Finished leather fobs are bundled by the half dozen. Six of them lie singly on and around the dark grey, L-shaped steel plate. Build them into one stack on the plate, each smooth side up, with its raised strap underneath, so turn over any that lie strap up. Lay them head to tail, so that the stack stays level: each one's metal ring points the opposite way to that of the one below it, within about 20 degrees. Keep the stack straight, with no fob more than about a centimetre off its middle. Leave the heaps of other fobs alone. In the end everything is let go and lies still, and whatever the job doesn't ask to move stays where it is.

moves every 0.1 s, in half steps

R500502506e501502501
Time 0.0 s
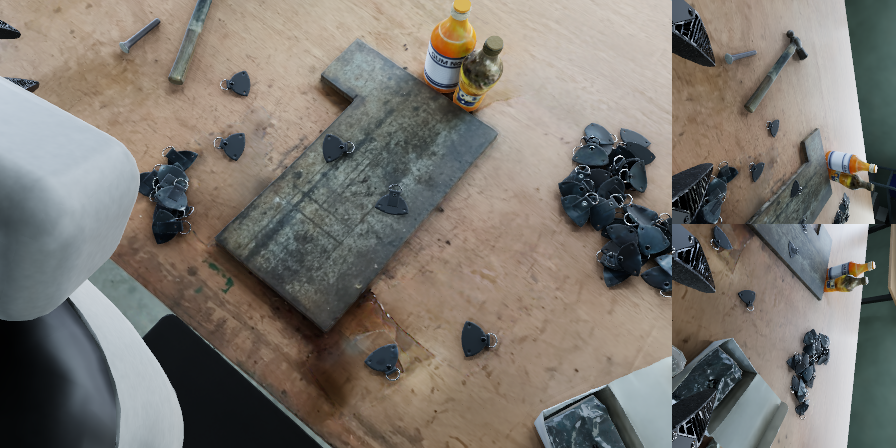C567 R562693253524557578595502470093e466675191 L396694394574557536545498411093e349675289

R499508517503496503500e507506507
R498514540507494505500e513514518
R496522561510490505500e520520528
R492528583511486506500e525524537
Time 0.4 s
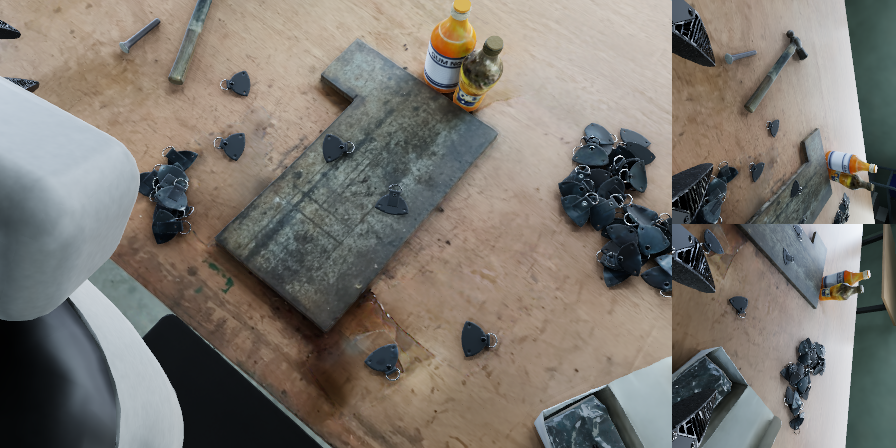C567 R562697262518554582597506475093e469678195 L396694394574557536545498411093e349675289

R487532601512482511500e533528546
R478530622514476509500e540530556
R470526640514470509500e544530563
R458524657512466508500e549528572
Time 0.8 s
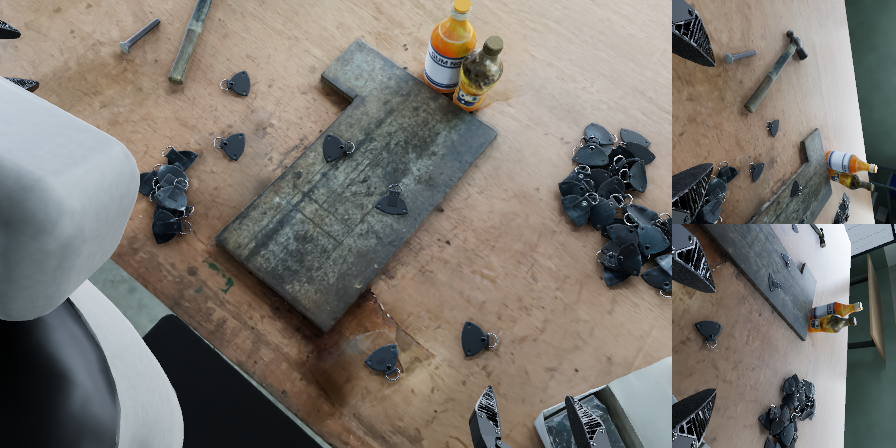C567 R558703283503548587599513490093e476683204 L396694394574557536545498411093e349675289

R448518669511462506500e551524578
R430512676508458503500e553518582
R418506677506454500500e557512586
R405502672502450496500e558504591
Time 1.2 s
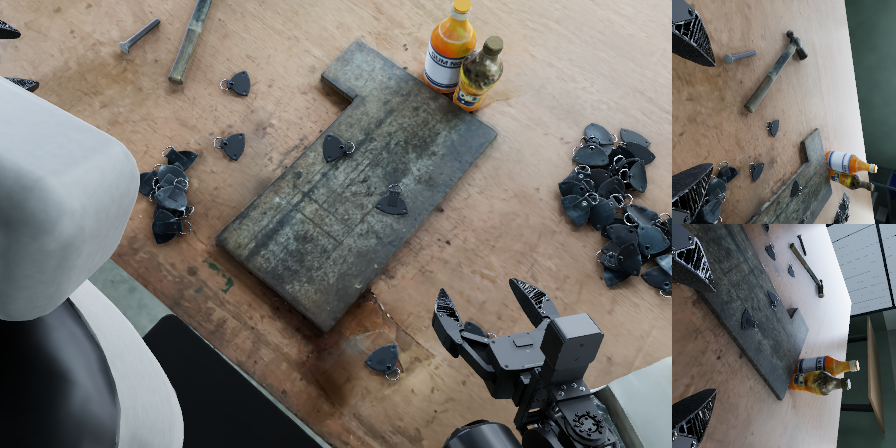C567 R542706322473544586596515523093e488687223 L396694394574557536545498411093e349675289

R397502663498448491500e559496592
R389500649495446486500e558488591
R387504629490446480500e555482590
R391510609487446474500e554474589
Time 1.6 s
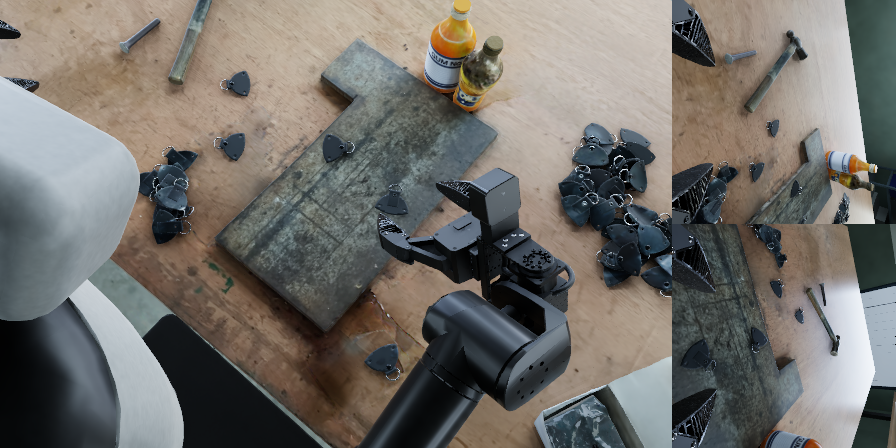C567 R520708350449553568582507557093e499684242 L396694394574557536545498411093e349675289

R401518587485448468500e551468586
R419528565481452464500e548462580
R437534546478454461500e546456577
R460538531478456458500e543452571
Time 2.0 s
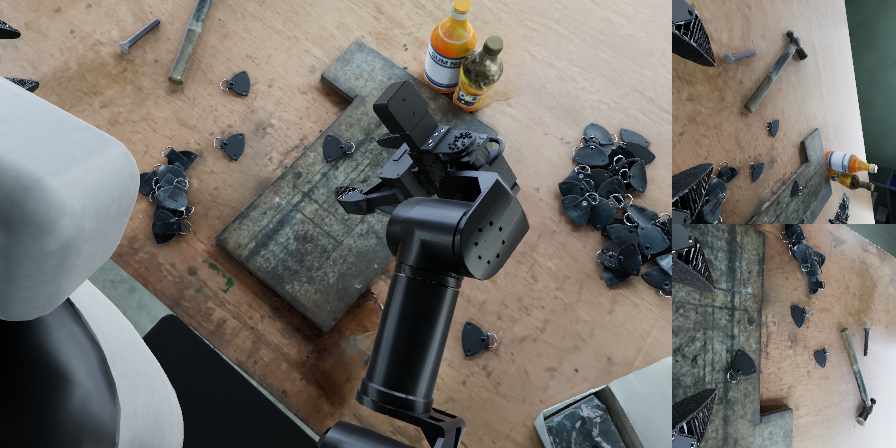C567 R506713362446572544562499579093e508678256 L396694394574557536545498411093e349675289

R486540518478462455500e538450563
R511540506477468454500e534450555
R530536497477470454500e530450551
R546530494478476455500e526452544
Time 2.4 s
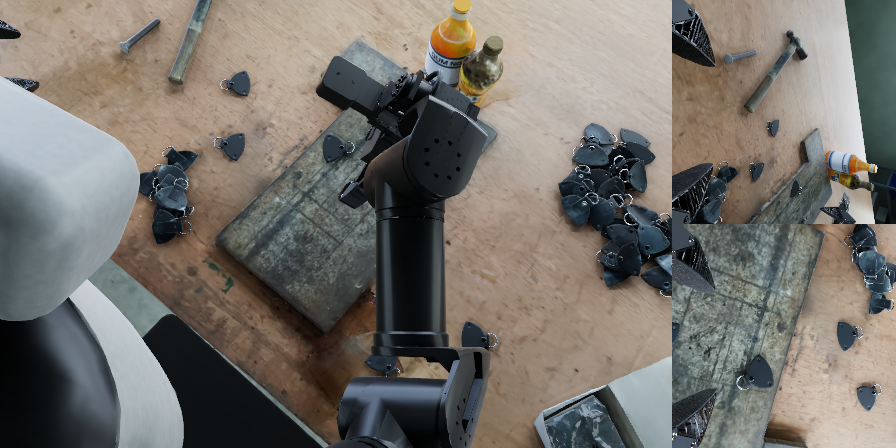C567 R507722364468593517537496593093e515667269 L396694394574557536545498411093e349675289

R557522491479480457500e522456536
R563514489482484459500e520460531
R561508490486488467500e516466523
R554504491487490474500e512472519
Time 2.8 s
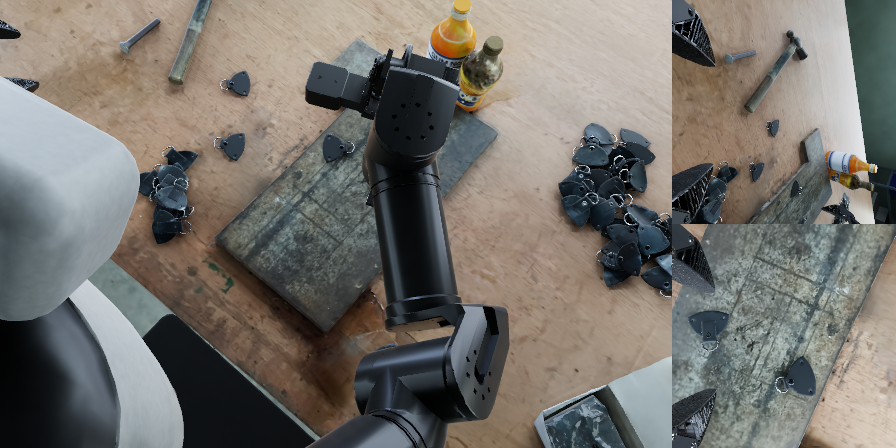C567 R518725362490599505527498596093e519660274 L396694394574557536545498411093e349675289

R544500492490494480500e509480513
R524498497495498488500e505488506
R507500499e501496501
hold
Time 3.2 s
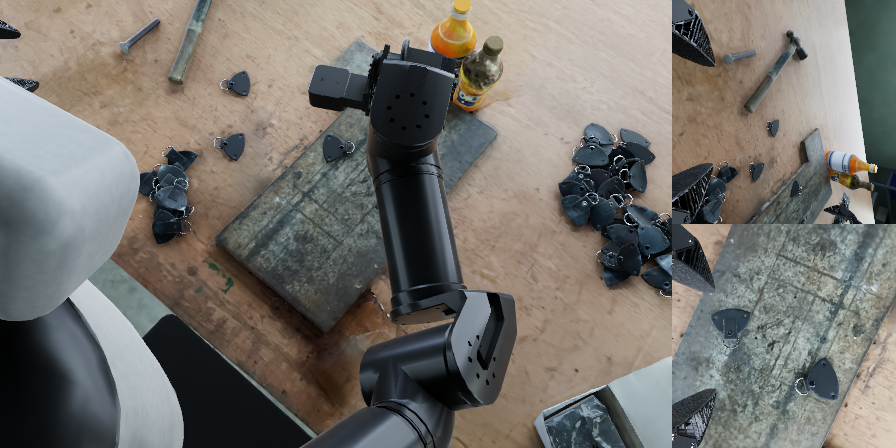C567 R524725361500600500525500597093e520657276 L396694394574557536545498411093e349675289

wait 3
R506498503502496496500e503500497
R523490514508490488500e510496493
R545478532518482478500e519492488
R561464547524472467500e528488483
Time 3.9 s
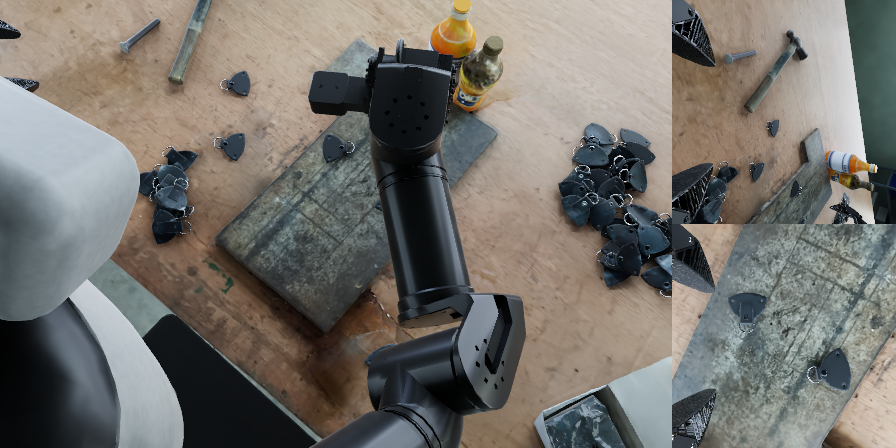C567 R530722366511599509514489598093e523656274 L396694394574557536545498411093e349675289

R564450558529462460500e534484478
R556436565532450455500e540480472
R543428566534442451500e546474467
R518426559529434449500e549470461
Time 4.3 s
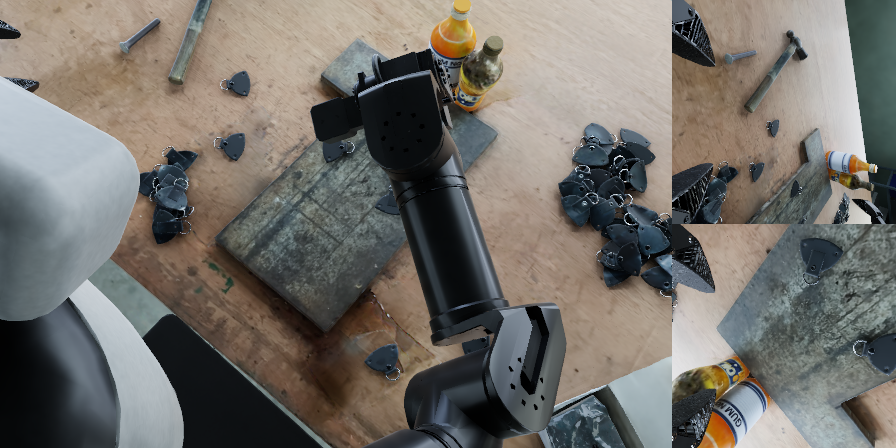C567 R540708380533585541469469590093e531652268 L396694394574557536545498411093e349675289

R491432543524426449500e547468457
R462448524518420454500e548464451
R439474493508416458500e548462446
R426502457499414460500e544460441
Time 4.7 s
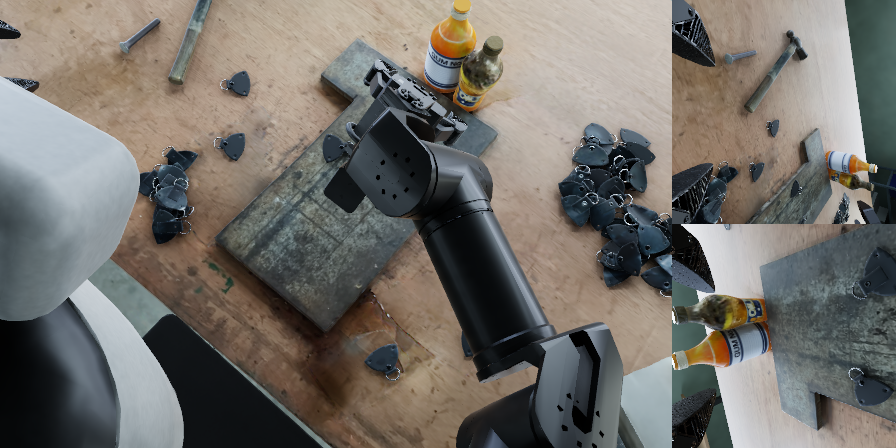C567 R533700385527569567420477556093e539646260 L396694394574557536545498411093e349675289

R422530420490416466500e541460438
R428556385479422471500e536458435
R442572356470428476500e530460438
R459578332464434478500e526462436
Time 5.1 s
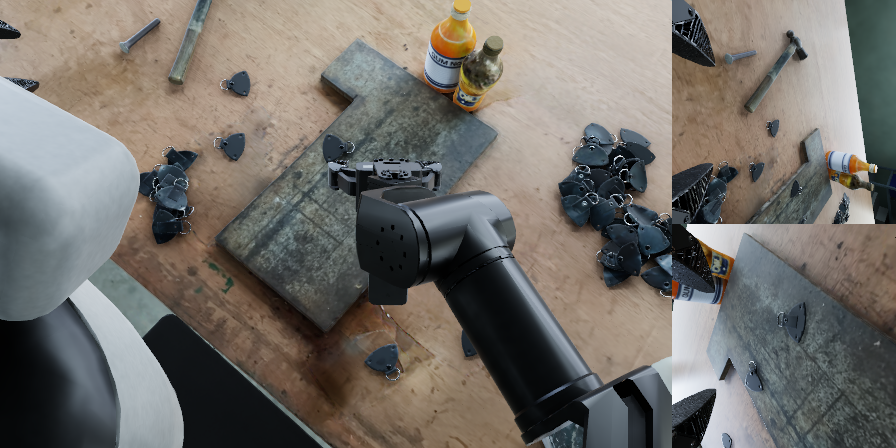C567 R516713358499578563400503495093e547637245 L396694394574557536545498411093e349675289

R479576316460444482500e520464436
R491566311458452487500e516466440
R505554318460462488500e511470444
R512540332462470491500e507474448
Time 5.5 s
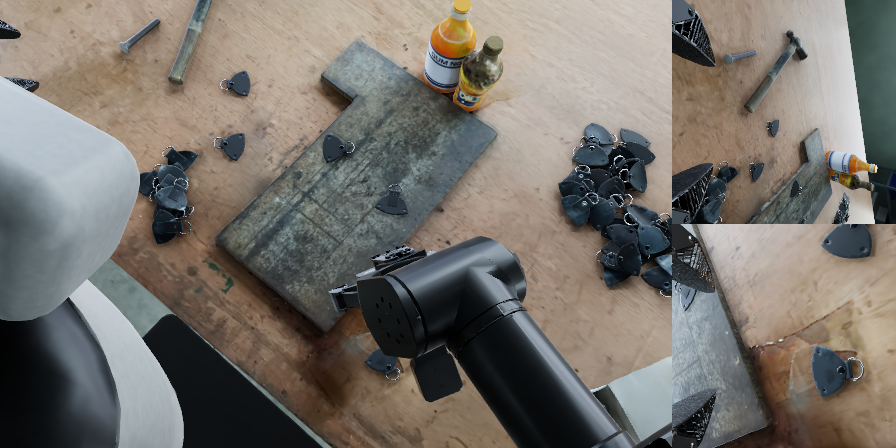C567 R516726319491593535408506461093e550630233 L396694394574557536545498411093e349675289

R514528352468478494500e505478455
R513516380473484494500e502482463
R509510411479490498500e500488476
R505502452489494499500e501494486
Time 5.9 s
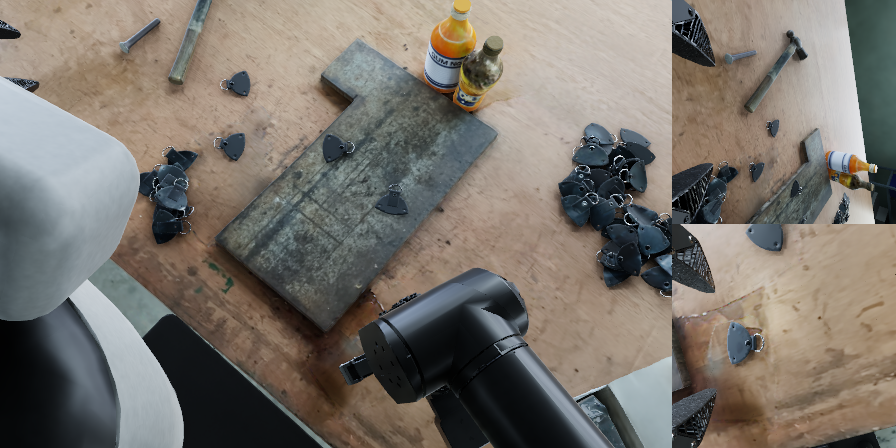C567 R518730297491598516413500451093e551627227 L396694394574557536545498411093e349675289

R504500480e499498493
R499500496
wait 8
L504502502e501502501
L514504506504504499500e504504504
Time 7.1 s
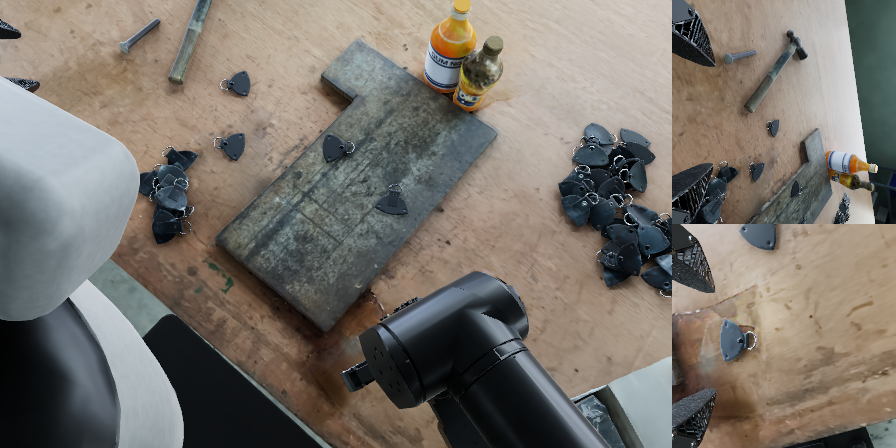C567 R518730295491598515413500451093e551627226 L397694394574557536544499410093e349675289

L532508514507508496500e509508510
L547512519509510495500e515514519
L565514524512514495500e520518525
L584514527516518494500e523520531
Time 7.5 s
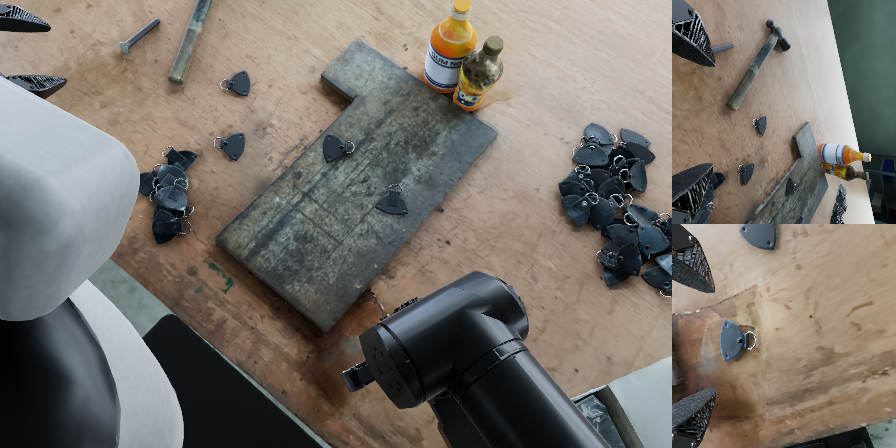C567 R518730295491598515413500451093e551627226 L407696398579552534537505407093e353678293

L601514525519522491500e527522532
L617514518520526490500e531522537
L633512512523528490500e536522540
L649506503526530487500e539522543
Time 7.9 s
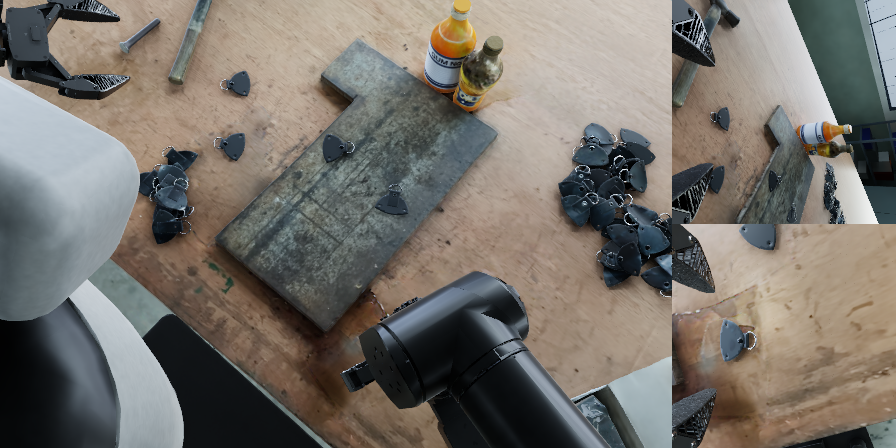C567 R518730295491598515413500451093e551627226 L432698402587541527520520404093e359682300

L661500487528532486500e540520544
L667496470529536484500e543518545
L672488452531538483500e546516548
L669484433531540483500e546512548
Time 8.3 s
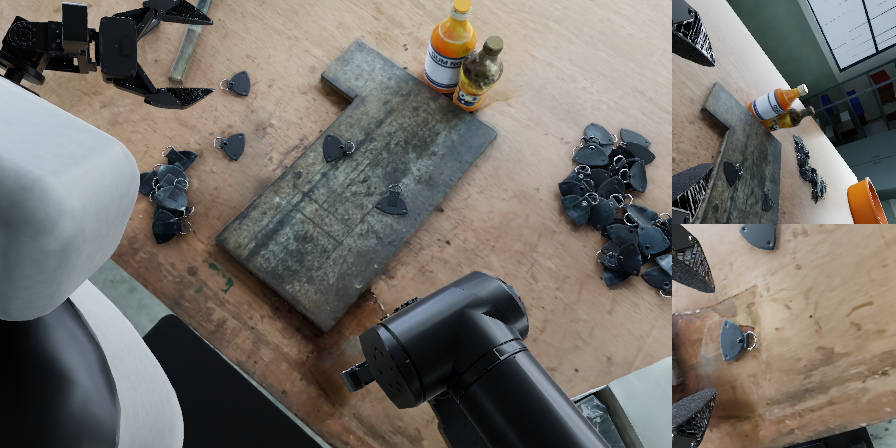C567 R518730295491598515413500451093e551627226 L461697397595528514502538408093e367686308

L664480410532542482500e546510548
L652478394531542480500e544506546
L638480378529544479500e544504546
L618482366528544480500e543500545
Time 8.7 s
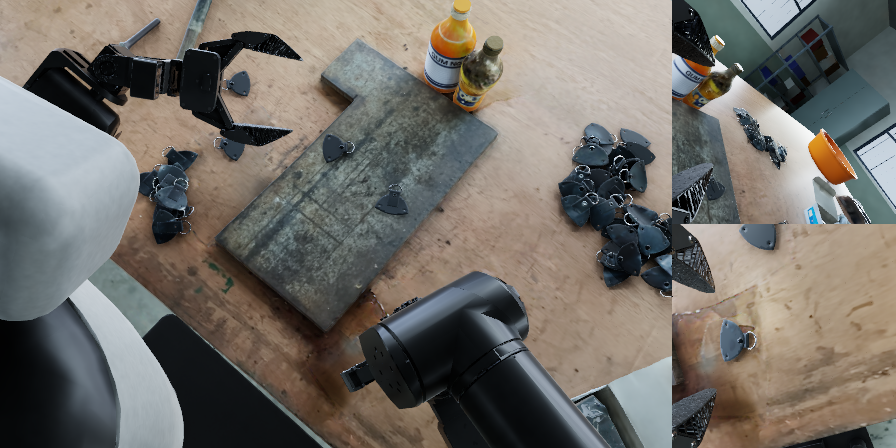C567 R518730295491598515413500451093e551627226 L495691373598511486482563424093e377687318

L598486358526544481500e540498542
L575488354526544481500e539496537
L554496357522542483500e537496534
L534502364519540485500e531494531
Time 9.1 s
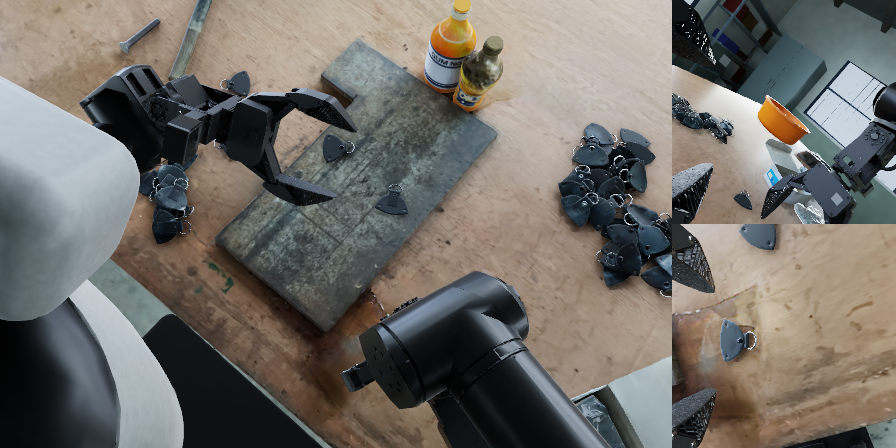C567 R518730295491598515413500451093e551627226 L509689343591503458472578444093e384687325

L516508375518538487500e527494530
L502508393513534488500e524494527
L494512411510528491500e519494521
L492512429509522492500e515494516
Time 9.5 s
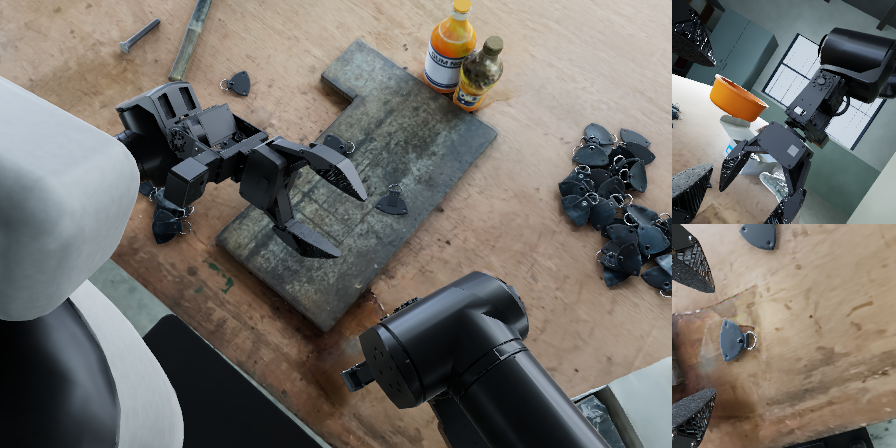C567 R518730295491598515413500451093e551627226 L510689324580500440468585458093e389685330

L491510449507516496500e511496512
L494506473504510499500e507498507
L496502490e504498504
hold
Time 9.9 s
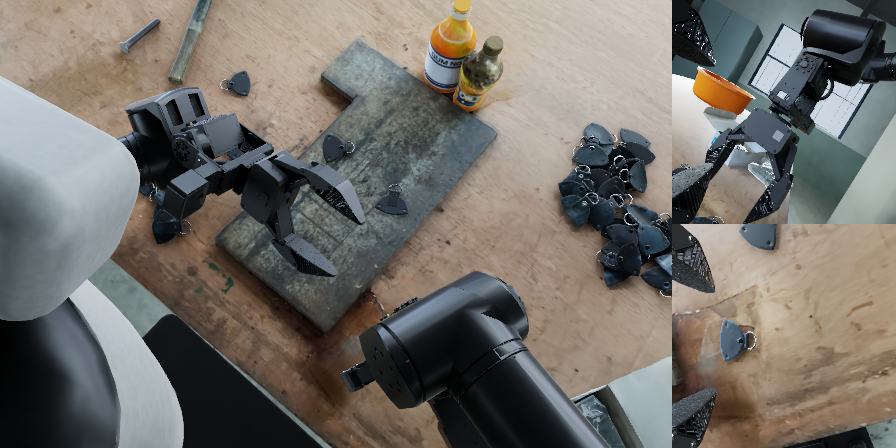C567 R518730295491598515413500451093e551627226 L509691317575500434467587463093e390685331

hold
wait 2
L502500496503502500500e504498504
L508502485510506499500e511496512
L516506472519512497500e521490527
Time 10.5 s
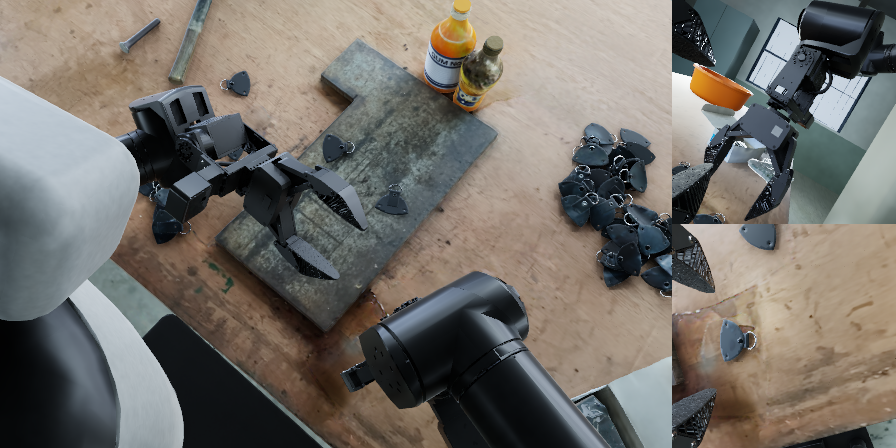C567 R518730295491598515413500451093e551627226 L509691315574503433466588466093e391685332

L520508460530518494500e531482540
L522518456540522493500e539476549
L518526454547526492500e543468556
L513542461554530494500e546458563
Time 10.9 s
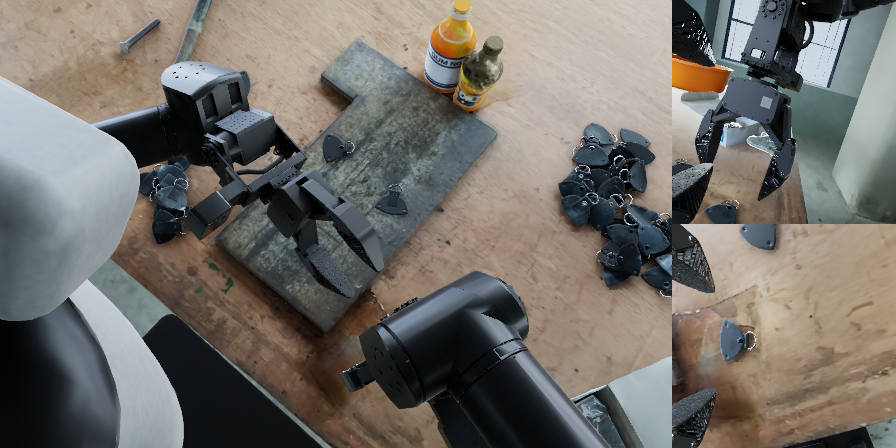C567 R518730295491598515413500451093e551627226 L513697306562523425468595502093e400678343

L504558475560532494500e549450566
L496570498564534493500e549440566
L487582528568536495500e548432567
L481586563569534499500e545424565
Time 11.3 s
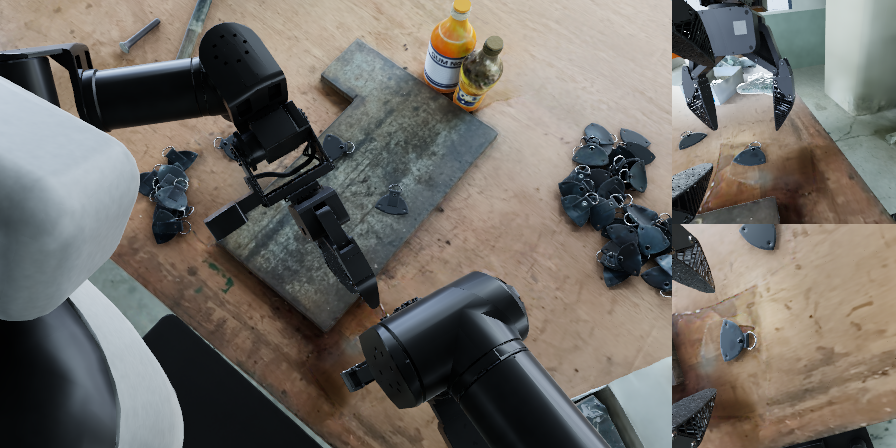C567 R518730295491598515413500451093e551627226 L513711306547552428477586546093e408668355

L474584596572532502500e539418561
L468576629572532505500e534416555
L465560655569530508500e530414548
L466540674565524509500e522416542
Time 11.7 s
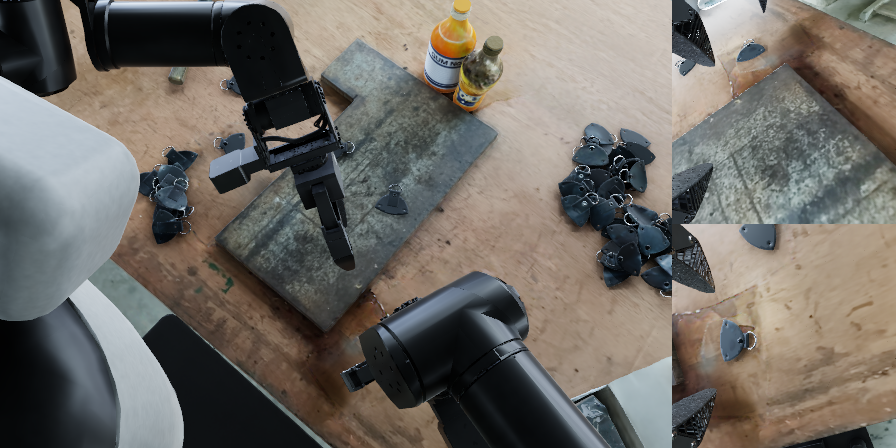C567 R518730295491598515413500451093e551627226 L506728336529586459492545589093e416650367

L464522681559518509500e514420536
L465504675553514511500e508428530
L467490660546512512500e509436522
L474480632538508509500e505446517
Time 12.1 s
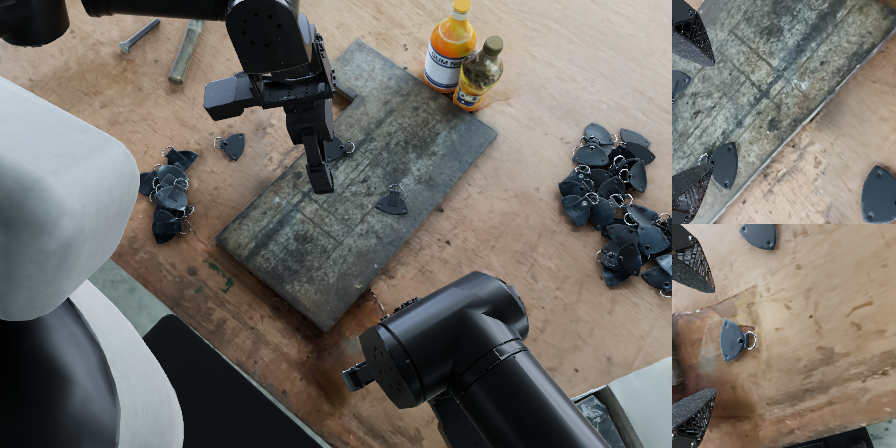C567 R518730295491598515413500451093e551627226 L499729370520598491500510600093e418636373

L477480599527504506500e498460513
L486486559515504505500e498478507
L495494521506502503500e501492501
hold
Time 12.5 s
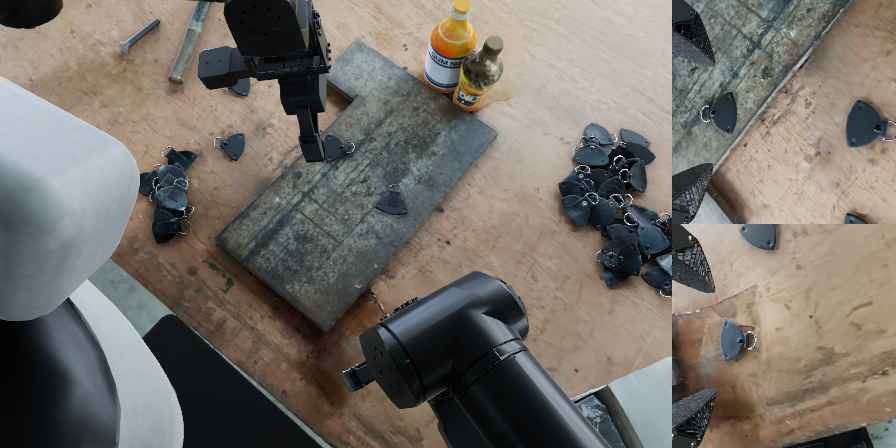C567 R518730295491598515413500451093e551627226 L496726381517599500501500600093e418631374

hold
hold
hold
hold
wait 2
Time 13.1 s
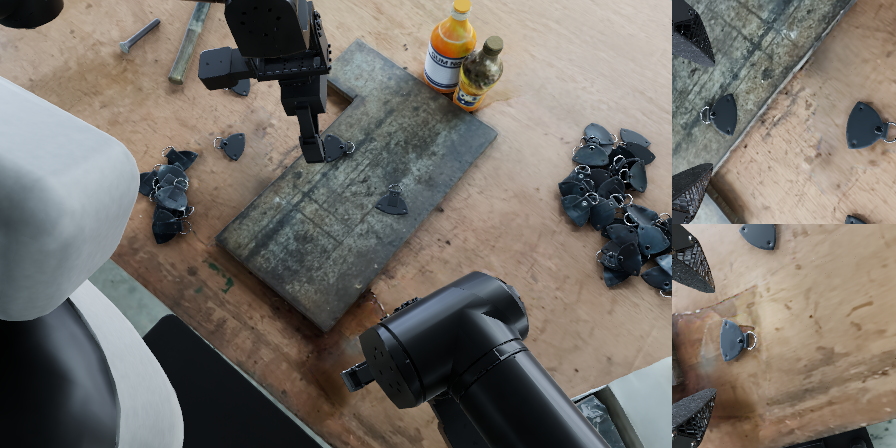C567 R518730295491598515413500451093e551627226 L496726381517599500501500600093e418631374

L500502500500500500473
L503506500500500500473
L503508500500498500477
L501510499500498500490
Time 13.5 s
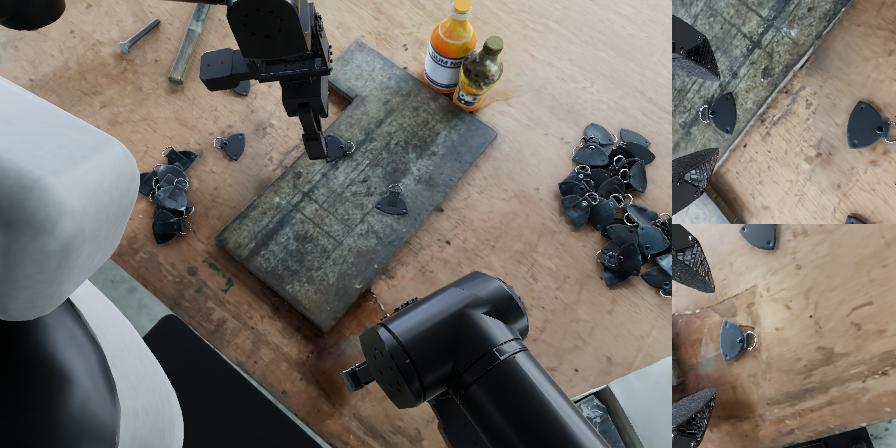C567 R518730295491598515413500451093e551627226 L496727381517599500501500600066e419632374

L501506499
L503506497e500490503
L504508499e500488503
L500508506
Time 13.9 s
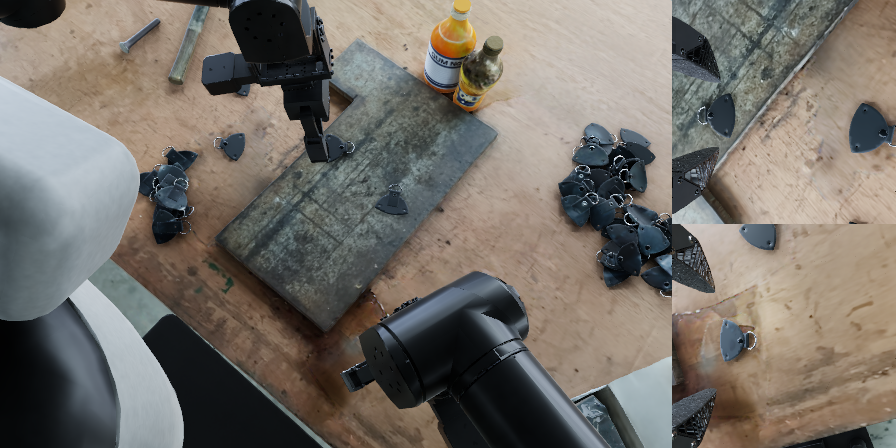C567 R518730295491598515413500451093e551627226 L497729380517599500500500600066e419631374

L501508501
L501504499
L501506499
L501508499499498499500
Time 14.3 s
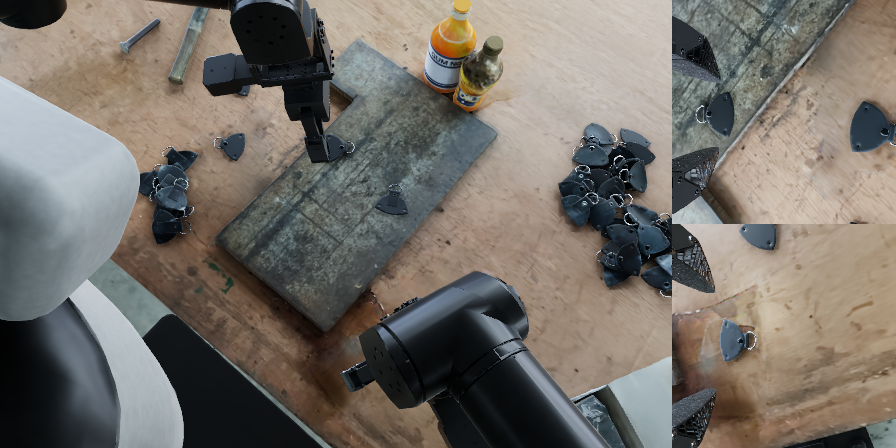C567 R518730295491598515413500451093e551627226 L497730381517599500500500600066e420631373

L501510499
L501510499
L500506500
L500508497
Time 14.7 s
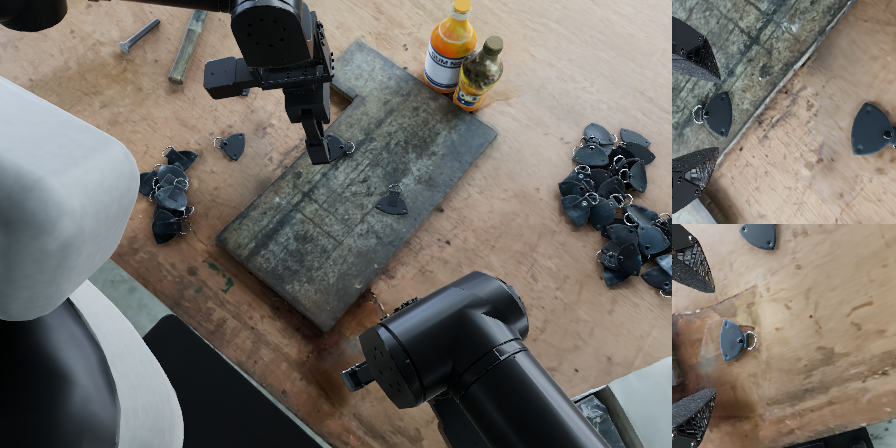C567 R518730295491598515413500451093e551627226 L497731381517598500499500600066e420632373

L501508499
L501510499e504494499
L503510497500498500500
L500506503
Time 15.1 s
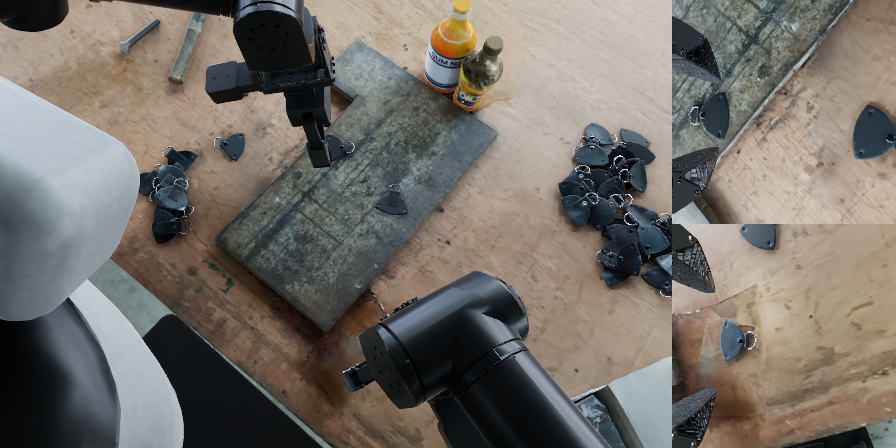C567 R518730295491598515413500451093e551627226 L498733380517598500499500600066e420632373

L501504501
L501508499
L503510497
L502510496
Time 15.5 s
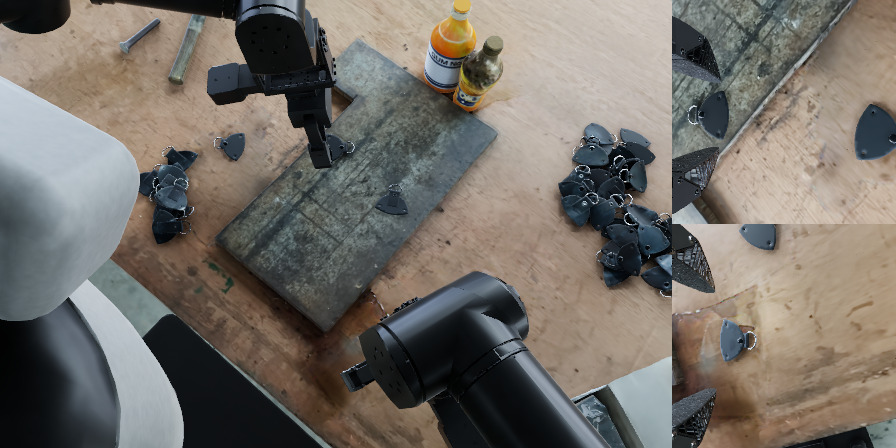C567 R518730295491598515413500451093e551627226 L498734380517598500499500600066e421632373

L501506499
L500508500
L501510499
L501510499
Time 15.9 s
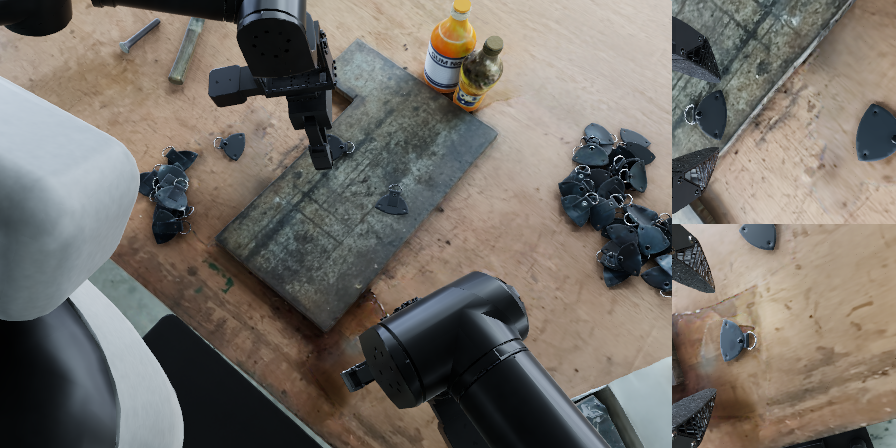C567 R518730295491598515413500451093e551627226 L498735380517598500499500600066e421633372

L501508499
L501508499
L501510499
L501510499
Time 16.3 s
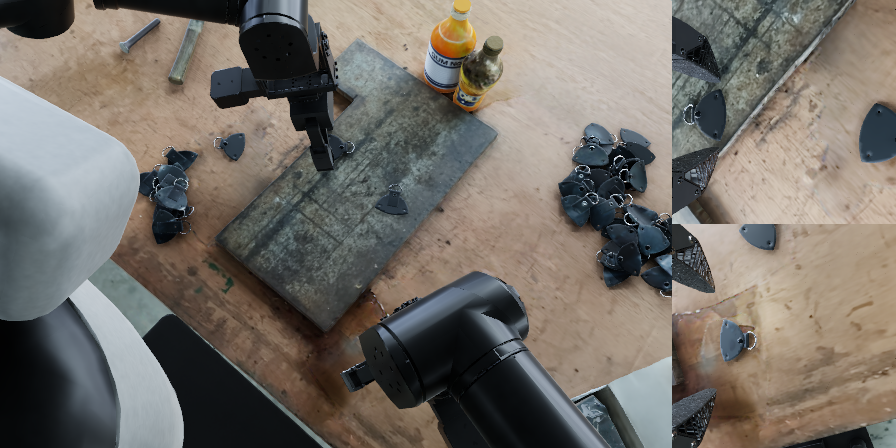C567 R518730295491598515413500451093e551627226 L499736381518598500498500600066e422633372

L500500500
L500500500
hold
hold
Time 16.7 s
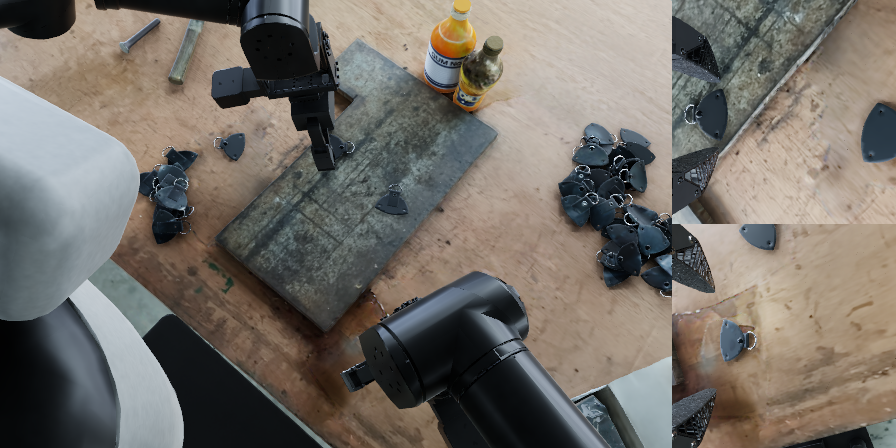C567 R518730295491598515413500451093e551627226 L499736381518598500498500600066e422633372

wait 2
L492500500
L485498498
L487498501500498500478
L496500501500498500478
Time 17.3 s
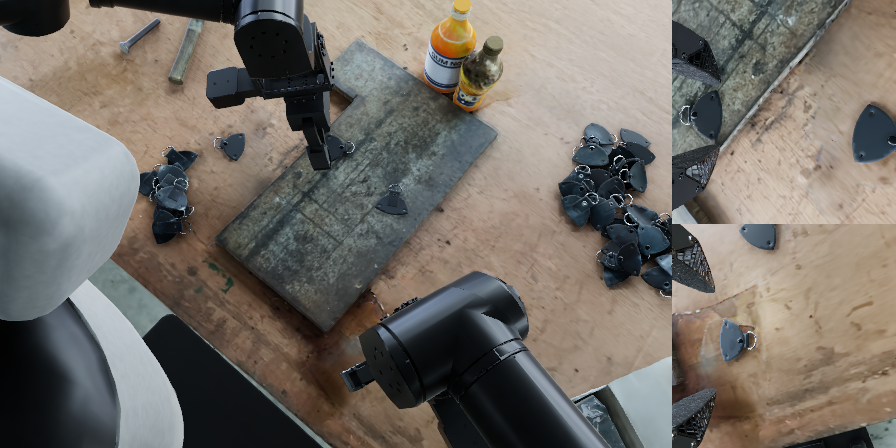C567 R518730295491598515413500451093e551627226 L498735380518598500498500600057e421633373

L500500500500500500483
L496500498500500500492
L496500498500500500492
L497502500500500500492
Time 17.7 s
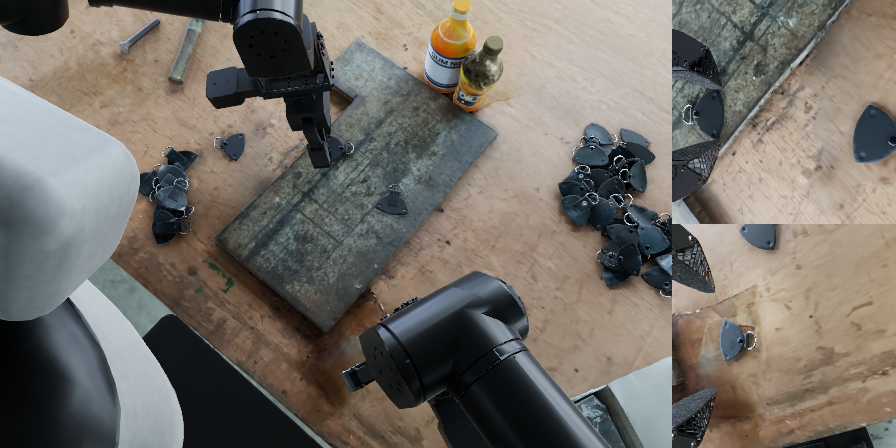C567 R518730295491598515413500451093e551627226 L497735380518598501499500600052e420632373

L499486501
L500470503
L504444504
L504428504
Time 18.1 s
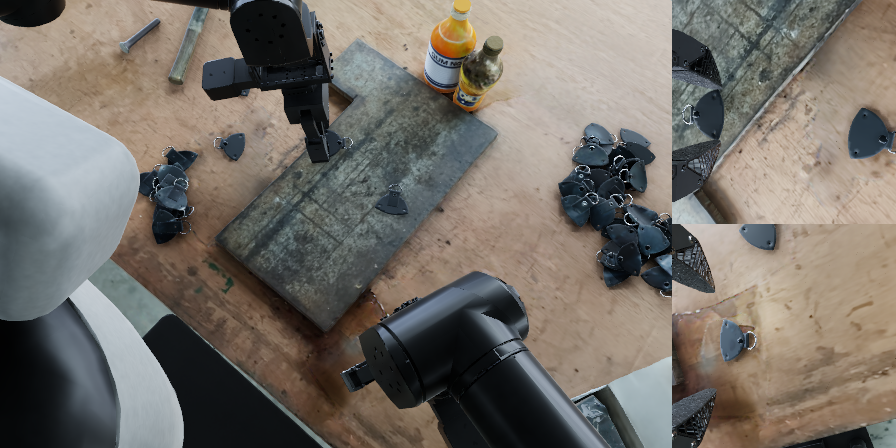C567 R518730295491598515413500451093e551627226 L497728380517599500499500600052e420630374

L505450506
L505482506
hold
hold
L502502485500502500490e499500501
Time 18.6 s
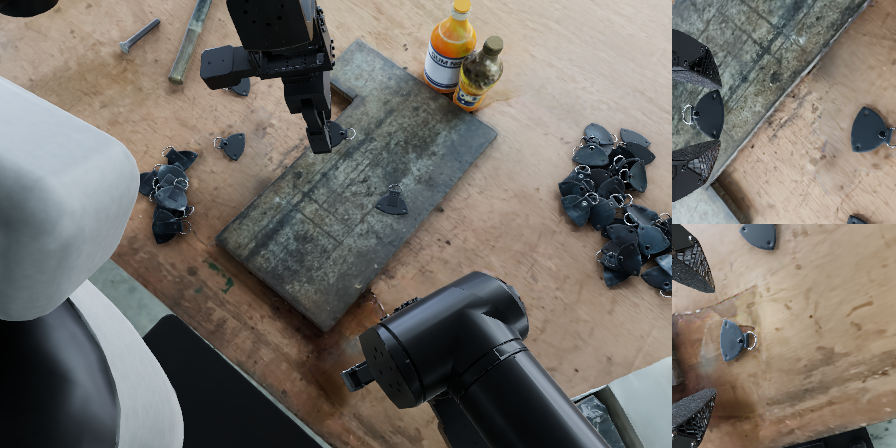C567 R518730295491598515413500451093e551627226 L498724380518598501499500600052e419628375

L506508438501512499490e500502500
L504514380502522496490e500504500
L488518341500528497490e500504500
L463518337499526501490e501502499
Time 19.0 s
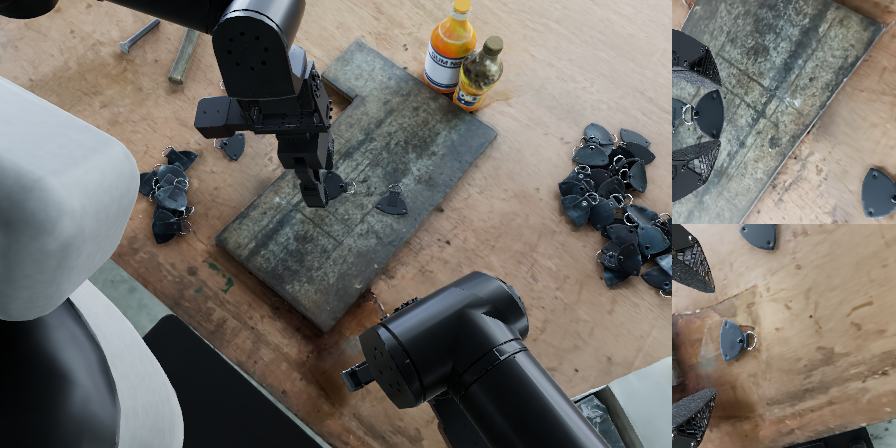C567 R518730295491598515413500451093e551627226 L496727355519598499513499599052e419628374

L449514360498522504490e501502499
L459508410500514503490e501502499
L482502462500506500490e501500499
L499500493
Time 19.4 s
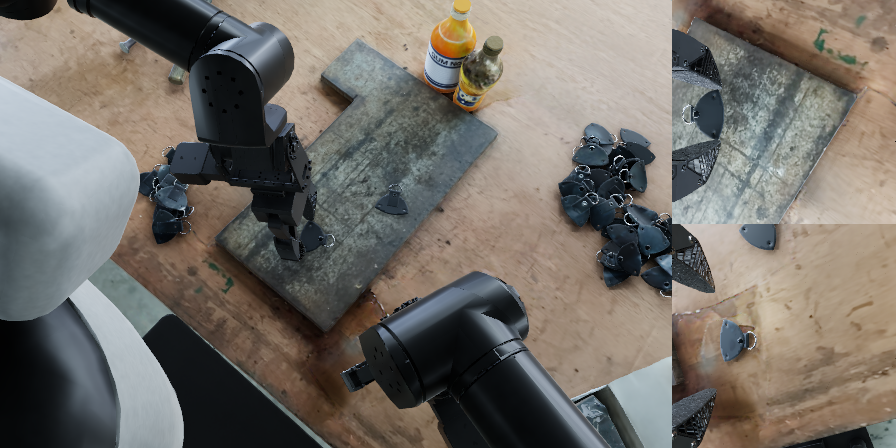C567 R518730295491598515413500451093e551627226 L490728339517598497521500598052e419629374

hold
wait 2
L501510501
L500522503
L496528498500502503490
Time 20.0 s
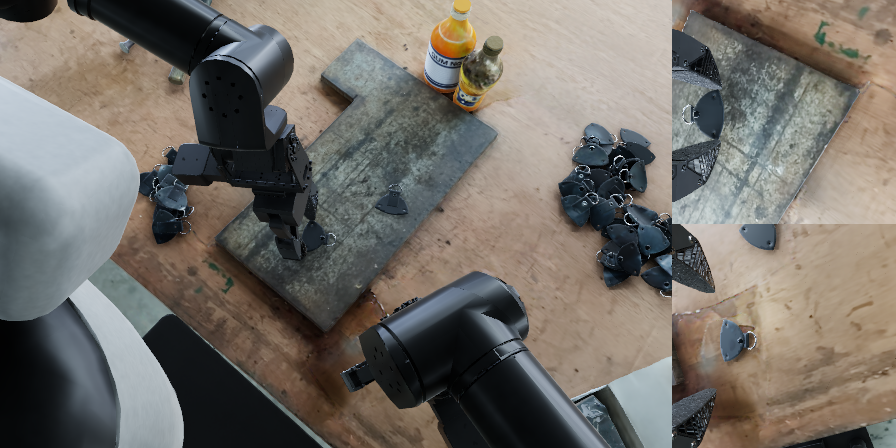C567 R518730295491598515413500451093e551627226 L490731340518598497521499598052e419630374

L497526497
L499518496
L499516496
L502510496
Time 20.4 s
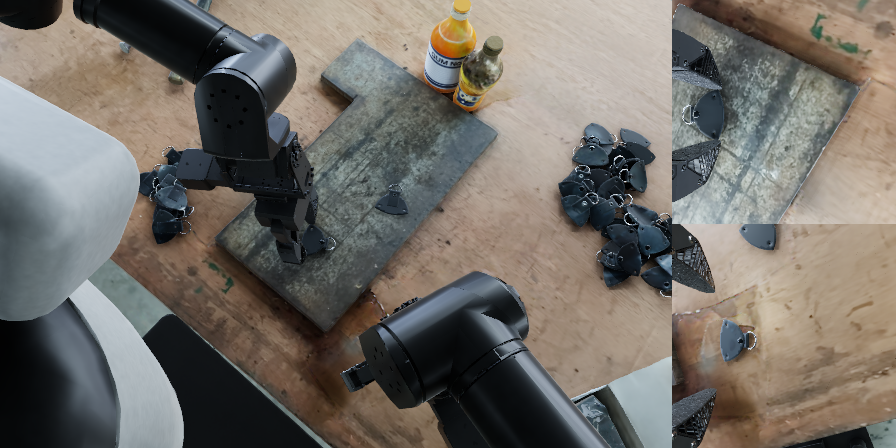C567 R518730295491598515413500451093e551627226 L490734340517599497522499598052e420631373

L500506497
L500502497499500499514
L500502497499500499514
L499502499500500500511
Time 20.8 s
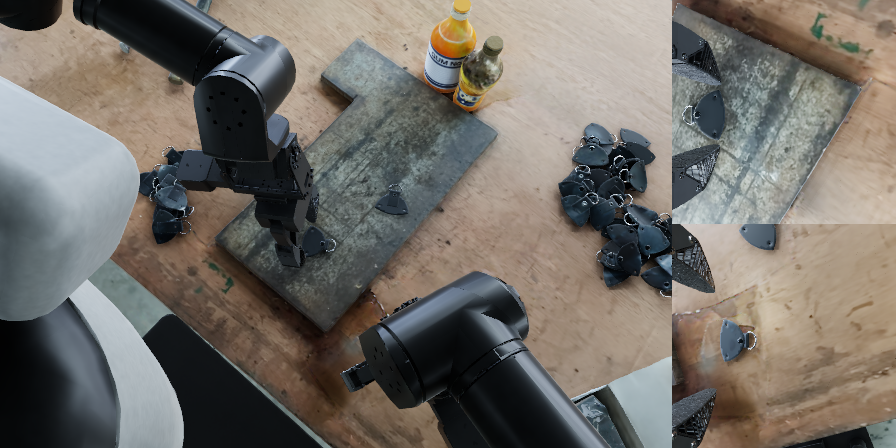C567 R518730295491598515413500451093e551627226 L490735340517598497522499598062e420632373

L499502499500500500505
hold
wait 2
L500488500
L500476500
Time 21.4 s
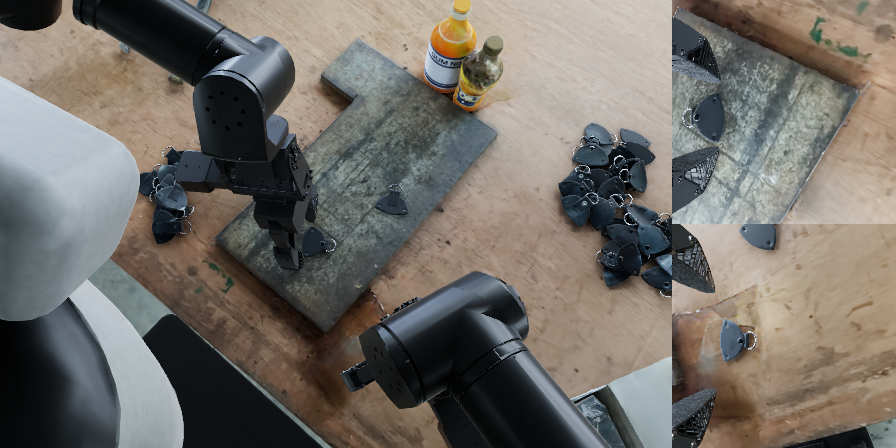C567 R518730295491598515413500451093e551627226 L490734339517598496522500598065e420632373

L503450503
L504430504
L505452506
L504484507
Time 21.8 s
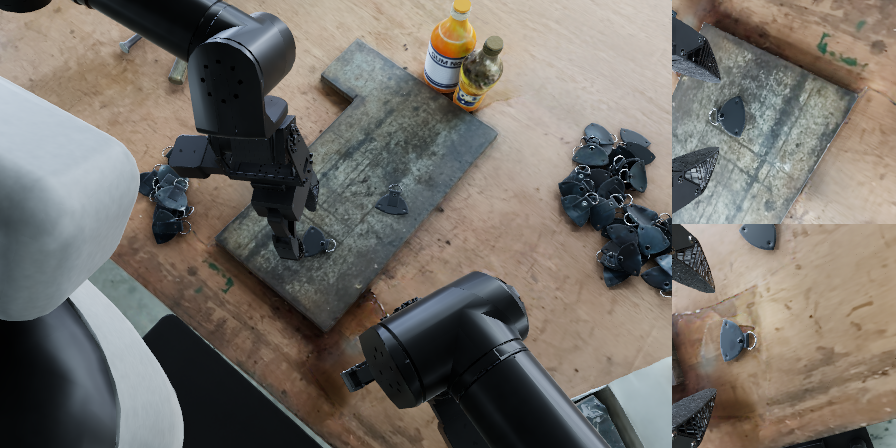C567 R518730295491598515413500451093e551627226 L490724339517598496522500598065e419626375

hold
hold
hold
R500502500500500500473
R499506501500500500473
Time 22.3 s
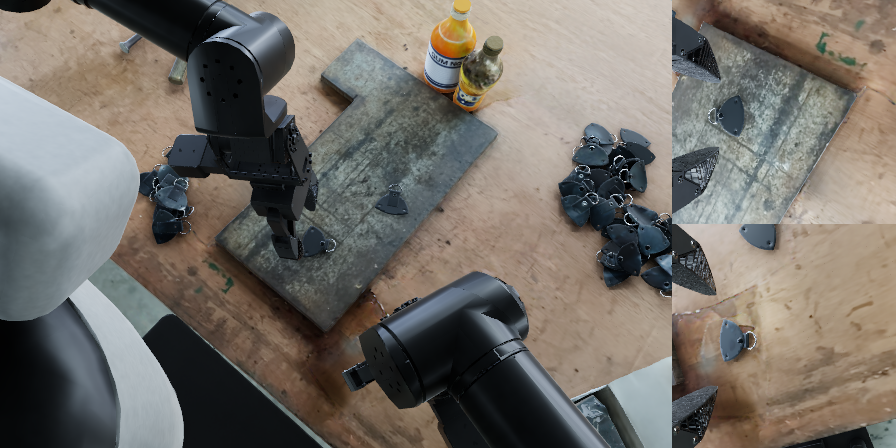C567 R518730295491598515413500451089e551627226 L490724339517598496522500598065e419626375

R499508501500500500478
R497508503500500500491
R499506501
R497506503
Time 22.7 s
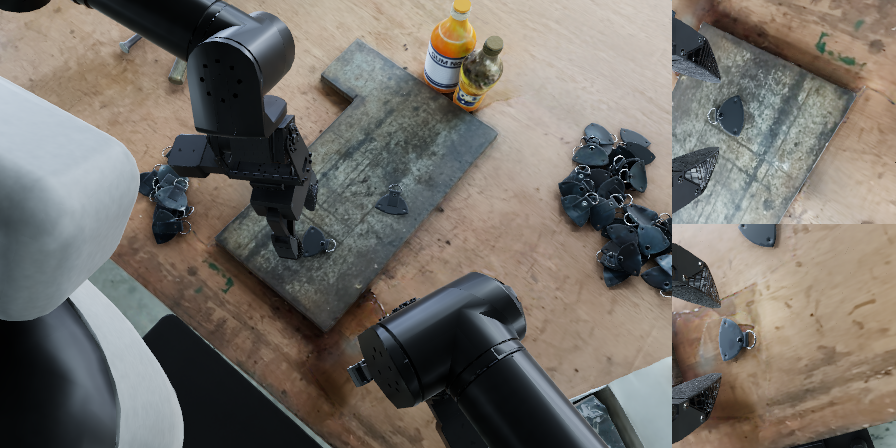C567 R518731296491598515413500451066e551628226 L490724340517598497522500598065e419626375

R498508504
R498510504
R499510501
R499506501
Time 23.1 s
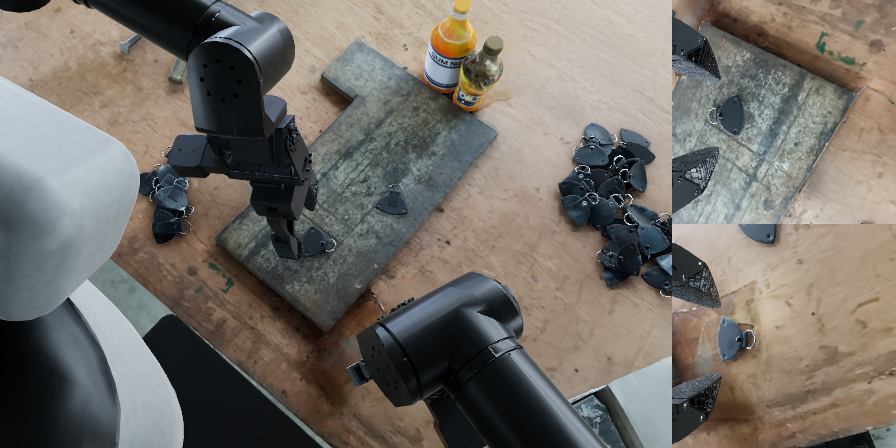C567 R518733296491598515413500451066e551628227 L490724340517598497522500598065e419626375

R499506501
R498508504
R497510503
R498510504
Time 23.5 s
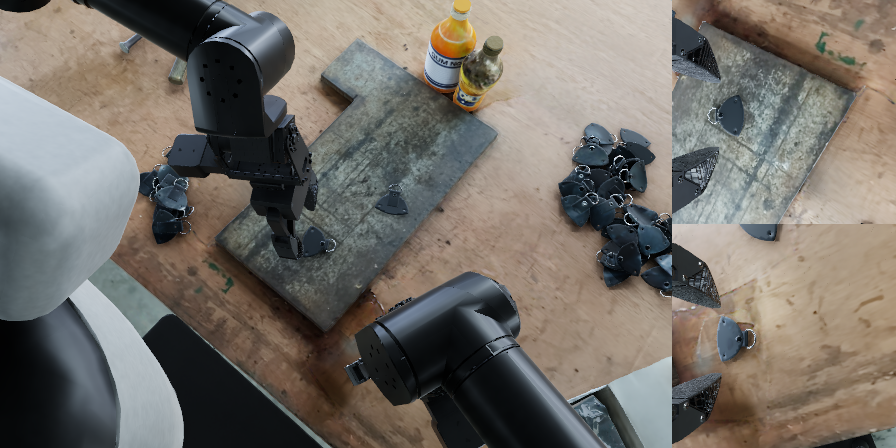C567 R517734296491598515413500451066e550629228 L490724340517598497522500598065e419626375

R499508501
R499506501
R499508501
R498508504
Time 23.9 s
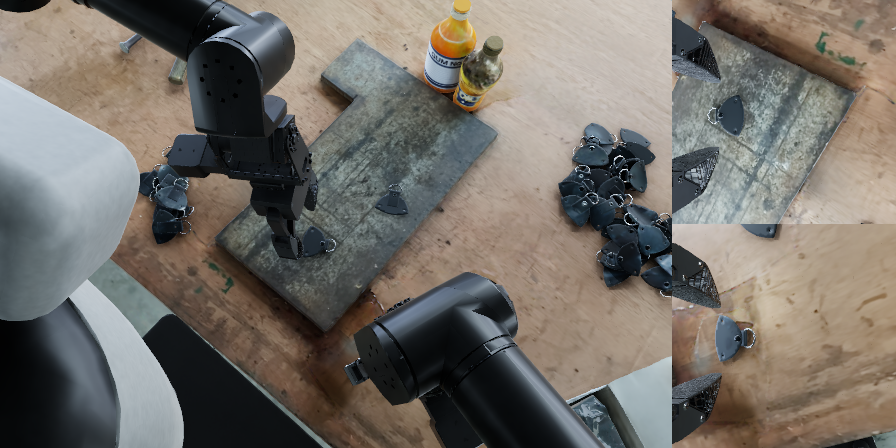C567 R517735297491598515413500451066e550630228 L490724340517598497522500598065e419626375

R498510504
R500506503
R499506501
R499508501
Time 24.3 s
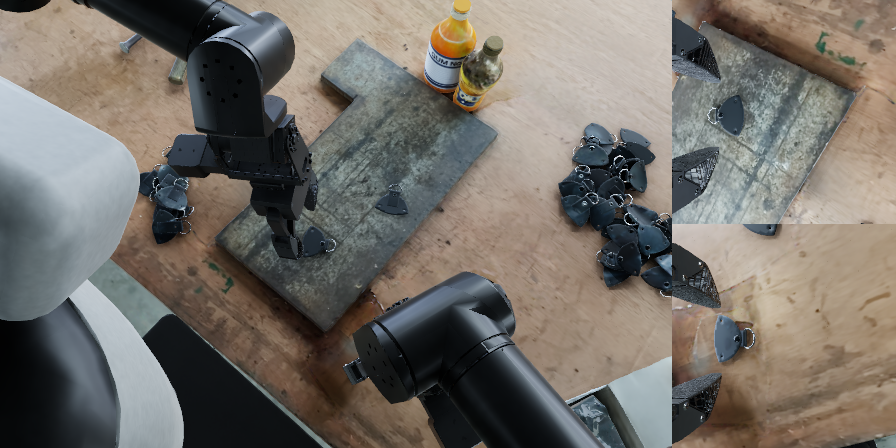C567 R517736297491598515413500451066e550630229 L490724340517598497522500598065e419626375

R497510503
R499510501
R500506503
R500506503
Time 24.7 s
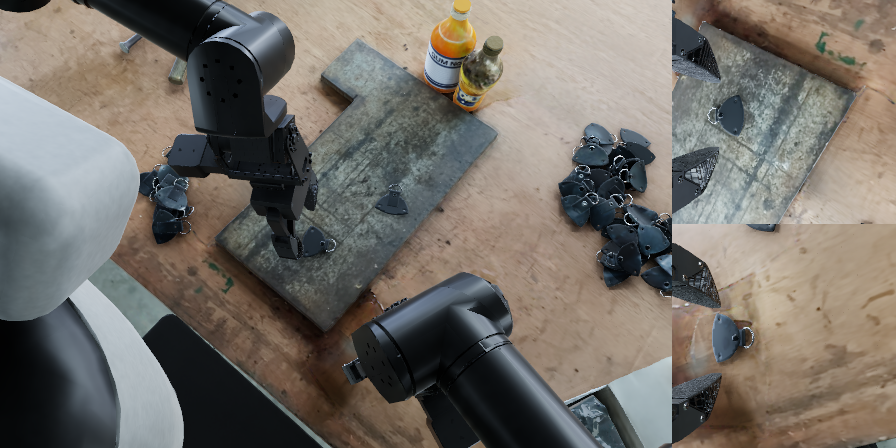C567 R516738297491598515413500451066e550631230 L490724340517598497522500598065e419626375

R500508503
R499510501
R499510501
R499510501
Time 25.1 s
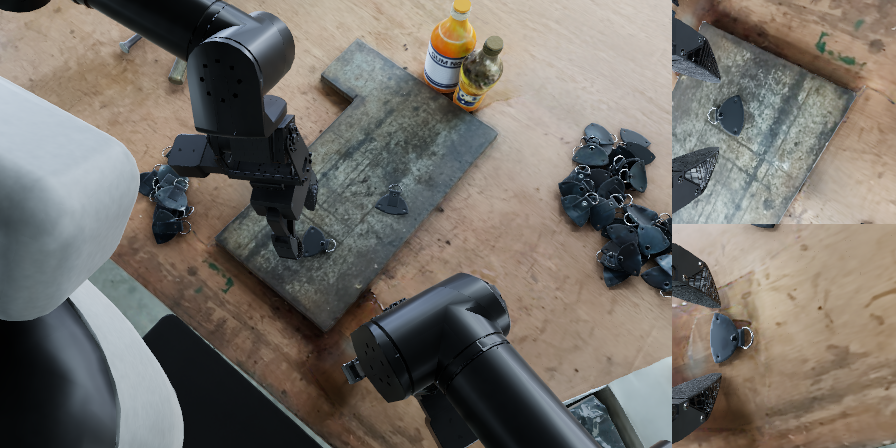C567 R516739298491598515413500451066e550632230 L490724340517598497522500598065e419626375

R499510501
R499510501
R500500500
R500500500
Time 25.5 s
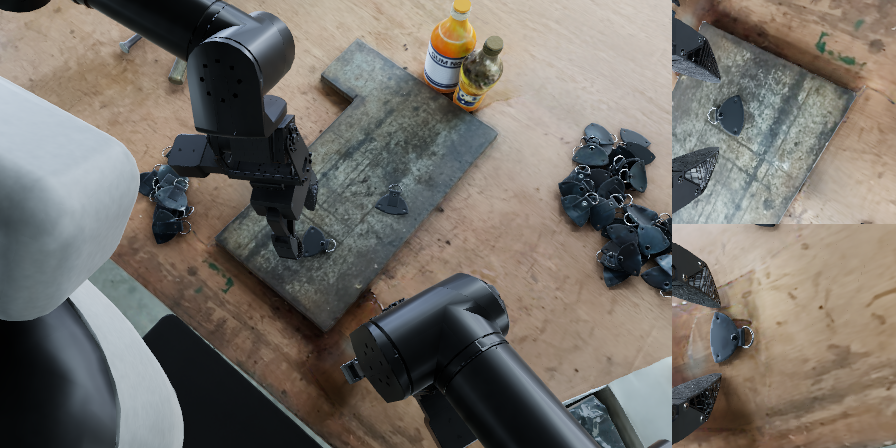C567 R516739298491598515413500451067e550632230 L490724340517598497522500598065e419626375

R501502504
R500502503
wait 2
R501500499
R503498497
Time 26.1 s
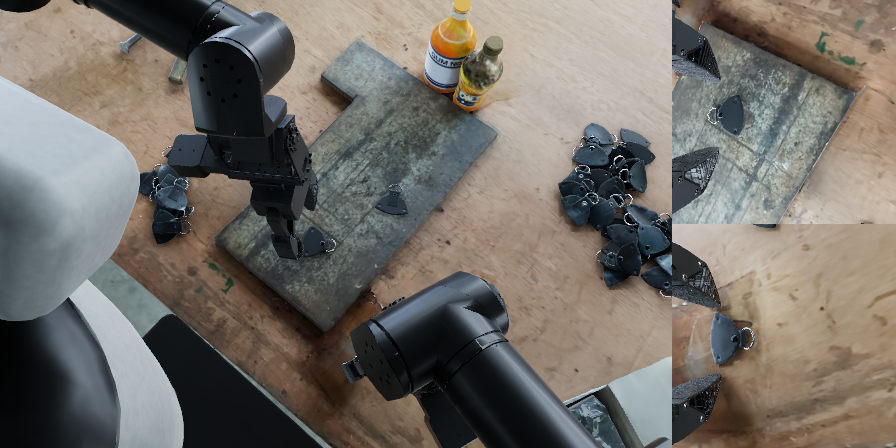C567 R516739298491598515413500451067e550632231 L490724340517598497522500598065e419626375

R503498497500500500477
R500498500501500499477
R497500500500500500482
R500504497500500500491
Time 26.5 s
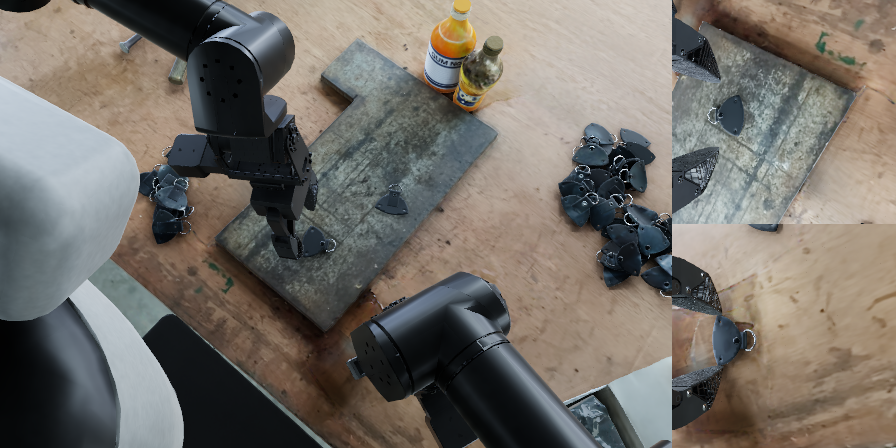C567 R516738298492598516413501451052e550632230 L490724340517598497522500598065e419626375

R500504497500500500492
R500504497500500500492
R500488497
R500472500
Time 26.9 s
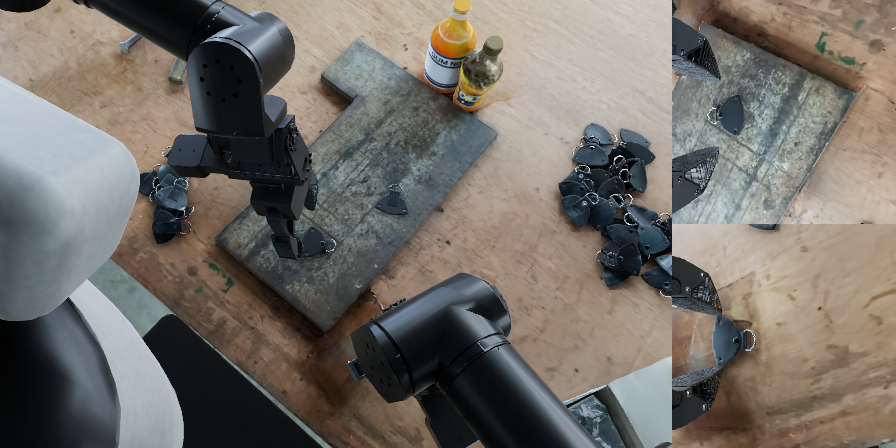C567 R516737297491598515413500451052e550631230 L490724340517598497522500598065e419626375

R503446506
R505428509
R505452509
R505484509
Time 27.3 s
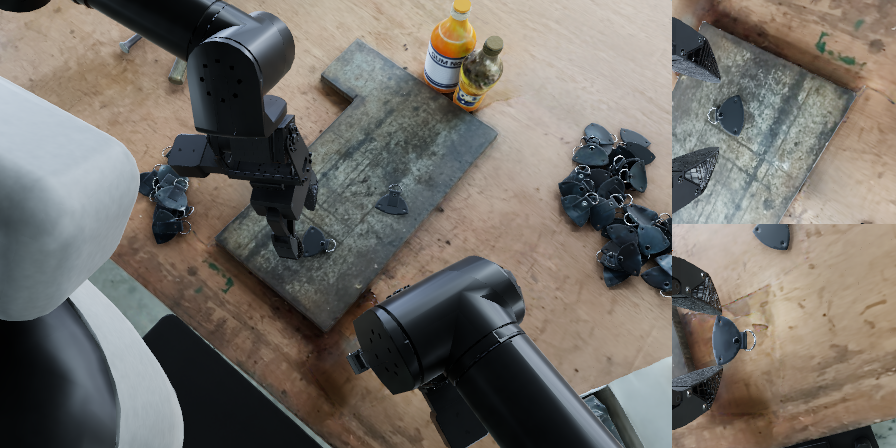C567 R516728298491598516413500451052e551627229 L490724340517598497522500598065e419626375

hold
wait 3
L497502508e497498503
L487508533501502501500e484498506
L470514568501502504500e468496513
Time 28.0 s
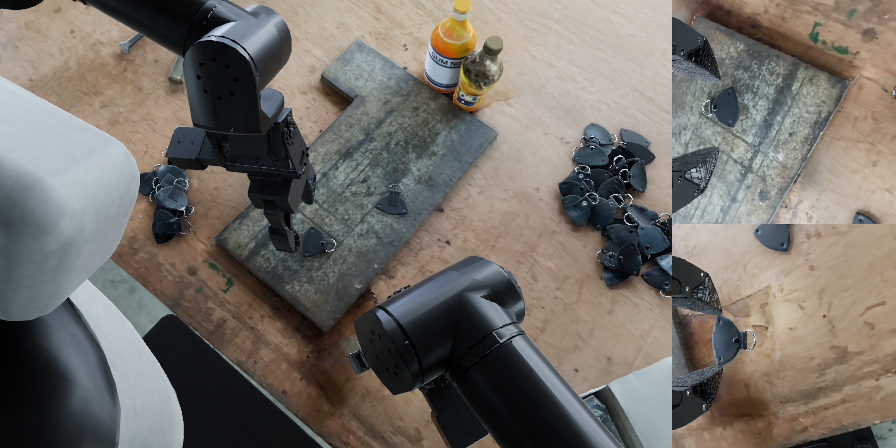C567 R517728298492598516413501451052e551627229 L488725344517599497524499597065e417626376

L453518597501500507500e455496516
L435518619502498511500e447494519
L419516625502496514500e443492517
L412508623503494516500e441492516
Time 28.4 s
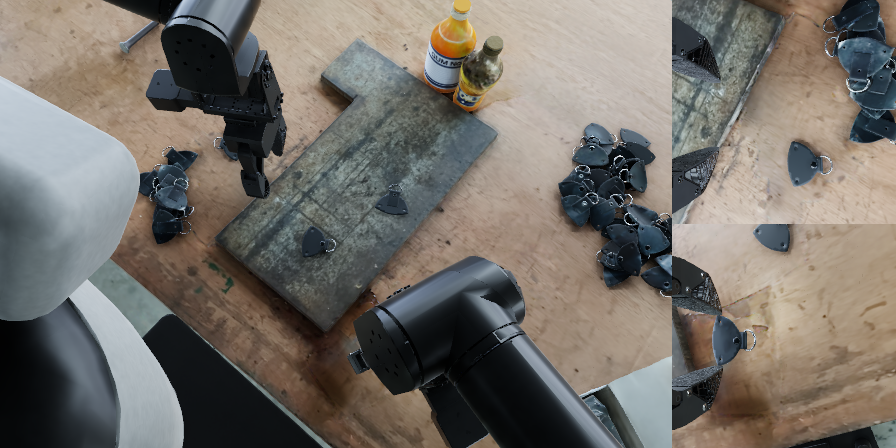C567 R517728298492598516413501451052e551627229 L474729368508600499523500597065e406625379

L410504609503492516500e446494511
L425500581502492511500e456494508
L452498549501494507500e474496504
L481500517e490500501
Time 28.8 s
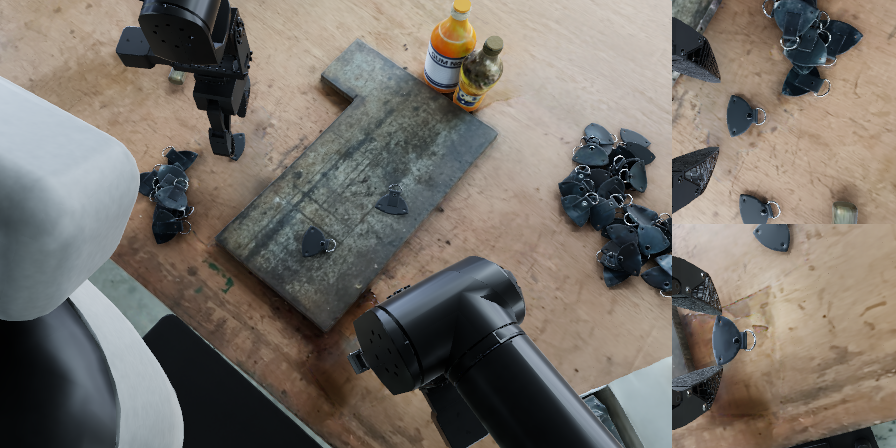C567 R517728298492598516413501451052e551627229 L461729383501600500519499598065e399624381

hold
hold
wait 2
R498498504e500500506
R491498514501500501490e500502508
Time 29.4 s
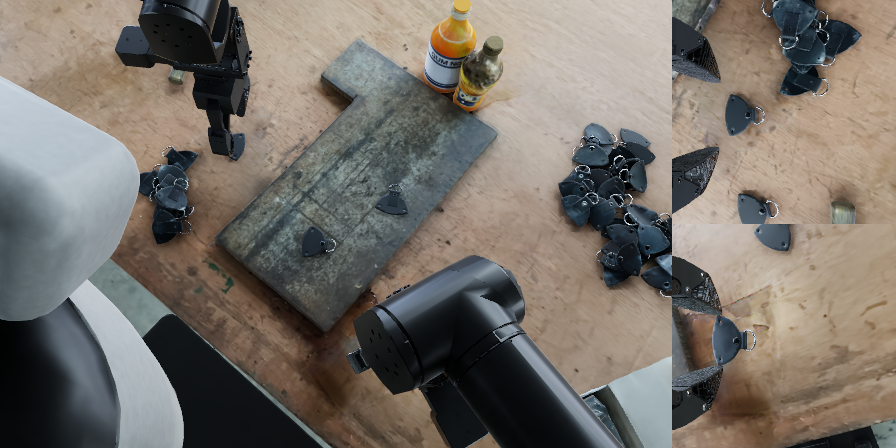C567 R516728299491598516413500451052e551627229 L461729383500600500519500598065e398624381

R482498527507502505490e499504511
R472496544511504506490e499504511
R465496551512504508490e499506517
R456494562517506509490e499508520
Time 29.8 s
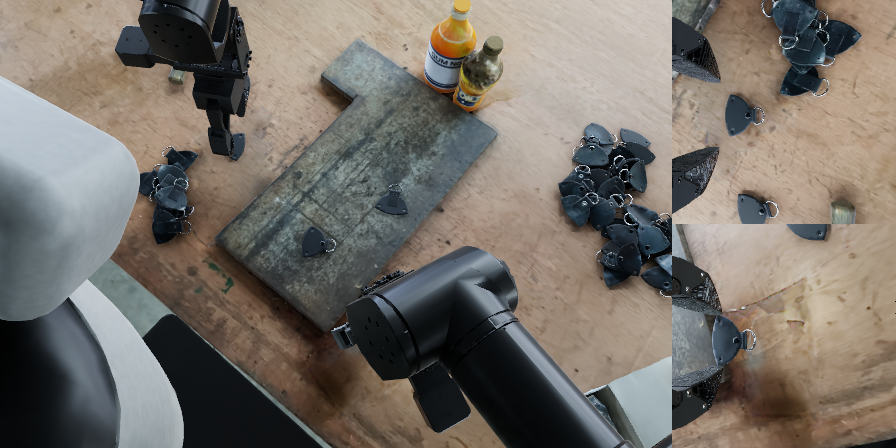C567 R510726309487596526412501453052e551628232 L461729383500600500519500598065e398624381

R451490568519508512490e498508521
R445486577521510514490e497510524
R446480584521514514490e496512531
R445474588522518515490e496512534
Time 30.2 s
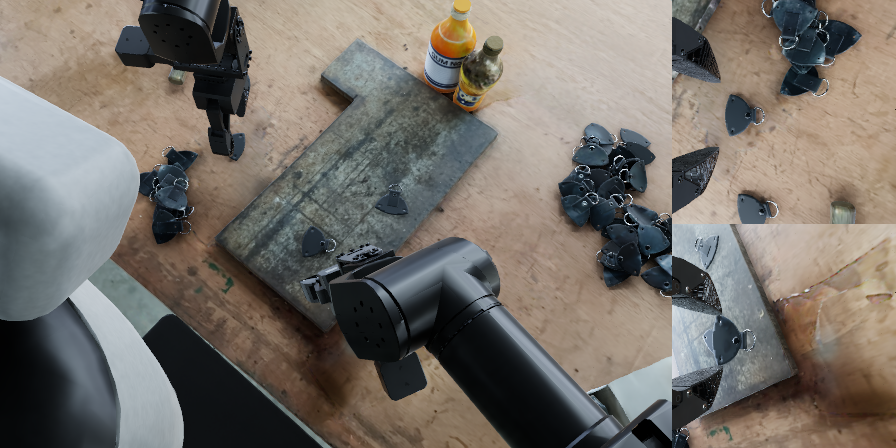C567 R498721327481588543408498461052e550630237 L461729383500600500519500598065e398624381

R449470592522520515490e494512535
R452468592520524517490e493514536
R460462596522528518490e491516538
R469462590519532518490e490514536
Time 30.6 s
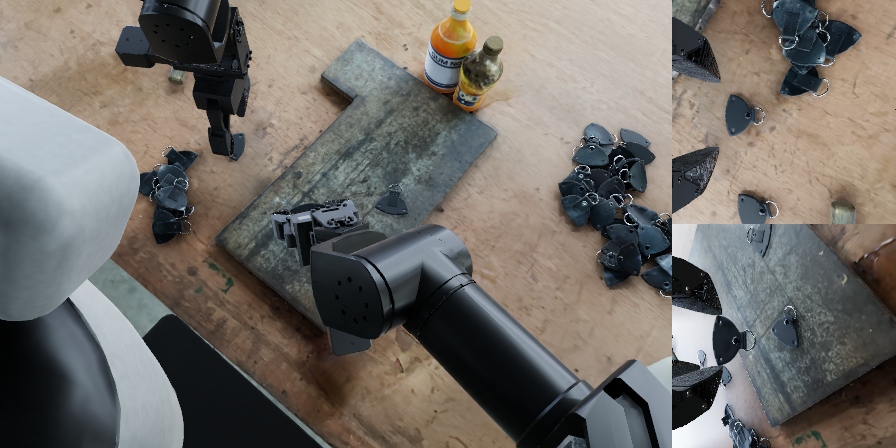C567 R489712348480577561403491479052e549632245 L461729383500600500519500598065e398624381

R480464588515536519490e488516540
R489466583513540520490e485516540
R502470577512544519490e485516540
R510480564506544519490e484516542
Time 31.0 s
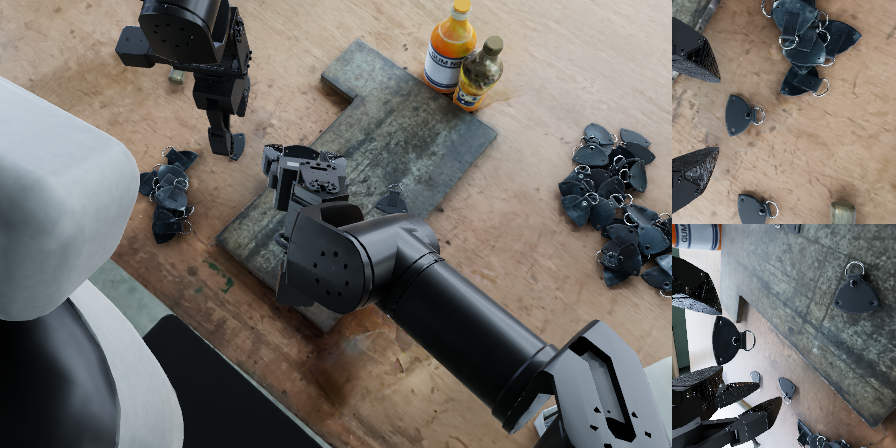C567 R489704365491567573403478509052e546635253 L461729383500600500519500598065e398624381

R519490553501548518490e481516542
R529498544498550518490e481516542
R530508530495550518490e480514540
R536518516491552517490e477514540
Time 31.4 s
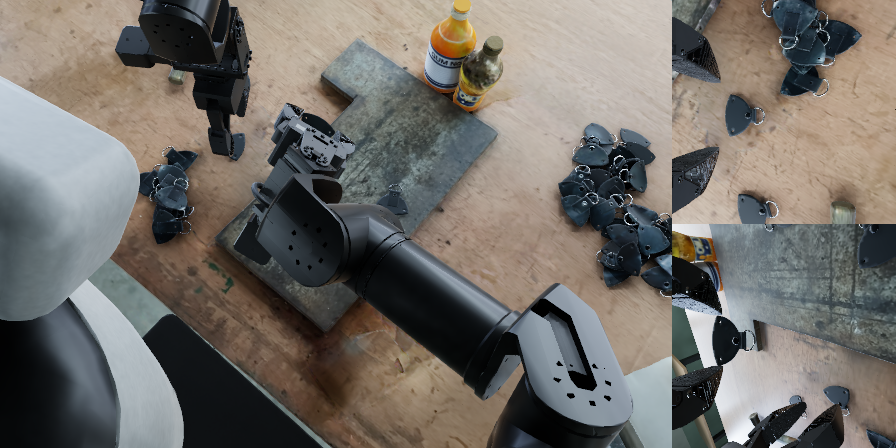C567 R496703374510568572417465544052e542638261 L461729383500600500519500598065e398624381

R532528503486552518490e475514538
R530536489484552518490e474514537
R527540476482550516490e476514536
R520544466479548516490e474512534
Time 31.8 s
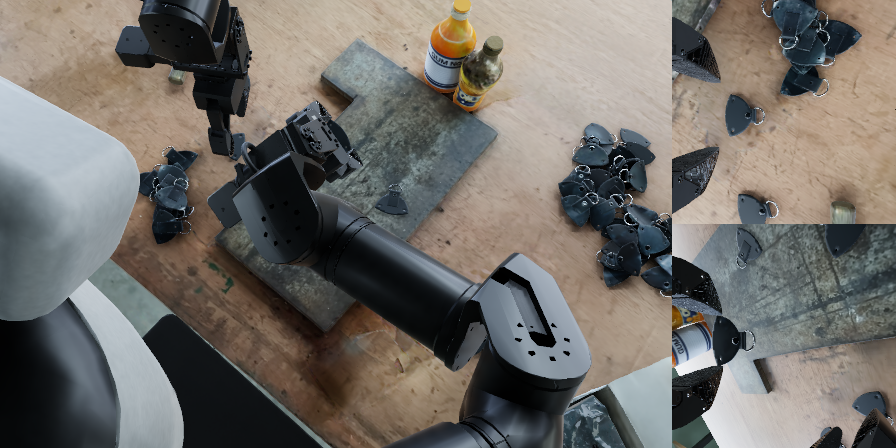C567 R503709371527578556446464576052e537640269 L461729383500600500519500598065e398624381

R514546455478546514490e473512533
R507546448477546513490e474512531
R499546442475544514490e473512530
R492540440475540514490e475510526
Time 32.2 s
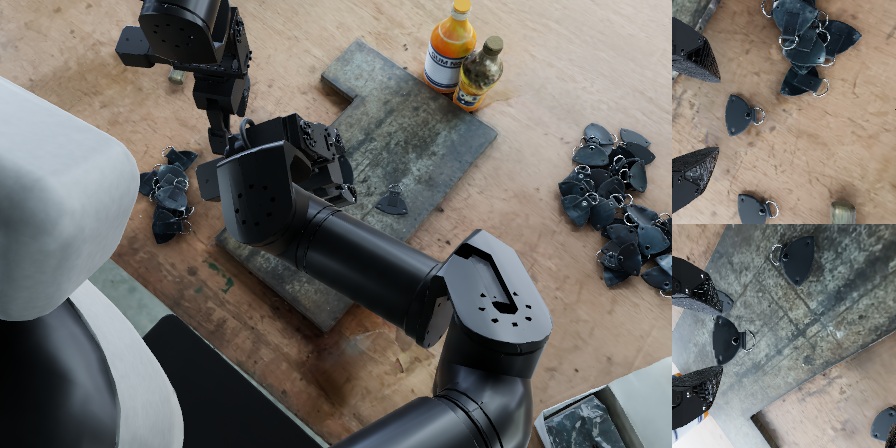C567 R505718360533589532479474594052e532642275 L461729383500600500519500598065e398624381

R489536437477536513490e478508523
R482532438478534512490e476508521
R477528439478530509490e478508520
R476524446480526510490e479506519
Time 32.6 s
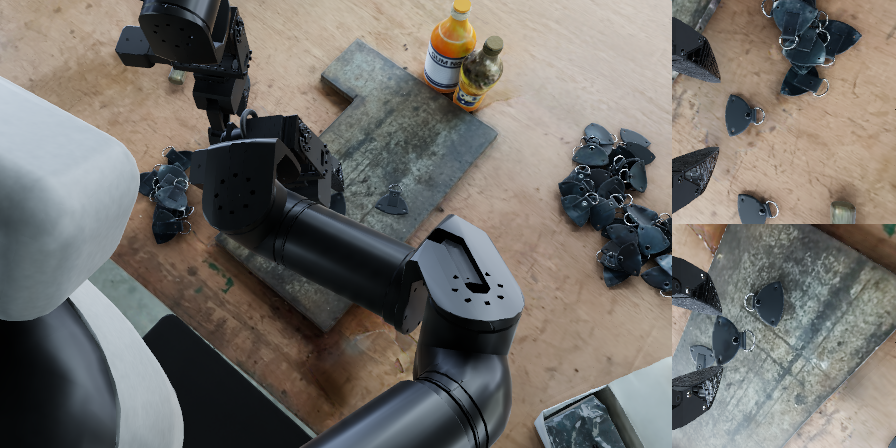C567 R502723347531595510505488599052e528643279 L461729383500600500519500598065e398624381

R477520451481524509490e482506516
R479512459486522505490e484506512
R479512468488516505490e487504509
R486510475491510505490e493502507
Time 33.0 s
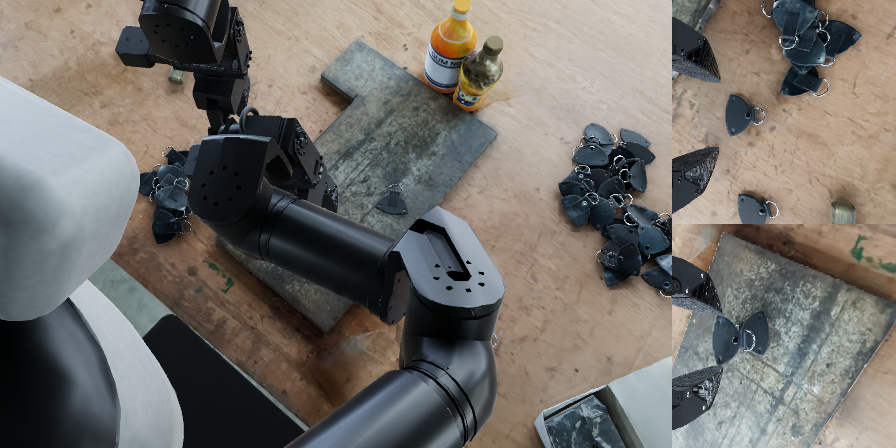C567 R498726340527596497519498598052e525644282 L461729383500600500519500598065e398624381

R491506484494506503490e497502503
R493502493e497502503
R496502498
hold
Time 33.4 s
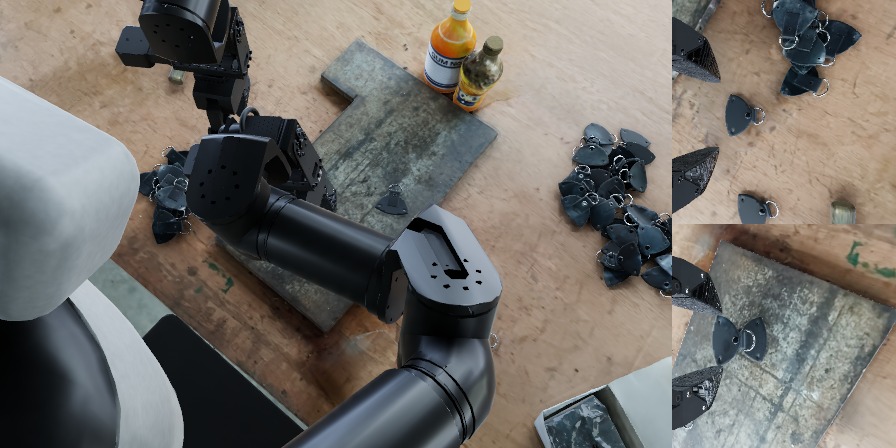C567 R498726338526596495521500598052e524644282 L461729383500600500519500598065e398624381

hold
R497502497
R497502497
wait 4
R500512500
R499524501500498500490
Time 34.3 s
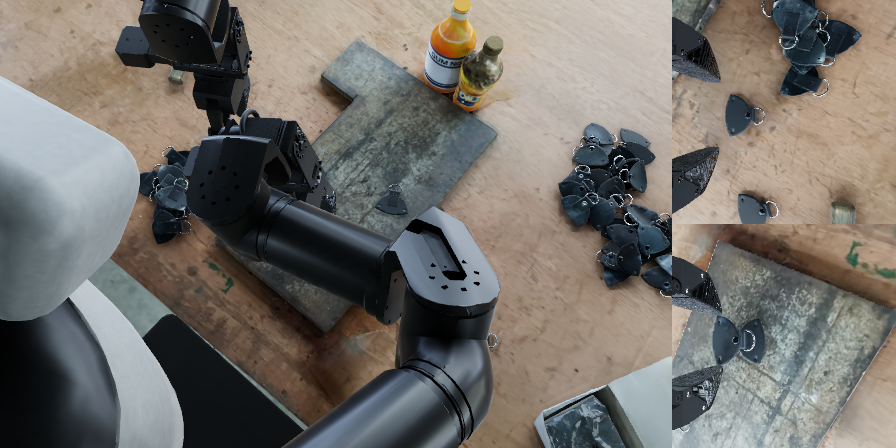C567 R498728338526596494521500598052e524645282 L461729383500600500519500598065e398624381

R499526501
R499524501
R501518501e498496504
R501512501e501492504
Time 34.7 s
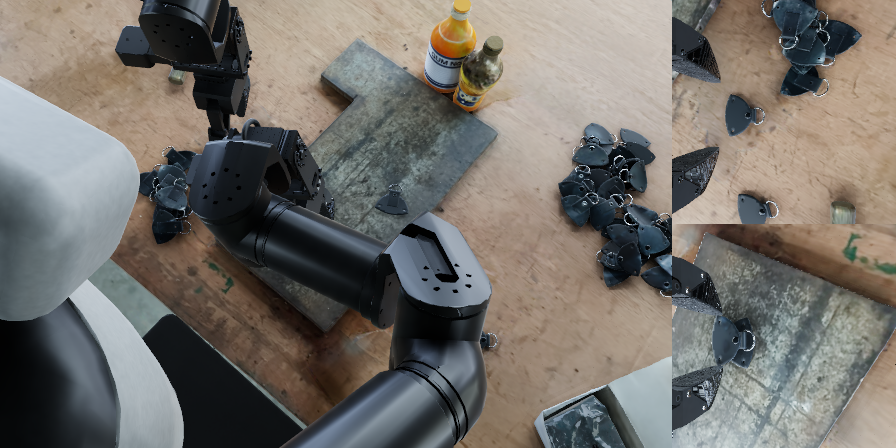C567 R497733338526596494520501598052e523647282 L461729383500600500519500598065e398624381

R506502503
R504502502
R501502501500498500514
R503502500500498500514
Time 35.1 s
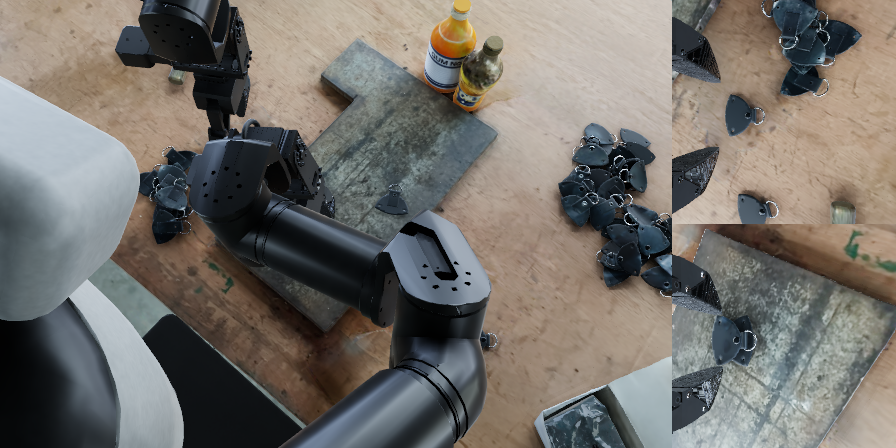C567 R497733339526596495519500598057e523646282 L461729383500600500519500598065e398624381

R503502500500500500511
R503500500500500500505
hold
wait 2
R500488500
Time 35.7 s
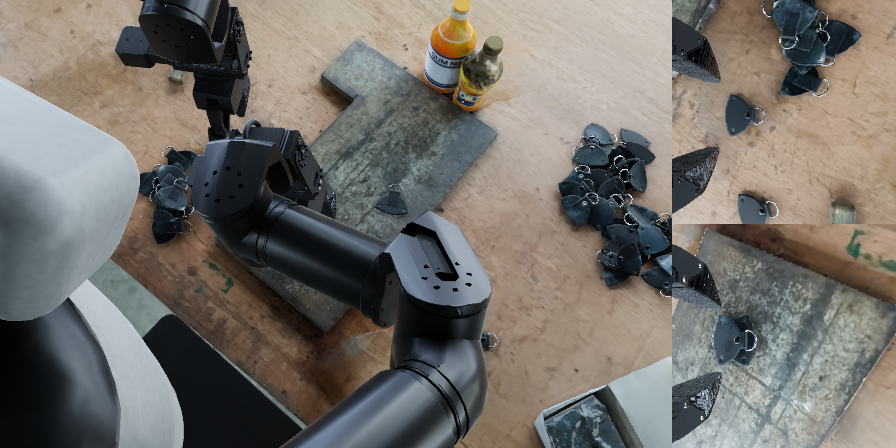C567 R498733338526596494519500598065e523646282 L461729383500600500519500598065e398624381

R500476500
R500452500
R501432501
R501454504e511458512
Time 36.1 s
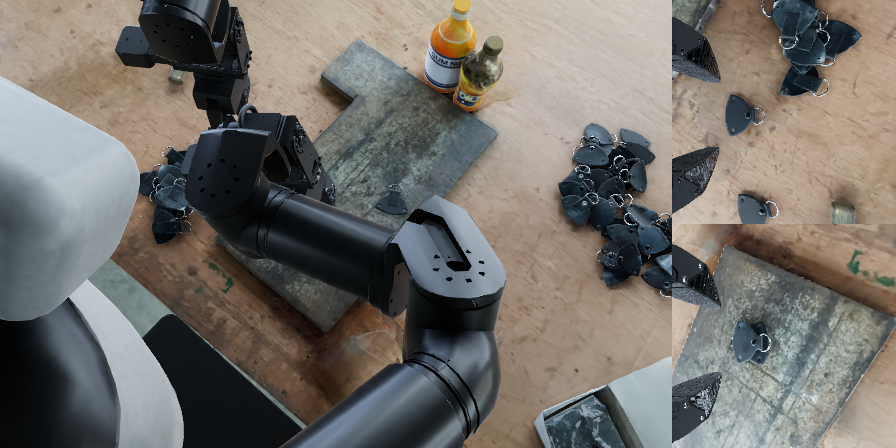C567 R497725338526596494519501598065e525641283 L461729383500600500519500598065e398624381

R503482506e504478507
R501496501
hold
hold
R506500497e504500496
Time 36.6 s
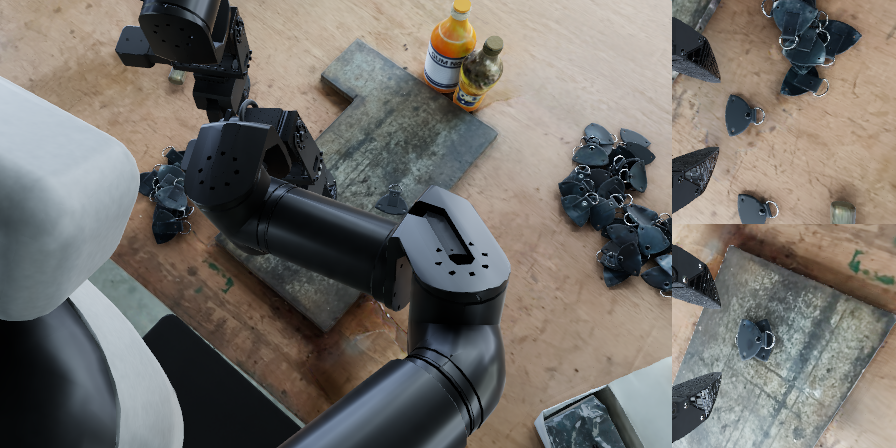C567 R498723338526596495519500598065e526639283 L461729383500600500519500598065e398624381

R527506494499498501500e516500485
R556512487496498501500e534498466
R582516480496498501500e546496450
R598520471496496504500e556494433
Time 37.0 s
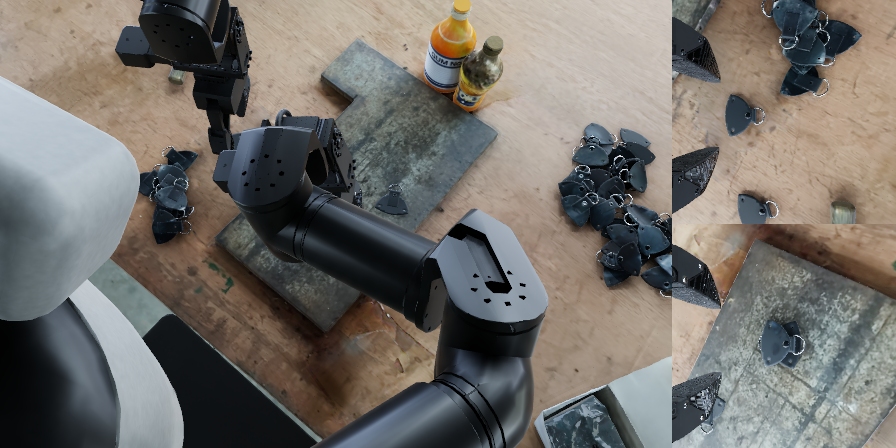C567 R510726335525596493515504599065e533638275 L461729383500600500519500598065e398624381

R608522456495496507500e561492415
R609520447495496510500e559490404
R605520437498496513500e553486395
R600516431501498516500e547482388
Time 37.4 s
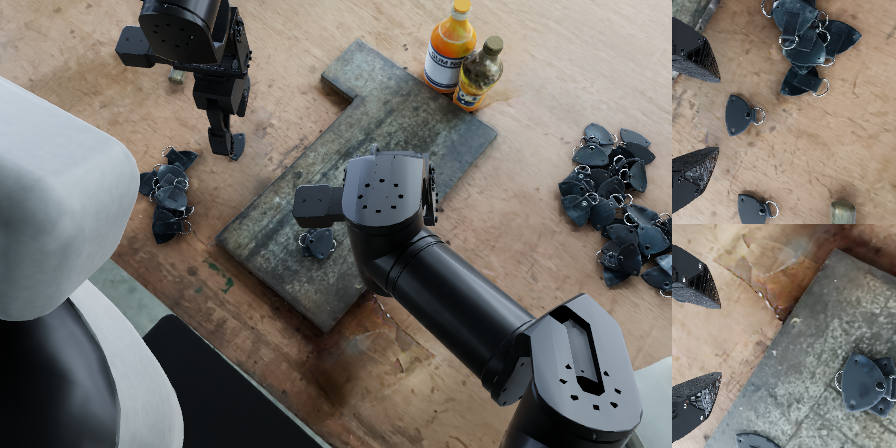C567 R529730326519598491510507599065e544636259 L461729383500600500519500598065e398624381

R589508425502498517500e537478386
R576502426506498516500e528476388
R562498428508500515500e518476395
R547492436508500515500e509478408
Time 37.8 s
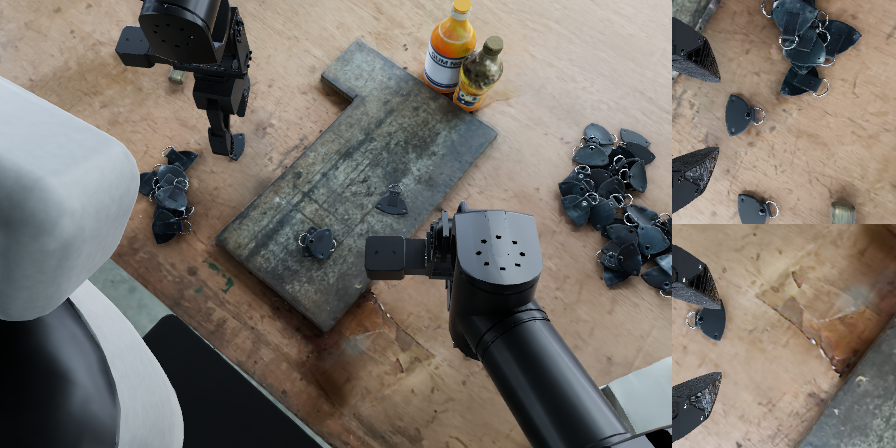C567 R545731310507600495506505600065e550631236 L461729383500600500519500598065e398624381

R535488449509502513500e504482424
R525490462508502509500e499486442
R512494478504500504500e499492466
R503496492e499498487
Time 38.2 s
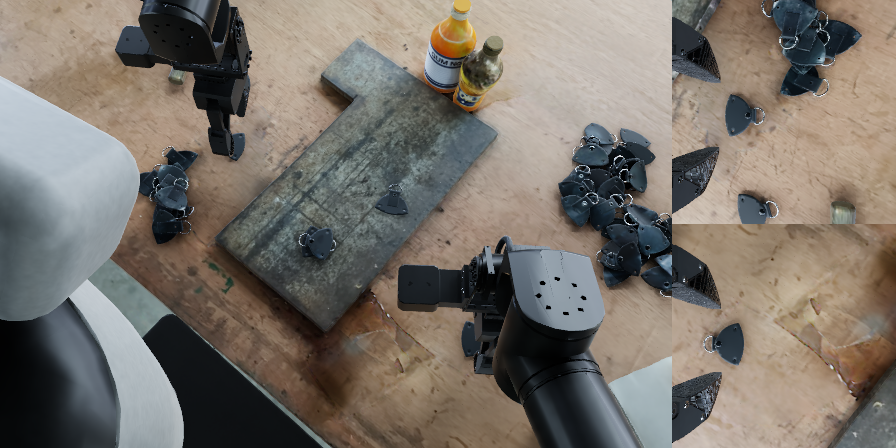C567 R550729302501600499506501600065e550628224 L461729383500600500519500598065e398624381

hold
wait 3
R499504501
R497506503500502500500
R496516504
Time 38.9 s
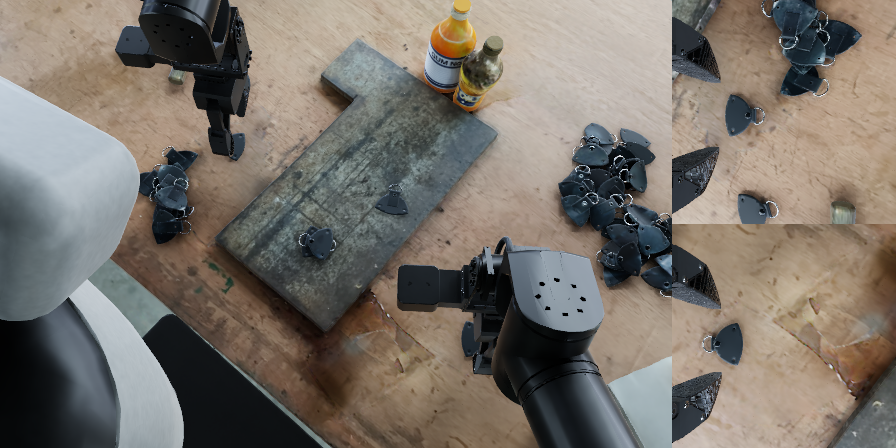C567 R549730302500600500507500600065e550629224 L461729383500600500519500598065e398624381

R496524504
R496530501500502500500
R497532500
R497528500
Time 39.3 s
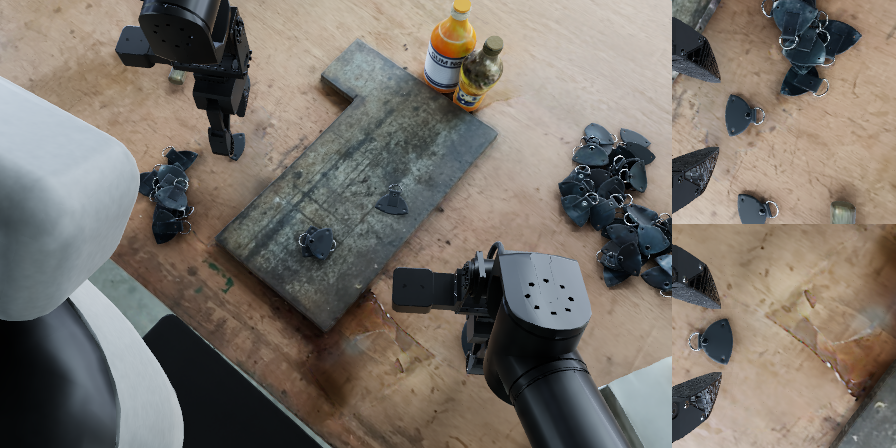C567 R548735303500600500507500600065e550631225 L461729383500600500519500598065e398624381

R497526500500502500500
R500520500
R500516497
R501510499
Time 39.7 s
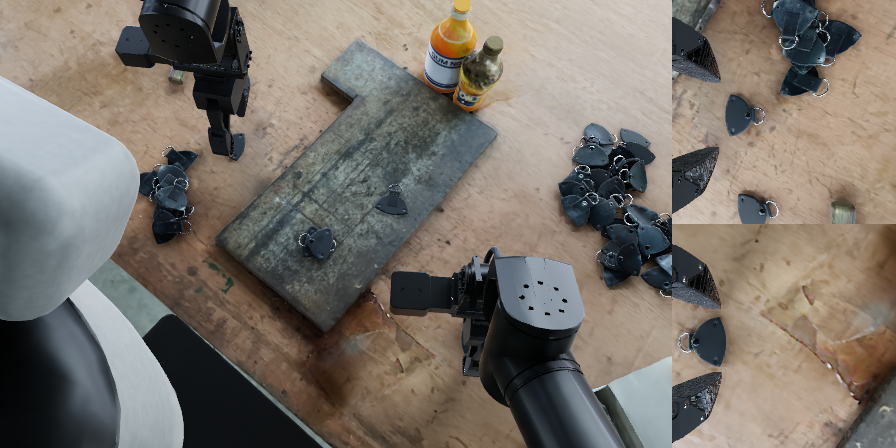C567 R548738303500600500508500600065e550632226 L461729383500600500519500598065e398624381

R500508500
R501504501499500499478
R503504500499500499478
R503502497500500500483
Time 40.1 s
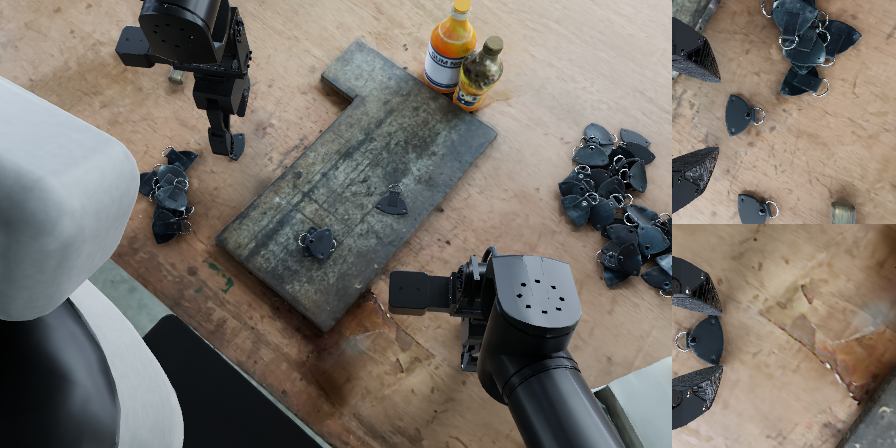C567 R548738303500600500508500600052e550632227 L461729383500600500519500598065e398624381

R503502497500500500492
R503502497499502499492
R503504497499502499492
R500488500
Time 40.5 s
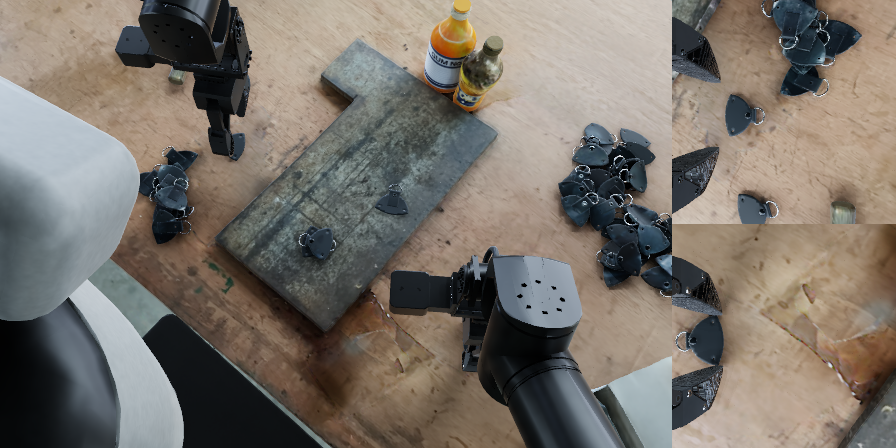C567 R548738303500600500509500600052e550632227 L461729383500600500519500598065e398624381

R501472501
R503444503
R503426506
R502450509
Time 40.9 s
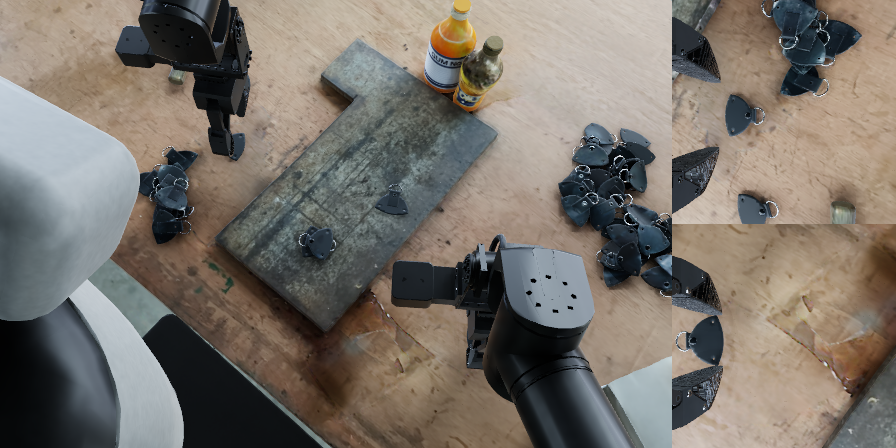C567 R548729303500600499508501600052e550629224 L461729383500600500519500598065e398624381

R502482509
hold
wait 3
R498500507e501502507
R488504522497500497490e500512527
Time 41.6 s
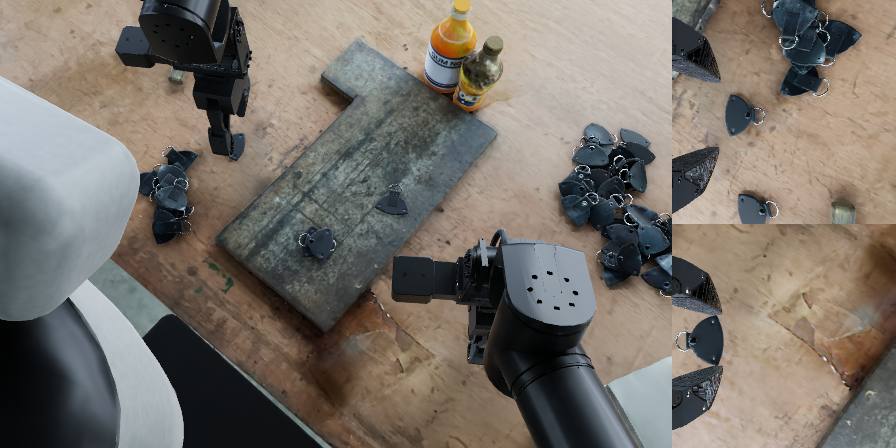C567 R548728304501600499509501600052e550629226 L461729383500600500519500598065e398624381

R471510542496500493490e497526554
R446514565495498491490e492538577
R423514578495500491490e481550595
R398510590499502493490e469556603
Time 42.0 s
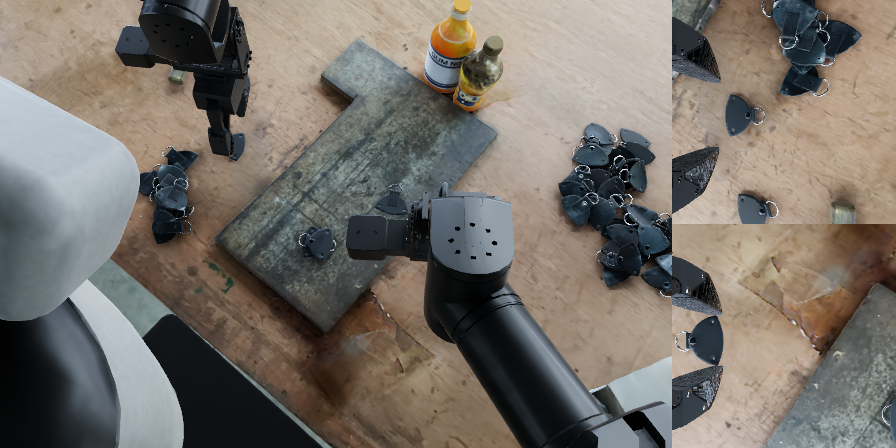C567 R537730318508600496511503599052e547637242 L461729383500600500519500598065e398624381

R374506590503504497490e457560604
R356500585504506502490e446560601
R346492575504508507490e437556595
R345486562505510512490e434550582
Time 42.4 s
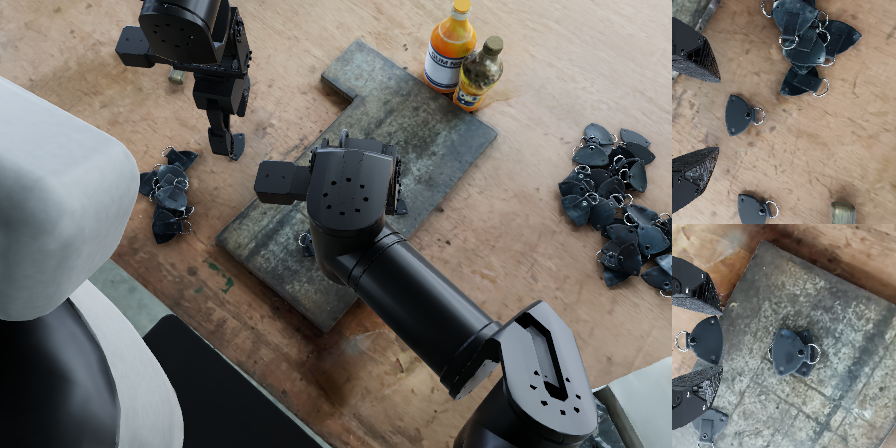C567 R512729333508600497516502599052e538647260 L461729383500600500519500598065e398624381

R363482546505510512490e437540565
R391484531505508512490e450530546
R433490518502504509490e469518525
R473496506e487508509
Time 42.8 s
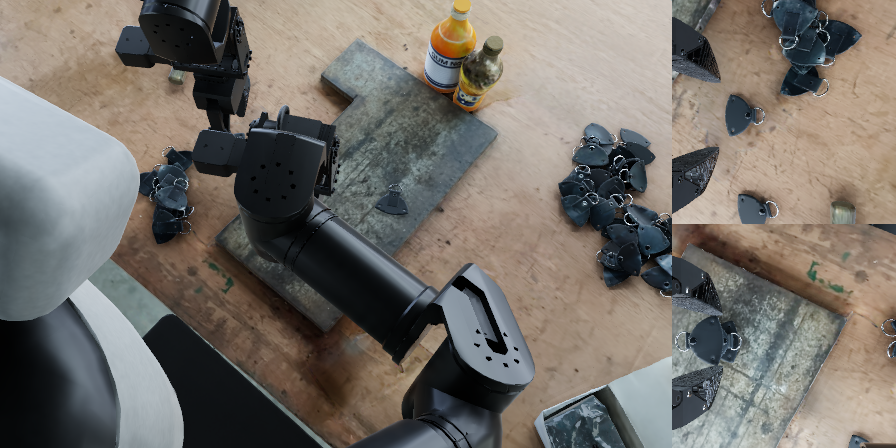C567 R489726340500600500521500598052e528653271 L461729383500600500519500598065e398624381

hold
hold
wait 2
R500512500
R499524501
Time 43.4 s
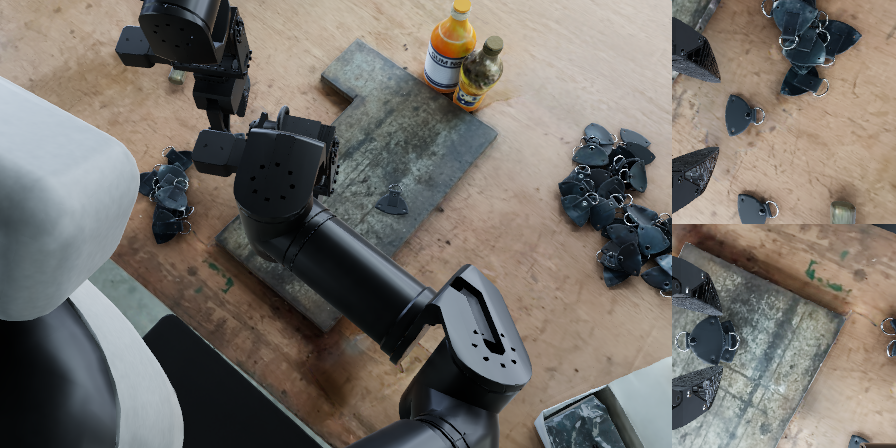C567 R489726340500600500522500598052e528654271 L461729383500600500519500598065e398624381

R497528503
R497524503e498496507
R497518500e501492507
R503512500
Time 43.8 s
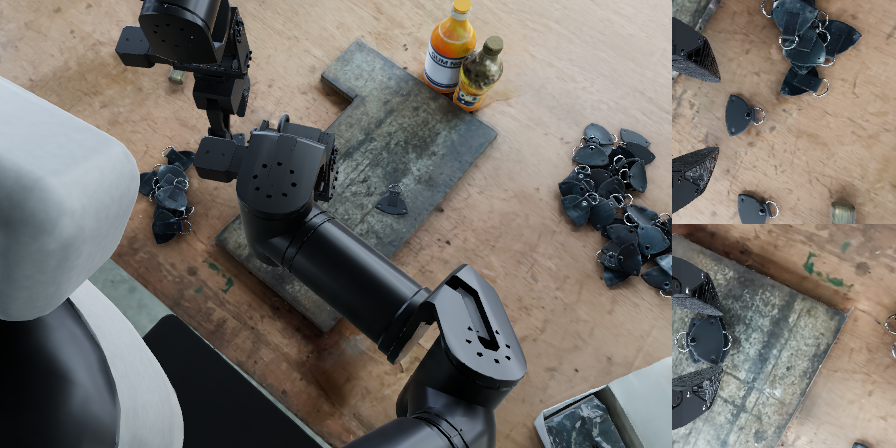C567 R489731340500600500522500598052e527654271 L461729383500600500519500598065e398624381

R501508501
R499506499
R497504500500500500514
R499504499500500500514
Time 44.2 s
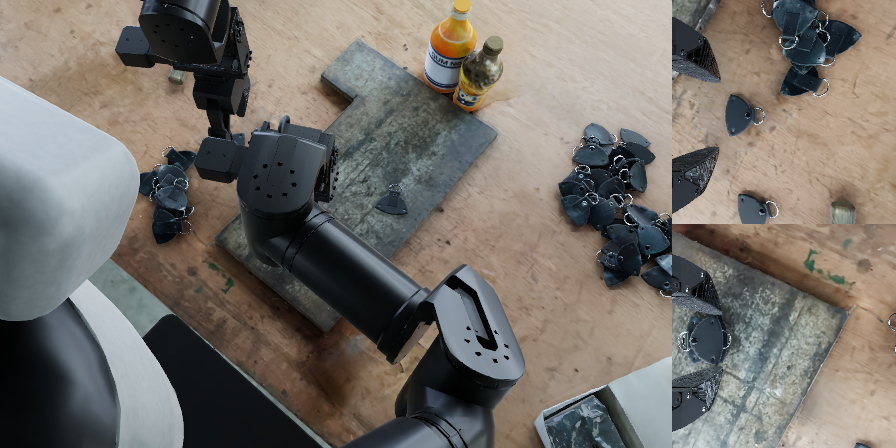C567 R489732341500600500522500597057e527655271 L461729383500600500519500598065e398624381

R499502499500500500511
R499502499500500500505
hold
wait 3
R500488500
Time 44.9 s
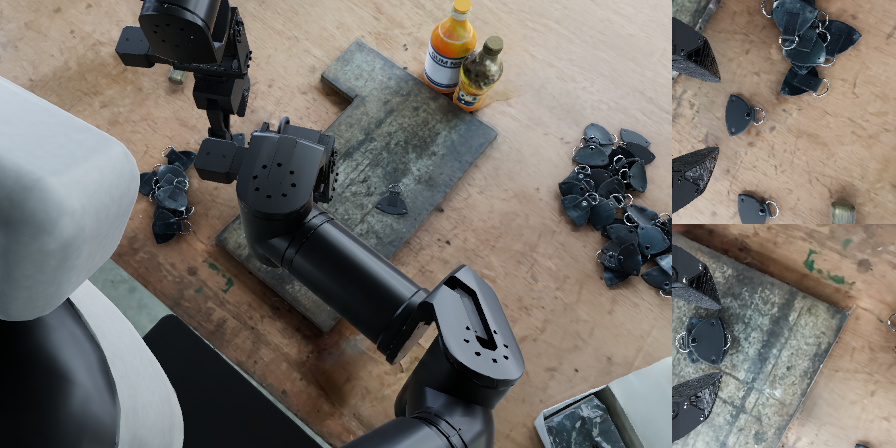C567 R489732340500600500522500597065e527654271 L461729383500600500519500598065e398624381

R500476500
R501450501
R503432503e522450518
R504452507e516460515
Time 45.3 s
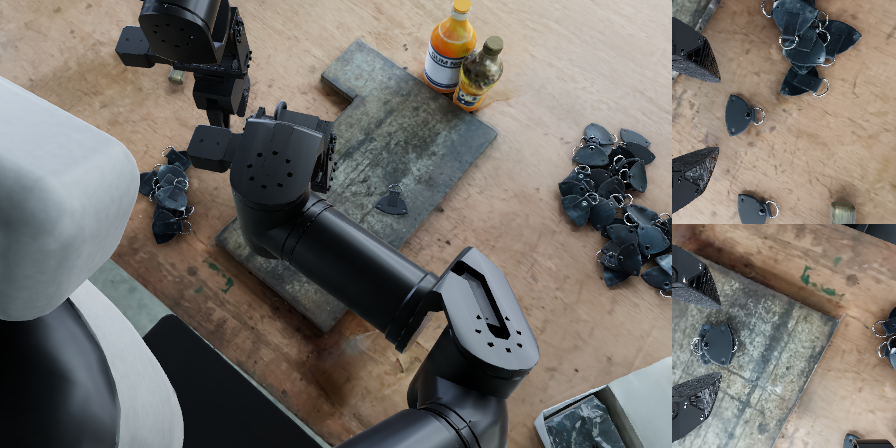C567 R488723340499600499523501597065e529649273 L461729383500600500519500598065e398624381

R508482509
R504500499
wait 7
L500502500
L500504500
L500514500
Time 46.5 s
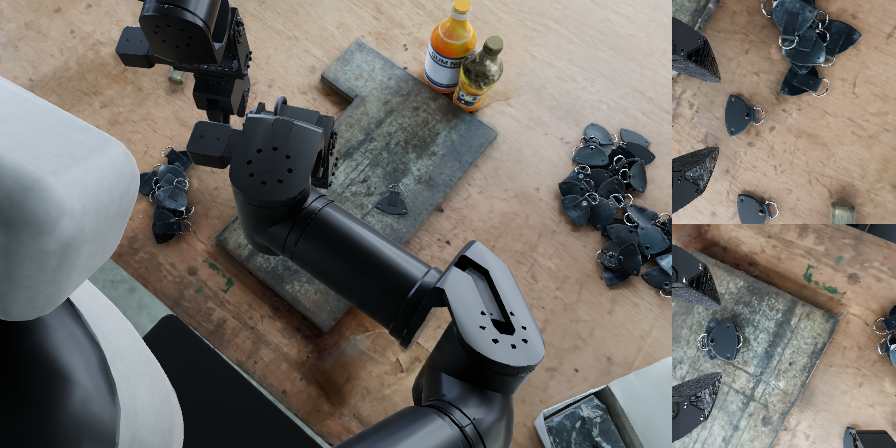C567 R489722340500600500522500597065e530648274 L461730383500600500519500598065e399624381

L500524500
L496530498e510500499
L496530498e510498499
L497526506
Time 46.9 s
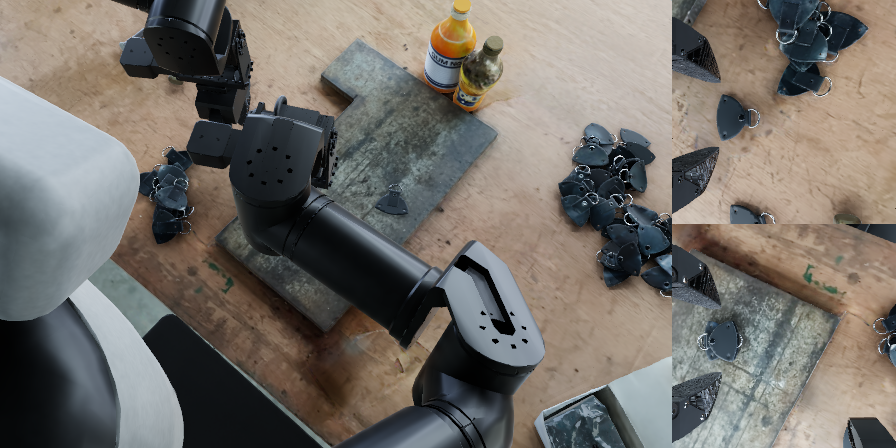C567 R489722340500600500522500597065e530648274 L461735383500600500519500598065e400625380

L498522504
L497518500
L497514500
L500510500
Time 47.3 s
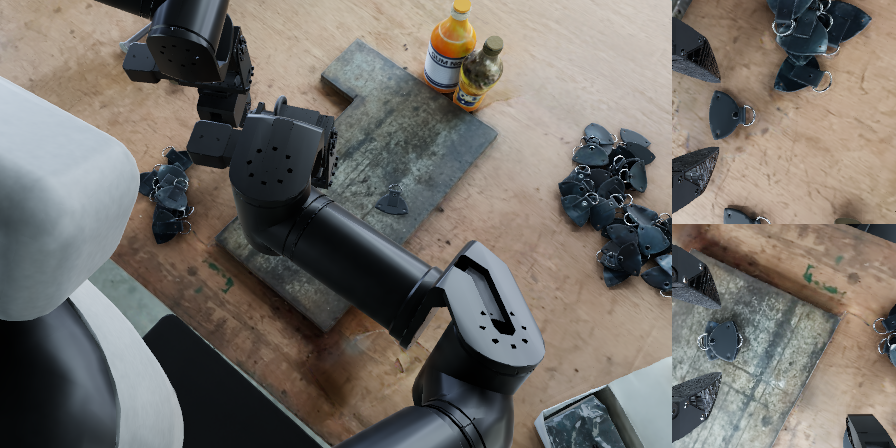C567 R489722340500600500522500597065e530648274 L460738383500600500519500598065e400626380

L500506500
L500504500500498500478
L500502500500498500478
L501500499500500500483
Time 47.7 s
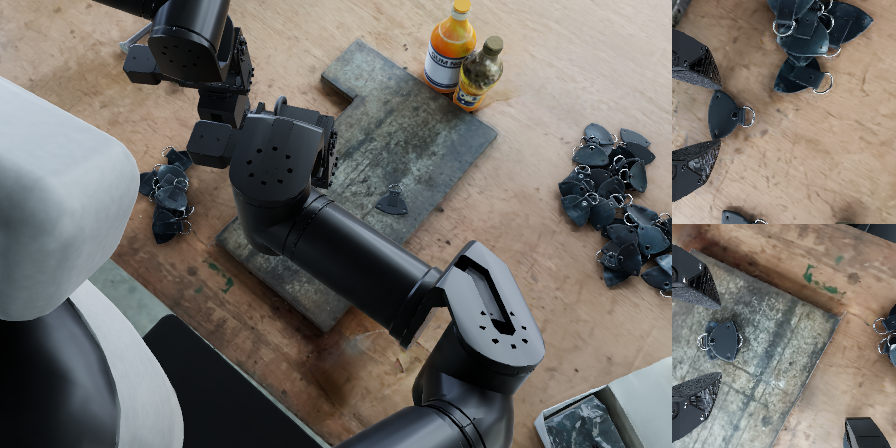C567 R489722340500600500522500597065e530648274 L460739383500600500518500598052e401626380

L500502500500500500492
L500502500500500500492
L500502500500500500492
L501486501
L503470503
L504444502
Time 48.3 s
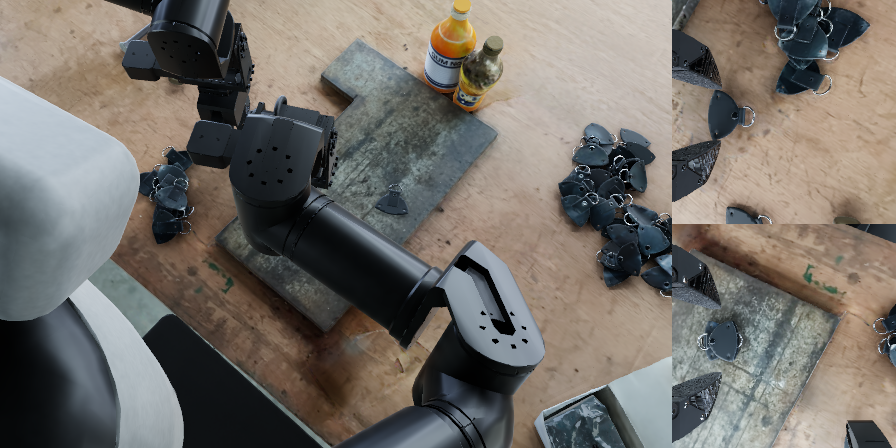C567 R489722340500600500522500597065e530648274 L461736383500600500518500598052e401625380

L503428503
L505452506
L503484506e499480501
L497498503e501488501
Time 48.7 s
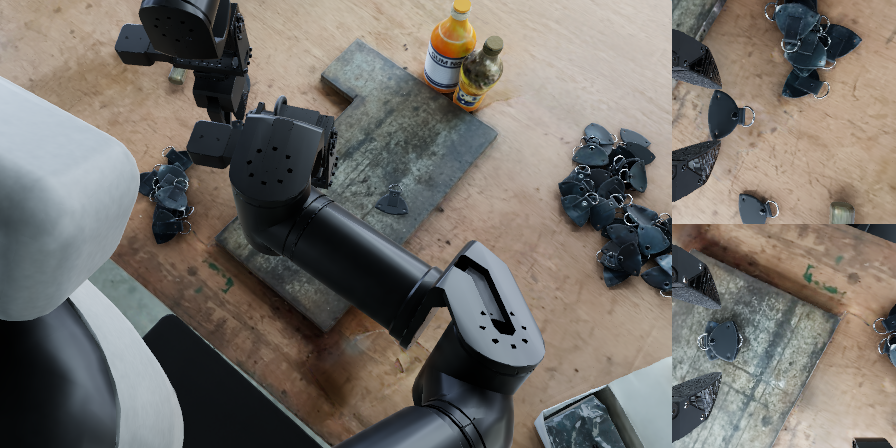C567 R489722340500600500522500597065e530648274 L461728383500600500518500598052e399620381

L498498504
hold
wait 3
R507498496e505500493
R526496484500500503500e521500473
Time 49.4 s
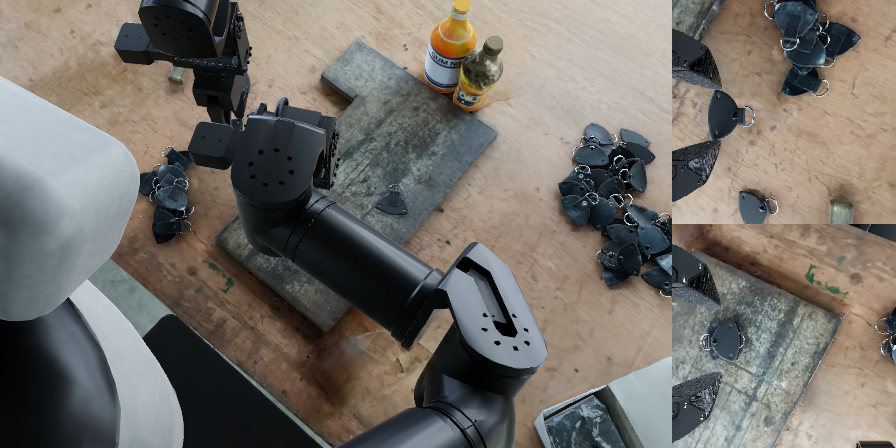C567 R490722339500600500522500598065e531648271 L461728383500600500518500598052e400620381

R551492467498502507500e538500444
R575486448500504508500e551498416
R591478434500504508500e555492394
R600472420500502506500e551484378
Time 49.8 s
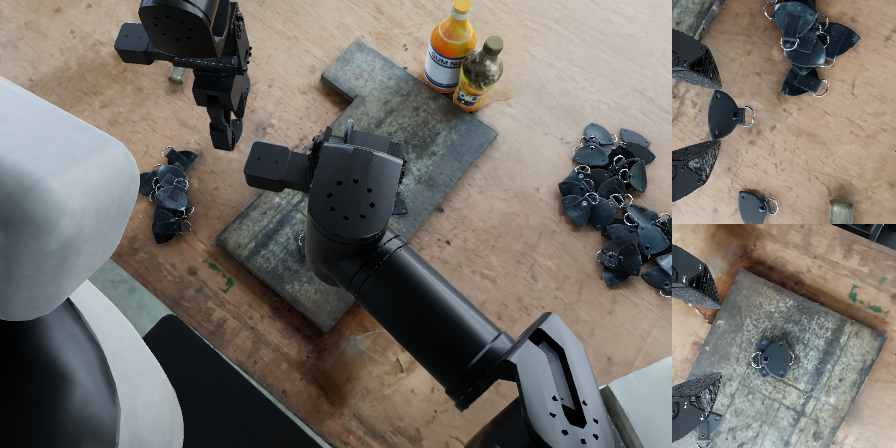C567 R507718328495600500523501597065e541646254 L461728383500600500518500598052e400620381

R603464412e545476371
R598460406501502499500e533468370
R589458408500500494500e523464379
R572460416499498493500e512464397
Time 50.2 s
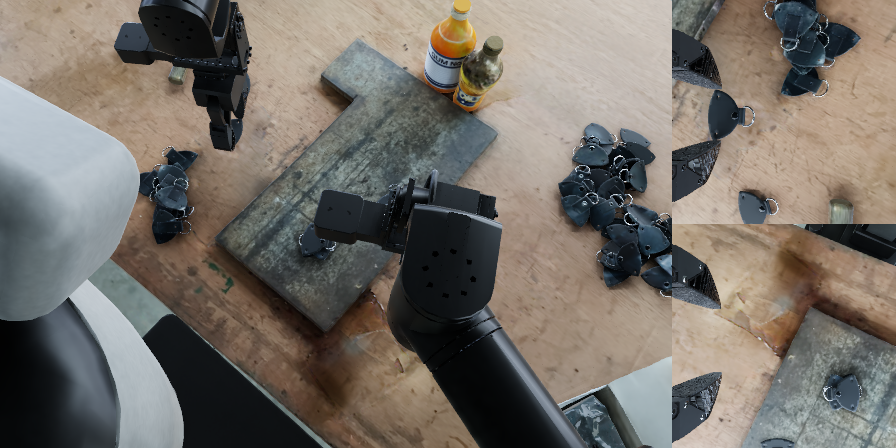C567 R527710309498600500523501597065e547640230 L461728383500600500518500598052e400620381

R551466435500498494500e504468421
R529480460e500480452
R509492483e499492482
hold
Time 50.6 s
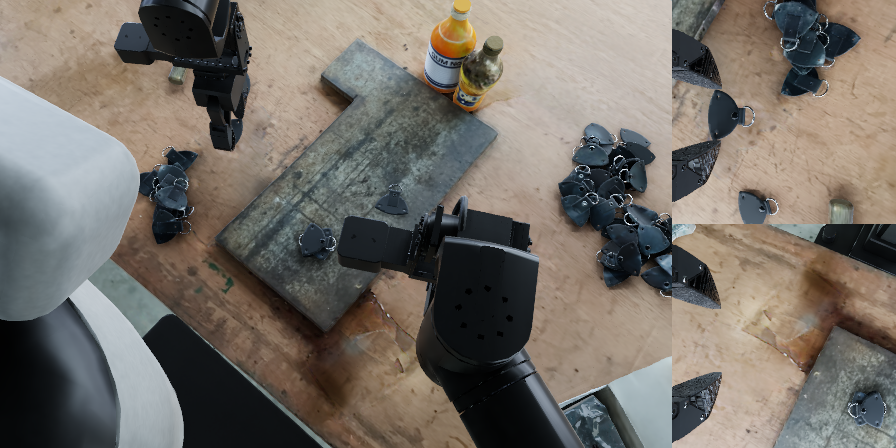C567 R532706302500600500522500597065e548636220 L461728383500600500518500598052e400620381

hold
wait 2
L506500495e504500499
L527502479500502497490e519502497
L554502459500502494490e537506493
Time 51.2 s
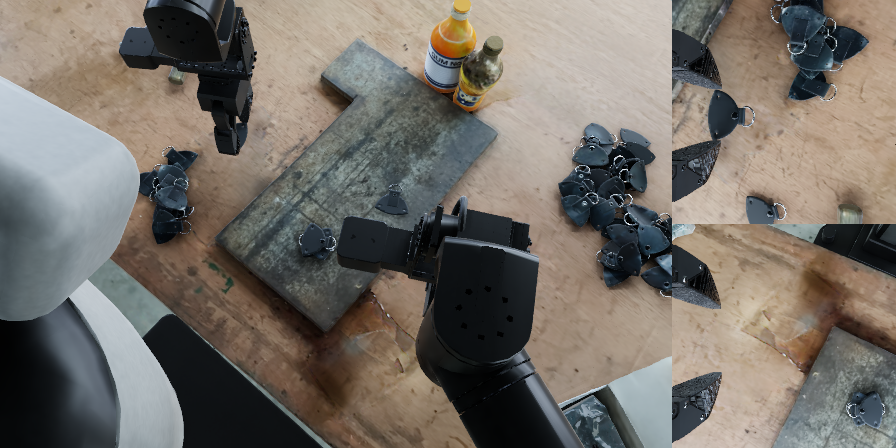C567 R532706302499600500522500598065e548636220 L464728380501600500519500598052e403620380

L575502434500502492490e556510487
L591500415500500492490e567514482
L594498401499500493490e575516475
L594494393498500491490e575516470
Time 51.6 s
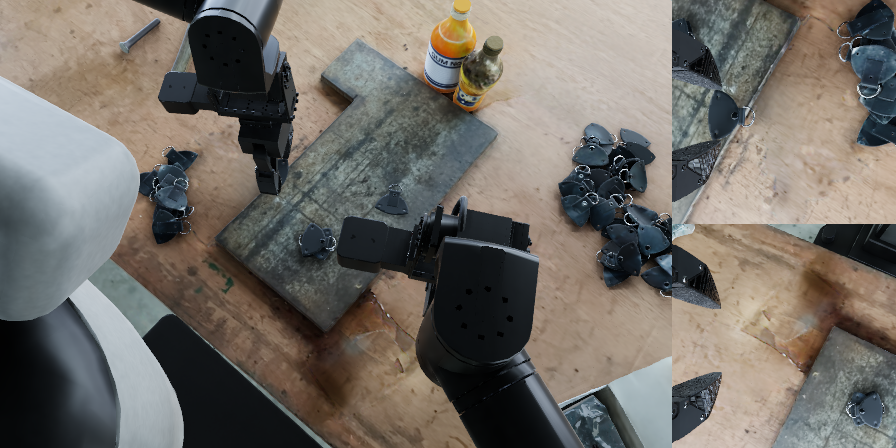C567 R532706302499600500522500598065e548636220 L482727362507600500518498598052e416622376

L582490391497500494490e571516468
L569488397497498497490e564516466
L557488408e554514467
L540490428497498497490e539510475
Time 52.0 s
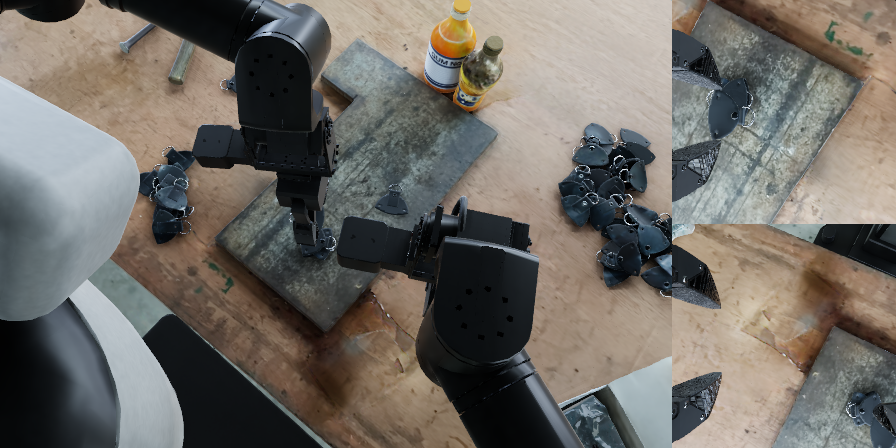C567 R532706302499600500522500598065e548636220 L495725342509600499517499598052e428625370

L523494454e522506486
L508498485e509504495
hold
hold
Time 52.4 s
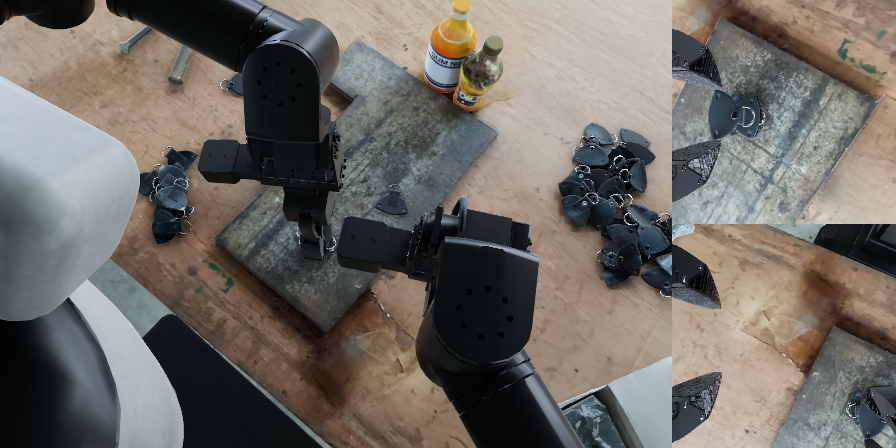C567 R532706302499600500522500598065e548636220 L497724338509600498517500598052e431626369

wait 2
L501512501
L501524501
L500526497
L499524496
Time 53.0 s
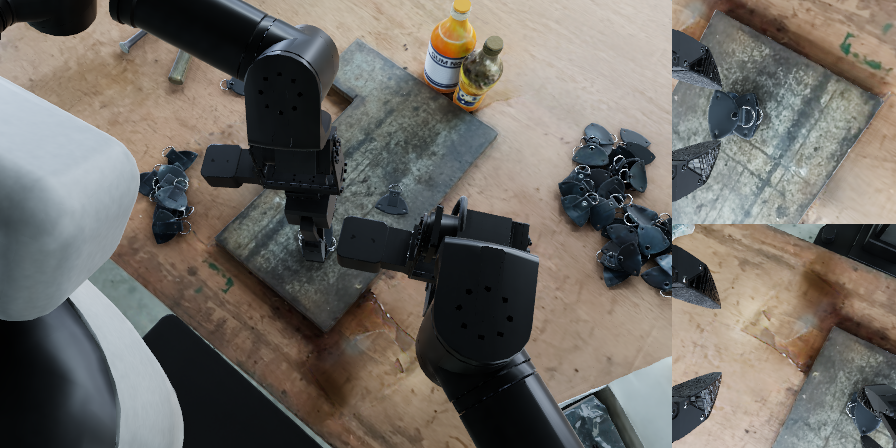C567 R532706302499600500522500598065e548636220 L497728339510600499517500599052e431628368

L500520497
L499516499
L500510497
L501506499
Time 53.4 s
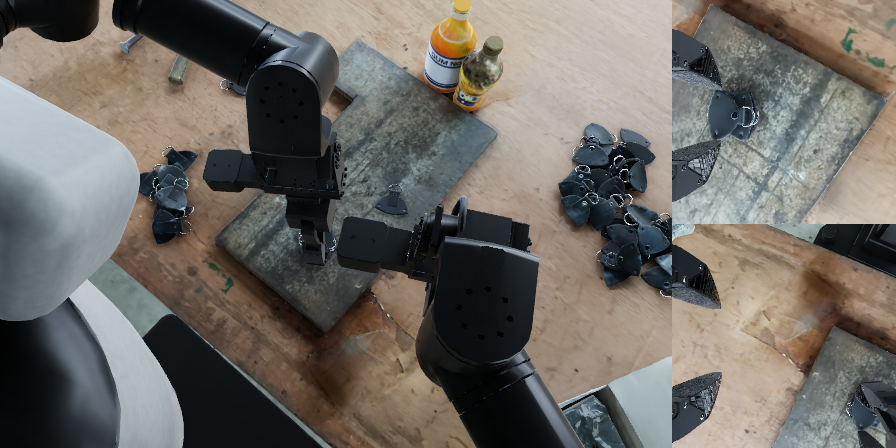C567 R532706302499600500522500598065e548636220 L497730339510600499517500599052e431629368

L501504499500500500514
L499502499500500500514
L499502499500500500511
L499500499500500500505
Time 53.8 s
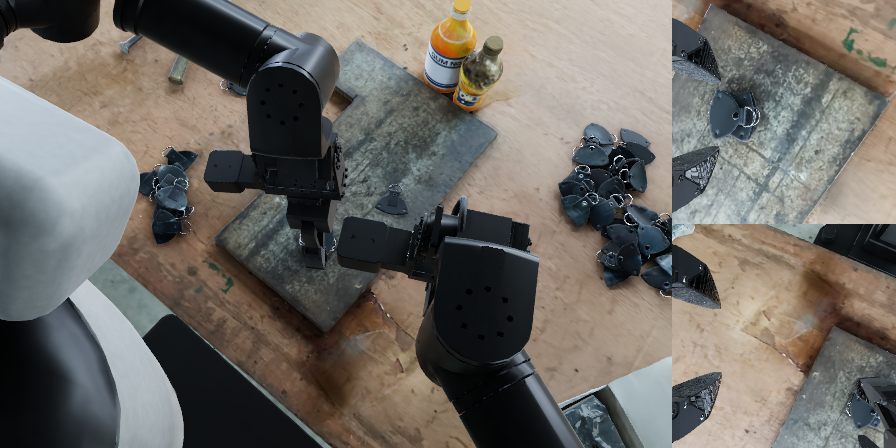C567 R532706302499600500522500598065e548636220 L497731338510600499517500599064e431629368

hold
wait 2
L500488500
L499476501
L501450504
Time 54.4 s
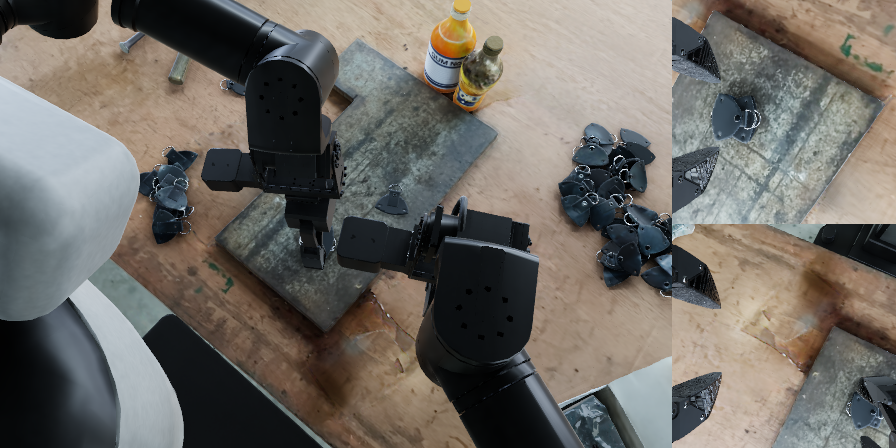C567 R532706302499600500522500598065e548636220 L497728338509600498516500599065e431628368

L503432503
L507454505
L504484504
hold
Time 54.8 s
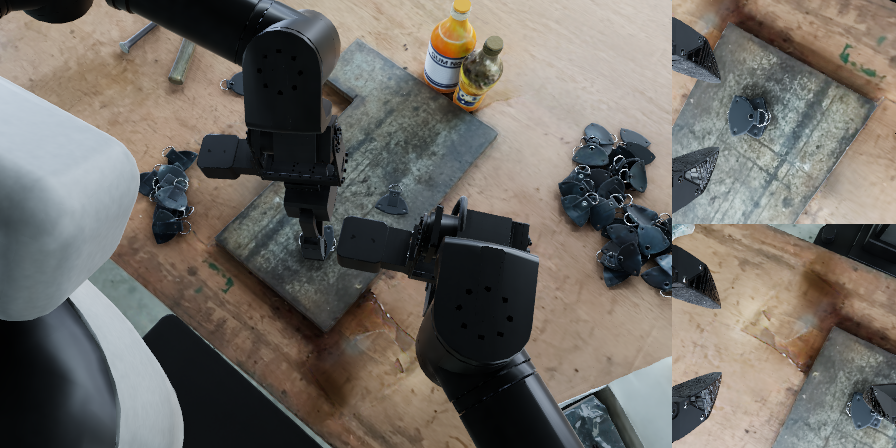C567 R532706302499600500522500598065e548636220 L497720338510600498516500599065e430624369

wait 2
L500500497499500501500e500500500
L502502487492498500500e496508501
L509506471483494496500e488518505
L510508461475490493500e480528508
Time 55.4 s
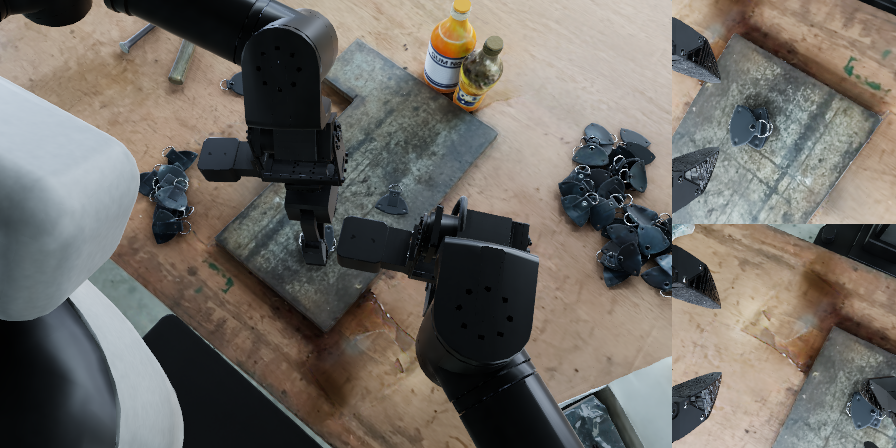C567 R532706302499600500522500598065e548636220 L498721334511599490514508599065e429626370

L514508450468490491500e473536509
L517504444461488490500e467544508
L521498443457484488500e459550508
L524492449453482486500e452554506
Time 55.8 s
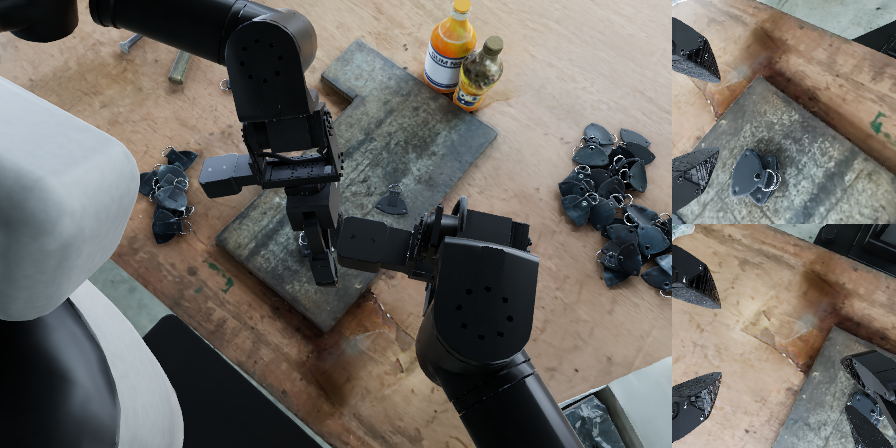C567 R532706302499600500522500598065e548636220 L502721323521591464507536593065e421635371

L526484455450482483500e445556504
L527478470450480481500e438556503
L523472487451478479500e432556500
L517468504453478478500e427554496
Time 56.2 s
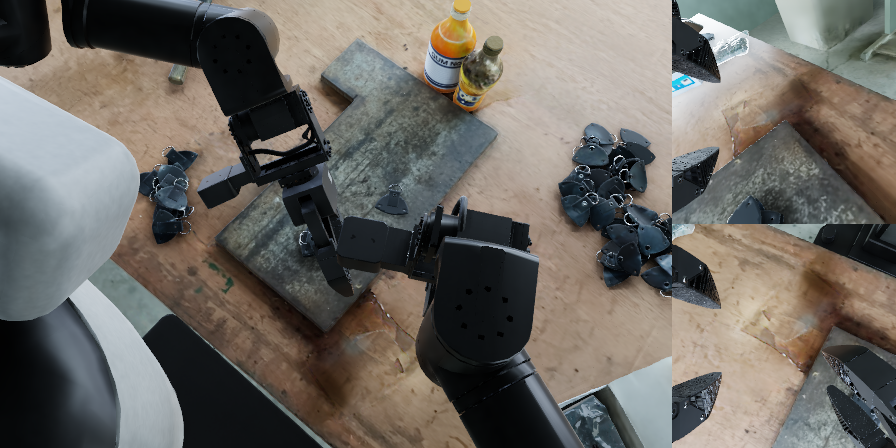C567 R532706302499600500522500598065e548636220 L507716317540568438503566575065e409646372

L510464520456478475500e424550493
L501464537459478475500e420544489
L489466550463478474500e418540488
L477470561469478474500e419532485
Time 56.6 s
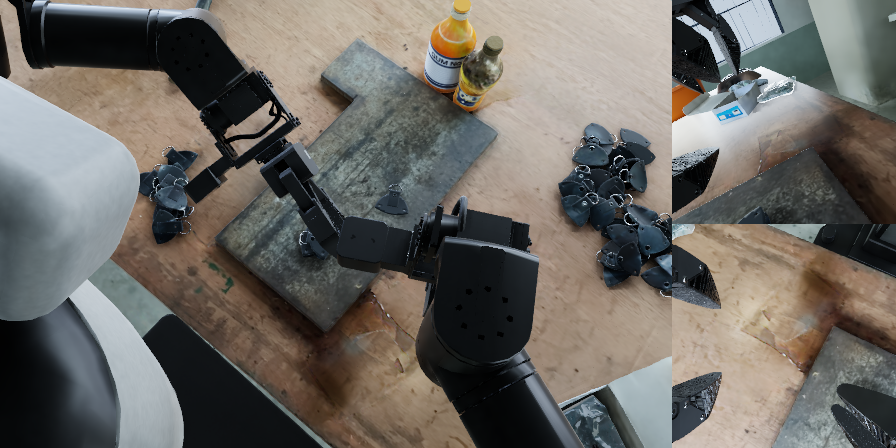C567 R532706302499600500522500598065e548636220 L507708324560539430509584553065e393655370

L463474566474482475500e419526482
L453474567477484475500e423520481
L444476567481486476500e426512481
L436482563487490480500e430506482
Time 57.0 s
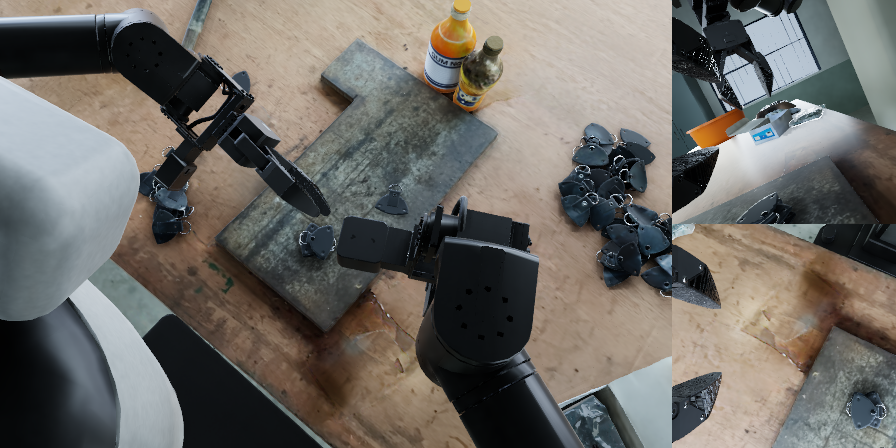C567 R532706302499600500522500598065e548636220 L496702337571515432520589541065e378658366

L433482558491492481500e437502484
L434484549495492483500e443498484
L436488539496494487500e450494486
L443490530498498489500e461494490
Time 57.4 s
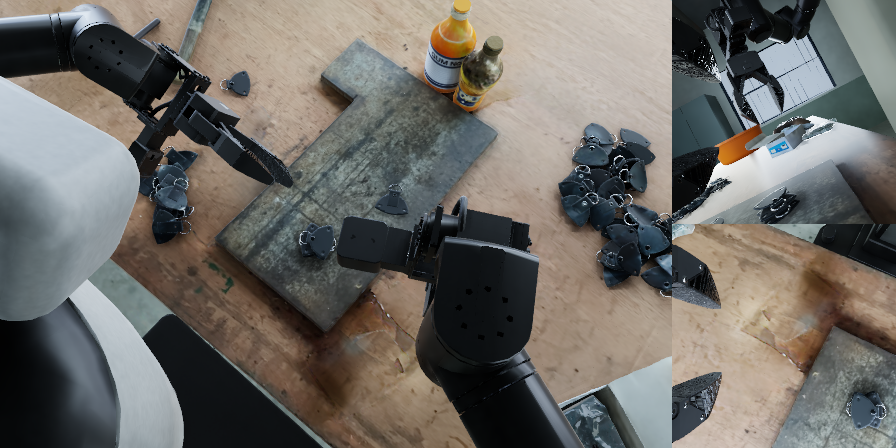C567 R532706302499600500522500598065e548636220 L483698346575504434529588538065e367658363

L455490525499500490500e471494491
L467492517499500493500e478496493
L481498512e486496496
L493500507e493498498
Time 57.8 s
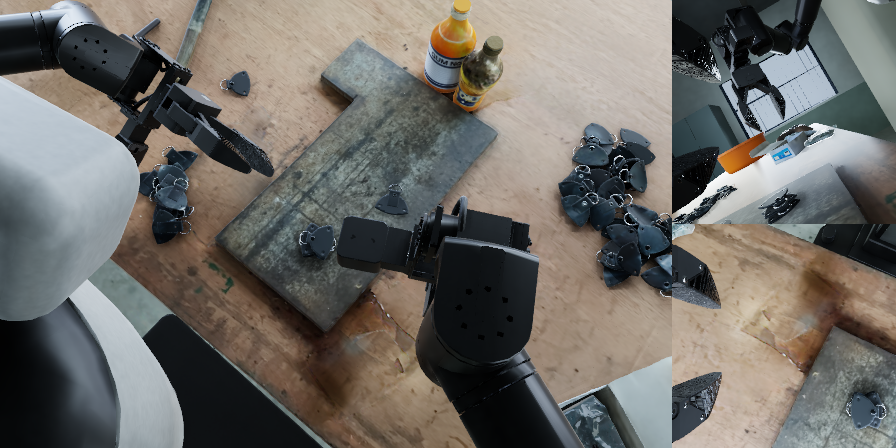C567 R532706302499600500522500598065e548636220 L477697349575500433533587537065e363657362

hold
hold
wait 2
R501502507e500504508
R506508527501500499500e499512523
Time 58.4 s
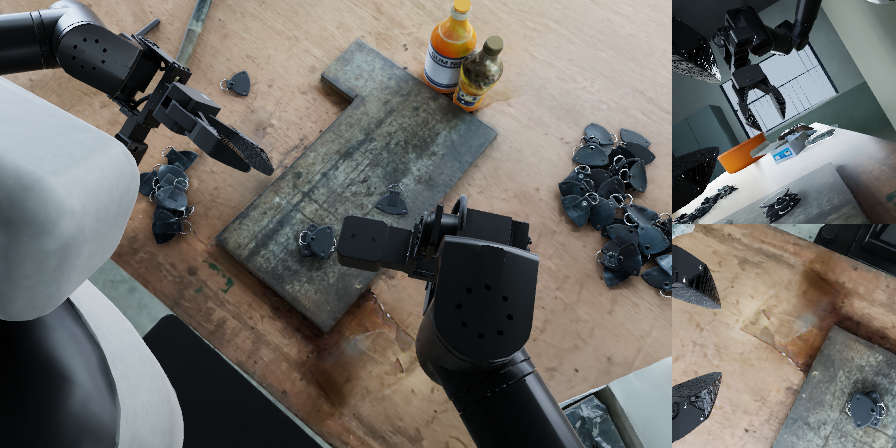C567 R532707304500600500522500598065e548636222 L477697349575500434533586538065e363657362

R511516554e498522545
R513524574503500500500e495530563
R513528591e489534577
R509530605504502499500e483538591
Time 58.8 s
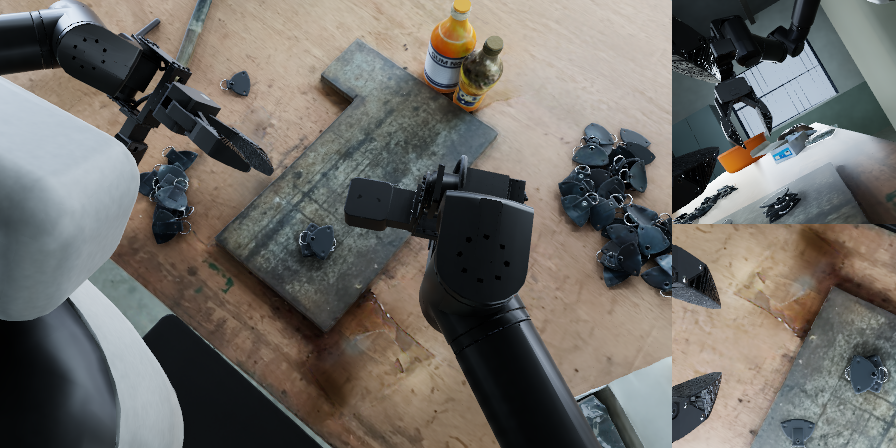C567 R534712319500600502522498598065e546643235 L477697349575500434533587538065e363657362

R502532612e474538599
R493534612e467534603
R483534610500498500500e457530604
R475532601e453524600
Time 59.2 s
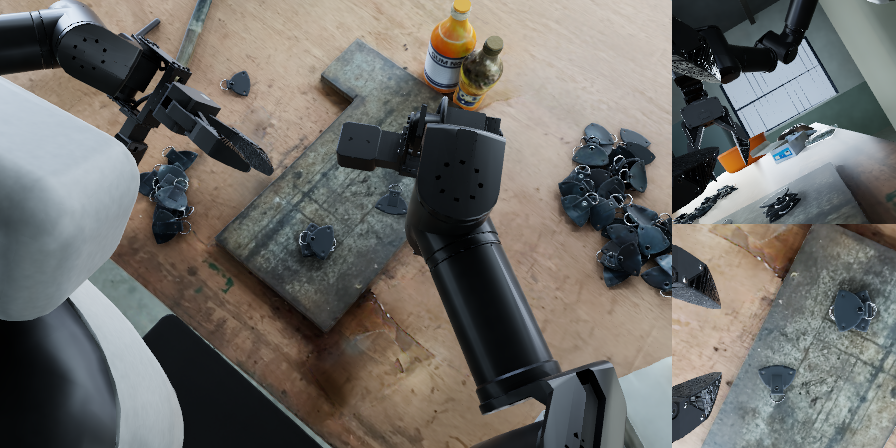C567 R532719342500600503521497598065e539650255 L477697349575500434533587538065e363657362

R470530586497498500500e449518590
R468526572e449512581
R468522556496500501500e454508566
R475514541496498501500e464504549
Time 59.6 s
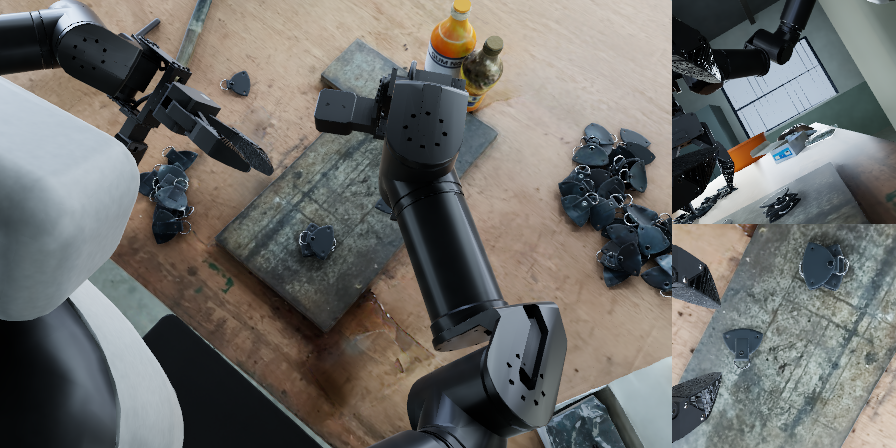C567 R525725355499600501519500598065e530652269 L477697349575500434533587538065e363657362

R485506525e477500531
R498500510e492498512
hold
hold
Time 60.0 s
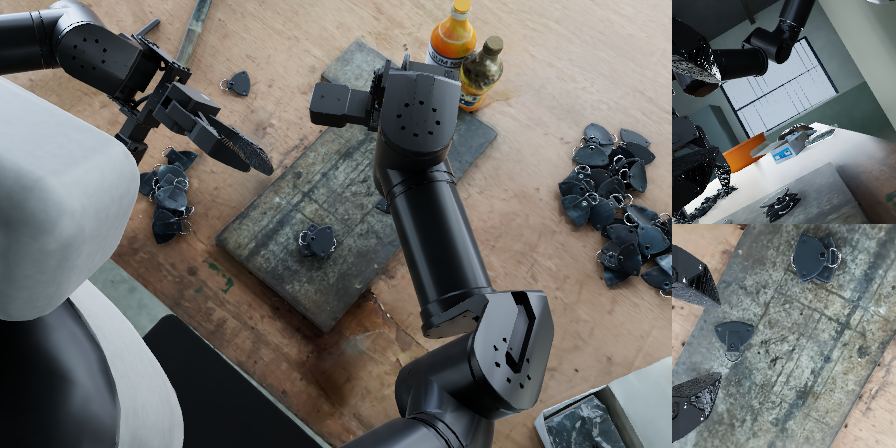C567 R524725357499600500519500598065e527653272 L477697349575500434533587538065e363657362

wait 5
R499504499
R497506500
R497518500
R496528498
R496532496e501494504
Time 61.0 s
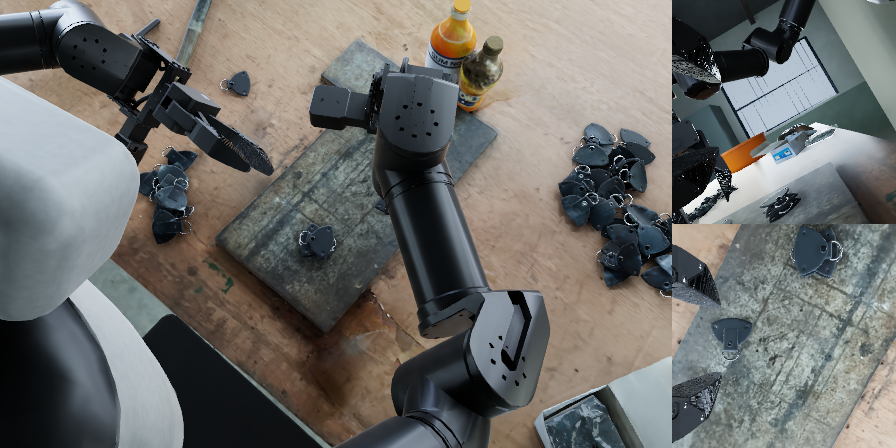C567 R524728358500600500519500598065e527653273 L477697349575500434533587538065e363657362

R496532496e503492506
R504526496
R502526496
R497520497
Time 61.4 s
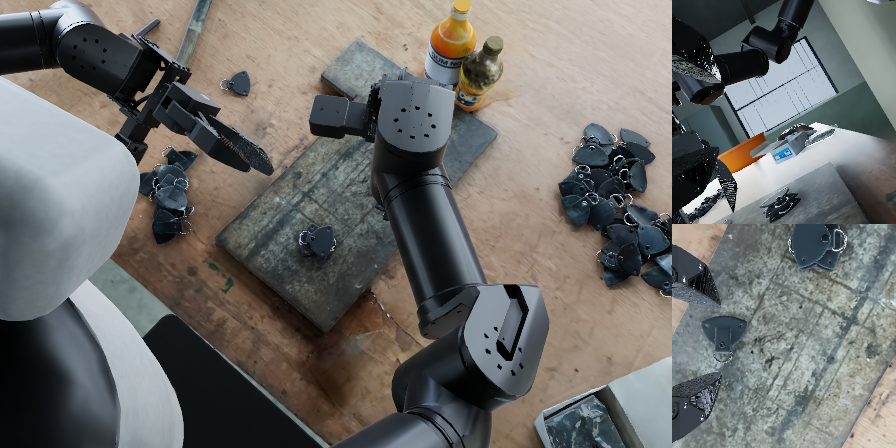C567 R524733358500600500519500598065e526652273 L477697349575500434533587538065e363657362

R496518496
R497512497
R496510498
R496506498499500499478
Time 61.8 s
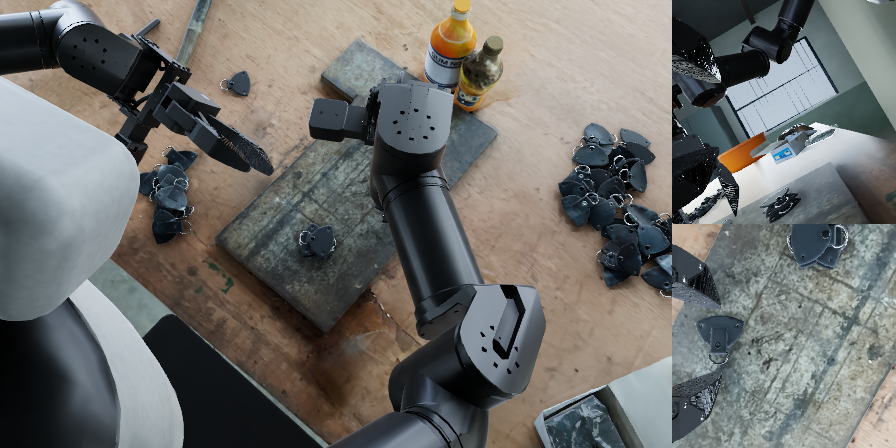C567 R524735358500600500519500598063e526653274 L477697349575500434533587538065e363657362

R497504497499500499478e504492502
R497504497500500500483e506492500
R502506496500500500493
R500506494500500500493
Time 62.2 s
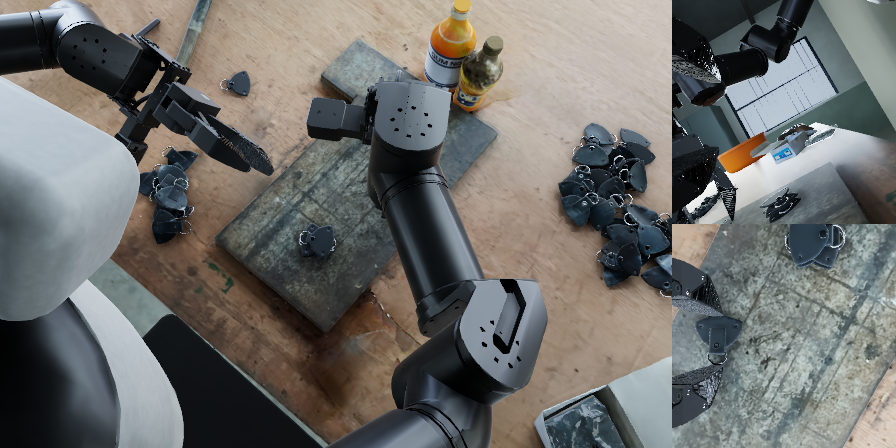C567 R523735358500600500519500598050e526652274 L477697349575500434533587538065e363657362

R500506494500500500493
R502488496
R501468499
R484458501509500513490
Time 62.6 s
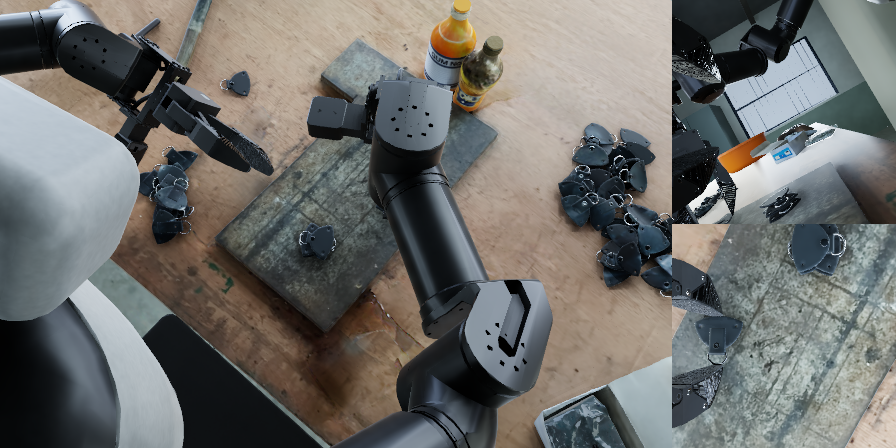C567 R523732357498600501519499598050e528652272 L477697349575500434533587538065e363657362

R469460501523500525490
R466468493527500530490
R461468492527500530490
R461466495527500530490
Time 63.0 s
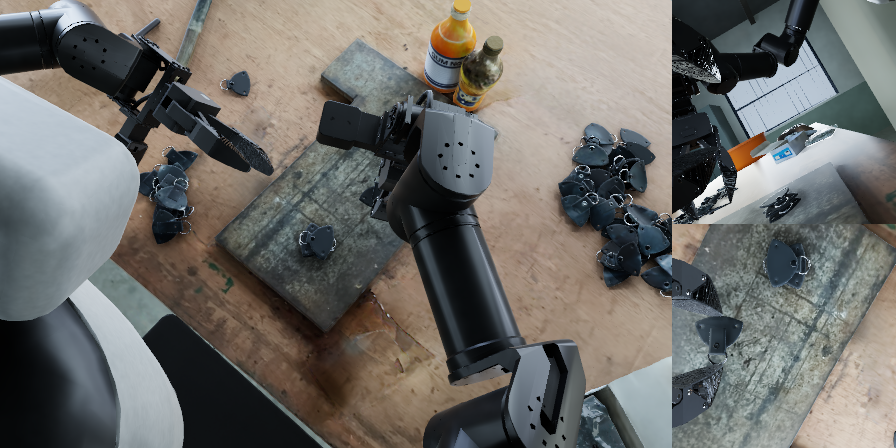C567 R515725357478596519521485597050e534655259 L477697349575500434533587538065e363657362

R461466492524500529490
R464466493524500529490
R465466494527500530490
R467466490527502530490
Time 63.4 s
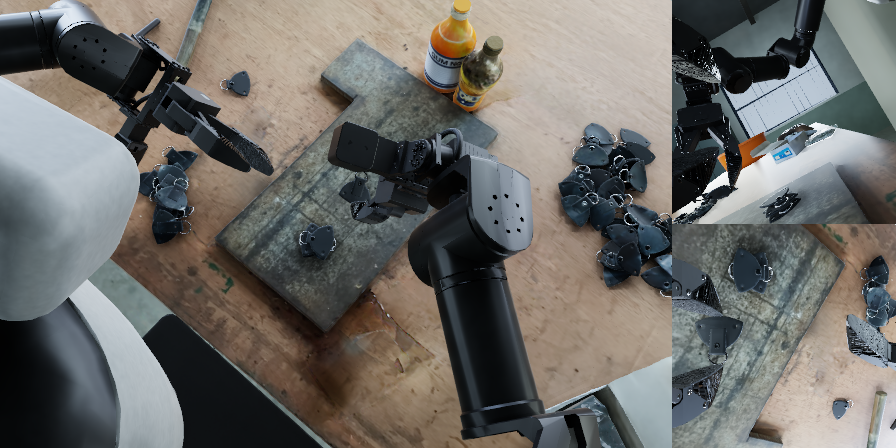C567 R507718356458584536525472593050e535659246 L477697349575500434533587538065e363657362

R467468490524502529490
R465468491524500529490
R466466493526500528490
R468468491526502528490
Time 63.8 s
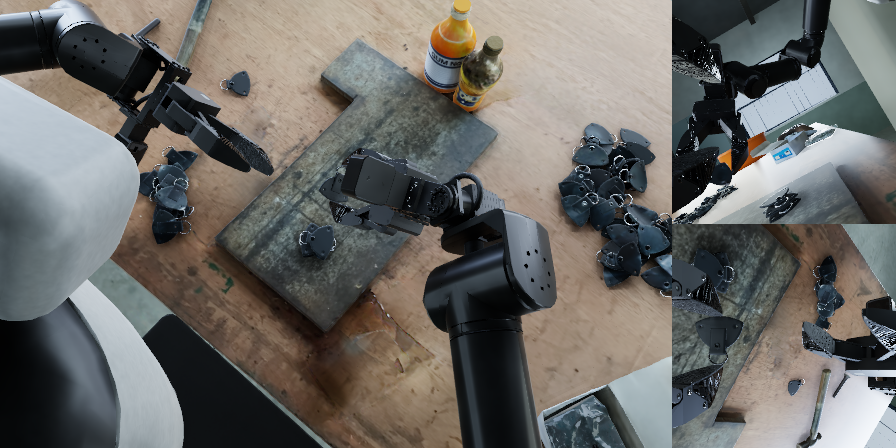C567 R499711354442565550532461587050e534662236 L477697349575500434533587538065e363657362

R467468490524502529490
R468472489524502529490
R471472491524502529490
R469472490523502528490
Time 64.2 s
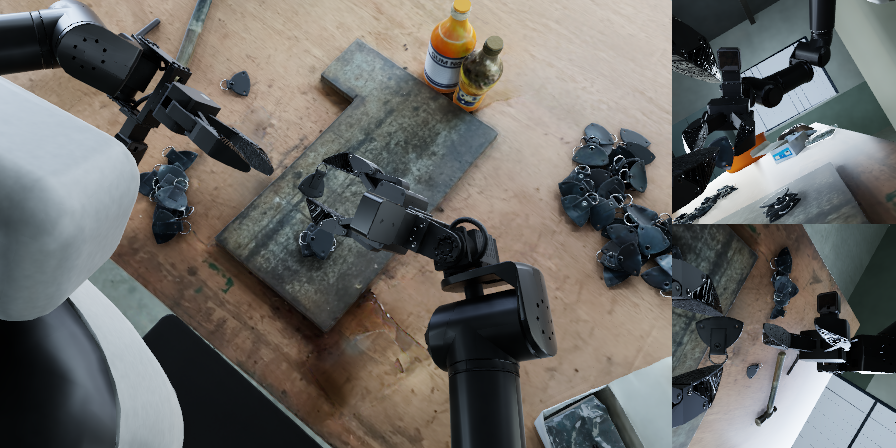C567 R492704352431541560541454578050e530667229 L477697349575500434533587538065e363657362

R469470493524502529490
R468470491524500529490
R469474493524502529490
R468470494524502529490
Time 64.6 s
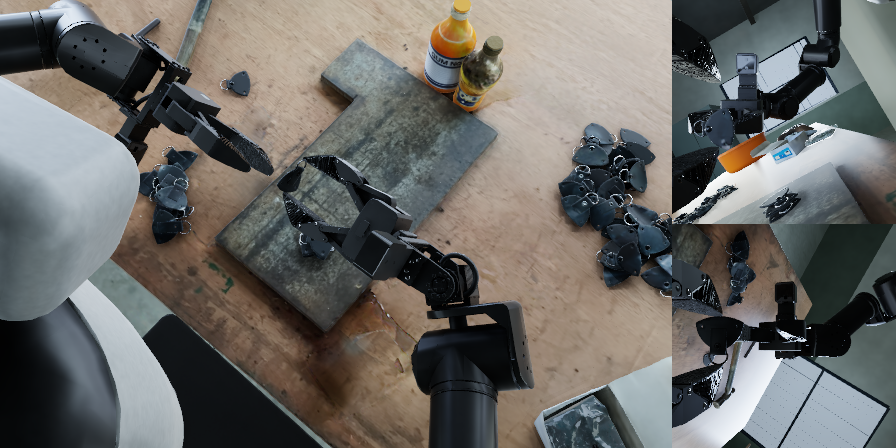C567 R486698351426517565550450570050e524672228 L477697349575500434533587538065e363657362

R466472493524500529490
R485482498513502518490
hold
R504494502
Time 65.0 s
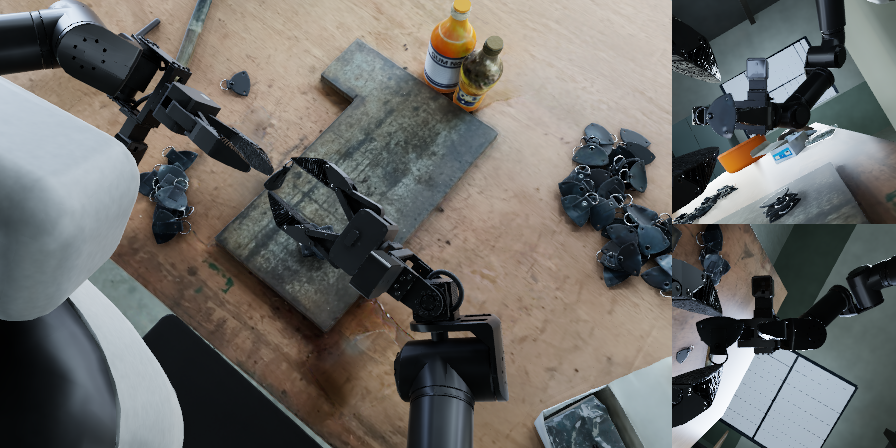C567 R481695350425501566557450565050e519676230 L477697349575500434533587538065e363657362

R503494500
R503496500
R503496500
hold
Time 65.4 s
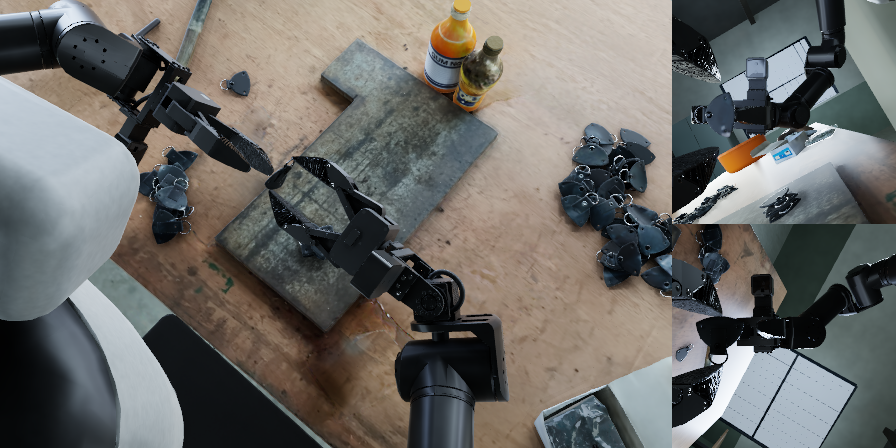C567 R482695350425500566557450565050e519676230 L477697349575500434533587538065e363657362

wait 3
L501500499
L504500496
L507500493499500501500
L509498489
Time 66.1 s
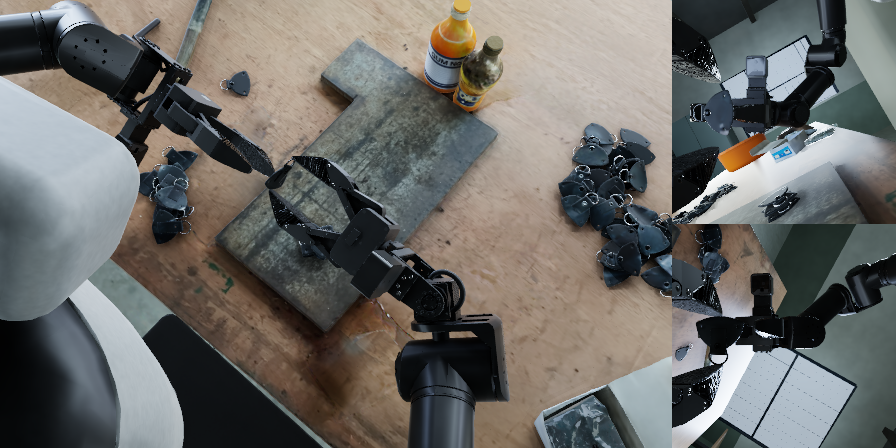C567 R482695350425500566557450565050e519676230 L477697349575501434532587538065e363657362

L511496488
L510498491
L508498490
L507498493
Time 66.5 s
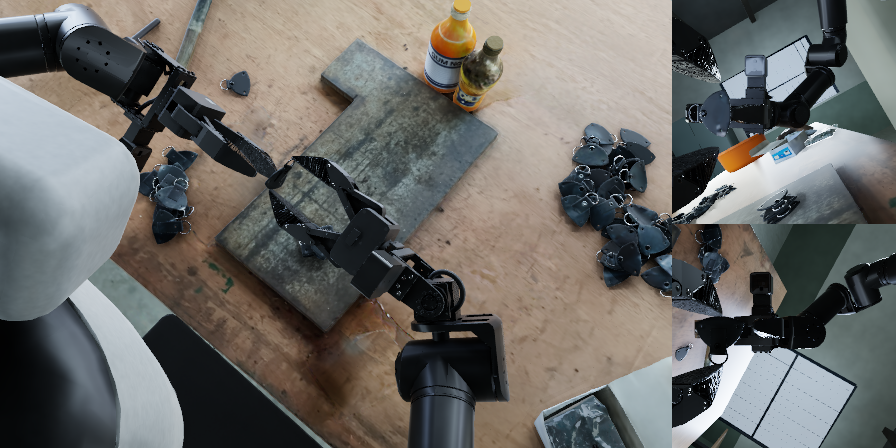C567 R482694350425500566557450565050e519676230 L479697347575501434532587537065e363658362

L506498492
L508498490499500501500
L509498492
L509498492
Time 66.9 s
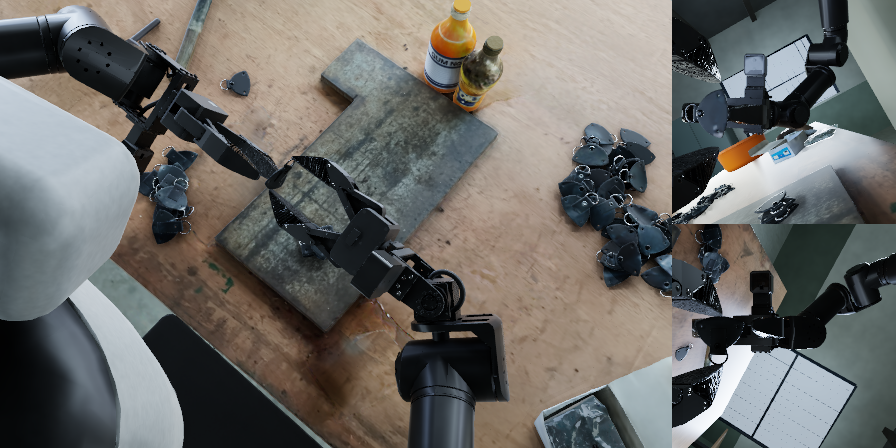C567 R482694350425500566557450565050e519676230 L480697346575501434531587537065e364658362

L507498493
L507498493
L506498492
L508496490
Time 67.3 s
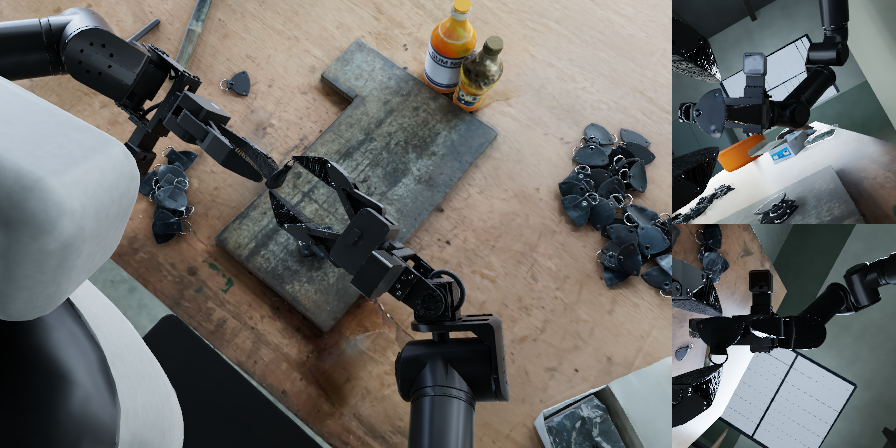C567 R482694350425500566557450565050e519676230 L481697346575501434531587537065e364659362

L509498492
L507498493
L506498495
L504498496497500500479
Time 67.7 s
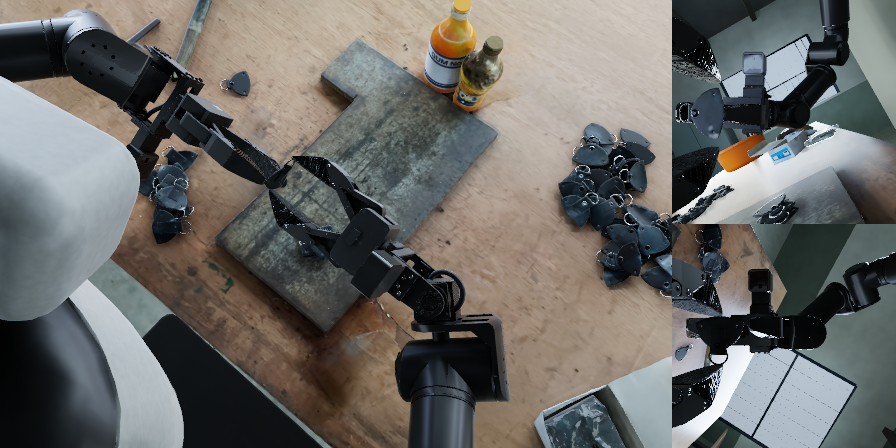C567 R482694350425500566557450565050e519676230 L482697345575501434531588537063e365659362

L502498496497502500478
L500500497500502500483
L501500499500500500492
L501500499500500500492
L501498499500500500492
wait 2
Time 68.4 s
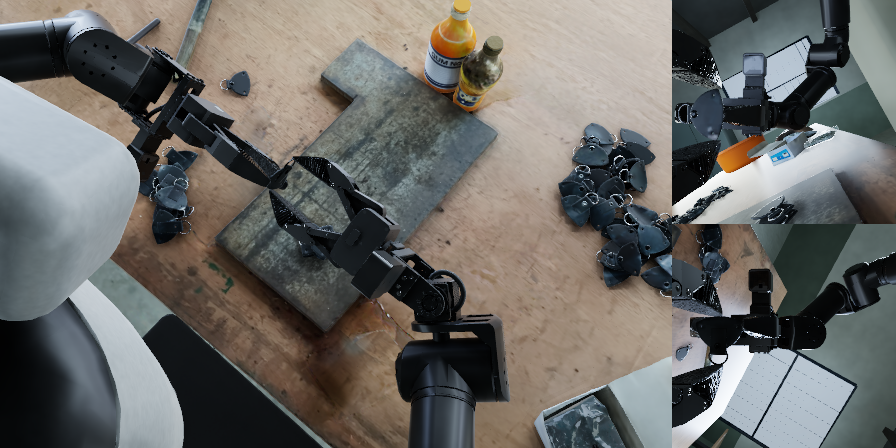C567 R482695350425500566557450565050e519676230 L482697344575500434531588536052e365659362

hold
hold
R499500501500500500516
R499500501500500500516
R499500501500500500513
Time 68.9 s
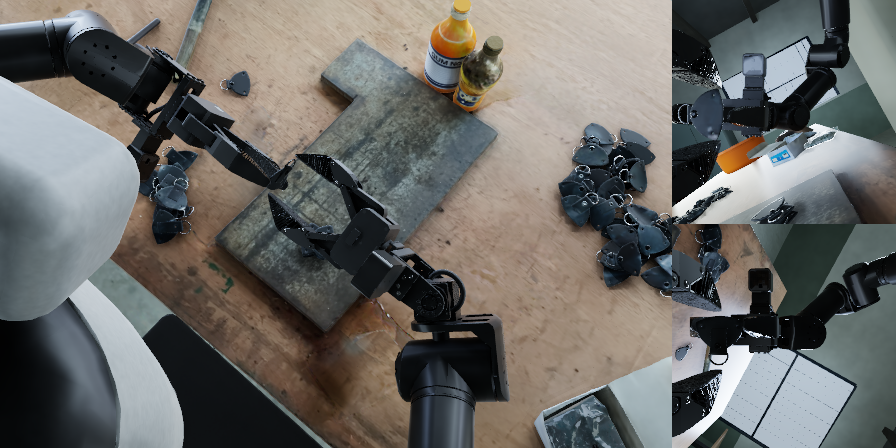C567 R482694350425500566557450565062e519676230 L482697344575500434532588536052e365659362

R500500500500500500506
hold
hold
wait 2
R509500492
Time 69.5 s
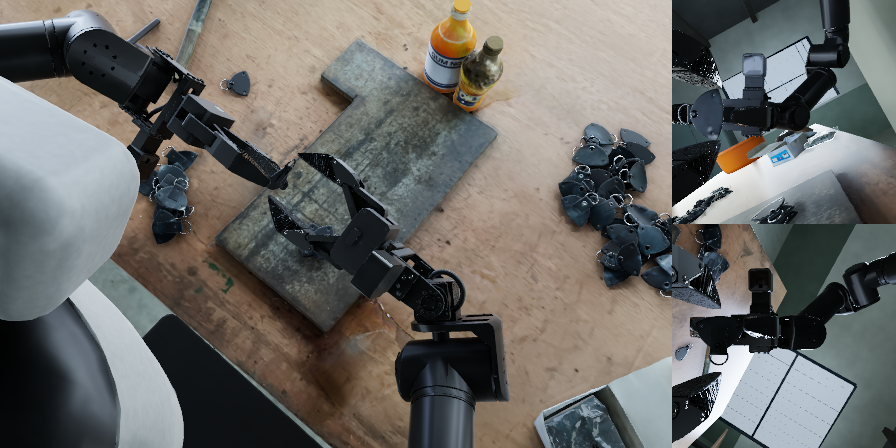C567 R482694350425500566557450565065e519676230 L482697344575500434532588536052e365659362

R518500484
R515502487
R516504488 L503512497515504508490
R519504483 L506522495528508516490
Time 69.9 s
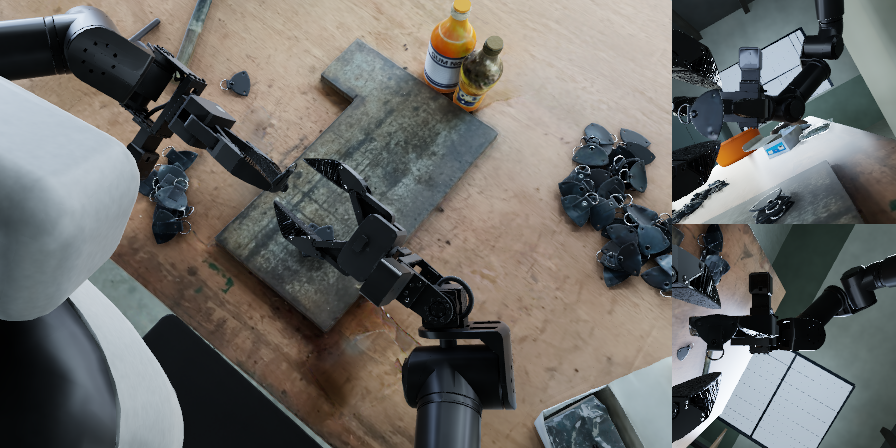C567 R484694347425500566557450565065e520675228 L483699344574508433528586542052e366658363

R527504479 L509516495532510517490
R525504480 L509518495535510517490
R525504480 L507518493533510516490
R525504480 L506518495532510517490
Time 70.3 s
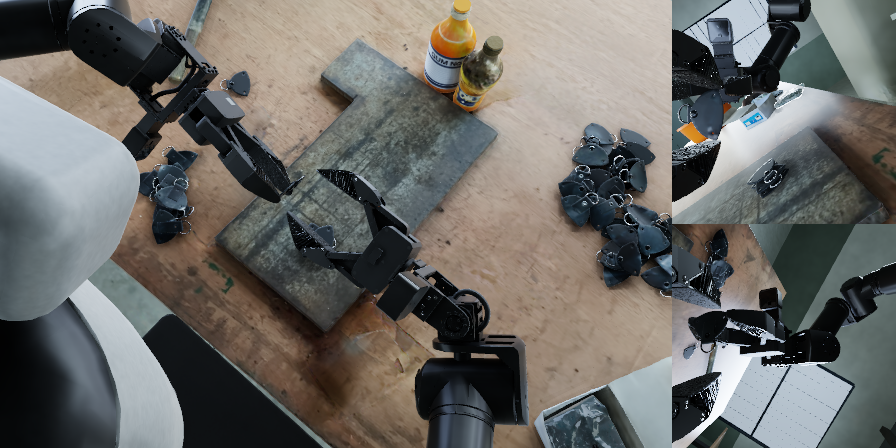C567 R489694343425500566557450565065e521674226 L484704343566535433520578560052e369654366

R525504480 L507520493533510519490
R525502480 L512516492533512516490
R525502480 L512514489532512517490
R525504480 L510516491532510517490
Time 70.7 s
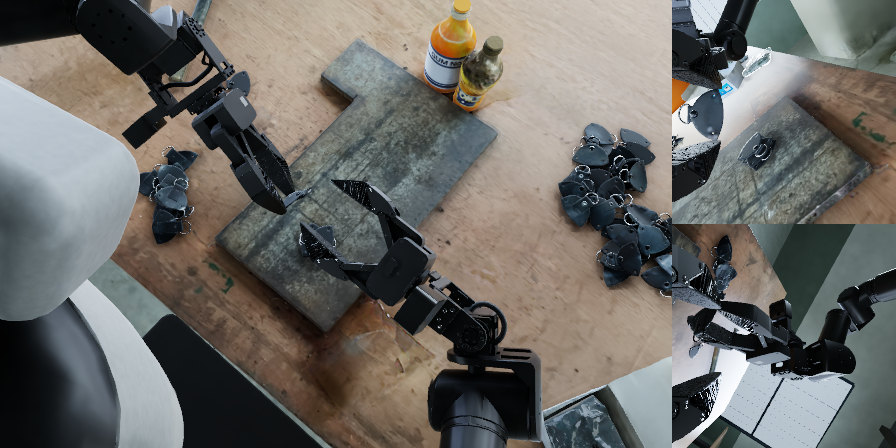C567 R493694339425500566557450565065e522672223 L485710343555559441514563576052e376652370

R525504480 L512514489530512516490
R525504480 L510518491532512517490
R525502480 L513516491532512517490
R525504480 L513514488530512516490
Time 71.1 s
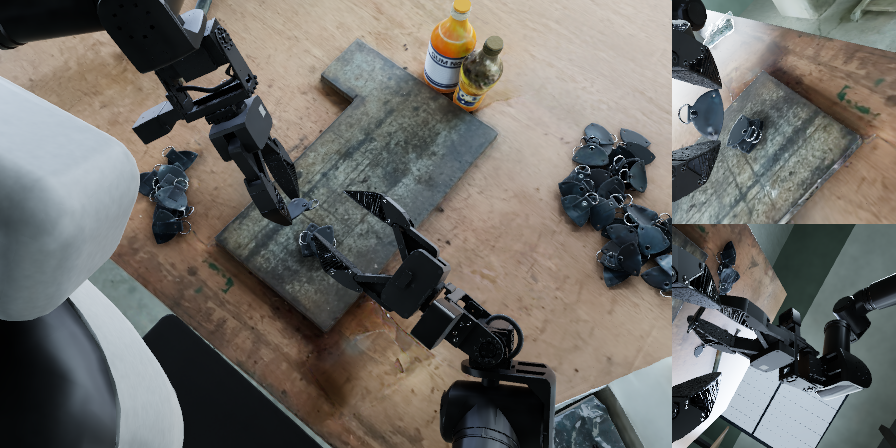C567 R498694335425500566557450565065e524671222 L486714342541579454513545588052e386651372

R518504487 L510506491518506508490
R515504489 L509508492515506508490e532478511
R516502485 L504516499522506512490e543470515
R518502487 L507514499521508511490
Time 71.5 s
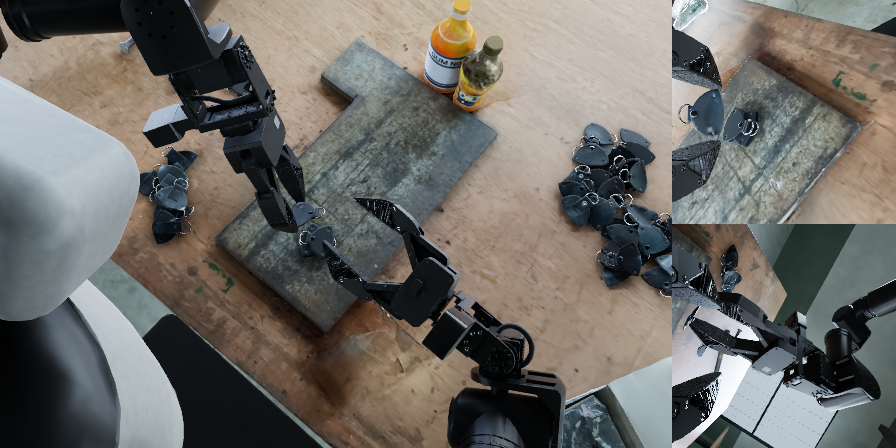C567 R500694333425500566557450565065e524671221 L488716341534586463513535593052e394649373

R516502488 L505514493518508511490
R515502487 L506512495518506511490
R516502488 L507510493517506509490e541468509
R513502491 L507508496514504506490e533460513
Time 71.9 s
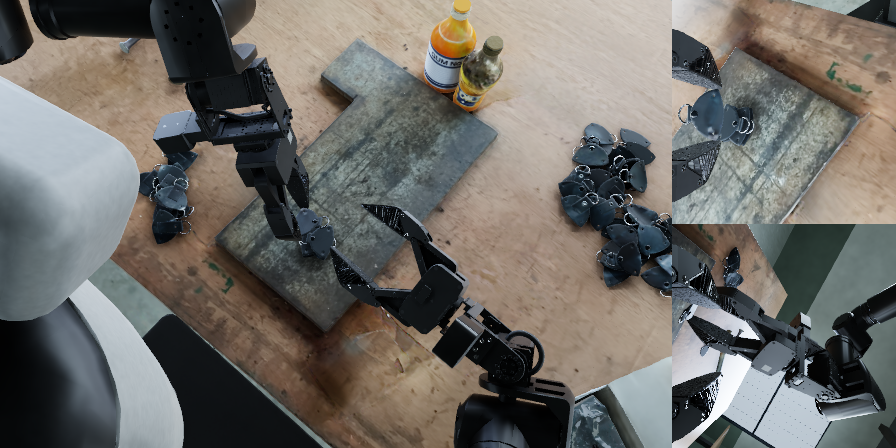C567 R503694331425500566557450565065e525670220 L489719340526593474515523596052e404646373

R513502491 L501512504515504508490
R512502489 L501512499512504508490
R512502492 L503508494511504506490
R510502493 L503506497511504506490e531466504
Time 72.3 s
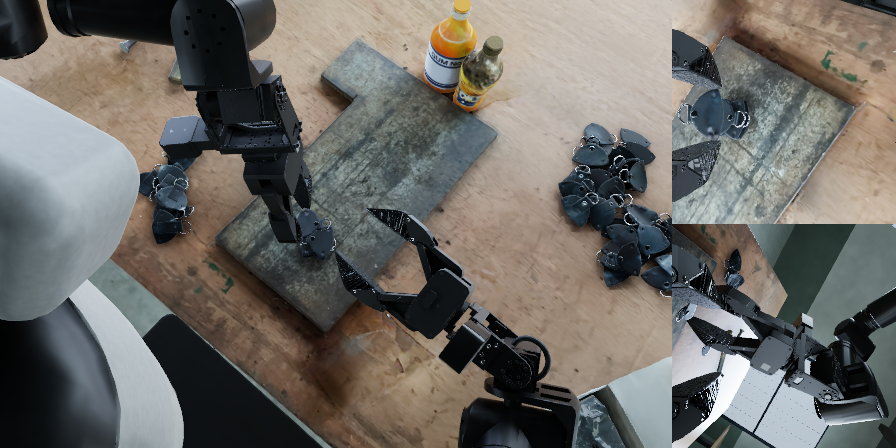C567 R504694330425500566557450565065e525670220 L489721340520596482516515598052e410642373

R510502493 L503506497510504508490e531460507
R510502493 L501508504511504506490
R509502495 L503506500507502505490
R507500493 L503504497506502503490
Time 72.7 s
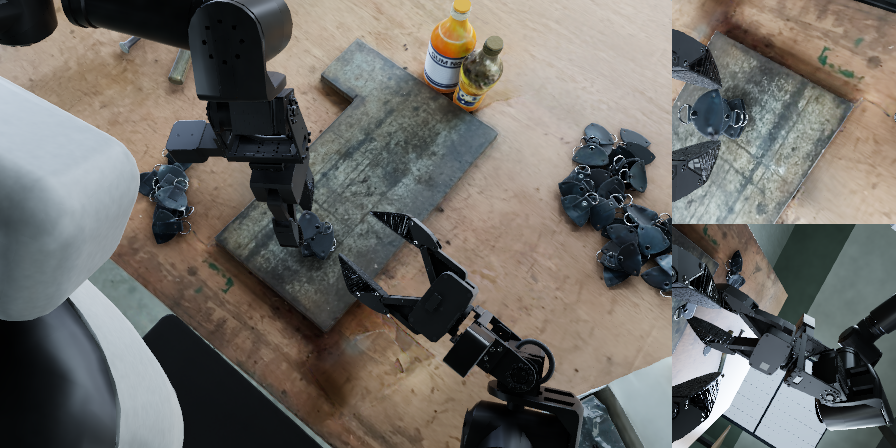C567 R505695329425500566557450565065e525669219 L490722340516598487518510598052e415637374

R509500492 L503506500508502503490e523474501
R509500492 L500508497510504505490e527470500
R509502495 L501506501511504506490
R510502493 L504506499510502505490
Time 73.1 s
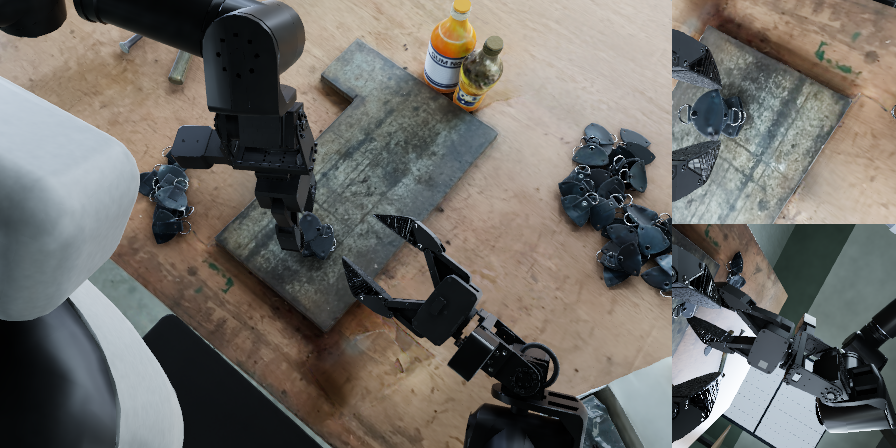C567 R506694328425500566557450565065e525669219 L490723340512599493519504598052e419634373

R510500493 L504506499510502505490
R510500493 L503506497508504506490
R509502495 L503506497506504503490e523478495
R506502497 Le511480501
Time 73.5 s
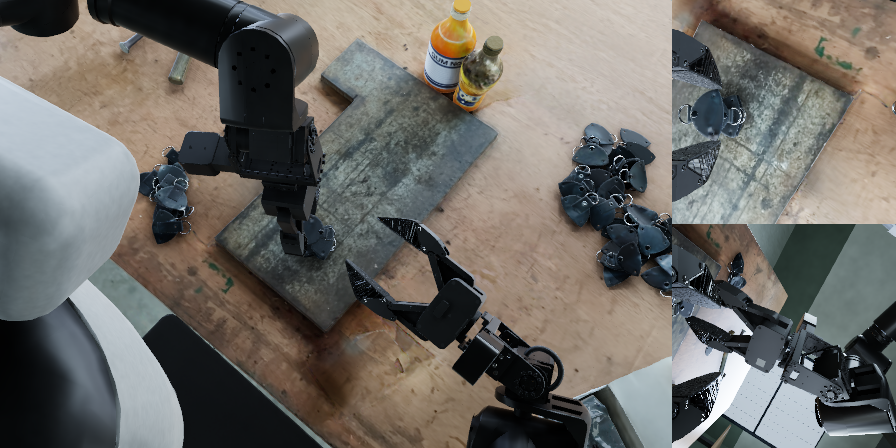C567 R507695327425500566557450565065e526669219 L490724340510600498521500598052e424632371

R504500499
hold
L502498496
hold
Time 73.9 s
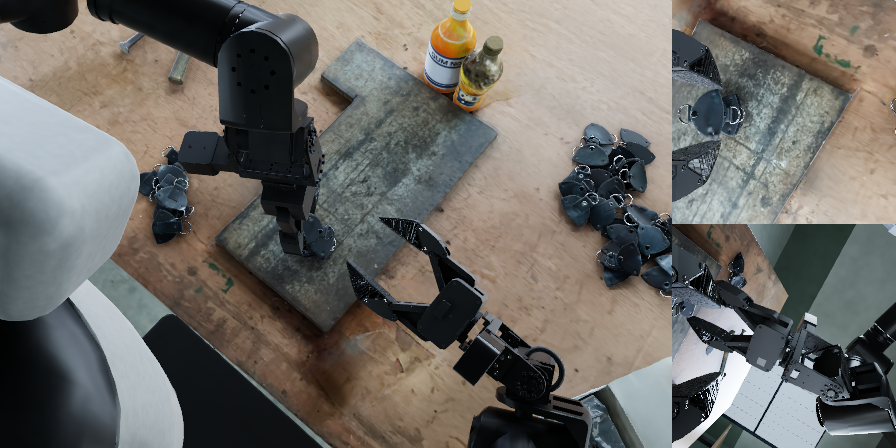C567 R508695327425500566557450565065e526669219 L490724340510600498521500598052e424631372

hold
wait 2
L501512501
L503524500
L499528499
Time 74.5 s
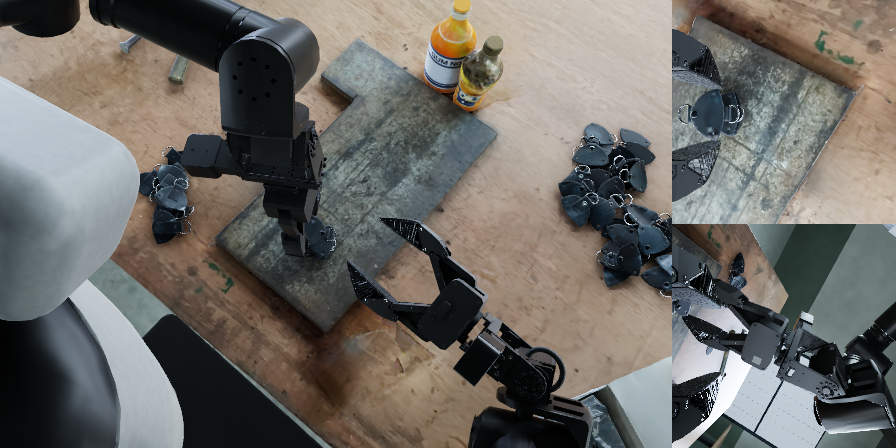C567 R508695327425500566557450565065e526669219 L491727340510599498521500598052e424632371

L497526497
L499520499
L499514499e506496497
L500510500e506492500
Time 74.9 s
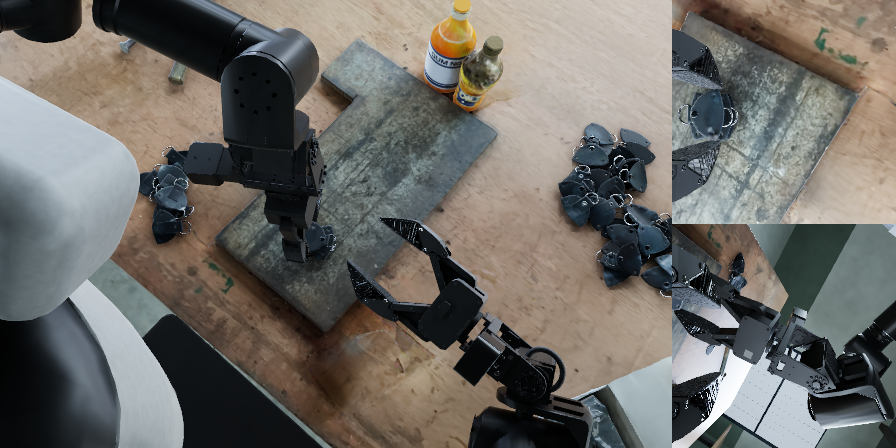C567 R508695327425500566557450565065e526669219 L491730339510599498521500598052e425633371

L498506504
L500502503501500501514
L501500501500500500514
L500500503500500500511
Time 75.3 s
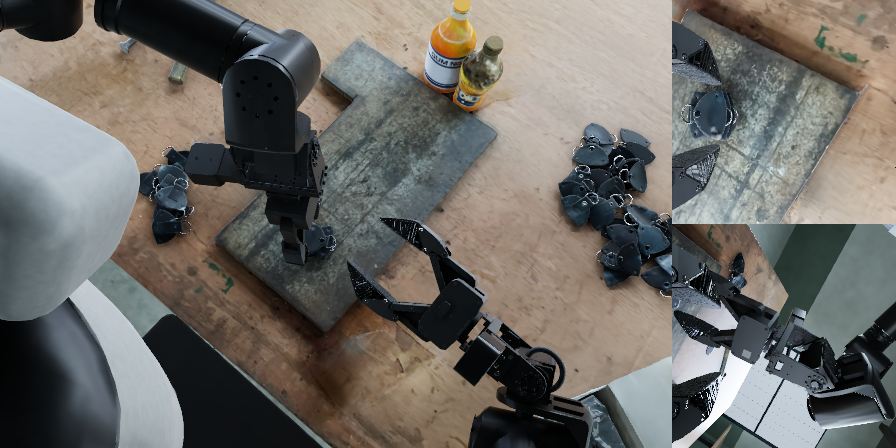C567 R508695327425500566557450565065e526669219 L491731339510600498521500598062e425632370

L499500501500500500505
hold
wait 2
L499488501
L500476500
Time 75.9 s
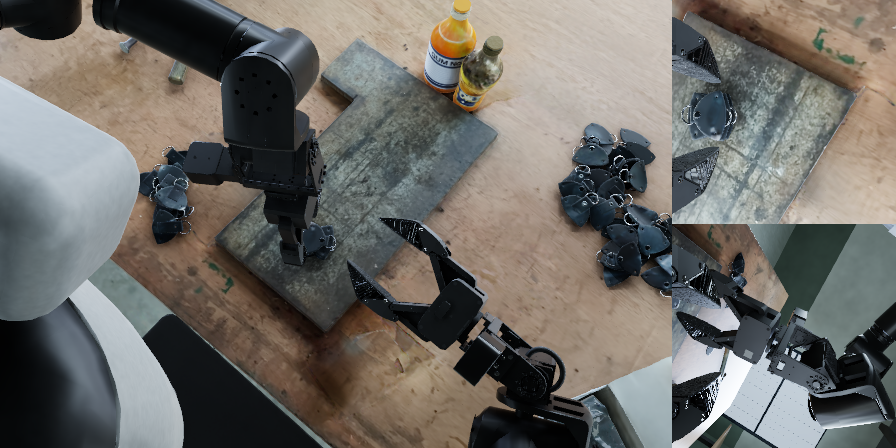C567 R508695327425500566557450565065e526669219 L490729339509600498521500598065e425631371

L503452503
L503434503
L504456504
L504486504
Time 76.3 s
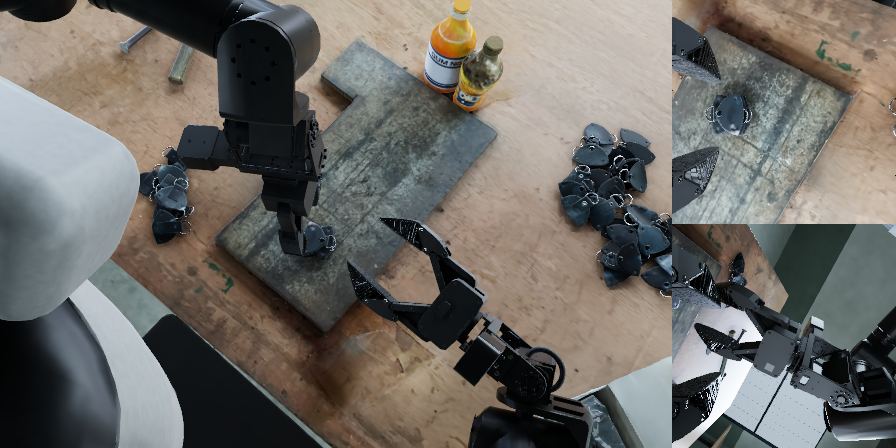C567 R508695327425500566557450565065e526669219 L491720340510599498521500598065e424627372

hold
hold
L500502506e500498500
L499508520501496501500e497498503
L498516542501492501500e493496504
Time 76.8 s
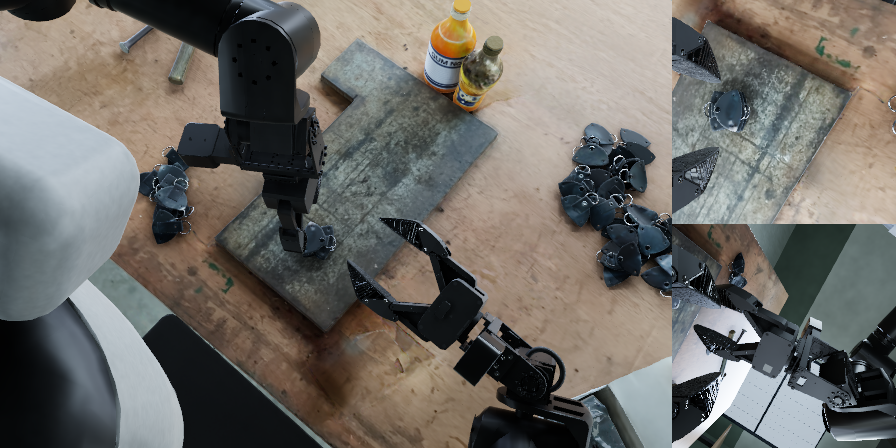C567 R508695327425500566557450565065e526669219 L491721342509600498520500598065e424626372

L497522562499490501500e488494508
L495526580501486501500e484492509
L490528596501484501500e482492510
L482528608500484503500e478490512
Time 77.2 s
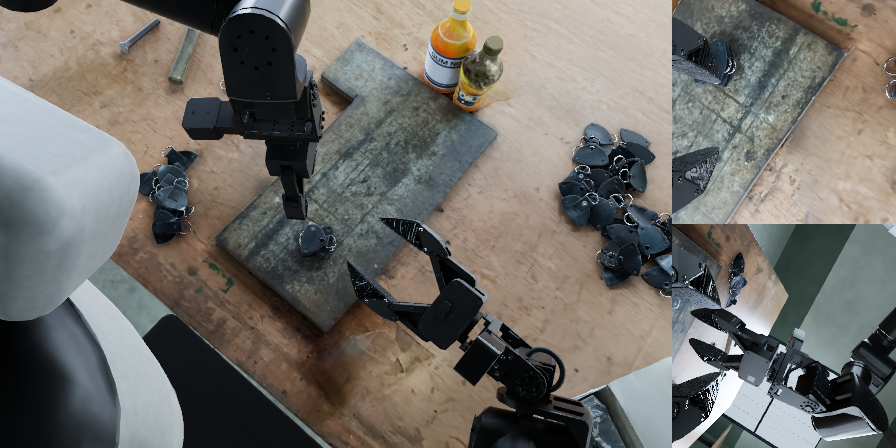C567 R508695327425500566557450565065e526669219 L489727358508600498511501599065e421625374

L473524622503484503500e477490513
L464520627503484503500e474488513
L455516629501484504500e474488513
L447510632501486504500e473490511
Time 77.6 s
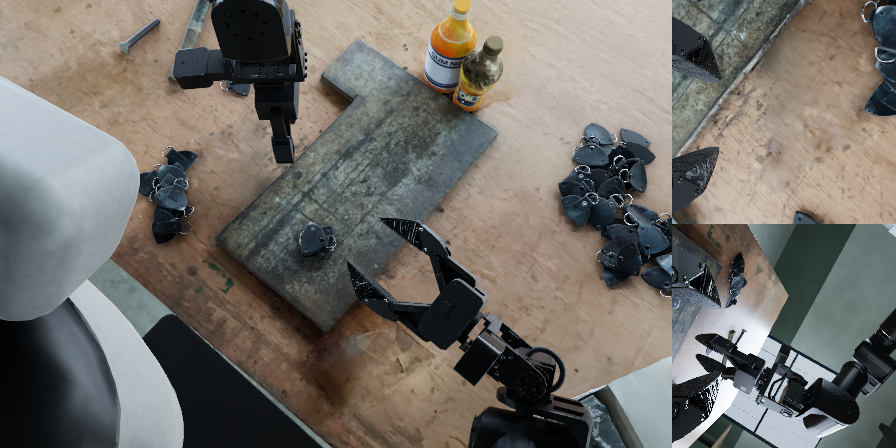C567 R508695327425500566557450565065e526669219 L481731384506600499501501600065e416623377

L440504624501486504500e473490511
L435500613503486506500e474490510
L436496602503488506500e478490509
L441492586501490504500e480492508
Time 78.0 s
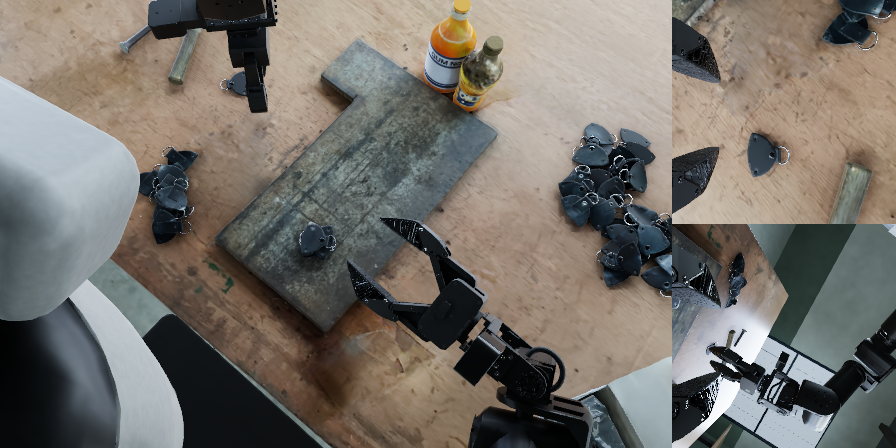C567 R508695327425500566557450565065e526669219 L469730405502600500493500600065e411621378

L446490571501492504500e483494505
L459492550501494504500e487496504
L476496530e494498503
L491498511e499498501
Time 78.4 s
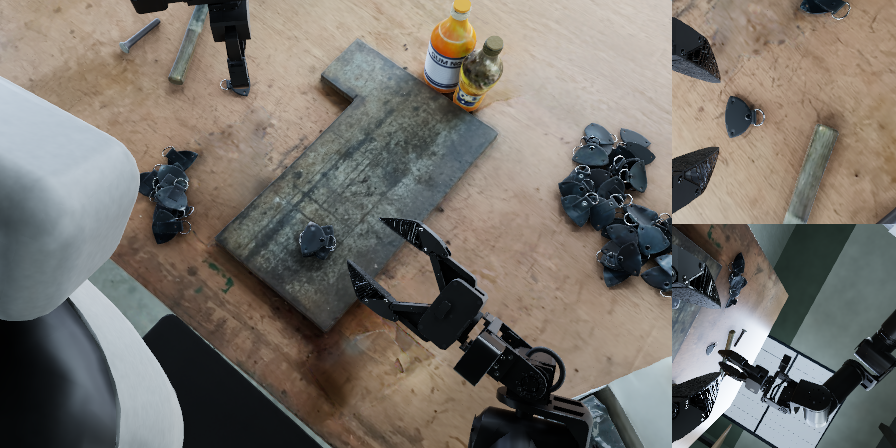C567 R508695327425500566557450565065e526669219 L462729414500600500490500599065e409620379

L498498504
hold
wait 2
L501502501
L500504500
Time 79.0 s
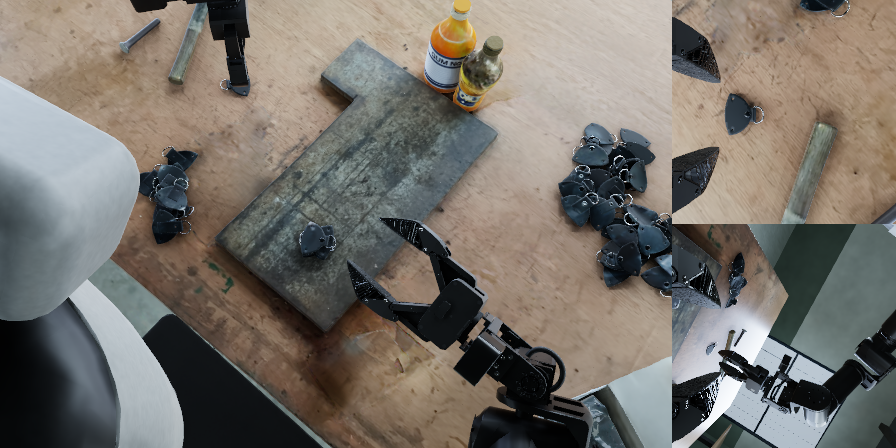C567 R508695327425500566557450565065e526669219 L461729415500600500489500599065e409620379

L500514500
L500526497
L499532496
L499532499
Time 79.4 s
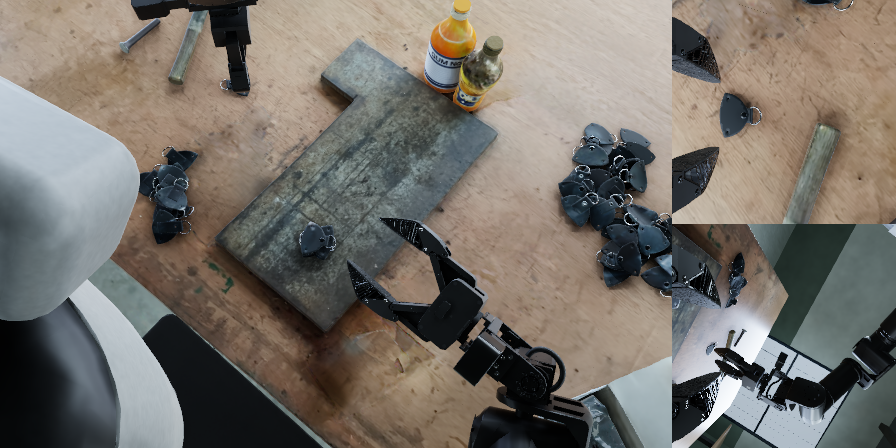C567 R508695327425500566557450565065e526669219 L462733415500600500489500599065e410623379

L500528500
L499526499
L500520497
L497516497
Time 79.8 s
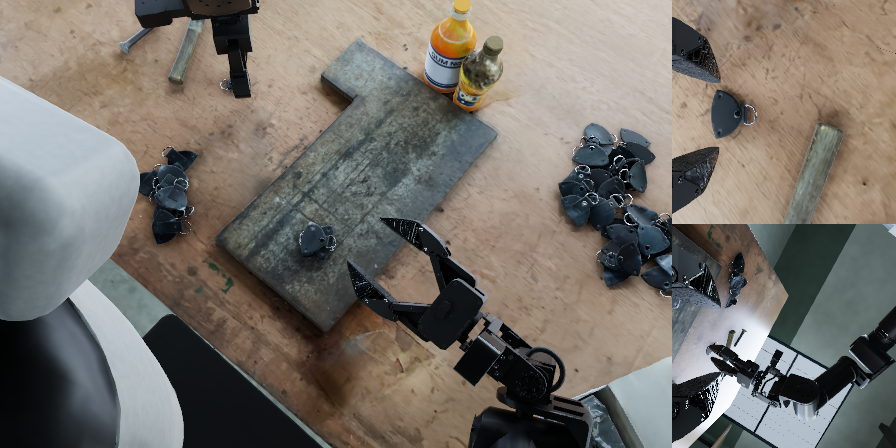C567 R508695327425500566557450565065e526669219 L461738415500600500489500599065e411625378

L500510497
L500508500
L501504499500500500479
L500502497500500500479
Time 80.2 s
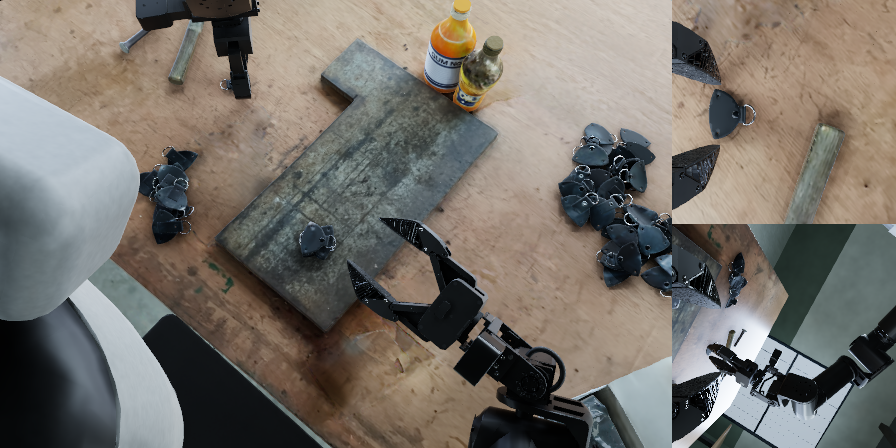C567 R508695327425500566557450565065e526669219 L461739415500600501489499599057e411626378

L500502497500500500483
L500502497500500500492
L500502497500500500492
L500502497499500501492
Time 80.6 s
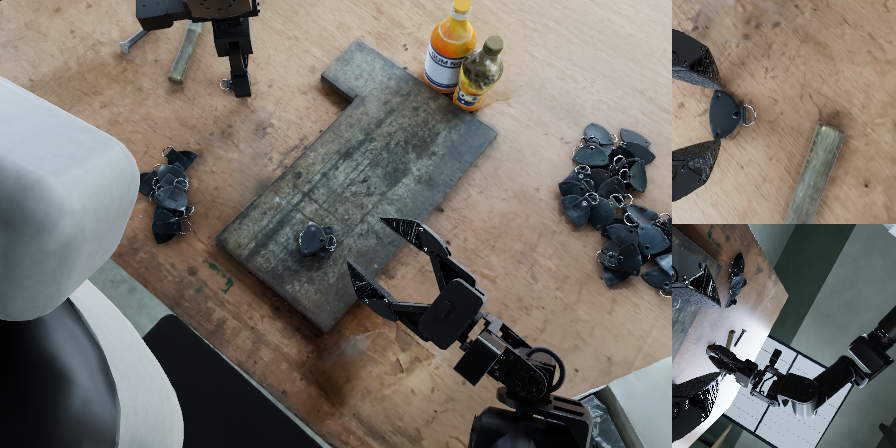C567 R508695327425500566557450565065e526669219 L461739415500600501489499599052e411626378

L501486499
L501470501
L503444503
L500428506
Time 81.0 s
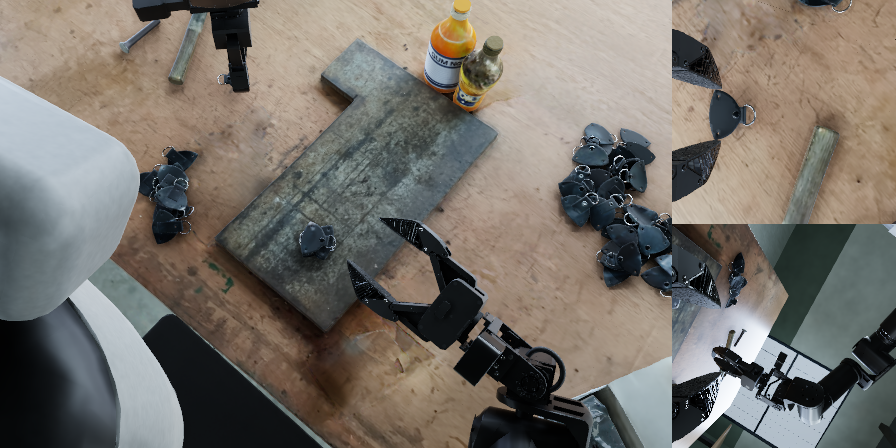C567 R508695327425500566557450565065e526669219 L461732414499600500489500599052e410622379

L503452506
L504482504
hold
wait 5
L504500496e499500501
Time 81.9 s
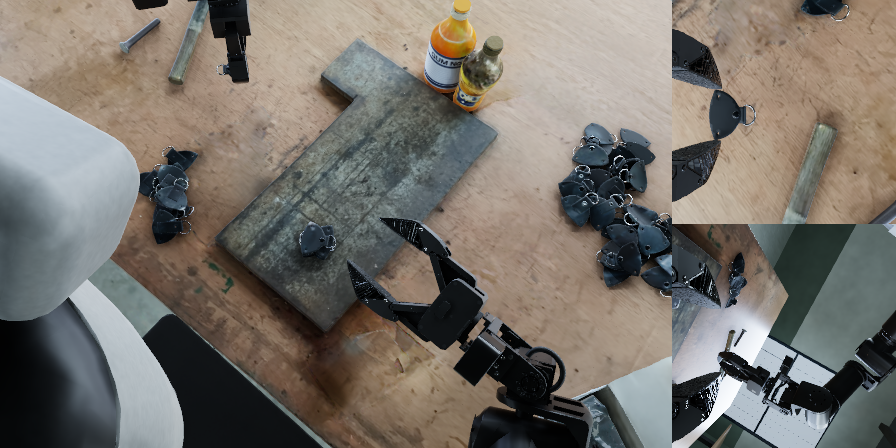C567 R508695327425500566557450565065e526669219 L462728414500600500489500599052e409620379

L522502480500502497490e504500499
L548506454500506494490e513502496
L569510427500512494490e523506493
L583510404499514493490e533508489
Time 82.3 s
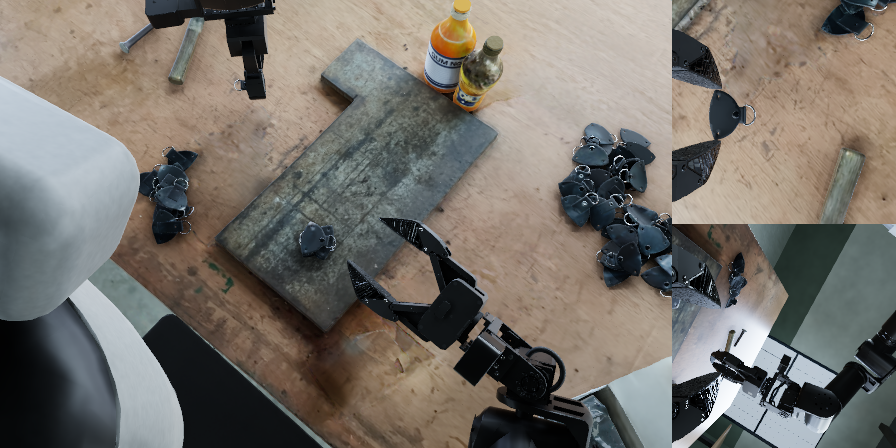C567 R508695327425500566557450565065e526669219 L469728407502600501492499600052e412620378

L585508382499514493490e536508486
L584502370500516494490e539508484
L579496358499518493490e541510482
L570490350497518494490e542510481
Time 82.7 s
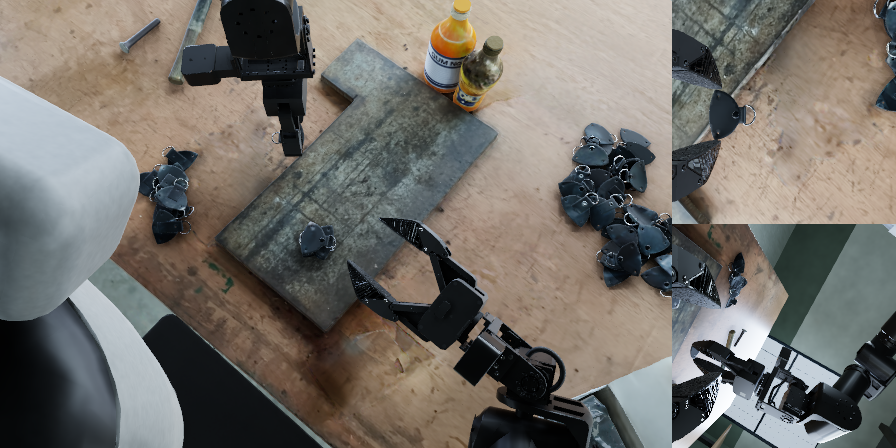C567 R508695327425500566557450565065e526669219 L487729378507600501503499600052e420622375

L557486351499518496490e542510478
L547482355497520497490e541510477
L533480367497518497490e536510478
L523478385499516499490e531510480
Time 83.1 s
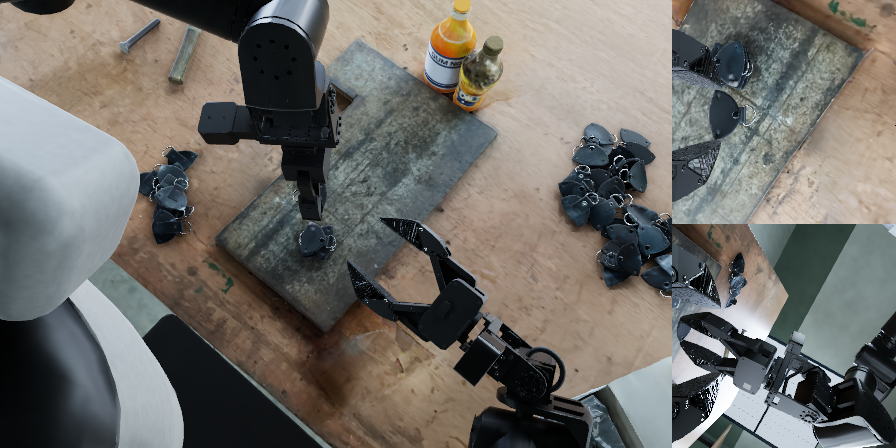C567 R508695327425500566557450565065e526669219 L495725354509600500513499599052e427623371

L515478403499514499490e526508481
L509482427499510499490e520506487
L505490455500506500490e512504492
L504496480e506502495
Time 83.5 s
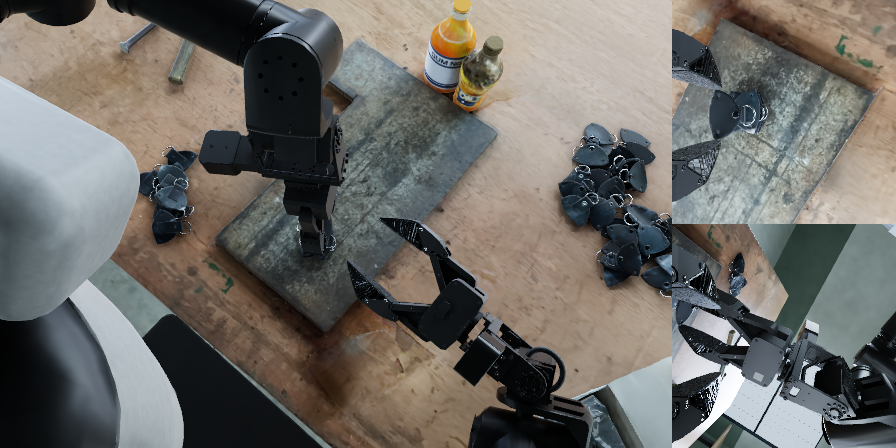C567 R508695327425500566557450565065e526669219 L497722339509600499520499598052e431624369

L502500493
hold
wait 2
L500512497
L501524499
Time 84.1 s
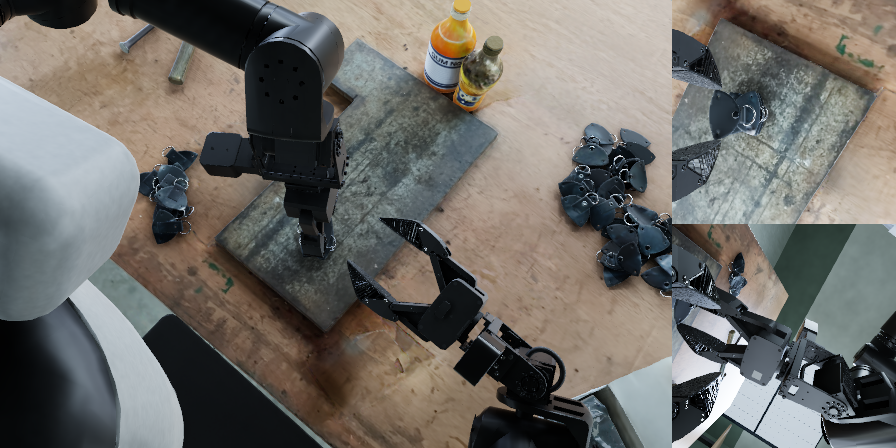C567 R508695327425500566557450565065e526669219 L497723339509600499521499598052e431625368

L502526496
L500524497
L500520497
L500516497
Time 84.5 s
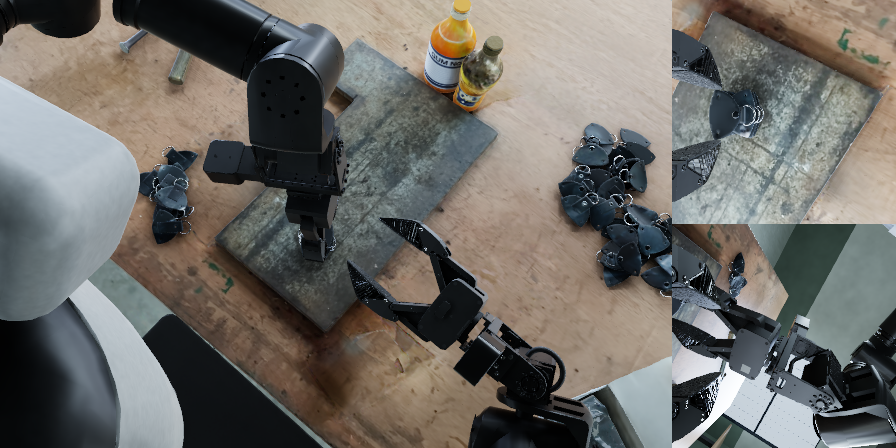C567 R508695327425500566557450565065e526669219 L497727339509600499521499598052e432628368

L500510497
L501506499
L501502499499502499514
L501502499499502499514
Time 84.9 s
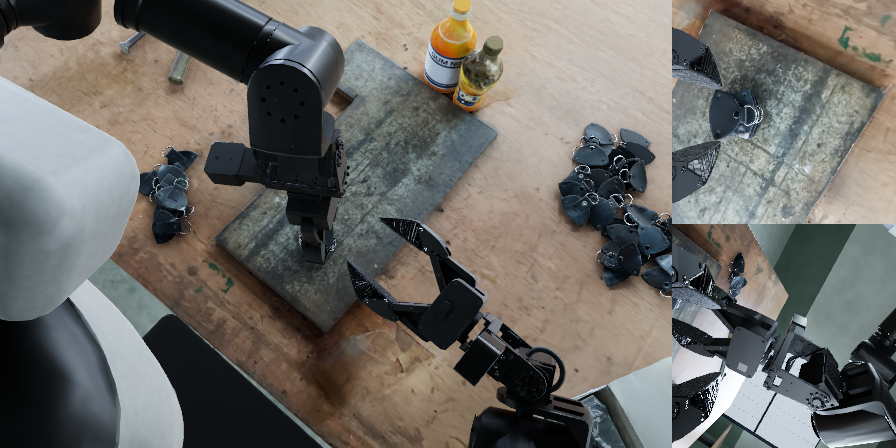C567 R508695327425500566557450565065e526669219 L497728338509600498522500598057e432628367

L500500497500500500511
L500500500500498500505
hold
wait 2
L500488500
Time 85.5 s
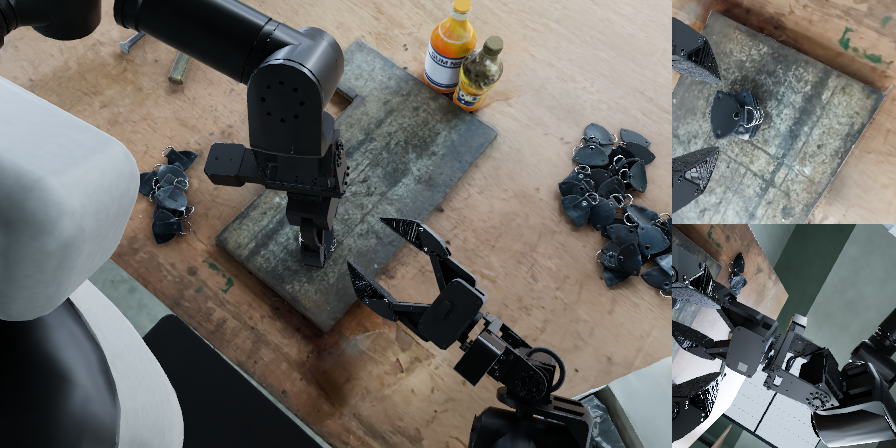C567 R508695327425500566557450565065e526669219 L497728338509600498521500598065e432628368

L500476500
L501442501
L501416504
L505402506
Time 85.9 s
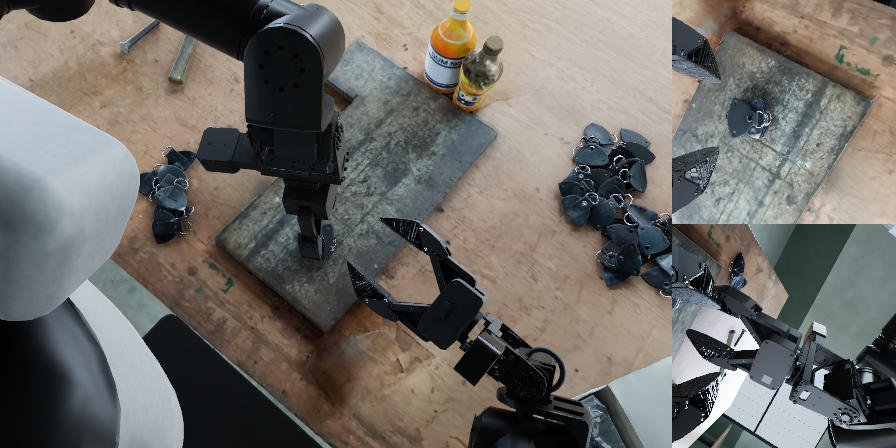C567 R508695327425500566557450565065e526669219 L497716337509600497521501598065e431622369

L505400506
L505440506
L504480507
L497500503
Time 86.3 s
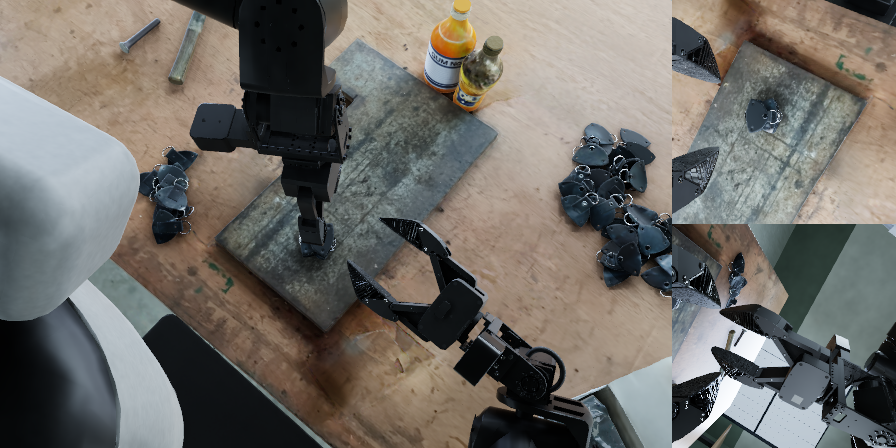C567 R508695327425500566557450565065e526669219 L498706338510600498521500598065e431615370

hold
hold
hold
hold
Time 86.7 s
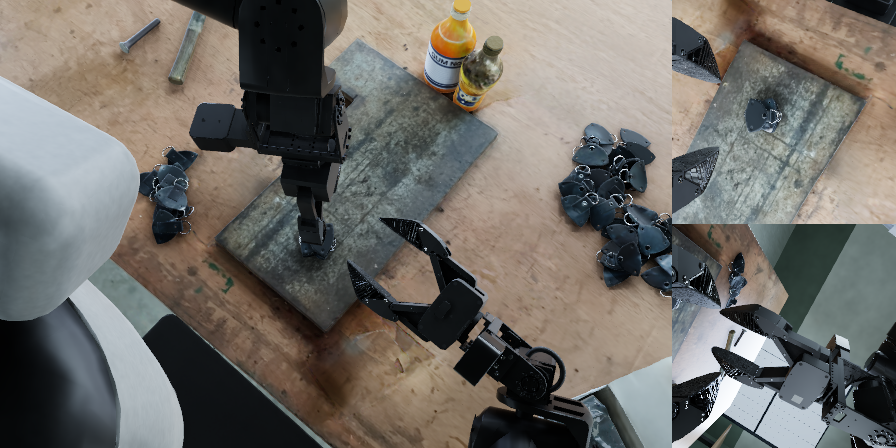C567 R508695327425500566557450565065e526669219 L498706338509600498521500598065e431615370

hold
hold
hold
hold
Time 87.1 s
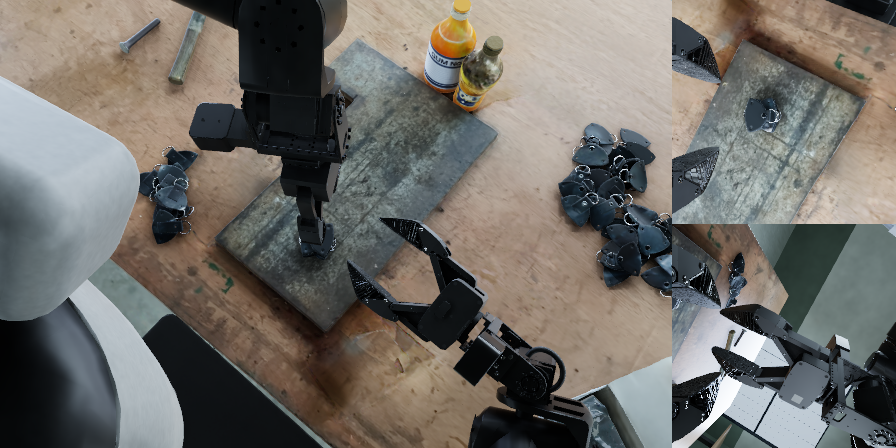C567 R508695327425500566557450565065e526669219 L497706338509600498521500598065e431615370

hold
hold
hold
hold
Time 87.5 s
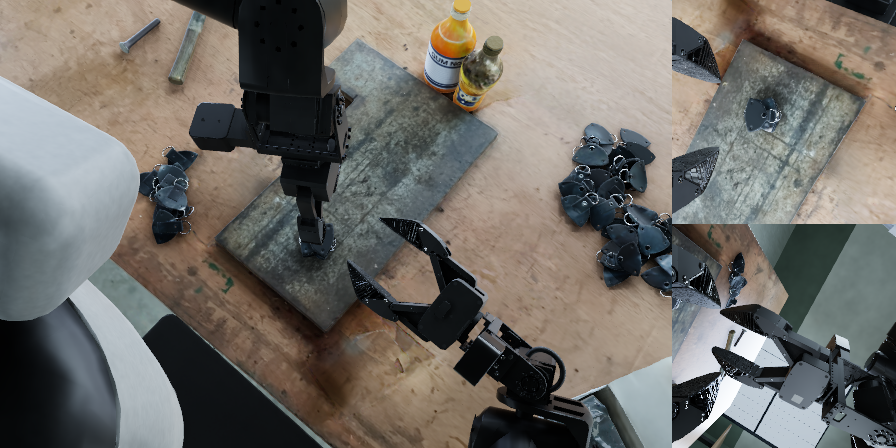C567 R508695327425500566557450565065e526669219 L497706338509600498521500598065e431615370

done
